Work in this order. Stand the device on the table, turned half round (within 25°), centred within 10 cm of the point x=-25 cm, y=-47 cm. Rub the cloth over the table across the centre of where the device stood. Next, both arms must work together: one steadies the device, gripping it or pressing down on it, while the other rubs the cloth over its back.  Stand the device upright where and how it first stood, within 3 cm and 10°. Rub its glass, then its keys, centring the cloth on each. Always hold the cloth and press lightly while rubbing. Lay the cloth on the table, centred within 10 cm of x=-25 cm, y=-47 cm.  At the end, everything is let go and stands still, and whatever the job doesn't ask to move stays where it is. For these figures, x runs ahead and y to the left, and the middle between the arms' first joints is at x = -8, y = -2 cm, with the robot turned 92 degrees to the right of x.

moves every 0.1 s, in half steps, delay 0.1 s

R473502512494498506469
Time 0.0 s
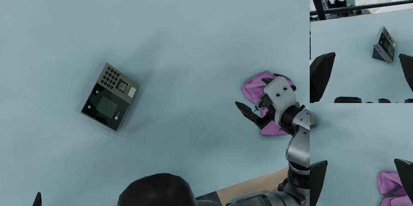C577 R557696307447558562577502564082e581692248 L433677250510527596599497490082e446696195

R446506525488496511469
R432510531485496514482
R428516528483496514468
R426516527483496514470
R427516525483494514483
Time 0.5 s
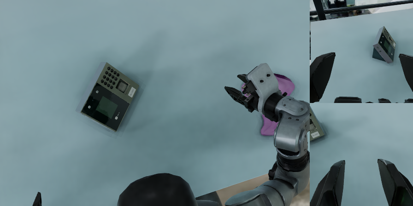C577 R545696313441557557575512565032e576692258 L433677250510527596599497490082e446696195

R425514525486494510483
R418512522489494509485e480488538
R415506517491490510493
R416506515497490510494
R417508518503490505495
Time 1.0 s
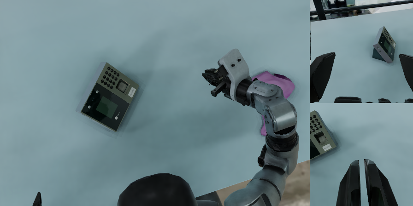C577 R529699319435557551572523565003e570691267 L433677250510527596599497490082e446696195

R419506519505490504500
R422502522513492500500
R421504524518492497500
R422502522520492498500e472502514
R419502523522492496500e473500512
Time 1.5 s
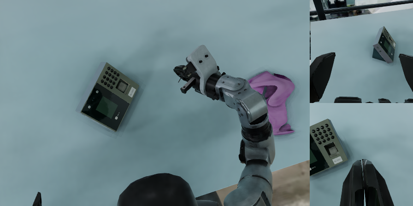C577 R512702323431553549567521571000e560694271 L433677250510527596599497490082e446696195

R413500517521490498500
R412498514523490499500
R419500519522496496500
R416500520518498495500
R419498519516498495500
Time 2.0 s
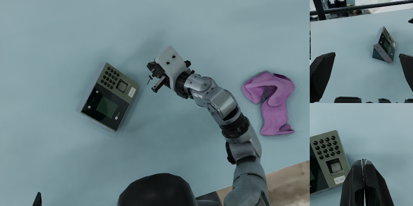C577 R494705326430549552564510576000e552695273 L433677250510527596599497490082e446696195

R419498519512502495500
R419498517508504496500
R424494514505504497500
R452494512505502497500
R458490508506502495500
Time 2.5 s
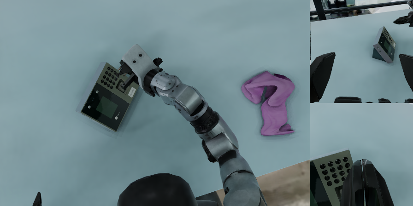C577 R478708329433550555566506575000e539693276 L433677250510527596599497490082e446696195

R456482505508500496500
R453480502507498498500
R463482503507500498500
R466482500507500498500
R470478501509498499500
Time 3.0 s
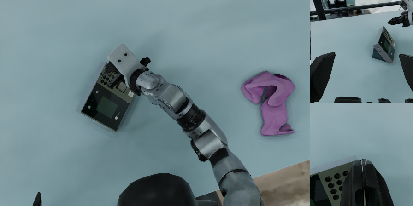C577 R471709330436552556568504574000e532691276 L433677250510527596599497490082e446696195

R472478502508498500500
R473478500508498500500
R471478499506496500500
R473476500508496500500
R477476499508496500500
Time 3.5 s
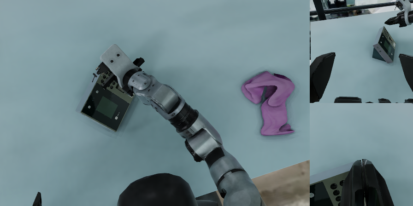C577 R468709330437553557568502573000e529689276 L433677250510527596599497490082e446696195

R480476498508496502500
R484474499508498502500
R484474499508496502500
R485474500508496502500
R485474500508496502500
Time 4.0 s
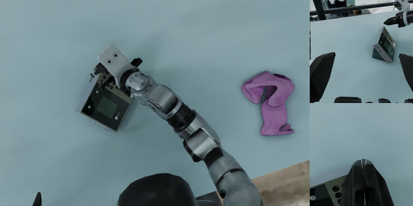C577 R467709330437553557568501573000e528689276 L433677250510527596599497490082e446696195

R490482499
R492488500
R494492498
R498496499
hold
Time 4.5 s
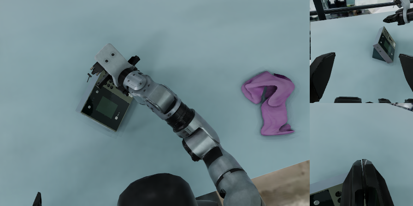C577 R465706330436550558567500574000e527688277 L433677250510527596599497490082e446696195

hold
hold
R488526511
R476550522
R471568533498502499500
R481566528
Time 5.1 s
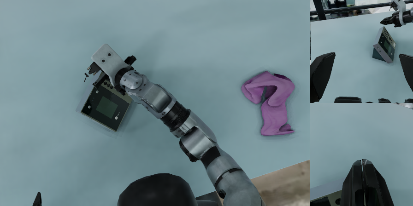C577 R462711332435550557567500575000e525687276 L433677250510527596599497490082e446696195

R494564519
R516548509501504498500
R538546499495508494500
R553540491494510494500
R564540489491510489500
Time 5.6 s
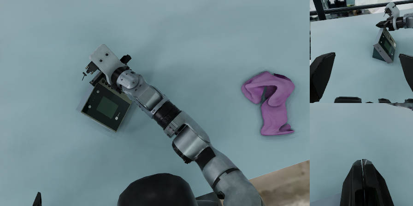C577 R459715335433545560567501574000e522686276 L433677250510527596599497490082e446696195

R566540485491510489500
R562536482488510490500
R558536481488510492500
R558536481488508492500
R560536481490508493500
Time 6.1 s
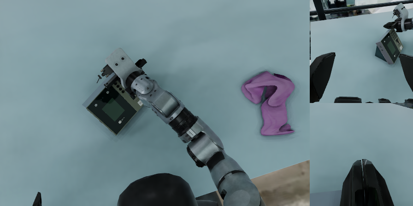C577 R470716334438545564571499570000e531694273 L433677250510527596599497490082e446696195

R562536482488510492500
R559534479487510494500
R558534476487512494500
R557534472489512494500
R555532471489512494500
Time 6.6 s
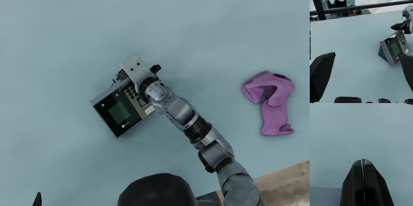C577 R480716331441545567575499566000e538699270 L433677250510527596599497490082e446696195

R556532469490512493500
R557532472488512492500
R556532469490512493500
R554530469489510494500
R551528466489510494500
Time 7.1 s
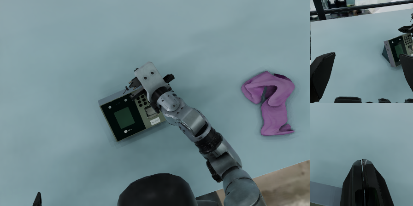C577 R489717326447546571580499560000e543703264 L433677250510527596599497490082e446696195

R547528462489510494500
R544526459491512495500e510522455
R541526456491510495500e508520454
R542524459492510493500
R544524459492510493500
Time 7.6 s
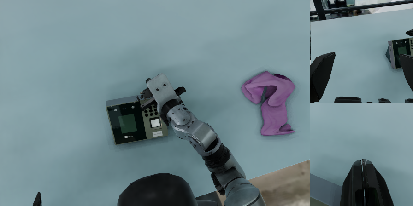C577 R496717319452547574584500555000e546707257 L433677250510527596599497490082e446696195

R545494470491508495515
R546464481489502494515
R529462494487484502520
R513482498482468509511
R504506499479460512512
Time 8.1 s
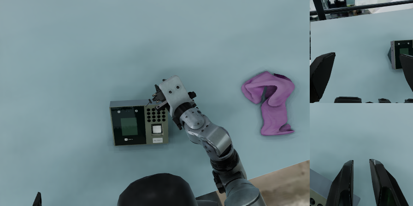C577 R504711316451550571583501556021e548706258 L433677250510527596599497490082e446696195

R496510499479458514508
R492506500480458517512
R494504498479458514509
R497504495476458509514
R500502492474458504510
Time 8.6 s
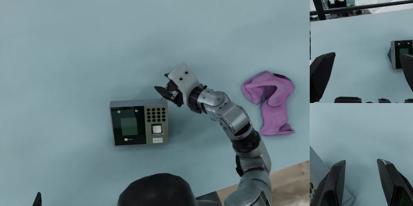C577 R504711317428553545560515579040e560698266 L433677250510527596599497490082e446696195

R504500489471460499515
R509500486470462495511
R509504484471464493514
R511506485471464491509
R512510489476464490513
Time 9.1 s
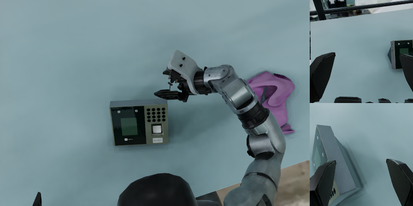C577 R503709314421560509532529590063e563686276 L433677250510527596599497490082e446696195

R513512493480464490509
R513516493482462490512
R512514495482462490508
R511514499487476494500
R513512504493492496500
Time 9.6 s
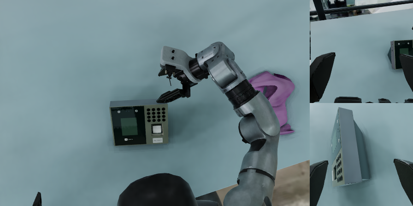C577 R503709312427564476505540592081e556677283 L433677250510527596599497490082e446696195

R513506504
R506498506
R505496506
R504496508
R503496505
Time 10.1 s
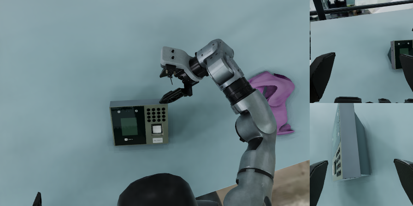C577 R504711311429565473504542591081e555676284 L433677250510527596599497490082e446696195

R503496505
hold
hold
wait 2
R486516479500494500500
R470530457501488503500
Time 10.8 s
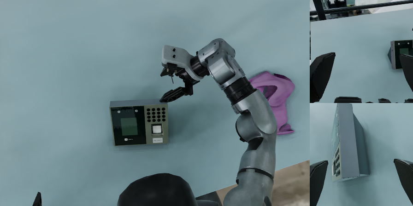C577 R504711312429565474504541591081e555676283 L433677250510527596599497490082e446696195

R461534444501486503500
R470518461501490504500
R473516473499494502500
R474522477
R474528475
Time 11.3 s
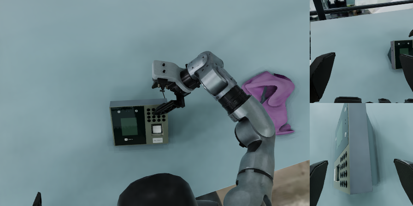C577 R499717305430565470498540592081e555681282 L433677250510527596599497490082e446696195

R483522482
R484518484e498502499
R486518485e497500501
R484516484
R485514489
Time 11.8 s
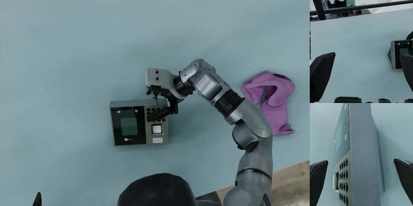C577 R496721302430565470498540592081e554683281 L433677250510527596599497490082e446696195

R487512489
R487512488
R489514488
R491512489
R493508489497498501460
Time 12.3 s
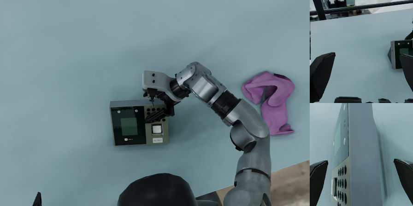C577 R494723301430565470498540592081e553684281 L433677250510527596599497490082e446696195

R496506492498498499460
R498506493498498499460
R497508495500500500460
R499508497500500500460
R499508497501500498460
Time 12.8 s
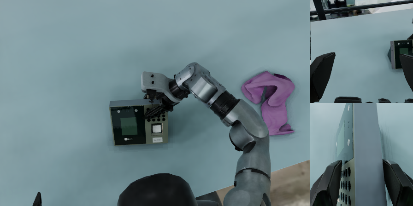C577 R493723300430564469496541591047e553684281 L433677250510527596599497490082e446696195

R501508498501500498460
R501508496
R501506496
R501506498
R501508496
R503508497
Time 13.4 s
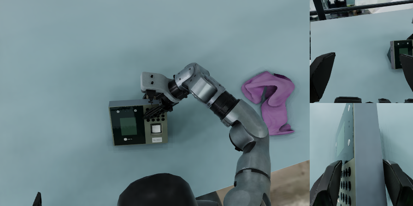C577 R493723300430564469496540592047e554684281 L433677250510527596599497490082e446696195

R503508497
R503508499
R503508497
R516480497497516497490
R528454496495530496490
R542448494494540500490
R540444494497538510490
R535444496500536515490
R538444506502538513490
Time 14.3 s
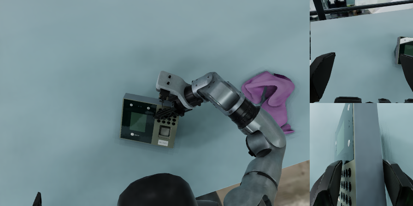C577 R502720300428568487523542588046e563685276 L433677250510527596599497490082e446696195

R541446511503540511490
R544450514501540509490
R541456521503540505490
R540460525503538503490
R538470531504538501490e500510492
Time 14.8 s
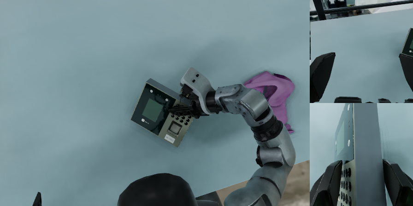C577 R514714303428568512551542575046e569689269 L433677250510527596599497490082e446696195

R539478535503540499490e508500494
R530486539503540499490
R520488538502540501490
R511492537504540501490
R508494536506540502490
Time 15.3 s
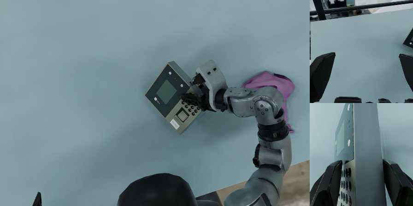C577 R522715311441573535576535555046e568692267 L433677250510527596599497490082e446696195

R502494532507540504490e507508485
R502494532508542507490e510508482
R495494528508542507490
R486492525508540509490
R488490524508542509490
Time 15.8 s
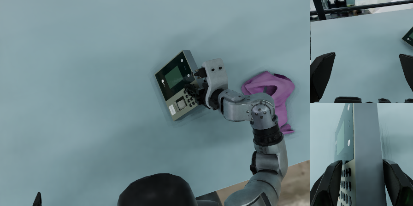C577 R526717318459573554591531528046e567696264 L433677250510527596599497490082e446696195

R493492521508542507490
R495492517508542507490
R500492521511544504490
R498492518511544504490
R497492518511542506490
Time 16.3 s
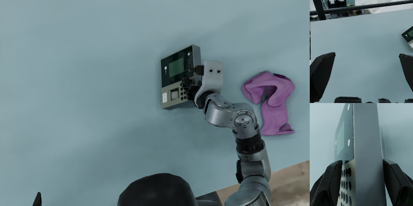C577 R525719321478571567594533497046e559703260 L433677250510527596599497490082e446696195

R498490518511542506490
R499490516511542506490
R497490516511542504490e443514488
R495488515511542504490e438510489
R497490516511542504490
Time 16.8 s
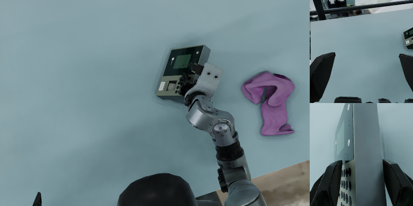C577 R525721324500570572587535466046e549707257 L433677250510527596599497490082e446696195

R501492517510542501490
R498494512510526501490
R495498509509512499490
R494500506507504498490
R492506504504504499490
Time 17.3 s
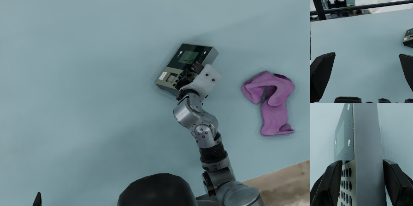C577 R527722326516567572576538447046e540708255 L433677250510527596599497490082e446696195

R491508501
R490508499
R490506497e490502491
R490506497
R491506495
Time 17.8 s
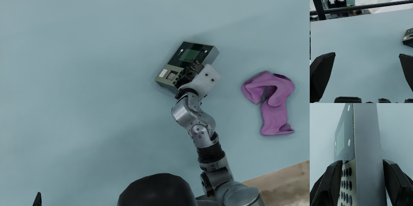C577 R527722327519566573574539446045e539708255 L433677250510527596599497490082e446696195

R491506495
R491506495
R491506495
R491506495
R491506495501496498537
R491506495501496498537
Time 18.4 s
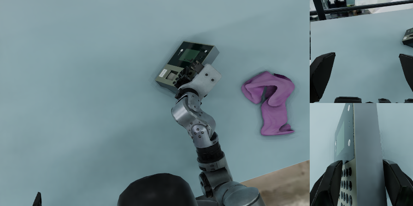C577 R527722327519566573574539446048e539708255 L433677250510527596599497490082e446696195

R491504495501496498531
R491494501504496499511
R491494501
R496494501
R497496501
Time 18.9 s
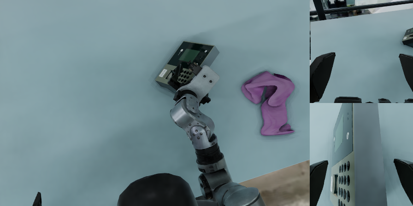C577 R526724326518566573575538447081e539708254 L433677250510527596599497490082e446696195

hold
R514466496500484500500
R528430490502468501500
R547434483506458500500
R557456478513456500500
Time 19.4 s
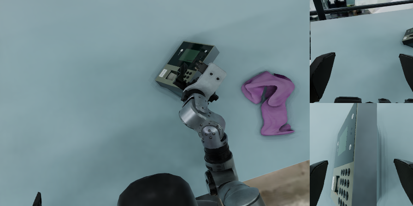C577 R530717325512565576581538456081e544708255 L433677250510527596599497490082e446696195

R543480482510470501500
R543492482510474501500e553498471
R555504479509476499500
R575510475511474493500
R572506472507472490500
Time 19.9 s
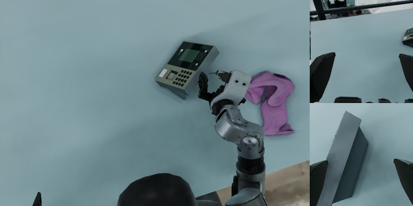C577 R542715320495559580590537478081e559707249 L433677250510527596599497490082e446696195

R573506468502474488500
R568504471500478487500
R567504467494480486500
R573506462487482481500
R566504468487488481500
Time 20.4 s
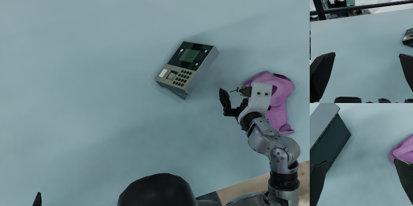C577 R555718312484562577596527498081e574700239 L433677250510527596599497490082e446696195

R565502466485492483500
R571502461483494482500
R573500460483496482500
R573498460482498484500
R580498460482498484500
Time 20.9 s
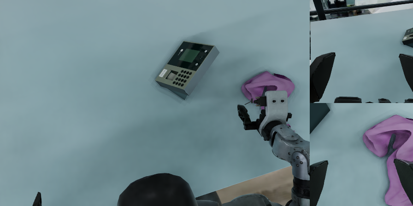C577 R567720303486574566599513506081e583691235 L433677250510527596599497490082e446696195

R582496461483500482500e532434472
R565494474490502486500e524446478
R553490485497502491500
R549488490498500493500
R554488488497500491500
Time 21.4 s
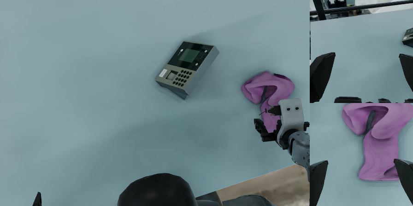C577 R578722295490583555599506509081e587681230 L433677250510527596599497490082e446696195

R550488493499502491500
R544488495500502492500
R539486497502502492500
R536486499502502492500
R535486501502504492500
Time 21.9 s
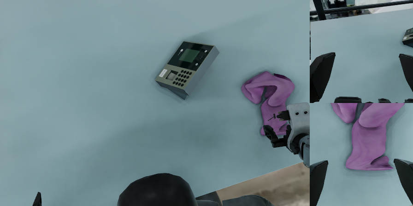C577 R584723291491585552599503512081e589676228 L433677250510527596599497490082e446696195

R535486501502504492500
R534486500502504492500
R531486501502502492500
R526486504502504492500
R523486507504504495500
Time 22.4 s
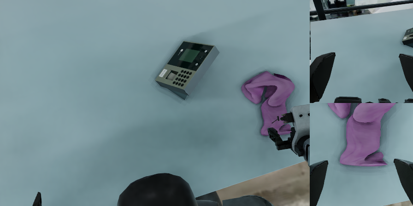C577 R587723290492586550599501513081e589674227 L433677250510527596599497490082e446696195

R521486507504506495500
R521486507504506495500
R519486506504504495500
R516490503
R510494501
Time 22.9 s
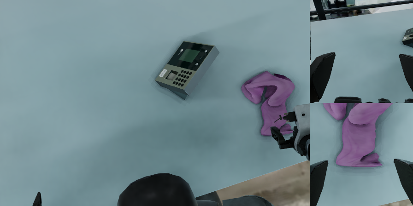C577 R588722290494586551599499512081e589674227 L433677250510527596599497490082e446696195

R505496504
R504498501
hold
hold
hold
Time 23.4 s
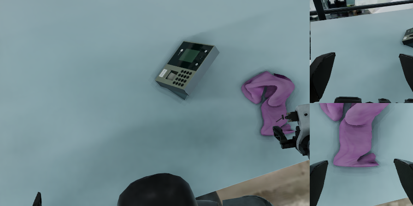C577 R589721290495585552599499511081e589674227 L433677250510527596599497490082e446696195

hold
R495524517
R490546532499500502500
R487562536
R493548515
R496542505
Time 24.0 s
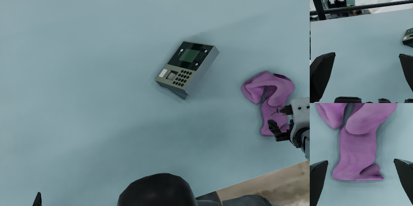C577 R588728296494585553599500511081e589677231 L433677250510527596599497490082e446696195

R496540505497498501500
R494540506
R494536505
R492530504
R492526504
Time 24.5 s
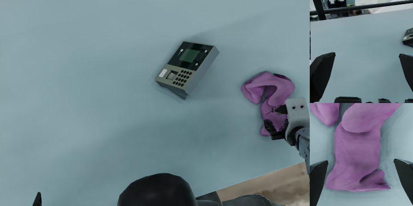C577 R588735297495585552599499511081e588681234 L433677250510527596599497490082e446696195

R494520500
R494516500
R494516500
R492518500
R492518498
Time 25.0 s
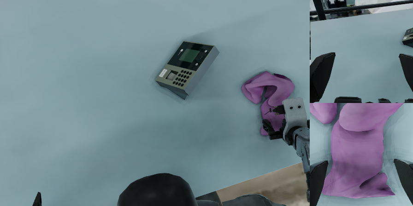C577 R588738298494585552599500512081e587682234 L433677250510527596599497490082e446696195

R495516496
R495512494
R495510494
R495510494
R495510494
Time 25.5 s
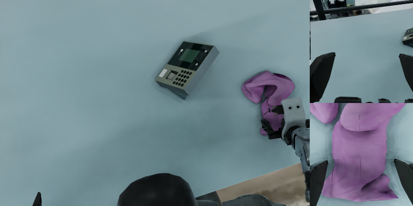C577 R588739299494585553599500512081e587683235 L433677250510527596599497490082e446696195

R495508494
R496508492
R496506492
R495504494
R497504497
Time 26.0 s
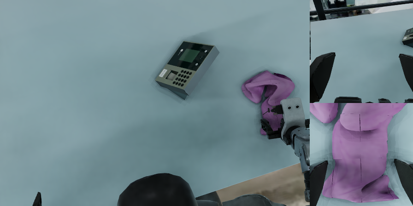C577 R587740299494585553599500512081e587683235 L433677250510527596599497490082e446696195

R495504496497498501460
R497504495497500501460
R499504496498500499460
R501502496498500499460
R499504496497500501460
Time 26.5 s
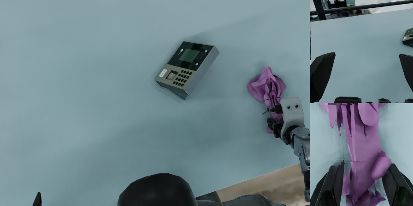C577 R587740299494585553599499512035e587683235 L433677250510527596599497490082e446696195

R499504496497500501473
R499504496497500501473
R499502496497500501473
R499502496
R499502496
R499502496
R499502496
R499502496
R499502496
R499502496
R499502496
R499502496
R499502496
R499502496
R499502496
R499502496
R499502496
R499502496
R499502496
R499502496
R499502496
R499502496
R499502496
R499504496
R499504496
R499502496
R499502496
R499502496
R499502496
R499502496
R499502496
R499470496
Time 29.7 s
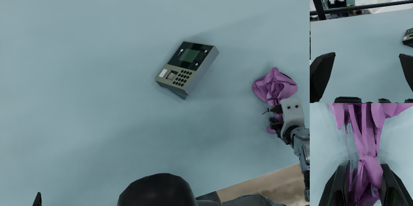C577 R587740299494585553599499512027e587683235 L433677250510527596599497490082e446696195

R499436496
R489398503501498503490
R476372522511492504490
R449396522519482514490
R433426514524474522490
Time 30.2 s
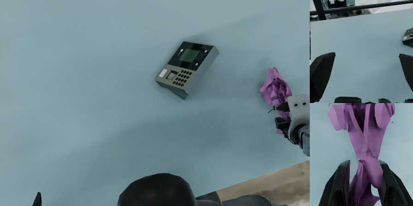C577 R586726297492587549599500514027e589677234 L433677250510527596599497490082e446696195

R422450513531470529490
R422454513533468527490
R426458510535466523490
R427458506533464521490
R422460501532464518490
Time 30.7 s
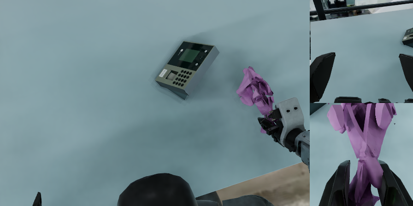C577 R570718296465573558592516536027e588677227 L433677250510527596599497490082e446696195

R418464495530462518490e487522481
R415466490528460517490e488524486
R416468486527458515490
R442474492518470508490
R440476490518470508490
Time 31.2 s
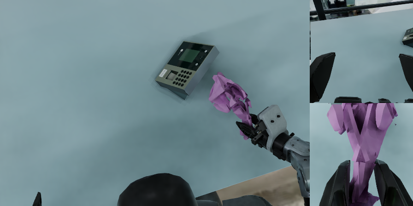C577 R554713293441557556577519561026e586681223 L433677250510527596599497490082e446696195

R429474486518466508490
R438476489517472507490
R433478485517470505490
R426478483517466505490
R431478485515468505490
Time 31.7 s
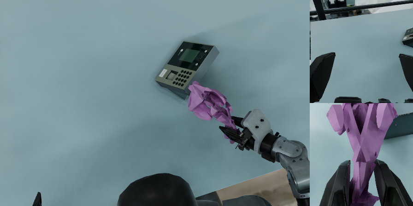C577 R542710290428550548562516577026e585683224 L433677250510527596599497490082e446696195

R430482484514470502490
R423484484515468500490
R423484484513468500490
R422492488509470499490
R417496491508472496490
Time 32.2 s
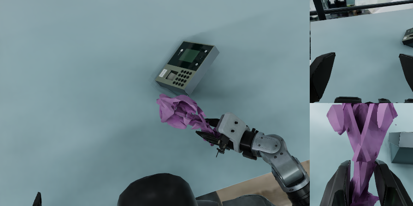C577 R526707287418546534542509590025e586685232 L433677250510527596599497490082e446696195

R413498491506472494490
R443502488502482494490
R445510495496486492490
R436514509497488489490
R421516517498486485490
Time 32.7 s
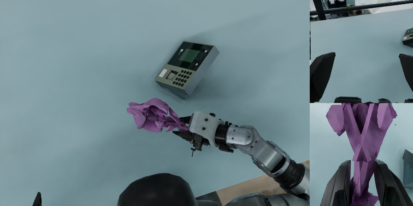C577 R511707288416549524529502596025e583688248 L433677250510527596599497490082e446696195

R450522505493492487490
R458528514492500485490e457502562
R456528532493506481490e443502568
R442528545494506479490
R464526528493504483490
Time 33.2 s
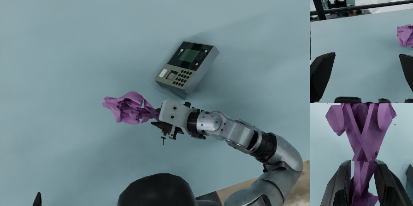C577 R498712294422559522527501596025e571690266 L433677250510527596599497490082e446696195

R474530536493510483490
R471530552493514481490
R462528561496516480490
R473538567495522477490
R478540564496524480490
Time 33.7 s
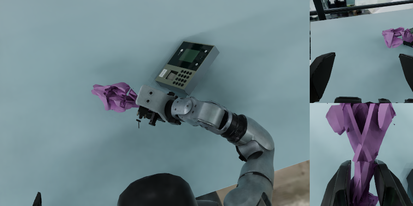C577 R491720303435572522536504593024e557691276 L433677250510527596599497490082e446696195

R481536559497524482490
R483528549500518487490
R482520538502512492490
R479512533505508497490
R476504528506504500490
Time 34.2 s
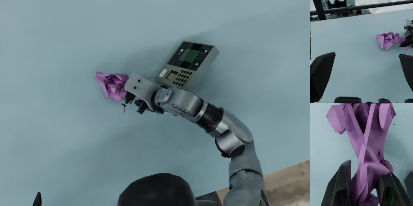C577 R488731311449582525549504587024e546690278 L433677250510527596599497490082e446696195

R478496524508504502490
R478492523508502502490
R477490520508502502490
R479490521508500502490
R477488520507500504490
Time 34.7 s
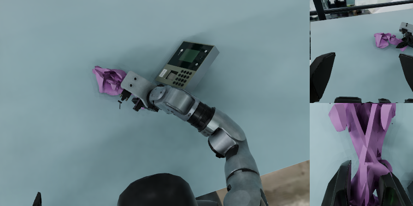C577 R487735313453584527553503585024e542690279 L433677250510527596599497490082e446696195

R479488521507500504490
R478484516507500504490
R481480515507498504490
R481476515509498505490
R483474514509498505490
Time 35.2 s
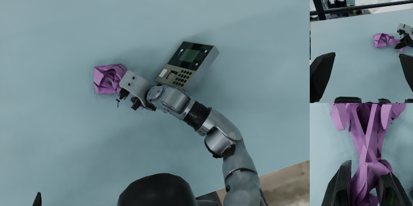C577 R486737314454585527554503584024e540690279 L433677250510527596599497490082e446696195

R481474513508496507490
R481474513508496507490
R486480510506498506490
R494488506
R497492503
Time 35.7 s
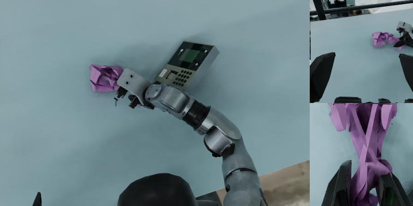C577 R484735315452583528553502585023e539689279 L433677250510527596599497490082e446696195

R499496504
R497496501
hold
hold
hold
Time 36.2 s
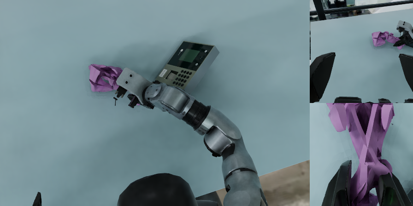C577 R484734316452582529553501585023e539689279 L433677250510527596599497490082e446696195

hold
R500506500
R500512500
R500516500
R501518498
R503522497
R505524497
R503524497
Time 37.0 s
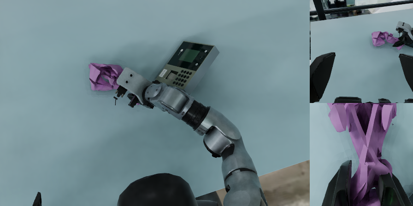C577 R484736317451582530554501584023e539689279 L433677250510527596599497490082e446696195

R503524497
R503522497
R505524497
R503524497
R504524495501498496490
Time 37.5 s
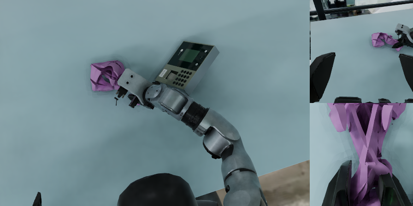C577 R484739317451582530554501584023e539690278 L433677250510527596599497490082e446696195

R504520495
R506516494
R500500500500500500490
hold
hold
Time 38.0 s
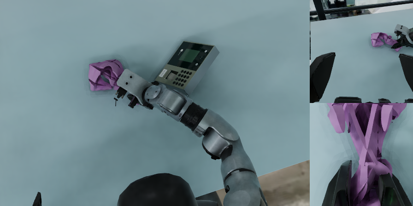C577 R483739318450581531553500585023e538690278 L433677250510527596599497490082e446696195

hold
R503504499
R488504477499500497490
R476504457497500495490
R468504442497500495490
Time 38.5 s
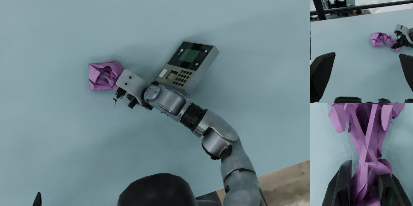C577 R482739316451581532553499585023e537691277 L433677250510527596599497490082e446696195

R463508436
R463510438
R461512437
R462512434
R465510432
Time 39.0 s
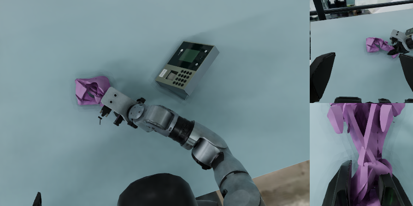C577 R473740305452581533554497584023e533695273 L433677250510527596599497490082e446696195

R494510473494498498490
R521512515494498498490
R537512543
R536514547
R535514549
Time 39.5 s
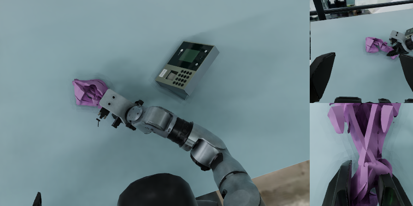C577 R473740305451581531553500585023e532695273 L433677250510527596599497490082e446696195

R538514552
R541514555
R543514556
R519516514500500494490
R496516472500502494490
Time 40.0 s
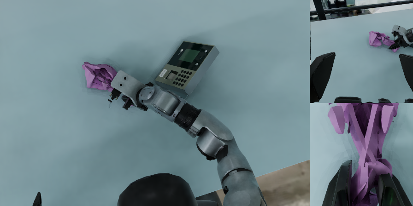C577 R479740317450581530553501585023e535690277 L433677250510527596599497490082e446696195

R480514443498502493490
R470512430495500496490
R467514425492498498490
R467514425492498498490
R468512427492498498490
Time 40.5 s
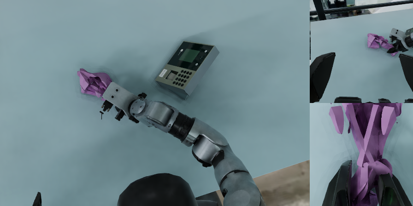C577 R474740308452581534554497584023e532694274 L433677250510527596599497490082e446696195

R471512426492498498490
R497512470494500498490e491516481
R522514511495498496490e508502500
R539512544
R545514556
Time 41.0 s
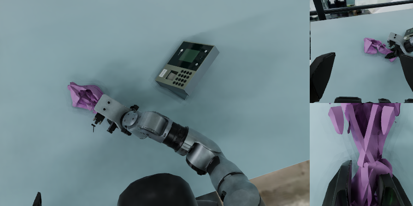C577 R470740302450581530552501585023e530696271 L433677250510527596599497490082e446696195

R545516552
R537516541
R532516531
R524516518497502495490
R524516516498502493490
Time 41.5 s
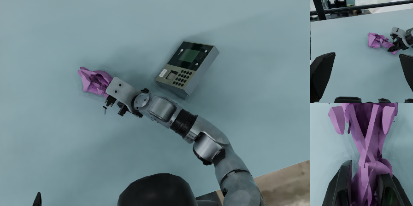C577 R476740312449581530552501585023e533692275 L433677250510527596599497490082e446696195

R524516516498502493490
R526516519500500494490
R522516515500500494490
R523516514500502494490
R524516512500502494490
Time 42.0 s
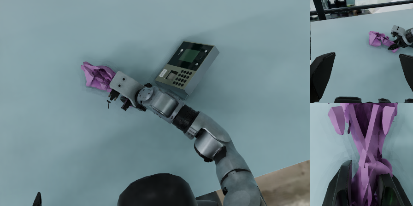C577 R478740316449581530552502585023e534691277 L433677250510527596599497490082e446696195

R526516512500502492490
R524516512499502491490
R521516507499502491490
R520516504498502493490
R516516501500500494490
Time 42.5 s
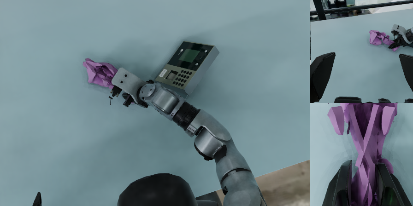C577 R479740318449581530553502585022e534690278 L433677250510527596599497490082e446696195

R517516499500502494490
R500500500500500500490
hold
hold
hold
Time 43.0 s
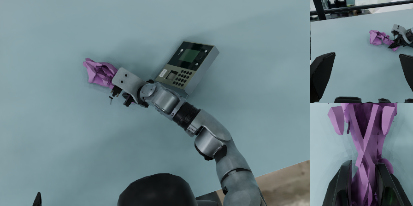C577 R479740318449580530552502585022e534690278 L433677250510527596599497490082e446696195

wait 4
R500490500 L503502503500502500500
R500478500 L505504506500504500500
R500466500 L508504509502506501500
R494458498502500501490 L508504509502506501500
R490454499 L508506509501506503500e508500488
R490454499 L510506509499506502500e510496482
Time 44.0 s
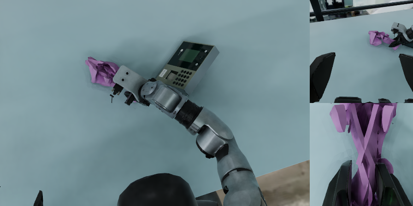C577 R481736318452582530553501585022e535688279 L433677251512527596599498488082e446696195

R491456501 L514504509500508500500
R489456501501500503490 L512502510502508501500
R488458492501502511490 L511506512502508501500
R490460484499504516490 L513508512502510501500
R488460477499506523490 L514508515502512501500e510500488
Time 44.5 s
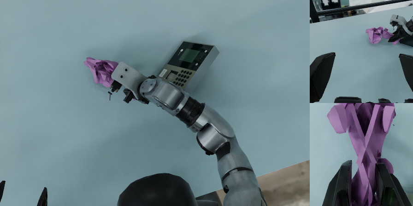C577 R481729318451582531555501584022e535687280 L435679253517527595599499483082e448696194

R490460478502506521490 L514508515501512503500e509498486
R489464482502506520490 L515506513502510501500
R484470476504502522490 L515504513504508501500
R484478472503502524490 L515508513502510501500
R482478469504502526490 L516508516502512501500
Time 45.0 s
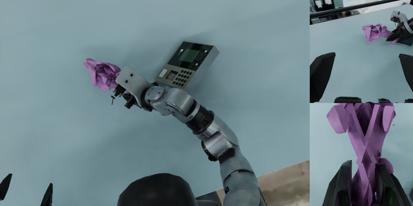C577 R481725313443576533559509581022e539693276 L438680256523526594597500476082e449697193

R480476469504502526490 L516508516501512503500
R482476476504502522490 L511506512501506503500
R482476476505502525490 L511508512501506503500
R484476472505502525490 L514508515503508503500e504500495
R485476468504502526490 L515510517503510503500e503500497
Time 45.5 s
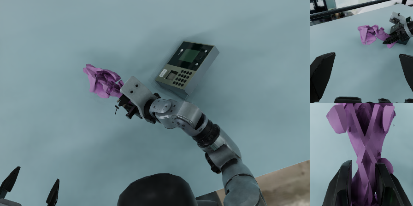C577 R480724307435567536560516579022e542700269 L441682259529525592595501470082e449698194

R485472468504504528490 L518508516503512503500
R486474472505502525490 L513506512502510501500
R488472473505502523490e519516472 L511506512501508503500
R488472471505502525490e520516469 L512506514501508503500
R489476461504502526490 L515508517501510503500
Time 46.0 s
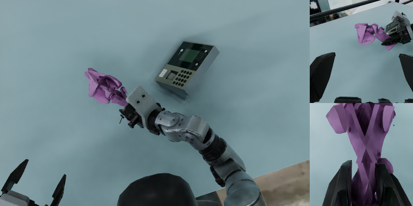C577 R479721302428556540560523577022e546705262 L444684262536525590593503462082e449698194

R491474462504504526490 L515508517501510503500
R489474474506502521490 L510506514501506503500
R495472477508504521490 L510506514501506504500
R500472473507504523490 L514508515503508505500e496496499
R502472467507506525490 L517508518503510505500e496496501
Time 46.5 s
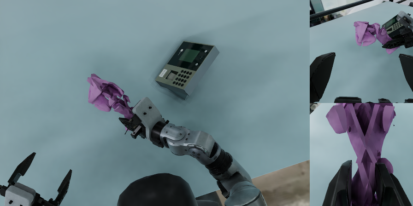C577 R480719296422545543559530575022e550708254 L447685265541524588590504457082e449699196

R501466469509506526490 L519508519503512505500
R500470475507504519490 L514504515501510503500
R503468476509504519490 L512506514501508503500
R508470475509506519490 L514506515501508503500
R513468473508508521490 L517508518501508504500
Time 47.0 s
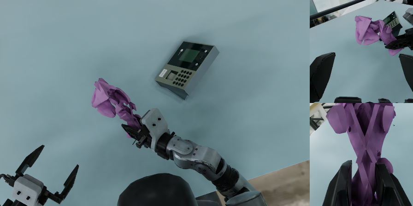C577 R482716291420534550559535572022e554709244 L451687268547525585587506450082e448699196

R512464474509508524490 L519508519501508504500
R507466477508504521490 L516506516501508504500
R510466480509506519490 L516506516503508505500
R514466481509506519490 L518506516503508505500
R519464481510508522490 L517508518501506504500e490494505
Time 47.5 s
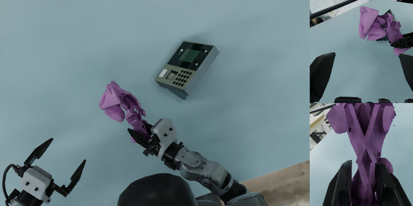C577 R486712288421522556560539570022e559708235 L454689272551526582583508445082e446699199

R521464481510508522490 L519508519501506504500e488492505
R521462481510508522490 L520506517501508504500
R522464484509508519490 L522504515501508503500
R523464486509508519490 L521504515501508503500
R524466489509508519490 L519506514501506503500
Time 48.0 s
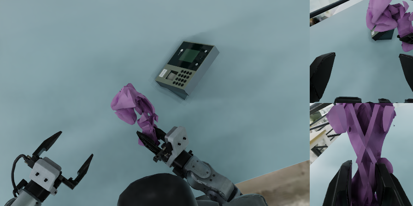C577 R492708286423511563561542567022e563705226 L458691275555527579580509441082e445698200

R524466489509508519490 L518506516501506504500
R526468489507510519490 L518504516501504504500
R521474492505508516490 L515502513501504504500
R523478495505508516490 L515504511
R526480496505508516490 L517504512500504506500
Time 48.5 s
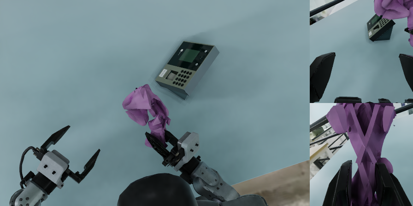C577 R497704285427499568560545566022e565702220 L462693278557528577578510439082e444699203

R533480496503508518490 L519504514500504506500e489492509
R532478498502510520490 L521504515500504506500
R534478498502510521490 L523502514503506503500
R528482498501508517490 L520500510504506501500
R529482501498508518490 L519502512
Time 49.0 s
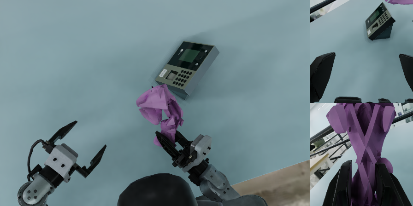C577 R504701285431490572560548564022e566700216 L465695281558531575576512436082e442698206

R531486501497508522490 L519502514503502505500
R535488503495510523490 L522504517500502506500
R536488505495510523490 L524506516500502506500
R534488504495508522490 L523506514
R532494506493508523490 L523506514501502504500e491494514
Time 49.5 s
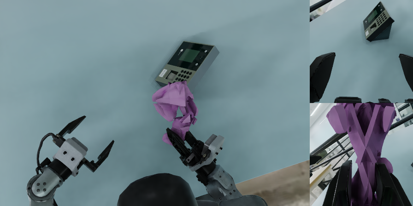C577 R510699287437483576557557560022e566699214 L469697284558533574575513435082e441698209

R531498508490508524490 L526504517503502505500e493494517
R531502508488508526490 L531504516503502505500
R531502508488508526490 L531504516
R527504508486506525490 L531506514501502504500
R524508510485506522490 L531506516503502505500
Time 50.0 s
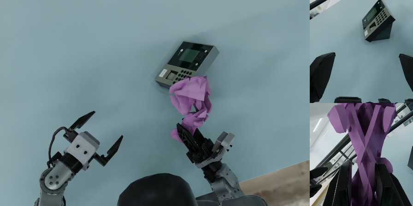C577 R516700289443479579549569554022e566698214 L475699288557535574575515435082e441698213

R522510509485504522490 L530508518502500507500
R518512508485504522490 L528508517503500505500
R517512507483504522490 L529506515503500505500
R515514507483504522490 L529506515505500506500
R513514506483504522490 L529506515504500508500e500502525
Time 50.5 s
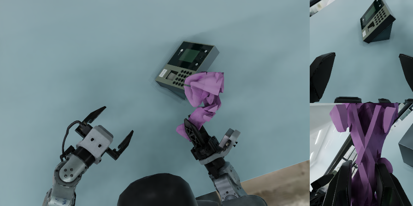C577 R520703292448480583540581544022e566699215 L480702291556537574574517435082e442700218

R513514506483504520490 L529506515505500506500e500500525
R510514507481502519490 L529506515505500506500
R508516507481502519490 L531508516503498503500
R508518507479504521490 L528506517505498506500
R509520505481504519490 L526506517505498506500
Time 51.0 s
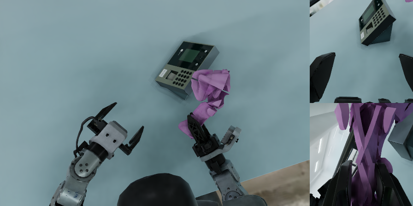C577 R522706295452484586529590533022e566700216 L487705294554538575574520436082e443701223

R508518507481504519490 L524506518505498506500
R506520506479504519490 L526506519505498506500
R506520506479504519490 L526506519506498506500
R507520504480504517490 L526506517506498506500
R506520506480504517490 L526506517506496506500
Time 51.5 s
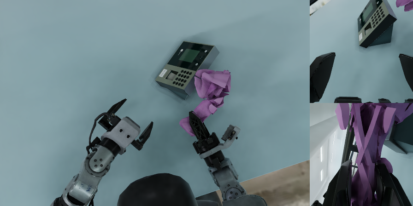C577 R523710297455490589518596520022e565701217 L492708297551540576574524437082e446703228

R505520506479504519490 L528504519506496506500
R505522506479504519490 L528504519506498506500
R505522504480504517490 L526504519506498506500
R503520503478504516490 L524502518506498506500
R503518503480504517490 L524500518507498504500
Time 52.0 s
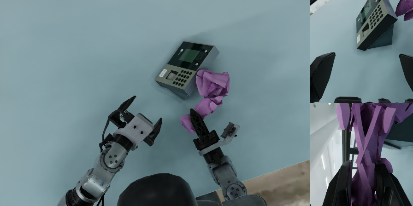C577 R524715300457497590507600506022e564702218 L498712300548541578575527440082e450705232

R503518503481504515490 L522500515507498504500
R503518503483504514490 L521498515507498504500
R501516503484504512490e480504492 L521494515507498504500
R503512499489504509490e479504487 L515492513508500502500
R504512499492502506490 L513492512506500502500
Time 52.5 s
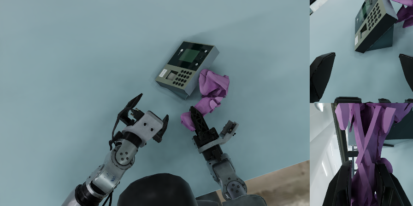C577 R524718302460504591498600495022e563703219 L502715303545542579575530441082e454706235

R504514499494500505490 L511488512506502500500
R504516499494502506490 L511488512506502502500
R504514499494502505490e483504493 L513486511506502500500
R504512499494502505490e480504490 L513486511506502500500
R504510499495502503490 L512486510506502500500
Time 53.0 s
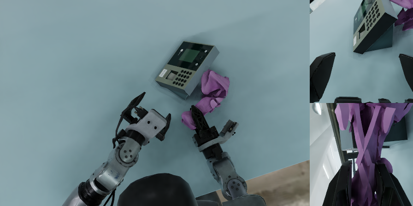C577 R525721303460506592494599491022e561704219 L503716304545543579574531441082e455706236

R503510497 L511484512508502500500
R501510496497502501490 L511484512508502500500
R501510496497502503490 L512484510508502500500
R503508497 L510484509506502500500
R503506499497500503490e482502492 L510482509506502500500
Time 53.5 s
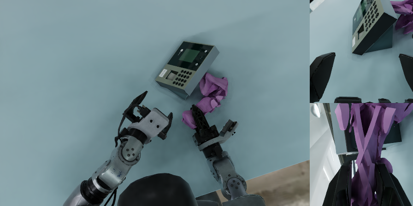C577 R525723304461508592493599489022e558705219 L504717305545543579574532441082e456706237

R501506498496500505490e477504493 L512482510506502500500
R503508497 L512484510506504500500
R503510497496500501490 L510486509506502500500
R501510496 L512484510506502500500
R501510498 L512484510506502500500
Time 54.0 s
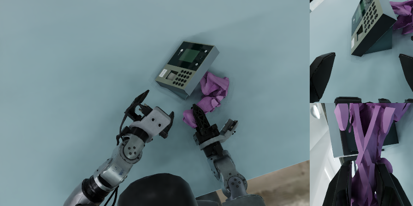C577 R526725304461509592491599487022e556706219 L505717305545543578573532440082e456706238

R501508496497502503490 L510482509506502500500
R501504496e487500494 L506482508506502500500
R500500494e488500492 L508480507507502498500
R500500494 L506482506507502498500
R498500493 L506482506507502498500
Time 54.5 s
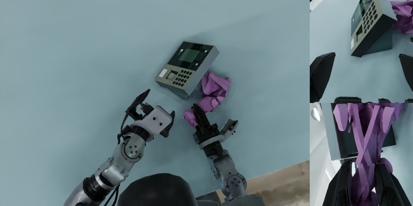C577 R526726305462509592489598486022e554706220 L506717306545543578573533440082e457706239

R498500493 L505484504506502500500
R497500495 L503490503
L504494501
L502496501
hold
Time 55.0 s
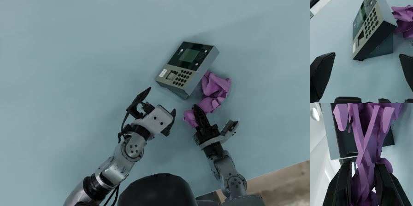C577 R527726304462509592489598486022e554706219 L506716307546541579572534440082e457706240

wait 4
R503498503 L509504505500498500500
R506498506 L517510512500494500500
R508500507 L522516517498492499500
R510500509 L519520519497492501500
R512500510 L519520521499492502500
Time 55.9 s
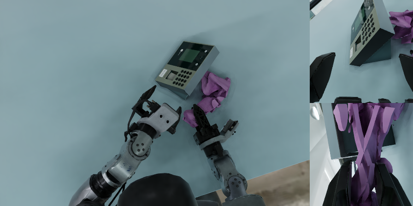C577 R527726305461509592490599486022e555706220 L510716309545540580574534442082e461707241

R512502510e494504506 L517520518499492502500
R512502510 L515518517499492502500
R510502507 L511516512499494504500
R508502507 L511514512499498504488
R508502507 L512514510499498502488
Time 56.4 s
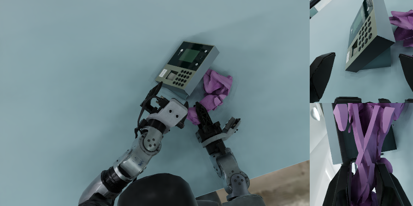C577 R528725306462509592489598486022e554707221 L514719312541540582576534445079e466707243

R508502507 L513512511498498499493
R508502507 L512512510
R508500509 L510512509
R508500507 L510510507
R508500507e492504504 L510510507
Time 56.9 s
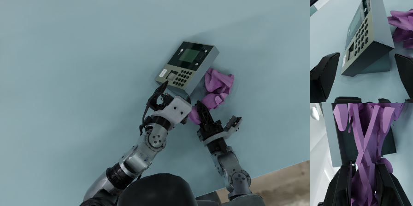C577 R529726307461509592490599486022e555707221 L517720314541540582577534446070e469707245

R508500507e488504505 L508508507
R508500507 L506508506
R505502504 L509508505
R503502503 L509506505
R501502503 L509506505
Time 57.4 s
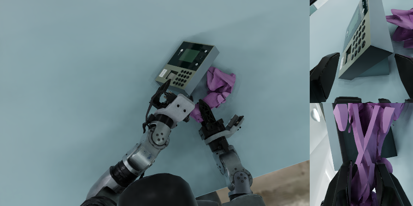C577 R530725308462509592489598486022e553707222 L519721316540540582577534446070e470707246

R501500504 L507506504
R501500504 L508508502
R501500504 L510508503
R501498503 L511508504
R501498503 L511508504
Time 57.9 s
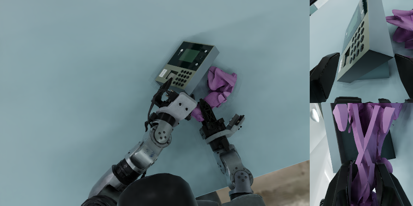C577 R531726308463510592490598485022e554707222 L520722317540540583577534446070e472706246

R499496502 L510508501
R499496504 L510508501
R499496504 L511506499
R499496504 L509504499499502502460
R497496501 L508504496499502502460
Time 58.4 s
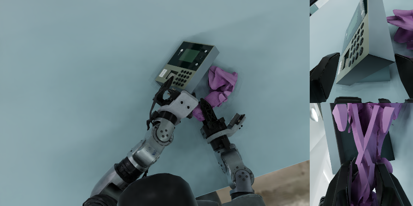C577 R531726309462510592491598485022e554707223 L521723318539540583577534447063e473706247

R501496503 L504502499499500502460
L503504499498500499460
R504498501 L503504499500500500460
L503504499500502500460
L503504499
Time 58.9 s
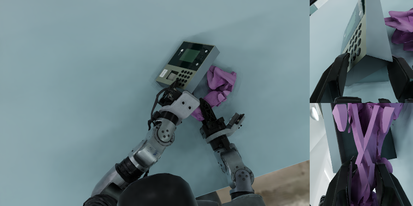C577 R531726309461510592490598485022e554708223 L522723318540540583577535447046e473706247

L501504498
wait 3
R497500503499500497490
R492500506
R492500506e496502505 Le500500500
R490500505
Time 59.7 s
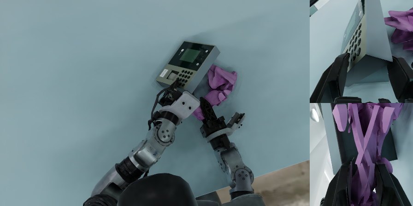C577 R531726310463510592490598485022e554708223 L522723318540539583577535446046e473706247

R488502505
R485502508
R488504505e496502507 Le502500501
R487502502
R482502503
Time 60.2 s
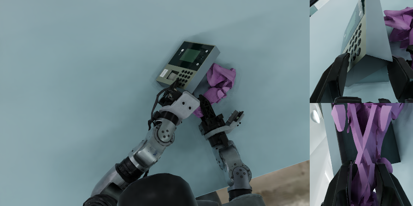C577 R530725311464510593489598485022e553708225 L522723318540539583577535446046e473706247

R479502506
R500500500500500500490
R500500500
hold
R496496501
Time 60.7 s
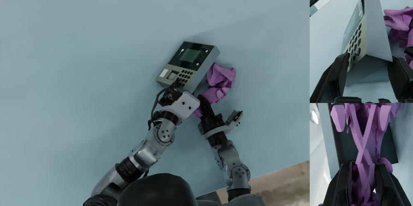C577 R530726311464511593490598484022e553708225 L522723318540539583577535446046e473706247

R496496501
R509496518502496501490
R523496534504494501490
R532498546
R535504549
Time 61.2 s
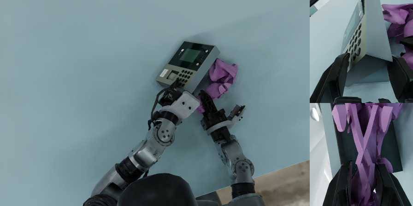C577 R532726315462509592491599486022e555709229 L522723318540539583577535446046e473706247

R537504549e496506551
R539504550e493504555
R517508514
R488512479495500496490
R465504464
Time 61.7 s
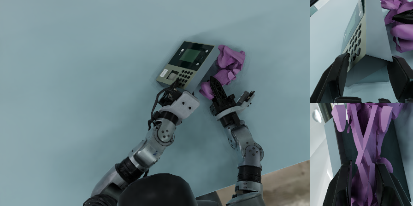C577 R538726323462509592488598486022e556710238 L522723318540539583577535446046e473706247

R458494466
R469496480502496494490e475502480 Le502500501
R482496492502496494490e490500493 Le502500501
R492498500e504500499 Le502500501
R480498490
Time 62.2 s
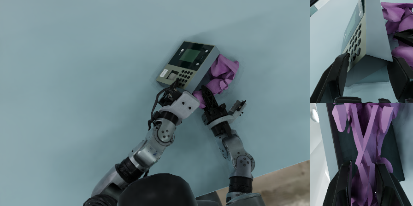C577 R533726318462510592489598485022e551710232 L522723318540539583577535446046e473706247

R478498489e495498488 Le501500503
R483496493e500498492 Le501500503
R488498498e511498499 Le501500503
R473498492
R487496508
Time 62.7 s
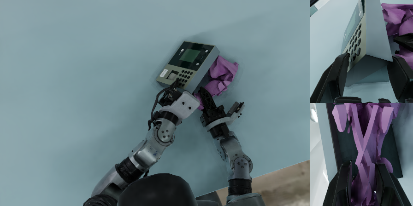C577 R531727317463511592491598485022e552710231 L522723318540539583577535446046e473706247

R504496528
R514496542502494501490
R525498548e505502552
R531498548e502500553
R534500546
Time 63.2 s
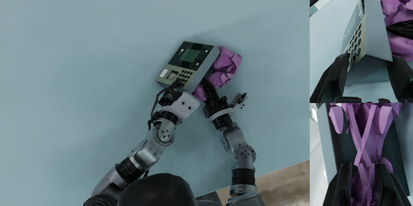C577 R534726324462509592490598486022e554710237 L522723318540539583577535447046e473706247

R507504511
R481504479
R466498468
R464494476e464506474
R467494479e464504480
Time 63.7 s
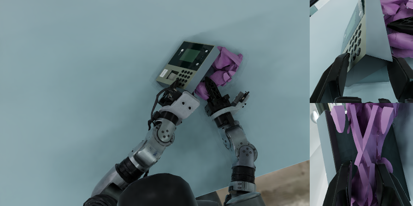C577 R534727324463509592488598485022e552710238 L522723318540539583577535447046e473706247

R477496486
R482496492501494496490e497500497 Le502500501
R486498498e506500500 Le502500501
R481498494
R482496497e503500497 Le501500503
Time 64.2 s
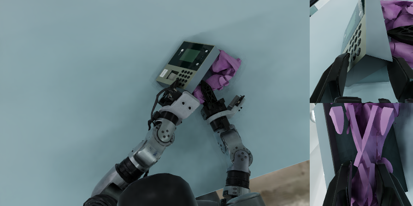C577 R532727322463511592491598485022e549711235 L522723318540539583577535447046e473706247

R479494493
R478494495e503500497 Le502500501
R477492495
R478492495503494503490e501500498 Le501500503
R477492495503494503490
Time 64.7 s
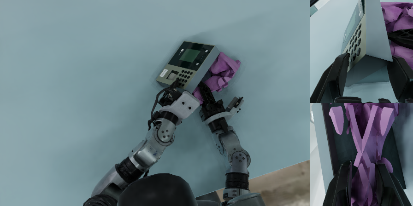C577 R531728321464511593491598485022e550711234 L522723318540539583577535446046e473706247

R477492495503494503490e501500498 Le502500501
R473494494501494503490
R475492494501494503490e501500498 Le501500503
R471492493501492503490
R471494493501492503490e503500499 Le502500501
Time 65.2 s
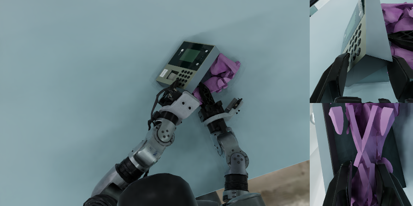C577 R531728320466511593491598485022e550710233 L522723318540539583577535446046e473706247

R466494494501492503490
R466494496501490503490
R466494496501490503490
R468494496501488503490
R468492496501488503490
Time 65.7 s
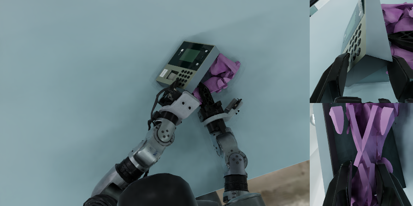C577 R531728320467511594491599485022e550710233 L522723318540539583577535447046e473706247

R465494497501488504490
R500500500500500500490
R500500500
hold
hold
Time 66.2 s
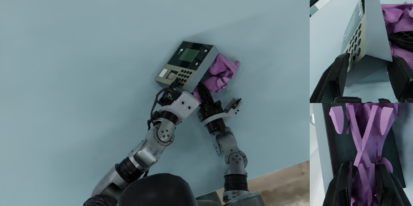C577 R531728321467511594491598485022e550710233 L521723318540539583577535447045e473706247

hold
hold
hold
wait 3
R509498518
R520498536
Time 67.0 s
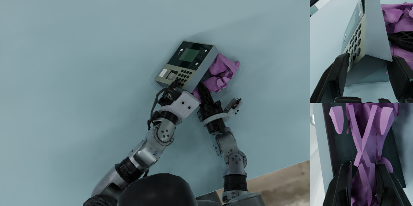C577 R531728321467511594491599485022e550710234 L521723318539539583577535447045e473706247

R533502548
R539502550 L505500497
R518500516 L505500497
R495498484e471504480 L505500497
R482494463e460506460 L505500497
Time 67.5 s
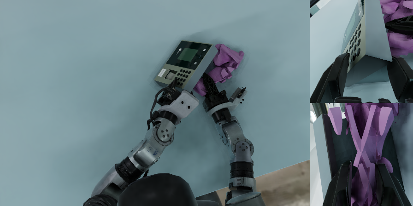C577 R534728327465511593491598485022e553710240 L521723319539539584577536448045e473706247

R489496476e479502473 L505500497e502500501
R499496491e505498491 L503500497e502500501
R505500504e516498501 Le502500501
R492502491
R493500489e500500487 Le502500501
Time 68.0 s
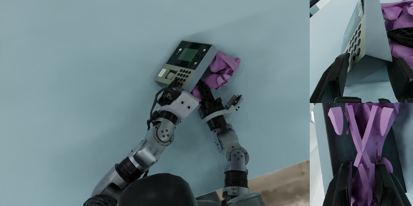C577 R531728322465511593492599485022e550711235 L521723319539539584577536448045e473706247

R497498495e504498493 Le502500501
Re515498500 Le502500501
R487498488
R488498486e500498487 Le502500501
R490498491e505498491 Le502500501
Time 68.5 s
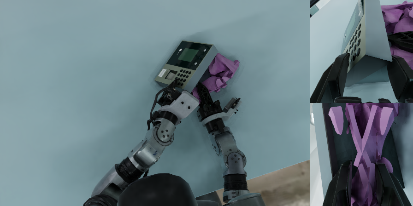C577 R530728321468512594492599485022e551710233 L521723318539539583577535447045e473706247

R471498485501494503490
R482500505501494504490
R494498525499494504490
R503502545499492504490
R522500551 L504500499
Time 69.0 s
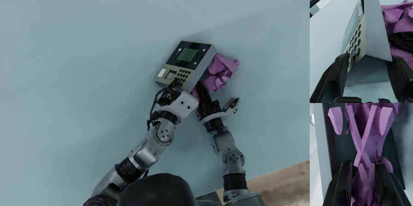C577 R530728322467511594493599485022e552710235 L520723319538539584578536448045e473706247

R534498553 L510500495
R533496548e499496550 L510500495
R514494517e481502515 L510500495
R491496482 L510500495
R478494462 L510500495
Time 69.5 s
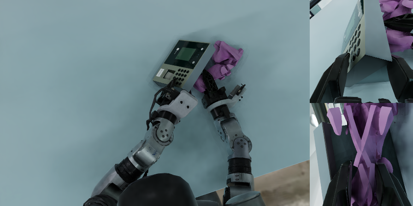C577 R533729329466511593490598484022e552710242 L520723319537539584578536449045e473706247

R472494462 L510500495
R481494479e489500476 L510500495e501498503
R491496495e502500492 L510500495e501498503
R496498501e512498502 L510500495e502498501
R483498488 L510500495
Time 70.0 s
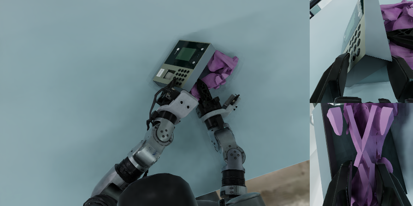C577 R530728323467511594492599485022e549711236 L520723319537539584578536449045e473706247

R483498488e500500487 L509500497e502498501
R488496492e504500493 L510500495e502500501
R490496499e512498502 L509500497e502500501
R480496483 L509500497
R490498499 L509500497
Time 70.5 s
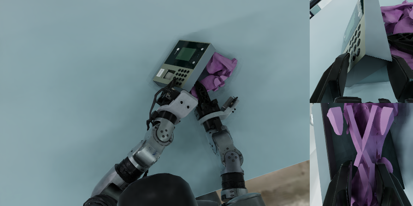C577 R529728322468512594493599485022e550710235 L520723319538539584578536449045e473706247

R497496518 L508500496
R497498530501492504490 L505500497
R503498524 L508500494
R507496519e490502520 L513500493
R507494517e486502517 L513500493
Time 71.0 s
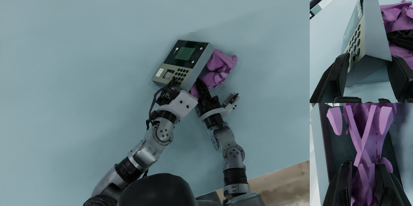C577 R529729324466512593492598484022e552710237 L520722319537539585578536449045e473706247

R512494521 L513500493
R509494518 L513500493
R509494518 L513500493
R511494518 L513500493
R511496518 L513500493
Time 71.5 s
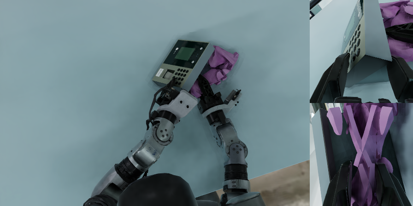C577 R531729327465512593491598484022e551711240 L520722319537539585578536449045e473706247

R510494516e489500513 L513500493
R507494511e489502509 L513500493
R506494508 L513500493
R504496508 L513500493
R504496508 L513500493
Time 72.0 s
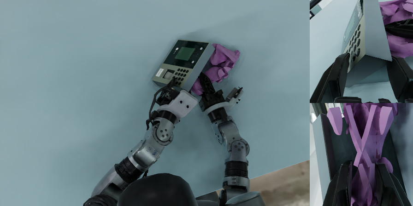C577 R532729328465511593490598484022e550711241 L520722319537539584578536449045e473706247

R500500500500500500490 L513500493
R500500500 L513500493
L513500493
L513500493
L513500493
L513500493
L513500493
L513500493
L513500493
L513500493
L513500493
L513500493
R511496497 L513500493496504499538
R520490496 L513500493496504499538
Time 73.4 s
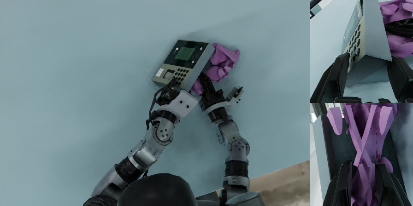C577 R532729328465511593491598485022e550711241 L520723319537539584578536449048e473706247

R530486493 L508500496498502499531
R538482493 L494494505503496499511
R544484495499508502490e501500490 L491490510504496499500
R547484496500508500490e498500493 L493490510504496499500
R548486494500508500490 L496490507
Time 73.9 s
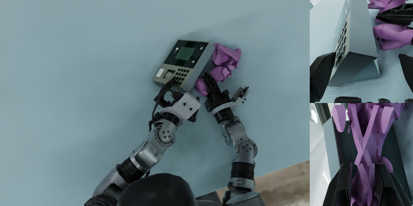C577 R535725327463511592490598485022e552710240 L522724317541542581576534445081e474706247

R544490495499506497490 L496492507
R542490492498504493490 L497494503
R545488491499502491490 L499496504
R545486489498500487490
R545486489498500487490e509498499
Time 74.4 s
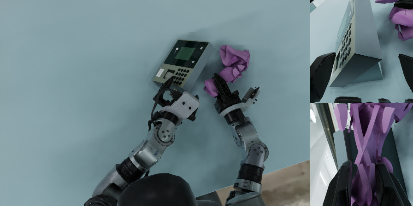C577 R541723325463513592496599484022e554710239 L522723318540541582577534446081e474706247

R541488490499500489490e502500501
R535494488498496479490
R530500484496492467490
R527498488496492467490 L498490493
R524500489496494474490 L496480486
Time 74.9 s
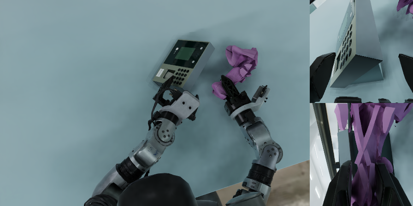C577 R546721323458520589512598484022e557709240 L522723318540541582577534446081e474706247

R521502492496496480490 L493470481
R521502492498498480490e504498501 L491472481
R519502493498500485490e499500502 L493482483
R523502493497500484490 L492482485
R528502492497498482490 L488480484
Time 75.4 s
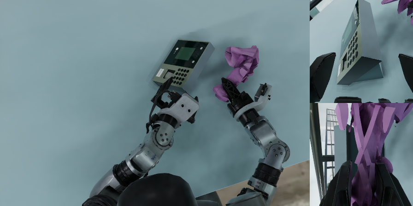C577 R546721321455527585527595484022e560708240 L521717315540540583577535446081e472706247

R526500489498498480490 L486476483
R526500489498498480490 L485476483
R523500493498500485490 L490482486
R526500491497500484490 L485484489
R526504489497498482490e510496501 L480484492502500501500
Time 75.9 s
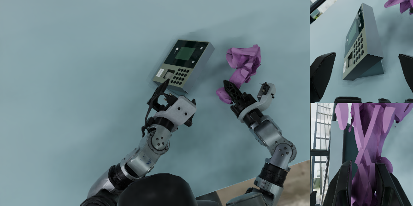C577 R548720319454534582539591485022e563707240 L518712312540540582577535446081e471706246

R529502488498496480490e512494502 L475480492
R533500489498498480490 L475478492
R530498493498500485490 L481484494
R530500491496500486490 L480484496
R533500487497498484490 L476484497502500501500
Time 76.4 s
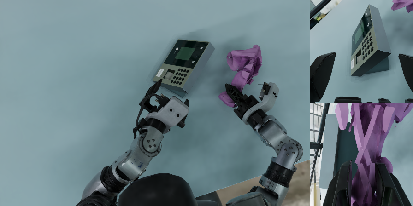C577 R550721317453541578551585486022e565706241 L513708311540539583577535446081e467705246

R534500485497498482490 L471482497
R532498485497496482490 L471482497
R528496490500498487490 L480484498502502501500
R528498490498498487490 L478484497
R531498489498498485490 L475484499
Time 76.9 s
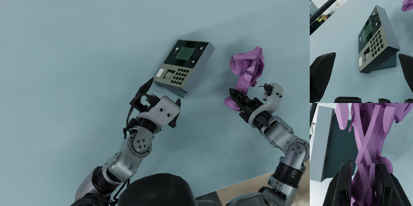C577 R553722314453549574562577488022e570704241 L508705311540539583576536447081e463704246

R534500485497498482490 L471482497503500499500
R534500485497498482490 L471482497
R531498489498500487490 L478486497
R530498491498498485490 L476488497
R528498490499498483490 L473486498500502500500
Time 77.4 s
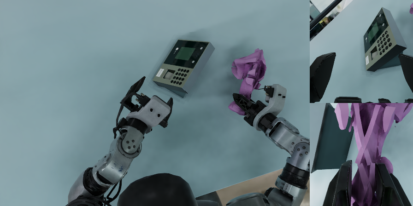C577 R555722311455556569571570490022e573701240 L503701310541537584576537447081e460703246

R530498491500498481490 L470482497
R529498488500496481490e527476488 L470480497
R526498491498498485490e527476488 L478484497501500498500
R525494495500500485490 L475486499
R518490497502498488490 L473484498501500498500
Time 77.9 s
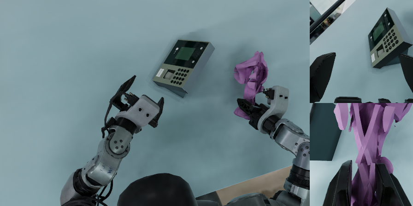C577 R559723308458564565580559494022e577697239 L497698310542537583576537446081e455701246

R523492495501498484490 L470482497
R523494493500498481490 L470480497501502496500
R523496495498500485490 L476484497
R524494497499500483490e519476493 L476484497
R523494495499500483490e521474492 L474486496
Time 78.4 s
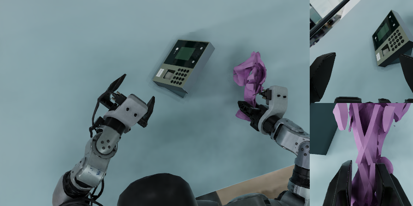C577 R560723306462569561587550498022e580695239 L492694309543535583576536446081e451700244

R520490498501498484490 L468484496499498497500
R517490499503498484490 L468484496497500497500
R519490500502500486490 L474486496e477484495
R520492498500500485490 L474486496
R521492498499500483490 L474484496497498497500
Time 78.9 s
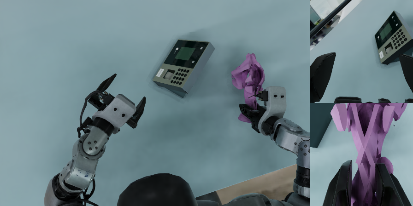C577 R561723304467574558592539503022e582691239 L487690308544535582576534445081e448697243

R518492497500498481490 L470482497
R516492497500498481490 L465484497494498498500
R515490500502498486490e516476497 L471488499
R515490500502498486490e515474498 L471488497494496498500
R516488503502500486490 L470486497494496498500
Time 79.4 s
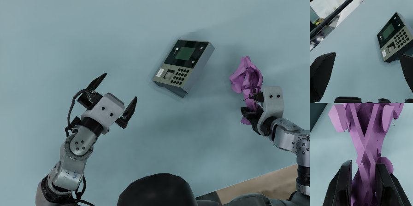C577 R562723302474580554596526508022e584689240 L482686307545536582576532444081e444694243

R514488502503500484490 L466484496494496498500e474472490
R516490501502500482490 L463484497494496498500e471470487
R514490502500500485490 L473488498495498496500
R515494500500500485490 L475484499495498496500
R513498500502498486490 L471484497492496498500
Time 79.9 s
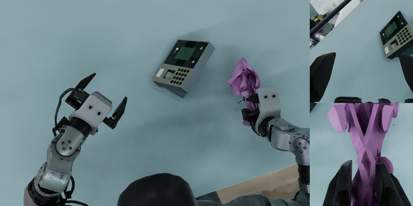C577 R562723301481583552598515512022e586685241 L476683306544538581577530444081e440689242

R513502498501498484490 L466482496492494498500
R520502498502498480490e509480499 L464484495492494498500
R521500500503502482490e509480497 L468488496492494498500e479472485
R518504503506504489490 L471488497492494500500e479468485
R515510505504506493490 L474488496492496498500
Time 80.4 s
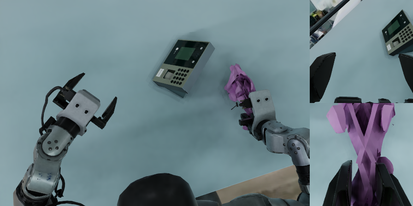C577 R562725299486586549598505519022e587684241 L471679305543541580578527444081e437685241

R520512504504506493490 L476490497492496498500
R518512502504506493490 L476490497492496498500
R518510503506506495490 L476488497494496500500
R518508503506506495490 L473490498494494500500
R519504506506506495490 L477492499496494499500e486474483
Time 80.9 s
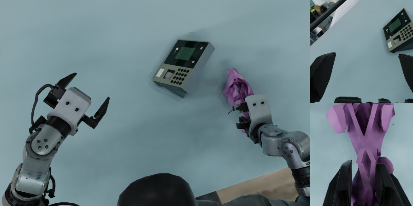C577 R562730297488587549598502520022e586685240 L467677304542545579579525444081e435679240

R519504506504506495490 L480494498494496498500e487474481
R519504506505508497490 L484494497494496498500
R517504505505508497490 L487494500
R519502506505508497490 L484496499496496499500
R519500506505506497490 L482496498496496501500
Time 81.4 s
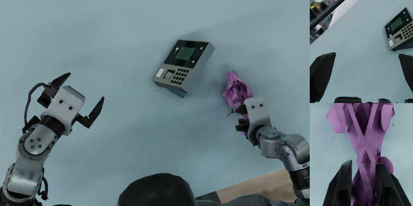C577 R562732296489587549598501520022e586686239 L465675304541547578580524444081e433675238

R519500506505508497490 L482494498496496501500e492478485
R518500508505508497490 L482494498496494499500e492478485
R517500507505508497490 L485496500497496497500
R519500506505508497490 L487494500
R519502506505508497490 L485492502498496499500
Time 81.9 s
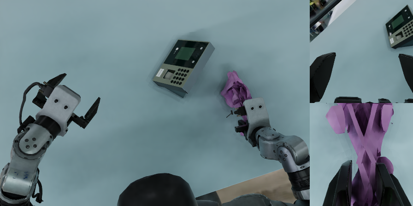C577 R562734296489587549598501520022e585687238 L463674303540549578580522445081e432672236

R519500506505506497490 L483494501496494499500
R519500506505506497490 L482494498496494499500
R519500506505506497490 L480496498496494501500e495482488
R519500506505508497490 L482494498496496501500e494480486
R519502506505508497490 L485494500
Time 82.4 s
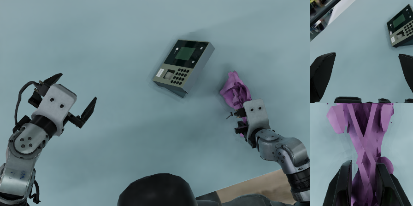C577 R562735295489587549598501520022e585687237 L461673303538550577581522445081e431670235

R519498506503508497490 L489498501
R519496506503506497490 L489498501
R519494506503506497490 L489498501
R518494508503506497490 L489496501
R518494508503508497490 L489496501
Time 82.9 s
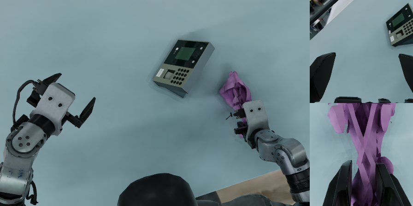C577 R562736295489586549598501520022e585687237 L461673303539551576580521444081e431668234

R519494506503508497490 L489498501
R518494508505506497490 L492498500
R511496506 L496498501
R505496506
R505498504
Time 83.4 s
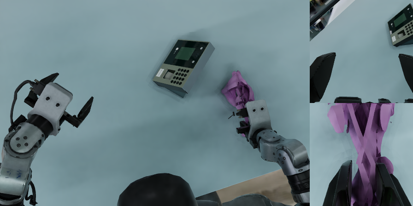C577 R564735296491586550598500518022e585687236 L459672303538551577581521446081e431668234

hold
hold
hold
hold
hold
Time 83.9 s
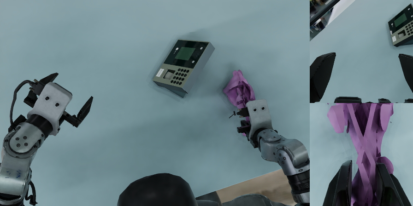C577 R565735296492586551599500517022e585687236 L459672303538551577581521446081e431668234

hold
R498500499500500500540
R498500499500500500540
R498500499500500500540
R498500499499500502531
R498500499499500502517
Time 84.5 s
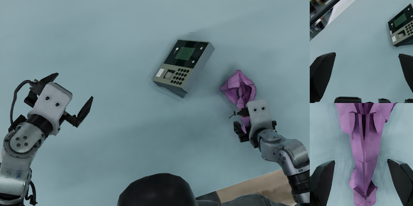C577 R565735296492586551599499517069e585687236 L459672303538551577581521446081e431668234

R498500499499500502507
hold
hold
hold
R499454502
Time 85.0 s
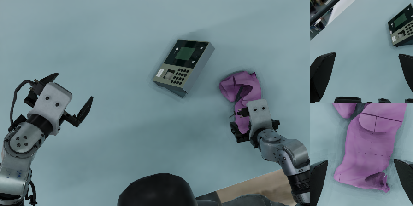C577 R565735296492586551599499517081e585687236 L459672303538551577581521446081e431668234

R499408504
R478410524512508510500
R462436547522516517500
R469472538518514516500
R467488540519514514500
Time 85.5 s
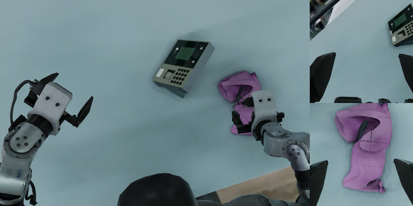C577 R563721302492581559599503510081e586686240 L459672303538551577581521446081e431668234

R458498546522516517500
R448486559526522519500
R450478558524526516500
R463482539515518511500
R461480536509520511500
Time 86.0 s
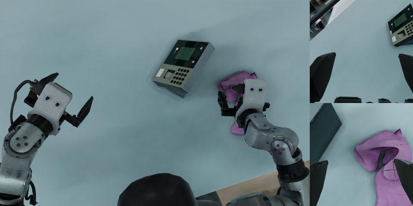C577 R553718313491568572598517496081e579694245 L459672303538551577581521446081e431668234

R455476543506526514500
R459484531503520516500
R459490523497520516500
R456486526497522516500
R452484527499520516500e441520542
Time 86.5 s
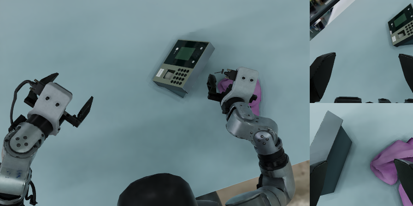C577 R545713321498564577594527479081e571700253 L459672303538551577581521446081e431668234

R460490515496516511500e449516530
R467490513498512506500
R469488511501508504500
R472490510501506504500
R474490509501504504500
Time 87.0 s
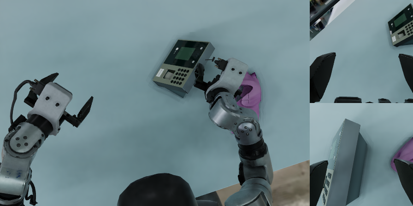C577 R538711325501566575588536468081e561703259 L459672303538551577581521446081e431668234

R477490507
R477490505501502503500
R477490505
R477488507501502503500
R479490506
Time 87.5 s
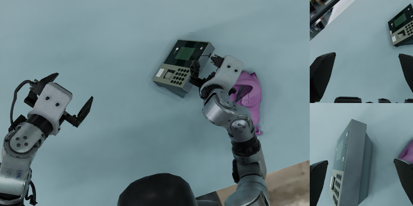C577 R535710326501566575585539464081e558703261 L459672303538551577581521446081e431668234

R482492503
R487494502
R487492502
R487492502
R487492500
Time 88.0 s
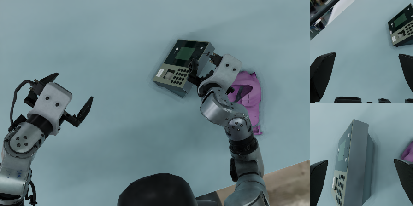C577 R534709327502567575584539463081e556703262 L459672303538551577581521446081e431668234

R492496500
R494496500
R496496501
R497496501
hold
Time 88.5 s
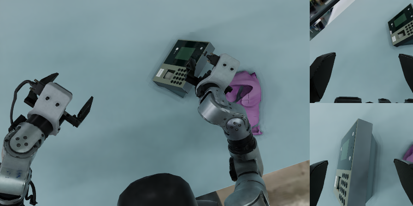C577 R532709327501566575585539464081e555703263 L459672303538551577581521446081e431668234

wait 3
R489518503501514503500
R477536505501526503500
R484530505502522501500
R492528506501516496500
R488530505501510496500
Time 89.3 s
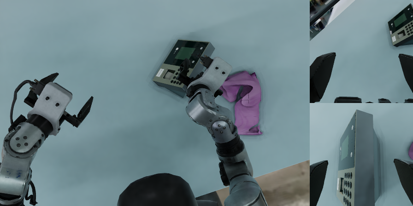C577 R529713327508566575580541455081e550705261 L459672303538551577581521446081e431668234

R484534503501508498500
R491528503501506498500
R493524502
R494522500e483506488
R492522500e483506488
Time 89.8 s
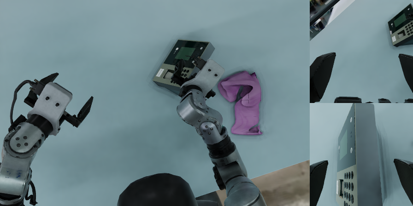C577 R526718328512565575578541452081e547706259 L459672303538551577581521446081e431668234

R496520499
R502518501
R496518499
R494516498
R496512499498500499460
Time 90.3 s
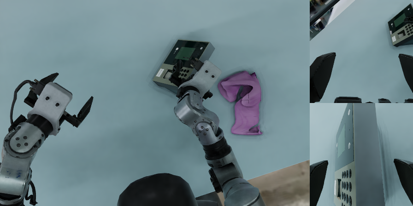C577 R526721328513565575577541452081e545707258 L459672303538551577581521446081e431668234

R496508499498498499460
R497506497498498499460
R496504499500498500460
R497504497499498497460
R497504497499498497460
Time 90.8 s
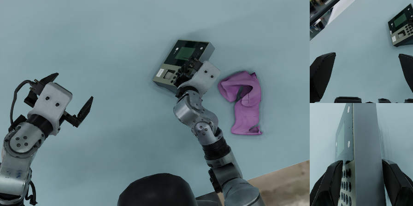C577 R525722329513565575577541452045e545707258 L459672303538551577581521446081e431668234

R499504497498500499460
R499504497
R499504497
R499504497
R499504497
R499504497
hold
R493478496501484498490
R488452492499468497490
R475454486500456500490
R470460489505454506490
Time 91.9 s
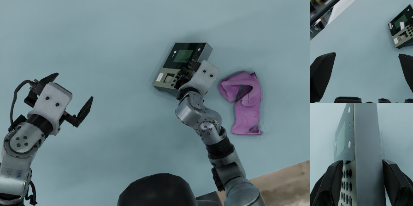C577 R524721326507568573584535459044e547706259 L459672303538551577581521446081e431668234

R465466491508454509490
R465470491508452509490
R463472491507452511490
R463472491507454511490
R464472489505454510490
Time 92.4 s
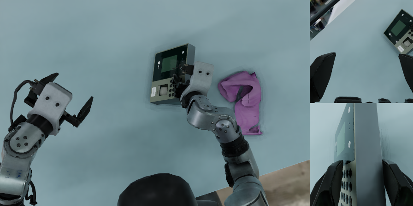C577 R518719322481568571593535491044e554704261 L459672303538551577581521446081e431668234

R466472489505454512490
R468472490505454512490e512484521
R465468491505454512490e505484523
R465468491505454512490
R467468492505456510490
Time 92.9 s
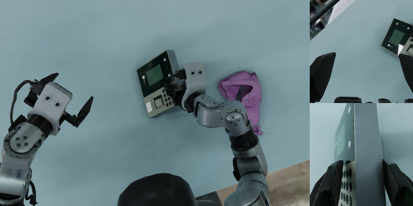C577 R512719318457569558590536524044e558701264 L459672303538551577581521446081e431668234

R467470492503456509490
R465472491503456509490
R469478490504456508490
R469478490503456509490
R469478492505456510490
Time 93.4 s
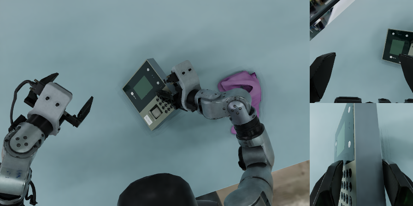C577 R506718313438569538576538553044e561695269 L459672303538551577581521446081e431668234

R466476494505456510490
R468478494505458510490e511454531
R466476496505458510490e505452531
R464476495505456512490
R463476492505454512490
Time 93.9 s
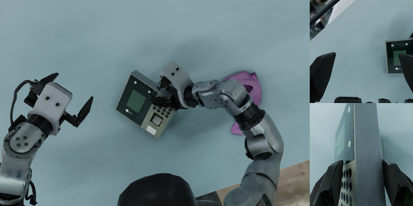C577 R501719308429570513553540575044e562687276 L459672303538551577581521446081e431668234

R466476496505456512490
R468476496505456510490
R466476496505456512490
R466476494507454513490
R465476491505454512490
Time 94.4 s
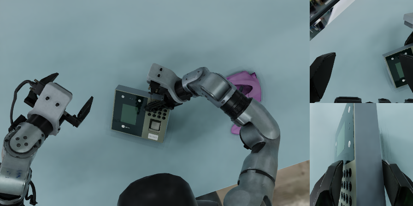C577 R495720304428569487524542587044e557681281 L459672303538551577581521446081e431668234

R467476492505454510490
R470480495505456510490
R475484499505462510490
R480484502505470510490
R486486506503482509490
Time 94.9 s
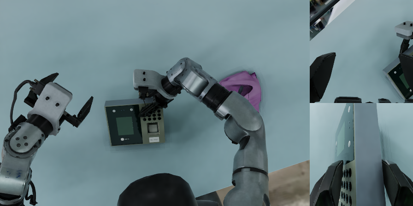C577 R490721300435567464494542590044e548679284 L459672303538551577581521446081e431668234

R491488508503490509490
R493492510503496509490
R493496508502496507490
R493500508
R497500510
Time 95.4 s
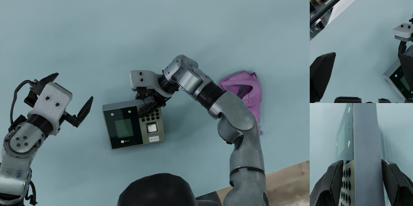C577 R488722300436564459485542589043e544679284 L459672303538551577581521446081e431668234

R500500508
R500500508
R500498508
R500498508
R500498508
R500498508
R500498508
R500498508
R500498508504502501539
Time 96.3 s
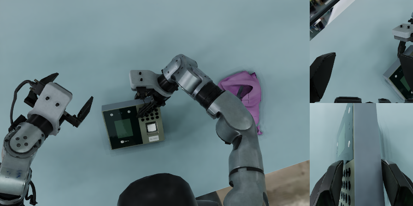C577 R488722300435564458484542589043e543679284 L459672303538551577581521446081e431668234

R500498508504502501539
R498494508502502501533
R493486508503502505513
R496486507
R496486507
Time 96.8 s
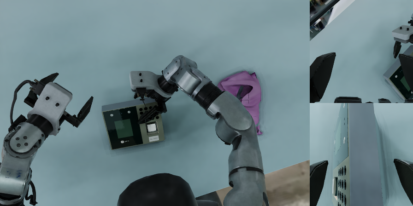C577 R489723300436565459486542590081e543679284 L459672303538551577581521446081e431668234

R497492503
hold
R524464524502512501500
R548432547502526501500
R562430536505528504460
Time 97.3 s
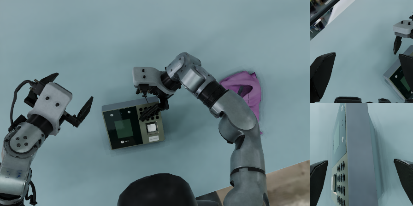C577 R492719304434566464491540591081e547678284 L459672303538551577581521446081e431668234

R560446510509520505460
R554462494511512506472
R543486470516506503460
R534506446522502505460
R528516429524498503474
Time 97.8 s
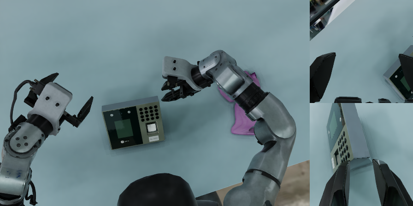C577 R507712306430569482505530595017e564673280 L459672303538551577581521446081e431668234

R506520428525498506494
R486524431525498506500
R479532433523498505500
R486520458516498503500
R482528465514500502500
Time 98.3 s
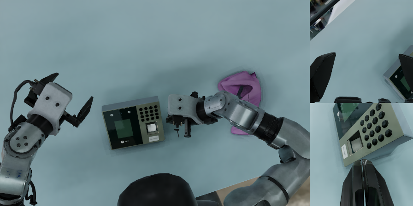C577 R508720291430571493504514599000e576677270 L459672303538551577581521446081e431668234

R477544466516502501500
R473562452517500499500e493556475
R481544467513500500500e493542481
R486538483513500498500
R488542492511500497500
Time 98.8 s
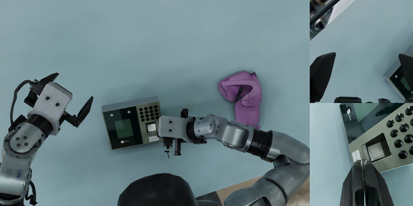C577 R503728285428570501505503600000e575685267 L459672303538551577581521446081e431668234

R488534505507500498500
R497522524
R501512536
R503512539
R503512539
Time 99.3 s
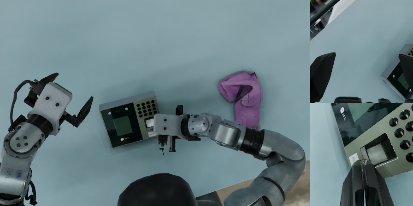C577 R500731289428569504504498600000e572687268 L459672303538551577581521446081e431668234

R501512538
R500510540
R498510539
R496512539
R496512539
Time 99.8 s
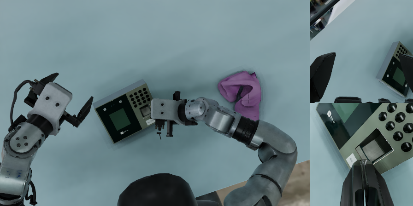C577 R498731298428569504504498600000e567687272 L459672303538551577581521446081e431668234

R494512538
R491512537
R489512536
R487512536
R485512533
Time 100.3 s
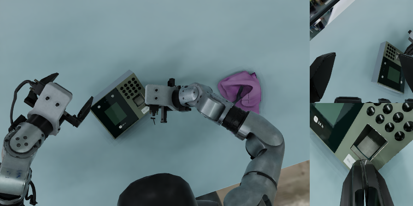C577 R494731307428570504505498600000e560687276 L459672303538551577581521446081e431668234

R485512533
R484510531
R484512531
R484512524
R486512519
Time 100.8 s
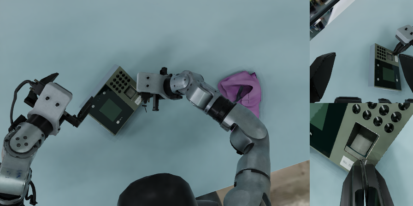C577 R489731315428570505505498600000e552686280 L459672303538551577581521446081e431668234

R487510515
R485510514
R484508516
R483508520
R528480511
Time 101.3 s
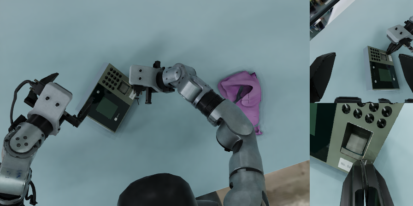C577 R484731319428570505506499600000e546685282 L459672303538551577581521446081e431668234

R573452502
R560458489
R505476478494494505500e523504495
R488494484494496505500
hold
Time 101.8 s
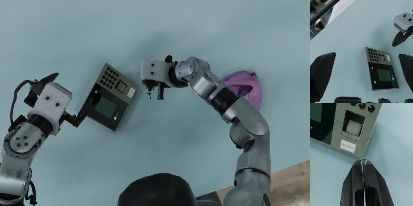C577 R492725320429571504505499600000e552682282 L459672303538551577581521446081e431668234

hold
hold
hold
hold
hold
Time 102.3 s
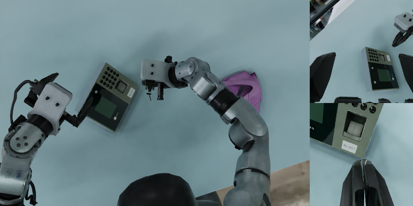C577 R493725320429570504505499600000e553683281 L459672303538551577581521446081e431668234

hold
R528496490501512504514
R555492479501526511509
R545484478500524513506
R533476475501522517508
R547480477501528517508
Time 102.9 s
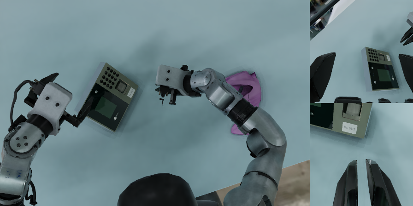C577 R502726317429569514518499598011e563685276 L459672303538551577581521446081e431668234

R545486478500524513505
R540480479502526513509
R551484478501532511509
R546490479500526508505
R541482482500528506509
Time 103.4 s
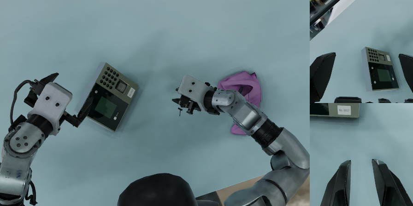C577 R515725311430565529539502592025e576686264 L459672303538551577581521446081e431668234

R555486479499534504508
R543490482499526502505
R541488483500528500508e521502454
R552492481499536497508e520502443
R568496471497542497511
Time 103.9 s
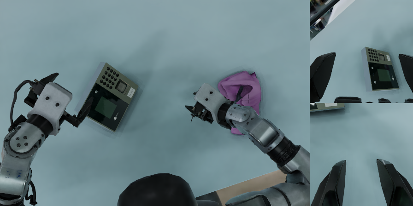C577 R526724307438565544559502581038e583685254 L459672303538551577581521446081e431668234

R567490475499542496508
R564488476499542496511
R565490474497544495507
R565492474495544496510
R565494474493544496507
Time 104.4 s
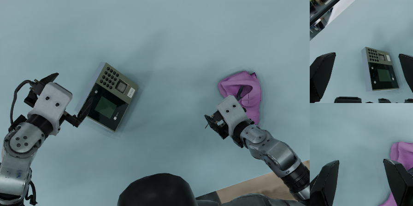C577 R542723301459568560582499557055e587684239 L459672303538551577581521446081e431668234

R565496474492544498511
R566498470490544497508
R563498472490540499511
R556498476492536500507
R545500478492530500500
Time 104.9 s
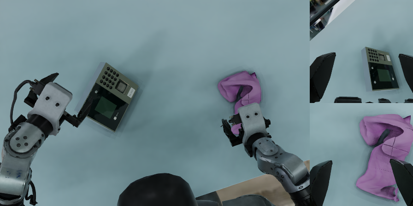C577 R556722297481572567596499528072e587683230 L459672303538551577581521446081e431668234

R536502480492524500508
R529504480491518501508
R525506481493516502500
R522508484494514500500
R519508485494512500500
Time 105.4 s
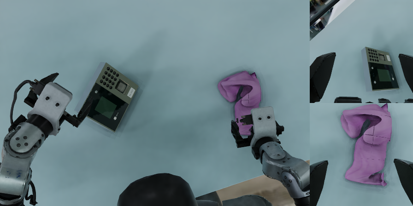C577 R563721294492573568599499513081e586682226 L459672303538551577581521446081e431668234

R519508485494512500500
R520508483493512502500
R520508483493512502500
R515508486495510503500
R510508488496506501500
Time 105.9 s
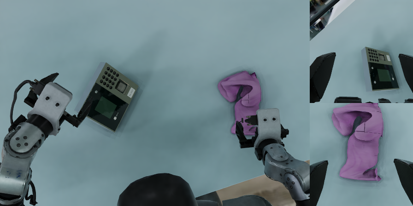C577 R566720293496574567600499507081e586682224 L459672303538551577581521446081e431668234

R507508490496504501500
R506508489496504501500
R506508489496504501500
R506508489
R502506492
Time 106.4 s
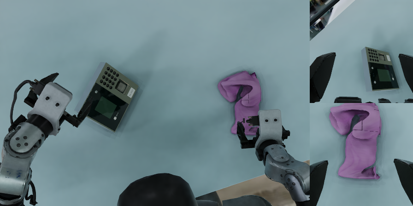C577 R566721293497574567600499505081e586682224 L459672303538551577581521446081e431668234

R501504496
R501504498
R501504498
hold
hold
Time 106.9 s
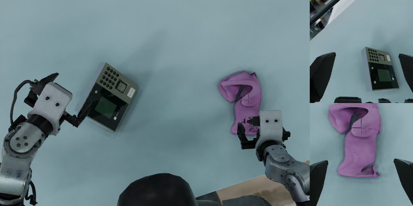C577 R567721292498575566600499504081e586682224 L459672303538551577581521446081e431668234

hold
hold
R504526514488496498500
R508550528478494497500
R509558530473494498500
R508560515477496499500
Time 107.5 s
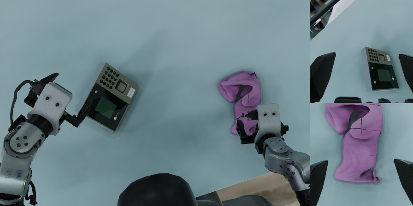C577 R567726296497579561600499507081e587682229 L459672303538551577581521446081e431668234

R506554506484496499500
R506544506489496496500
R508534509493498496500
R505524510
R505518510499498497500
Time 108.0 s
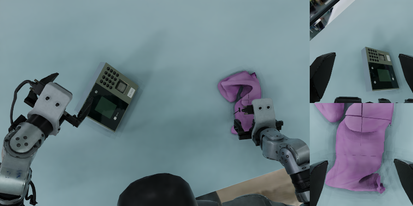C577 R568736297495586551600500508081e586685236 L459672303538551577581521446081e431668234

R501512509
R501510509
R501510509
R500510506
R501512504
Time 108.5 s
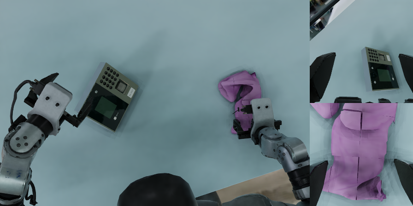C577 R568740298495586551600501509081e586686237 L459672303538551577581521446081e431668234

R501510503
R504508499
R506508495495498494500
R504506493495498496500
R506506494495498496500
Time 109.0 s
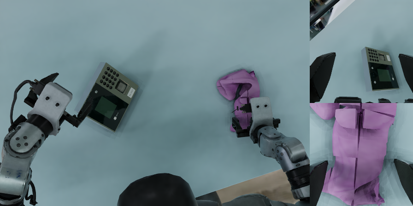C577 R567740300494585553600502509081e585687238 L459672303538551577581521446081e431668234

R506506494495500496500
R506506494495500494500
R507506492495500494500
R507506492
R506504494
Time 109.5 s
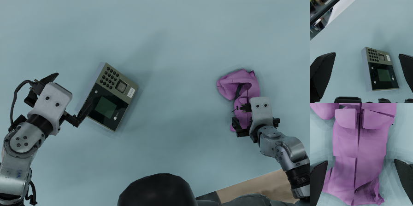C577 R567740300494585553600501509081e585687238 L459672303538551577581521446081e431668234

R506502494
R506502494497500497460
R506502494497498497460
R508502494497500495460
R508502494497500495460
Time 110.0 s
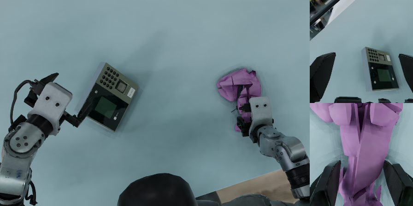C577 R567740300493585553600502510044e585687238 L459672303538551577581521446081e431668234

R510502495497500495462
R508504494497500495471
R508502494497500497472
R508502496497500497472
R506502495
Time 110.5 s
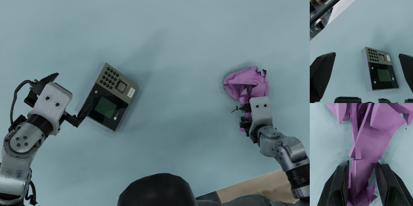C577 R567740299494585552600501509029e585687238 L459672303538551577581521446081e431668234

R505502497
R505502497
R505502497
R503502497
R503502497
R505502497
R505502497
R505502497
R503502497
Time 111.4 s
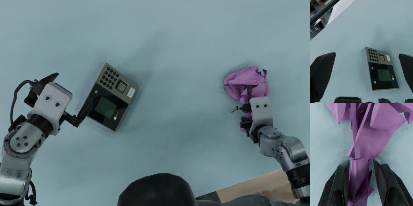C577 R567740299494585552600501509028e585686238 L459672303538551577581521446081e431668234

R503502497
R505502497
R505502497
R505502497
R503502497
R503502497
R505502497
R505502497
R505502497
R503502497
R503502497
R505502497
R505502497
R503502497
R503502497
R503502497
R503502497
R503502497
R503502497
R503502497
R503502497
R503502497
R503502497
R503502497
R503502497
R503502497
R503502497
R503502499
R503502499
R503502497
hold
hold
hold
R503502499
R503502499
R503502497
hold
hold
R503502499
hold
R503502499
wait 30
R501490498 L498504499498498499495
R501478498 L498510499498498499495
R500468500 L498514499496498499500
R492460506 L500512500
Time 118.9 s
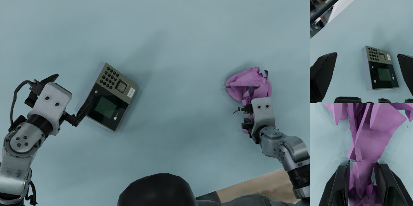C577 R569739297497587549600498509027e586685238 L459674303537552577582520447077e431669234

R489454513505498504490 L501510503497498497500
R489458513505498504490 L499510502
R485460514507498504490 L500510500497500497494
R481460513507498504490 L498512499496498499494
R479456514509498505490 L497510501
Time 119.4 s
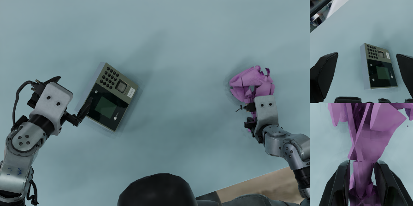C577 R569733297497587549600498509027e587683239 L459676303537553576583518447073e431670234

R477456514507498504490 L497512501
R477456514509500505490 L500512500496498499500
R477458514507500504490 L499510502e497496495
R479464514506498506490 L500508500e498494493
R472478516509498505490 L500508500497500497494
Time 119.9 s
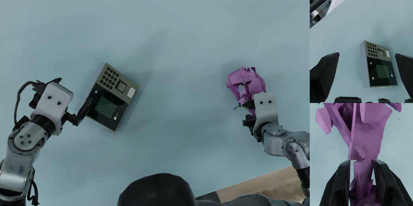C577 R567726298498586550600498509026e588681240 L458679303536555576584517448072e431670234

R465490518510498501490e491520514 L500508500497500497494
R457496518511498499490 L497510501
R456500513509496499490 L498510499496498499500
R459502510509496499490 L497510501
R458502512510498501490 L498512499
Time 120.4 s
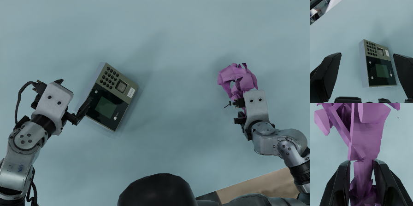C577 R561726300499584554599494510026e586684243 L458680303536555575584515448066e431670233

R460502515511498499490 L500512500496500499500
R461500517511498497490 L500510500
R462498515511498497490 L499508502496500499494
R460496513511496499490 L499508502498498499494
R458494512511496499490 L497510501496498499500
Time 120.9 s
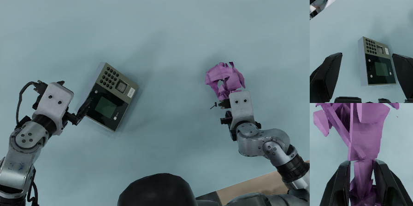C577 R554727301501582557599491511026e583688246 L458683303537557574584513448063e431671233

R458494514511496499490 L497510501
R458494512511496499490 L497510501
R458494512511496499490 L497512501496498499500
R457494512511496499490 L497510501
R458492512510496501490 L497512501
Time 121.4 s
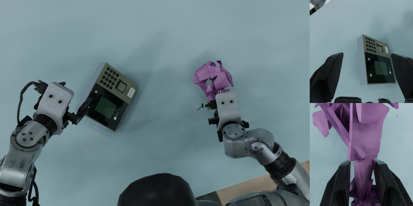C577 R546728303502579561598488513026e579693249 L458684304537558573585511448061e431671233

R459492510511496504490 L497512501496498499494
R457490510513496504490 L499510502498498499494
R455488511513496504490 L497510501
R455488511513494506490 L497510501498498499500
R455488511513494506490 L499508502
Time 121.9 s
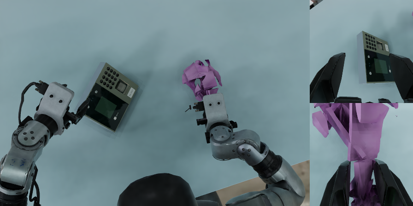C577 R539728303500576565598487515026e575697251 L458687304536560572586510449056e431672233

R455488511513494506490 L497508501496498499500
R453486510515496507490 L497510501
R457488510513496506490 L497510501
R455484509513494511490 L497508501498498499493
R455482509513494512490 L497510503498498499493
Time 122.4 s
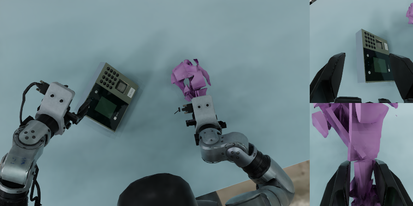C577 R532729304498572569598488516025e571700252 L458689304536561571586508449054e431673234

R451482508515494513490 L497512503
R450482507514494515490 L497512501496498499500
R450480507514492515490 L497512501
R450478507514492515490 L496512501
R450478507514492515490e475514499 L496510501498498499500
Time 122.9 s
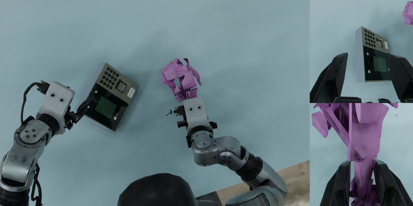C577 R525728304492568573598493518025e567703251 L457691304536562570586506450049e431674234

R460480508513494512490e480512498 L497506501
R462480507513494512490 L497508501498498499494
R459478504512492514490 L497512501496498499494
R452478500513490519490 L497516501
R449476501512490521490 L497516501496498499500
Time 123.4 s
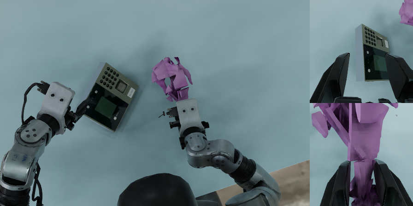C577 R519727305485563576598498521025e564705250 L457693304536563569587504451044e431674234

R449474501512492521490 L497514501496498499500
R454474500511492518490 L497512503
R456474501511490518490 L495514503496498501494
R454472498512490521490 L496514501496498501494
R451470497511488524490 L496516501496498499500
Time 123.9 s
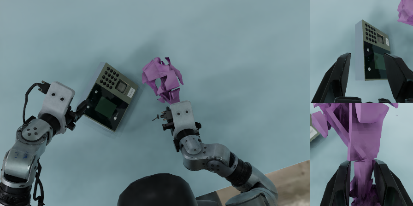C577 R512725304476557578596506526025e563706249 L457696304536564568588502452040e432675234

R451468497511488524490 L496514501496498499500
R451466497509488524490 L497516503
R453466496509488524490 L497516501496498499494
R454466494509488524490 L497516501496498499494
R454464494509488524490 L497516501496498499500
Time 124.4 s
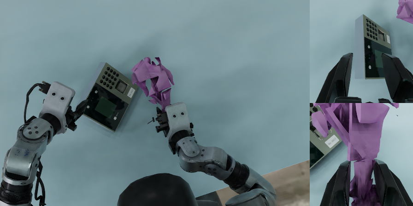C577 R505722303464550578593517532025e562706248 L456699304536566566588500453035e432676234

R454464494507486523490 L497516503496498501500
R456466493508488521490 L497516501496498501500
R454468494505488523490 L496514501496498501494
R453468496505488523490 L496512501496498499494
R451470497505486523490 L497516501
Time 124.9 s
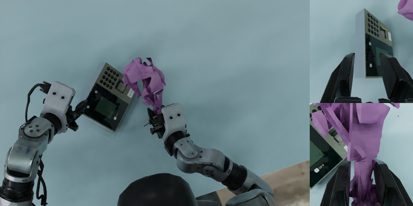C577 R499720302454545576589527538025e561707248 L456703304535568564589497454030e432677235

R451468497507486523490 L497516501496498499500
R451468497507486523490 L497514501
R461470496507490519490 L497510501
R465478497504492514490 L499508502498498499494
R466484500505492512490 L499506502498498499494
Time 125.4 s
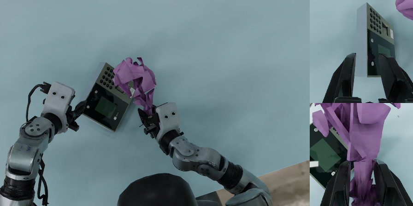C577 R493718302445540573583535543025e559707248 L455705304535569563590495456027e432678235

R464486501505492512490 L497508501
R466486502505494512490 L498506499
R466484500505494512490 L500506500498500499500
R468482501505494510490 L499506502
R471482499505494510490 L499506502
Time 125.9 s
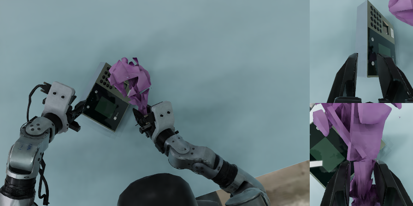C577 R489721302442539572581538544025e557708249 L455707304535570563590494457023e433679235

R471480499505494510490
R473480500505494510490 L499502502
R473478500507494511490 L500502500497500501500
R473478500507494511490 L500504500
R473478498507494511490
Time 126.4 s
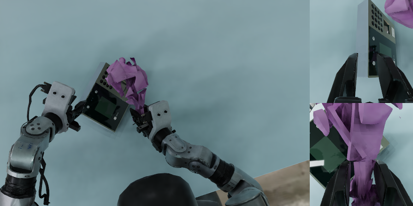C577 R487722303441539571580540545025e555708249 L455708304535570562590493457023e433679235

R473478498505494510490
R473476500505494510490 L499500502
R473476500505494510490
R473476498505494510490 L499500504
R473476498507494511490 L499502502
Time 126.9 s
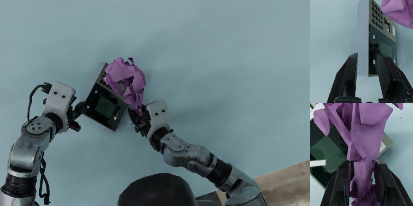C577 R486723303440539570579541545025e554709249 L455709304534571561590493457023e433679235

R471476497507494511490 L499502502501500498500
R471476499507494511490
R473476500505494510490 L500504500
R475474499505496510490 L501504498
R478472497507496511490e488502498
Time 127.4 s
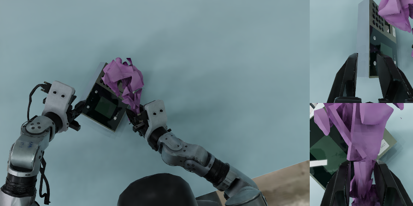C577 R484725303439539569579542545025e553709249 L455709305535571562590493457023e433679236

R480470498508496509490
R484472499508496509490
R485474500506496506490
R485476500506496506490
R490482499505498506490
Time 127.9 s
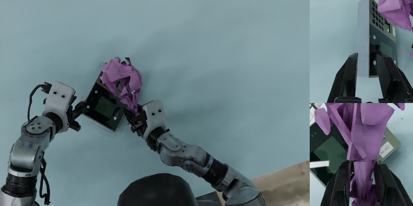C577 R482723303438536569577543547025e552709249 L455709305535571561590493457023e433679235

R492490498
R496494499
hold
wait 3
R498502499 L502508501
R496504501 L504518499497498501500
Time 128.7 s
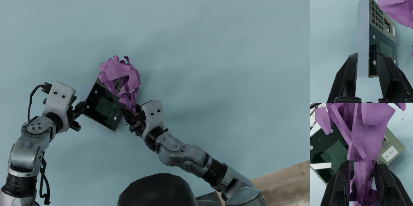C577 R481721303437534570576544548025e552709249 L455709304535571561590493457023e433680235

R495506503 L506522500
R497506503 L510522501
R497506503 L508522500
R495506503 L508520500
R497504503 L506514500
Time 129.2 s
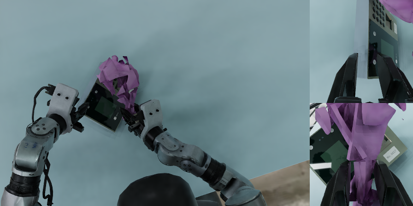C577 R480721303436534569576544548025e551709250 L456713304534571561590493458023e434682235

R497506503 L506512500
R497506503 L506514500
R495506503 L504516499
R495506503 L504514501
R495504503 L504514501
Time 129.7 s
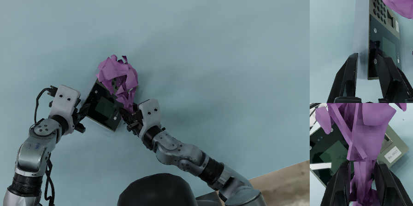C577 R479722304436534569576544548025e550709250 L456716304534571561590493458023e434683235

R497506501 L504514501
R497504501 L503512499
R497504501 L505514497
R497504503 L503516497
R497504503 L503518497
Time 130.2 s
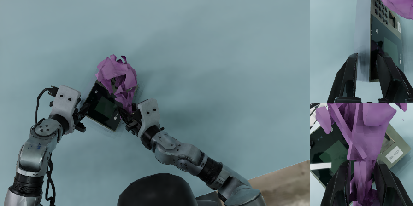C577 R479723304436534569576544548025e549709250 L456716305534570563590494458023e434684234

R497506503 L504522495
R497506501502500501490 L504524493
R496504501 L502528492494500500500
R496504501 L503530490492500500500
R497506501 L504532489492500500500
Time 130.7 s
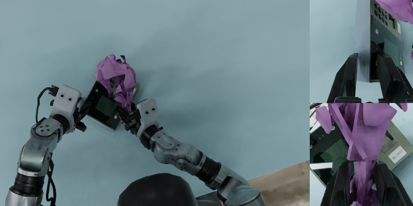C577 R478723305436533570576544549025e549709250 L456716306534568564590495457023e434684234

R497504503 L504532487490500499500
L502530486490500499500
L503530484487500500500
L502530486487498500500
L500530485487498500500
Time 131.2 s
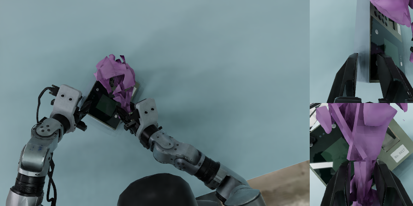C577 R477724305436533570576544549025e548709250 L456716307535567565590495457023e434685234

L503528484488500498500
L501530484487500500500
L501530484487500500500
L500530485487498500500
L498532485485498500500
L501534484484498499500
L501538484483498501500
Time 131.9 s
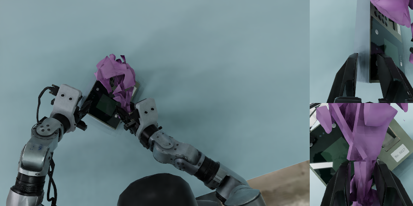C577 R477724305436533570576544548025e548709250 L457716307535567565590495457023e434685234

L502540482481500500500
L500544481480500502500
L500544479480498502500
L499544477481498500500
L499544477481498500500
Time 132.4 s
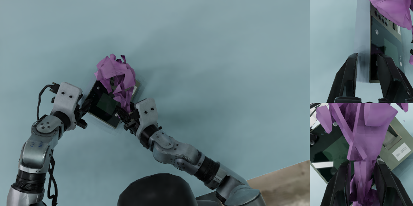C577 R477724305436533570576544548025e548709250 L457716308536568564590494456023e435684236

L500542475481498500500
L500544475480498502500
L500544475480498502500
L500544475480498502500
L500542475483498501500
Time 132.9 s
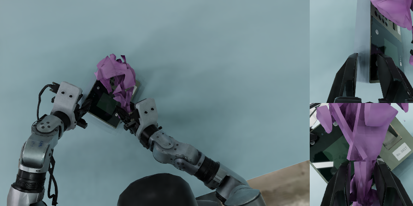C577 R477724305436533570576544548025e548709250 L457716308536568564590494457023e435684236

L500544475483498501500
R497504501 L500542475483498501500
R495508503 L499542477483498501500
R495508503 L498544474480498502500
R494508505 L500544475480498502500
R492510504 L500544475480498502500
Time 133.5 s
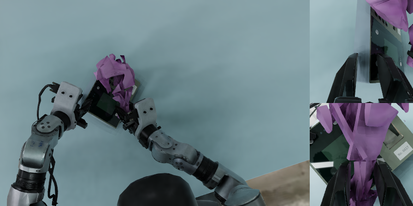C577 R477725305436533570576544548025e547709251 L457716308536568564590494457023e435684236

R492510504 L498542474481498500500
R494510505 L500544475481498500500
R492510504 L500542475483498501500
R495508503 L498544474483498501500
R495510503 L500542475483498501500
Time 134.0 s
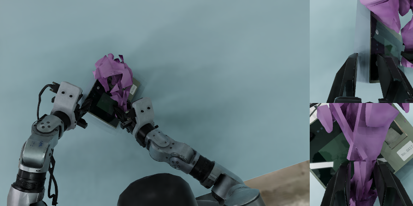C577 R475727306436533570576544548025e545709251 L457716308536568564590494457023e435684236

R492510504 L500542475483498501500
R492508504499500502490 L498544474480498502500
R497506501 L498544474480498502500
R500506500 L498544474480498502500
R502506501 L500542475481498500500
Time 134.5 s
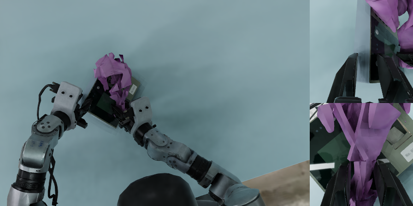C577 R474728307436532570575545549025e544709251 L457716308536568565590494457023e435684236

R502506501 L498544474480498502500
R502506501 L498544474480498502500
R502506501 L498544474481498500500
R503504499 L500542475481498500500
R503504499 L498542474481498500500
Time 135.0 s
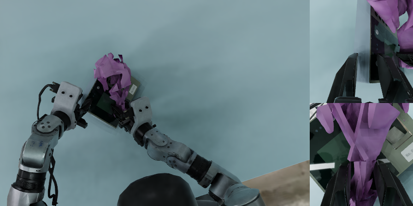C577 R473728307436532570575545549025e544709251 L457716308536568564590494457023e435684236

L498544474480498502500
L500544475480498502500
L498542474480498502500
L498544474483498501500
R492500485499496497490 L500542475483498501500
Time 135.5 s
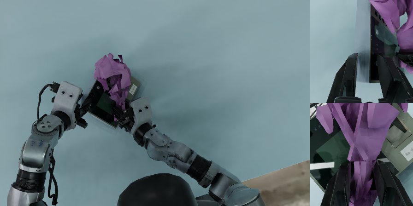C577 R474728307436532570575545549025e544709251 L457716308535568564590494457023e435684236

R484500470501494496490 L500542475483498501500
R476498457502490494490 L498542474480498502500
R469494452504488495490 L498544474480498502500
R466494454502488494490 L498544472480498502500
R466494454501488496490 L498544474481500500500
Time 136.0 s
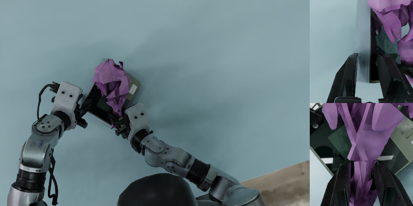C577 R471728301435535568575541551025e544710250 L457716308535568564590494457023e435684236

R483498482500494500490 L498542474481500500500
R496500511499500504490 L498542474481498500500
R509500532498504506490 L498544474482498503500
R517502541498508508490 L500542473480498502500
R522502545496510507490 L501542471481500500500
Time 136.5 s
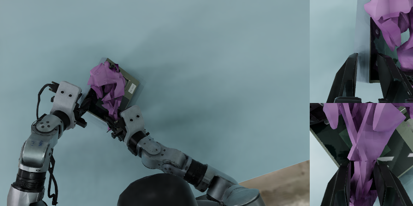C577 R469728301434534567574541553025e542709250 L456716309535568565590495457024e435684236

R521502546498510508490 L501544471481500500500
R505502516499502502490 L501544471481500500500
R492502485499496497490 L501544471481500500500
R480502462499492496490 L501544471481500500500
R473500452501488496490 L501544471481500500500
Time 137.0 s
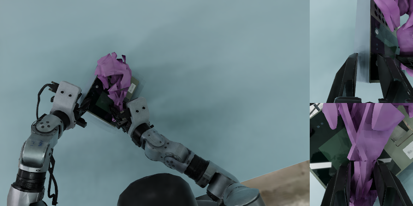C577 R472728306436534569576543549025e543709251 L456716309534568565590495457024e435684236

R471498447501488496490 L501544471481500500500
R469498446502486494490 L501544471481500500500
R481498479501492498490 L501544471479498500500
R498500512499500504490e492500498 L501544471479498500500
R509500532498504506490e494500500 L501544471479500500500
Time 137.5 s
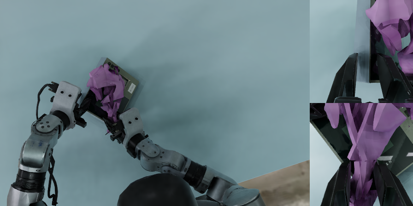C577 R468728299433535566574540554025e542710250 L456717309534568565590495458024e435684236

R518500541498508506490 L505544470481500500500
R524502543499510504490 L505544470479502500500
R522500543498510506490 L505544470479502500500
R508488540498506506490 L505544470479500500500
R493478536 L508542469480502498500
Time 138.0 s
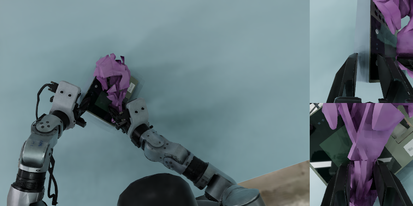C577 R472728307436534569576543549025e541709251 L456717309533568566591496458024e435684236

R480472529 L505542470480500498500
R478470529 L505544470480500498500
R493480536 L505544470479500500500
R507490544 L505544470480500498500
R516496549 L505544470480500498500
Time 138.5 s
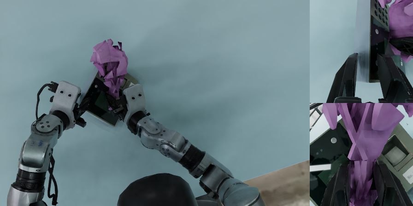C577 R470724315437533570576543549025e539707257 L456717309533568566591496458024e435684236

R519498552 L505544470480500498500
R524500551 L505544470480502498500
R524502551 L505544470480502498500
R509500519 L508542469480502498500
R490498484 L508542469480502498500
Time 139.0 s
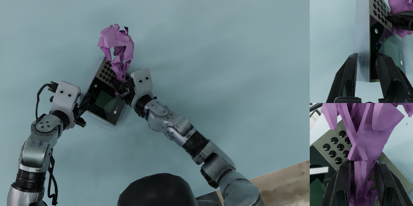C577 R474724325436533569576544549025e539705262 L455717309533568566591496458024e435684236

R478496462 L508544469479500500500
R471492453 L505544470479500500500
R467490452 L505544470480500498500
R466490449 L505544470480500498500
R480492483 L505544470480500498500
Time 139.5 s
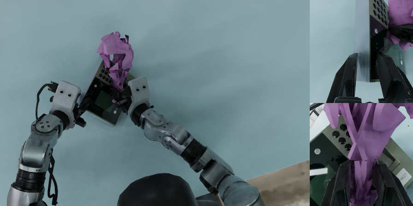C577 R472724318438534571577545546024e539706259 L455717309533568566591496458024e435684236

R495494517 L507544471480502498500
R505498537 L507544471480502498500
R513500540 L508542469480502498500
R513502531 L510542469480502498500
R509502519 L508544469480502498500
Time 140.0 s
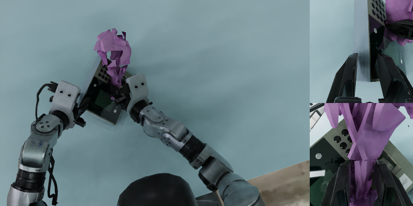C577 R472723321436532570576544549024e538705261 L455717309533568566591496458024e435684236

R507500519 L508544469480502498500
R507500517 L508544469480502498500
R507500517 L508544469480502498500
R505498516 L508544469480502498500
R503496518 L508544469480502498500
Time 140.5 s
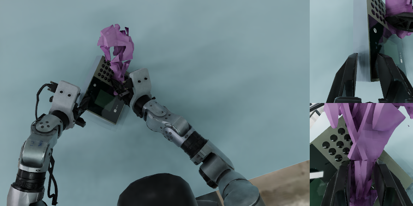C577 R473724324436533570575544548024e538704262 L455717309533568566591496458024e435684236

R505496518 L508544469480502498500
R504496514 L508544469480502498500
R501496509 L508544469480502498500
R498494506 L508544469480502498500
R498494506 L508544469480502498500
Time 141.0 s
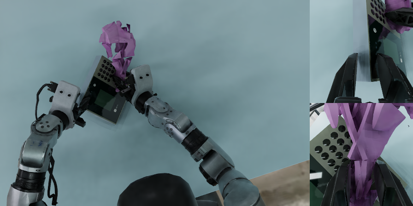C577 R474724327436533569576544548024e538704264 L455717309533568566591496458024e435684236

R498494506 L508544469480502498500
R500500500500500500490 L508544469480502498500
L508544469480502498500
L508544469480502498500
L508544469480502498500
L508544469480502498500
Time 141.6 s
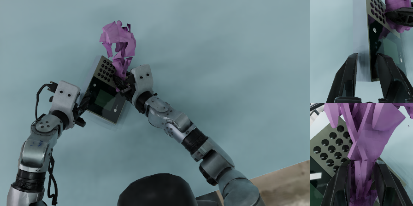C577 R474724327436533570576544548024e538704264 L455717309533568566591496458024e435684236

L508544469480502498500
L508544469480502498500
L508544469480502498500
L508544469480502498500
L508544469480502498500
L508544469480502498500
L508544469480502498500
R503492499 L508548469480502498500
R507488498 L508552469480502498500
R509486497 L508552469480502498500
R504484501 L508550467480502498500
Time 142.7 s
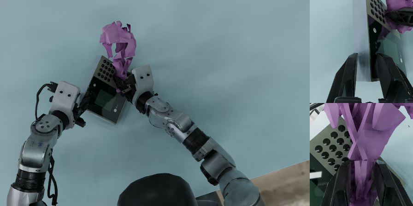C577 R475724326436534569576544548024e539704264 L455717309533568566591496458024e435684236

R499484504 L508550463480502498500
R498486508 L506550460480500498500
R495482509 L504550459477500499500
R497482510 L503550457477500499500
R497486510 L501550456475500499500
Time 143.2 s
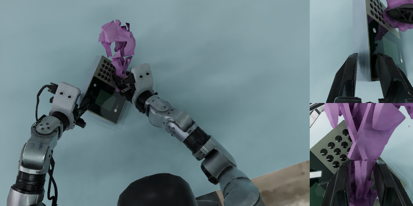C577 R474722326436534569576543549024e539703265 L455717309533566567591497458024e435685235

R498488508 L501550458475500499500
R497488510 L501550458475500499500
R497490510 L501550458475500499500
R497490510 L499550458477500499500
R498490508 L499550458477500499500
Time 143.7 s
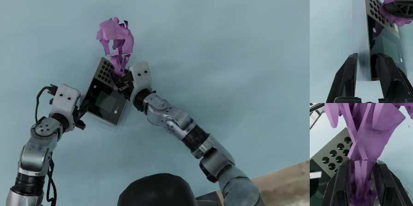C577 R473720327436534569576543549024e538702265 L455717308534566567590497458024e434685234

R498490508 L499548458477500499500
R495488509 L499550458475498499500
R495488509 L496550459475498500500
R495490509 L496548459477498501500
R497490510 L497548457477500501500
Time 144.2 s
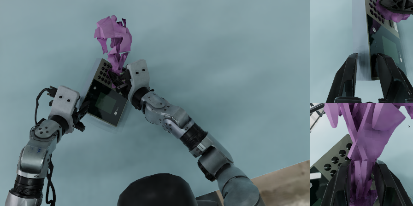C577 R472719328436534569576543549024e537702266 L455717306534566567590496457024e434685233

R498492508 L496548459477498499500
R500492506 L497548463477498499500
R500494506 L496550465477498499500
R502492507 L498550466477498501500
R502492507 L499548464477500501500
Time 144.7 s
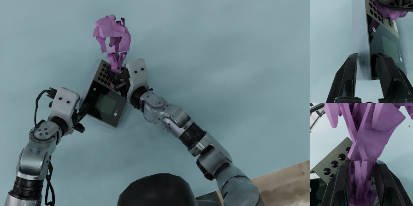C577 R472719328436535569576543549024e537701267 L455717306534566567590496457024e434684232

R501492504 L499548464477500501500
R501494504 L499550464477498501500
R501494503 L499550464477498501500
R499496502 L498548466477498501500
L499548464477500499500
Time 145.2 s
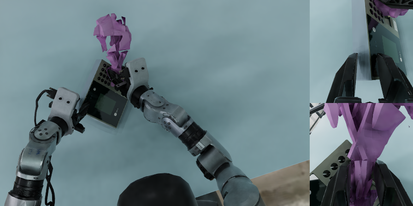C577 R472718329436534569576544548024e537701267 L455717306534566567590496457024e434684232

L499550464475500499500
L498548466477498499500
L498548466477498499500
L499550464477500501500
R501508498 L500548466477500501500
R499516497 L500548466477500501500
R496518501 L499550464475498499500
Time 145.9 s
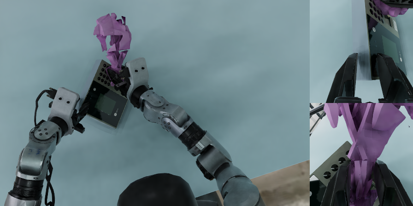C577 R472718329436533570576545548024e536701267 L455717306534566566590496457024e434684232

R495520503 L499550464477498499500
R486514483 L499550464477498499500
R481512460 L500548466477500499500
R478510443 L500548466477500499500
R474508435499496496490 L501548465477500501500
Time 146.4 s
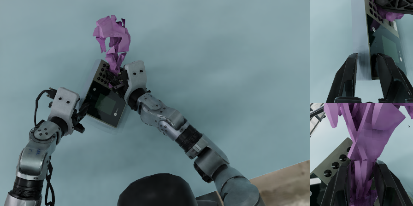C577 R470719327438532571576545546024e535702265 L455717306534566566590496457024e434684232

R485510474499494496490 L501550465477500499500
R498508514499494496490 L501550465477500499500
R511514539499496496490 L501550465477498499500
R522516549 L503548465477500499500
R515520513495502496490 L503548465477500499500
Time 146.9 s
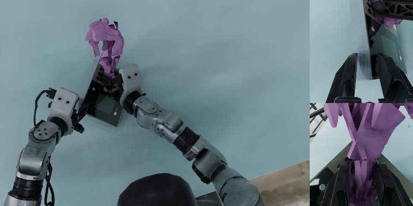C577 R467718327435531570575544550024e534702265 L455717306534566567590496457024e434684232

R500518473494500498490 L500548466477500499500
R490514446 L502548467477500499500
R475506440 L503548465477500499500
R483504480 L503550465477500499500
R500506519 L503550465477500499500
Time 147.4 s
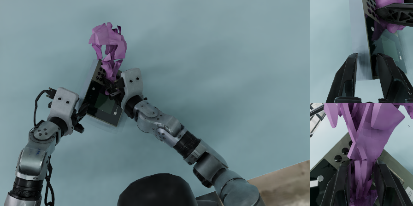C577 R468720323437532571576546547024e534703263 L455717306534566567590496457024e434684232

R511512539 L503548465477500499500
R521516546 L504548466477500499500
R523516534495502494490 L504548466477500499500
R508516502 L503548465477500499500
R495512477 L503550465477500499500
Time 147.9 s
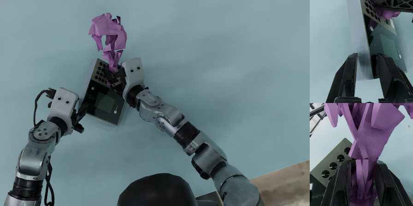C577 R469720330436532570576544549024e534700267 L455717306534566567590497457024e434684232

R488508473 L503548465477500499500
R486506472 L503548465477500499500
R486510477e491510482 L503548465477500499500
R486510477e491510482 L502548467477500499500
R489512476 L503550465477500499500
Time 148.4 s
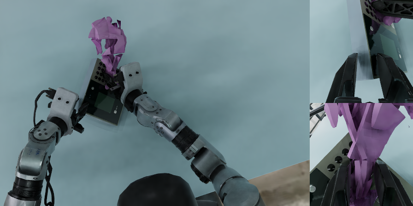C577 R468720327438532571576545547024e533702265 L454717306534566567590497457024e434684232

R489512474499494497490 L503550465477500499500
R488512471 L504548466477500499500
R489512474 L503548465477500499500
R490512478 L503550465477500499500
R491512482497496495490 L503548465477500499500
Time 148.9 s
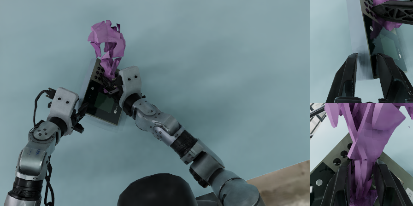C577 R467720325437531571576545547024e532703263 L454717306534566567590497457024e434684232

R492512485497496495490 L503548465477500499500
R492512485497496495490 L503548465477500499500
R500500500500500500490 L503548465477500499500
L503550465477500499500
L503550465477500499500
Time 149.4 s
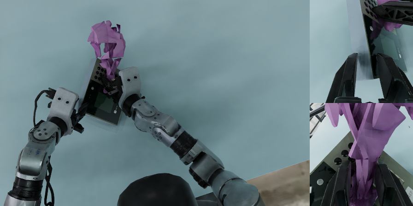C577 R467720325438532572576545546024e532703262 L454717306534566567590497457024e434684232

L503548465477500499500
L503548465477500499500
L503548465477500499500
L503548465477500499500
L503550465477500499500
L503550465477500499500
L503548465477500499500
L503548465477500499500
L503550465477500499500
R508494500 L502544467477500499500
R516486501 L502540467477500499500
R525478501 L503536465475500499500
R529472507 L502534467475498499500
R531470510 L501530469477498499500
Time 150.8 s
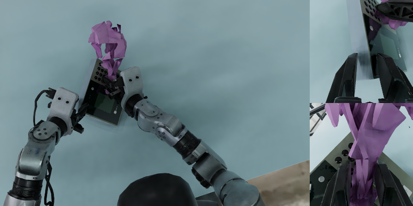C577 R469718324437533571576544548024e534704262 L454717305534568565590496458024e433684232

R531470510 L503524471482500498500
R531472508 L502522473482500498500
R527476506 L503520476484500499500
R530482511496504499490 L502516480484500497500
R533486517495502496490 L502512482486500498500
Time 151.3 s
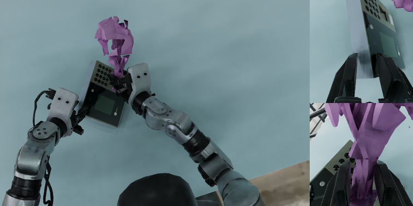C577 R474713324437533570576544548024e538704263 L454717303533571562591494458024e433683233

R536488520494502494490 L501508484487500496500
R535486522495502494490 L500504487489498496500
R534486519495502494490 L499502491491498495500
R535486522495502494490 L498498493493498496500
R528486517497502497490 L499498496495498496500
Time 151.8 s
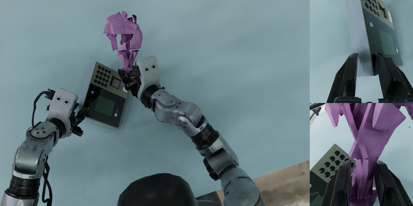C577 R480713327439540568579541546024e541702266 L454716302534573559591491459023e433682233

R530492518495504494490 L499498497495496496511
R532498518494504492490 L498498499495496494511
R535502522493504489490 L499496502498496493506
R535506522491504489490 L499496502498496493500
R537508522491504489490 L499496502498496493500
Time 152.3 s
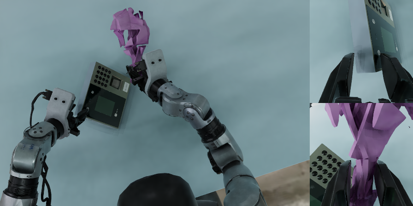C577 R486713329442547566581537545024e543700270 L453716301534574557591487462033e433682234

R533504521492504491490 L499498502496498492500
R534506519492506493490 L501496503498498493509
R534506519490506493490 L501496503498498493509
R536508520490508491490 L502500501496498492505
R538508520491508489490 L501498503496496492500
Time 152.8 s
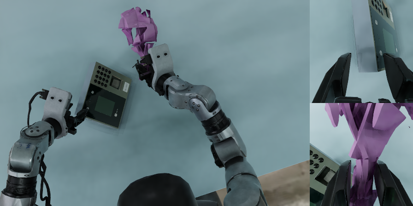C577 R491717332447557563585532542024e545697273 L452716301535574557592484464041e433682234

R538508520492508491490 L503496503496496492500
R534504519494508492490 L503496503498498493500
R534502513494508494490 L503496503498498493509
R536500507494506492490 L503496503498498493509
R541500504492506491490 L503496503498498493505
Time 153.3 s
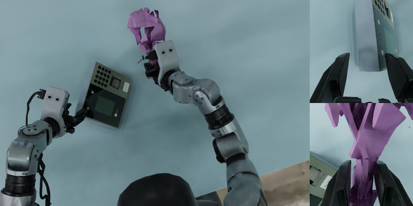C577 R497720333454565560589527537024e546695274 L452716301537574556592480467047e433681234

R541500502492508491490 L503496503498498493500
R539498502494508492490e504498501 L501496503498496493500
R539496502494508492490 L501496503498496493500
R536496505497506495490 L501496503498498493500
R538498506497506491490 L499498502497498495508
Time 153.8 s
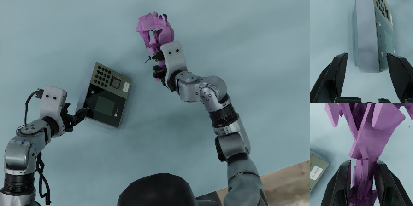C577 R504722332461573556591523534024e547695275 L452716302538574556592476469049e433681235

R540496506497506489490 L499498502497498495508
R543496503493504487490 L499500502498498493505
R541494502493502489490 L501498503496496492500
R541494502493502487490 L501498503496496492500
R532494504497504491490 L502498501497498495500
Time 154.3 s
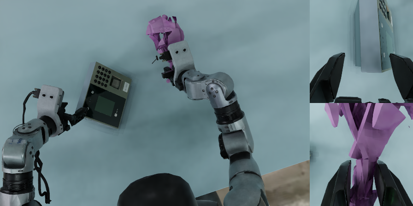C577 R511723331469579553593515533024e549693276 L451716302539573556592472472057e434681235

R532496506497502491490e524480510 L499498502498498493509
R536498507497500489490e529474513 L499496502498496493509
R536500505496498486490 L497496503496496492505
R529502503494496486490 L501496503497496491500
R524500503495498488490 L501498503498498493500
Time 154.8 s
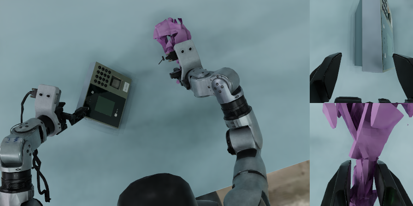C577 R518725330477584549594506534024e553690278 L450715302540573555592468475065e434681236

R520506504498500493490 L502500501496498492508
R517512507502500494490e518488502 L502498501498498493508
R517514512e520488502 L502498501496496492505
R514514509501502496490 L502498501498498493500
R505512506 L499500502497498495500
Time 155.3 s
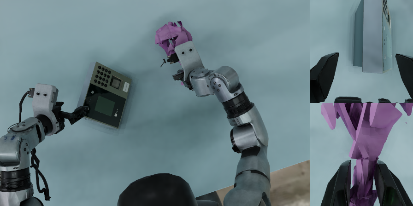C577 R521728330481586547593500538024e554687279 L450715302542572555591464478073e434681237

R512510510 L501498503497498495500
R513504512504504499490 L499498502
R517506512505506497490 L502500501497498497508
R518504510504506499490 L502500501499498496508
R513500511504506501490 L502498501499498496505
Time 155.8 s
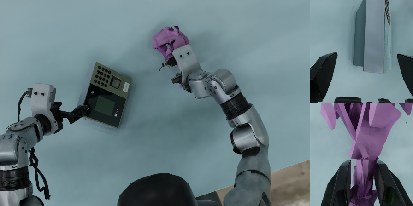C577 R520732329481587545592500539024e555688278 L449715302542572555590462480078e434680237

R512498510504504501490
R513498511504506499490 L500500500497498497500
R514500509504506499490 L499500502
R513500511504506501490
R512500510504506501490 L498502499499500497500
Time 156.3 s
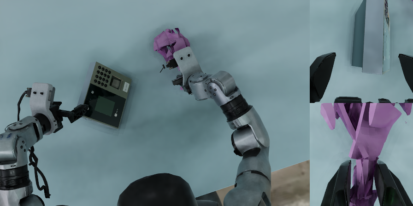C577 R521734328481587545592500539024e555689278 L449715303543572555590460481081e434680238

R512500510504506501490
R512500510504506499490 L496500501499498497500
R512500510504504501490 L496500501
R510500509504504501490 L496500501
R512500510504504501490 L496498501498498499500
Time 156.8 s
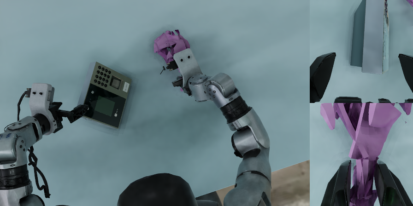C577 R521736328481587545592500539024e556689277 L449715303545571554589458482081e434680238

R513496511506506500490 L496498501
R512494510504506501490
R511492512504506501490
R510490514504506501490
R510490514504506501490
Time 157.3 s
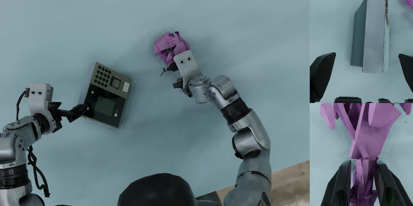C577 R521737327481587545592500540024e556690276 L449715303545571554589457483081e434680238

R510490514504506501490
R508490513504506501490
R505492510
R503494505
hold
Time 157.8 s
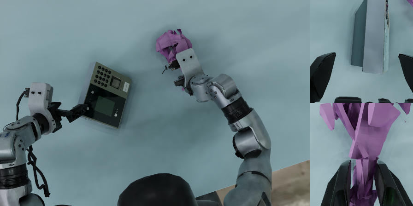C577 R522736329482587547593500537024e556690276 L449715303545571554589457483081e434680238

hold
hold
hold
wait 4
R500502500500500500540 L509508505504500499500
R500502500500500500540 L518514510511500499500
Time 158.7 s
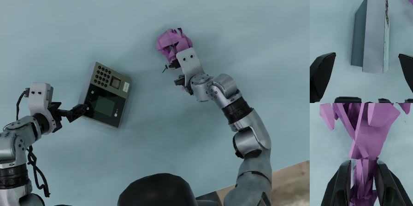C577 R523735329482586547593499537028e556690276 L449715303545571554589457483081e434680238

R500502500500500500540 L523518514515500498500
R501502498500500500530 L526510517517502499500
R501502498500500500516 L526510519515502498500
R501502498500498500506 L524512516511500499500
L521514515506500500500
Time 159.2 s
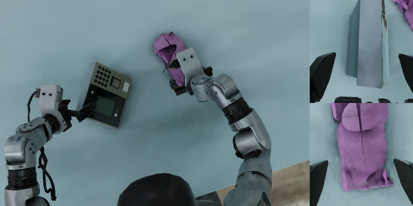C577 R522736329482586547593499537081e556690276 L454719305546566559588458479081e436685237

L519516512504498501493
L519520512501498503493
L517518507499500502495
R500488500 L508510502499500502460
R500476500 L500504500500500500460
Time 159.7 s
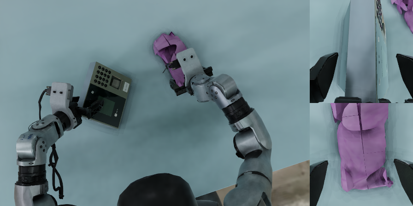C577 R523735329481586547593499538081e557690276 L459722308546565561588459478067e438689238

R500468500 L499502502502500501460
R495460503 L502500501503500499460
R495460503 L502500501501500498460
R497466501 L502500501501500498460
R497466501
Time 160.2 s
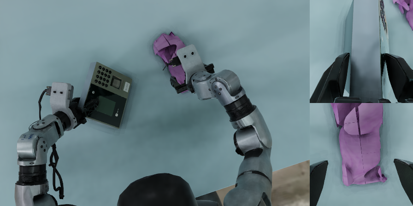C577 R523730329482586547593499538081e556688278 L458723308545565561589459478045e438689238

R497462501
R496460501
R496464499e512476510
R496466499e514474509
R494474498
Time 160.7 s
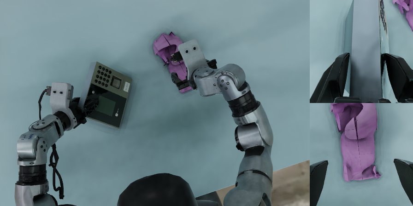C577 R523722330483586548593498537081e557685279 L458723308545565561589459478045e438689238

R489482494
R496480499
R498480499
R497478501
R499478502
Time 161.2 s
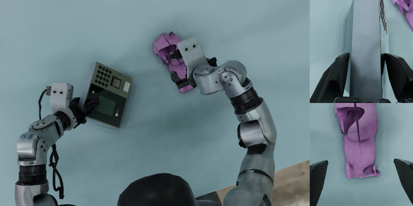C577 R523718329482586547593498538081e557682280 L458723308545565561589459478045e438689238

R497480501e507484504
R497482501e510484503
R496486499
R494488498
R498486499
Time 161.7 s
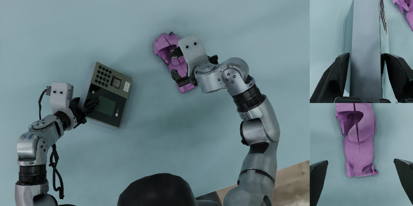C577 R523715329482586548593499538081e558680281 L458723308545565561589459478045e438689238

R497486501
R498488499
R497488501
R498488499
R499486502
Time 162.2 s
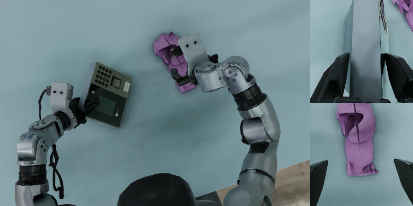C577 R522714329482586548593499538081e558679282 L458723308545565561589459478045e438689238

R498486499
R498486499
R498486499
R497486501
R497490501
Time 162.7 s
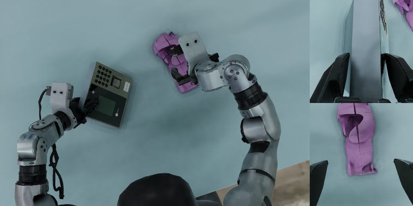C577 R522712329482586548593499538081e558678282 L458723308545565561589459478045e438689238

R499494502
R499494502
R499494502
R499494502
hold
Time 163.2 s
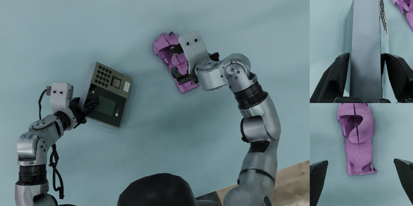C577 R523711329482586547593499538081e558677282 L458723308545565561589459478045e438689238

hold
hold
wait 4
L500492500
L500486500
L504484501500508500490
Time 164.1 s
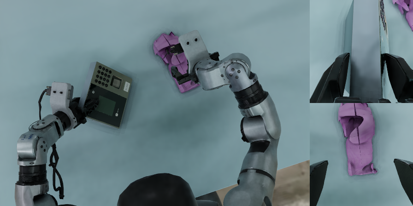C577 R522711329481586547593499538081e558677282 L458723308545565561589459478045e438689239

L505484504501518503490
L502486507503520503490
L494488511505518504490
L496490513508518502490
L498490514508520502490
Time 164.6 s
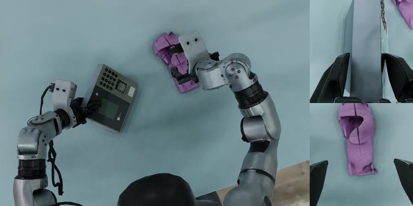C577 R522711329481586547593499538081e558677282 L461723307553566553585457469045e438686241

L496492513507514504490
L496494511505506504490
L495498509505500504490
L495500509
L493500508
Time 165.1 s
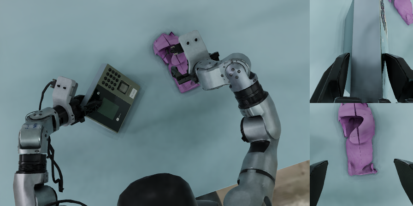C577 R522711329481586547593499538081e558677282 L461723308557565550582457462045e439685243

L494500506
L492500504
L492500504
L492500504
L492500504
L492500504
L493500502
L493500502
L495500503
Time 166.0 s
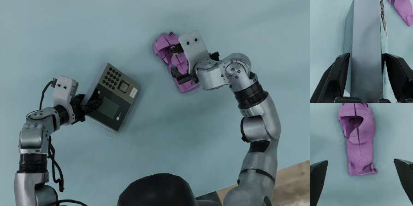C577 R522711329481586547593499538081e558677282 L461723309557565550582458461045e439685243

L496500501
hold
hold
L496500501500500500538
L495500503500500500538
L477466493498500499531
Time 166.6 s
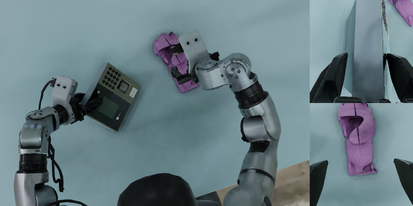C577 R522711329481586547593499538081e558677282 L460723309556565551583459461059e438684243

L464428487501502498512
L457408476
L465406470498504493500
L470410457498504493500
L469416444498504493500
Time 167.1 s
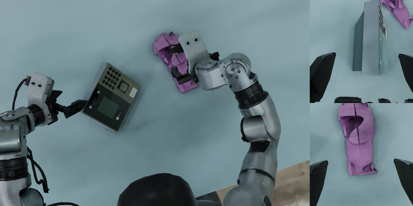C577 R522711329481586547593499538081e558677282 L449707306554566553584462462081e434675241

L488450458498506493500
L508474482498506493500
L516494497498506493500
L511498497
L509498499
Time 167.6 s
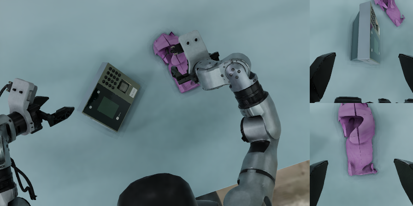C577 R522711329481586547593499538081e558677282 L445699300555566551583460462081e432670237

L508498500
L506498500
hold
hold
hold
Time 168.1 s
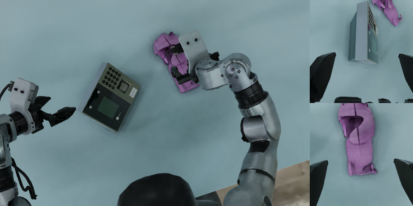C577 R522711329481586547593499538081e558677282 L446698300557565551582459461081e432670237

hold
hold
hold
hold
hold
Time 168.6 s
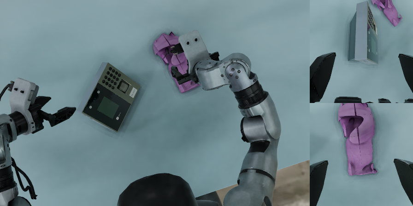C577 R522711329481586547593499538081e558677282 L446698300557565551582459461081e432670237

hold
hold
hold
hold
hold
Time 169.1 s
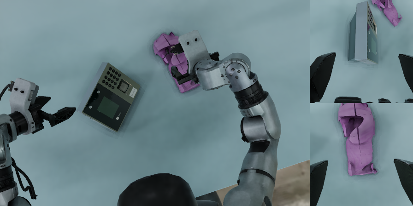C577 R522711329481586547593499538081e558677282 L446698300557565551582459461081e432670237

hold
hold
hold
hold
hold
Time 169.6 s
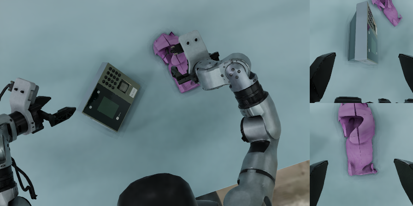C577 R522711329481586547593499538081e558677282 L446698300557565551582459461081e432670237

done
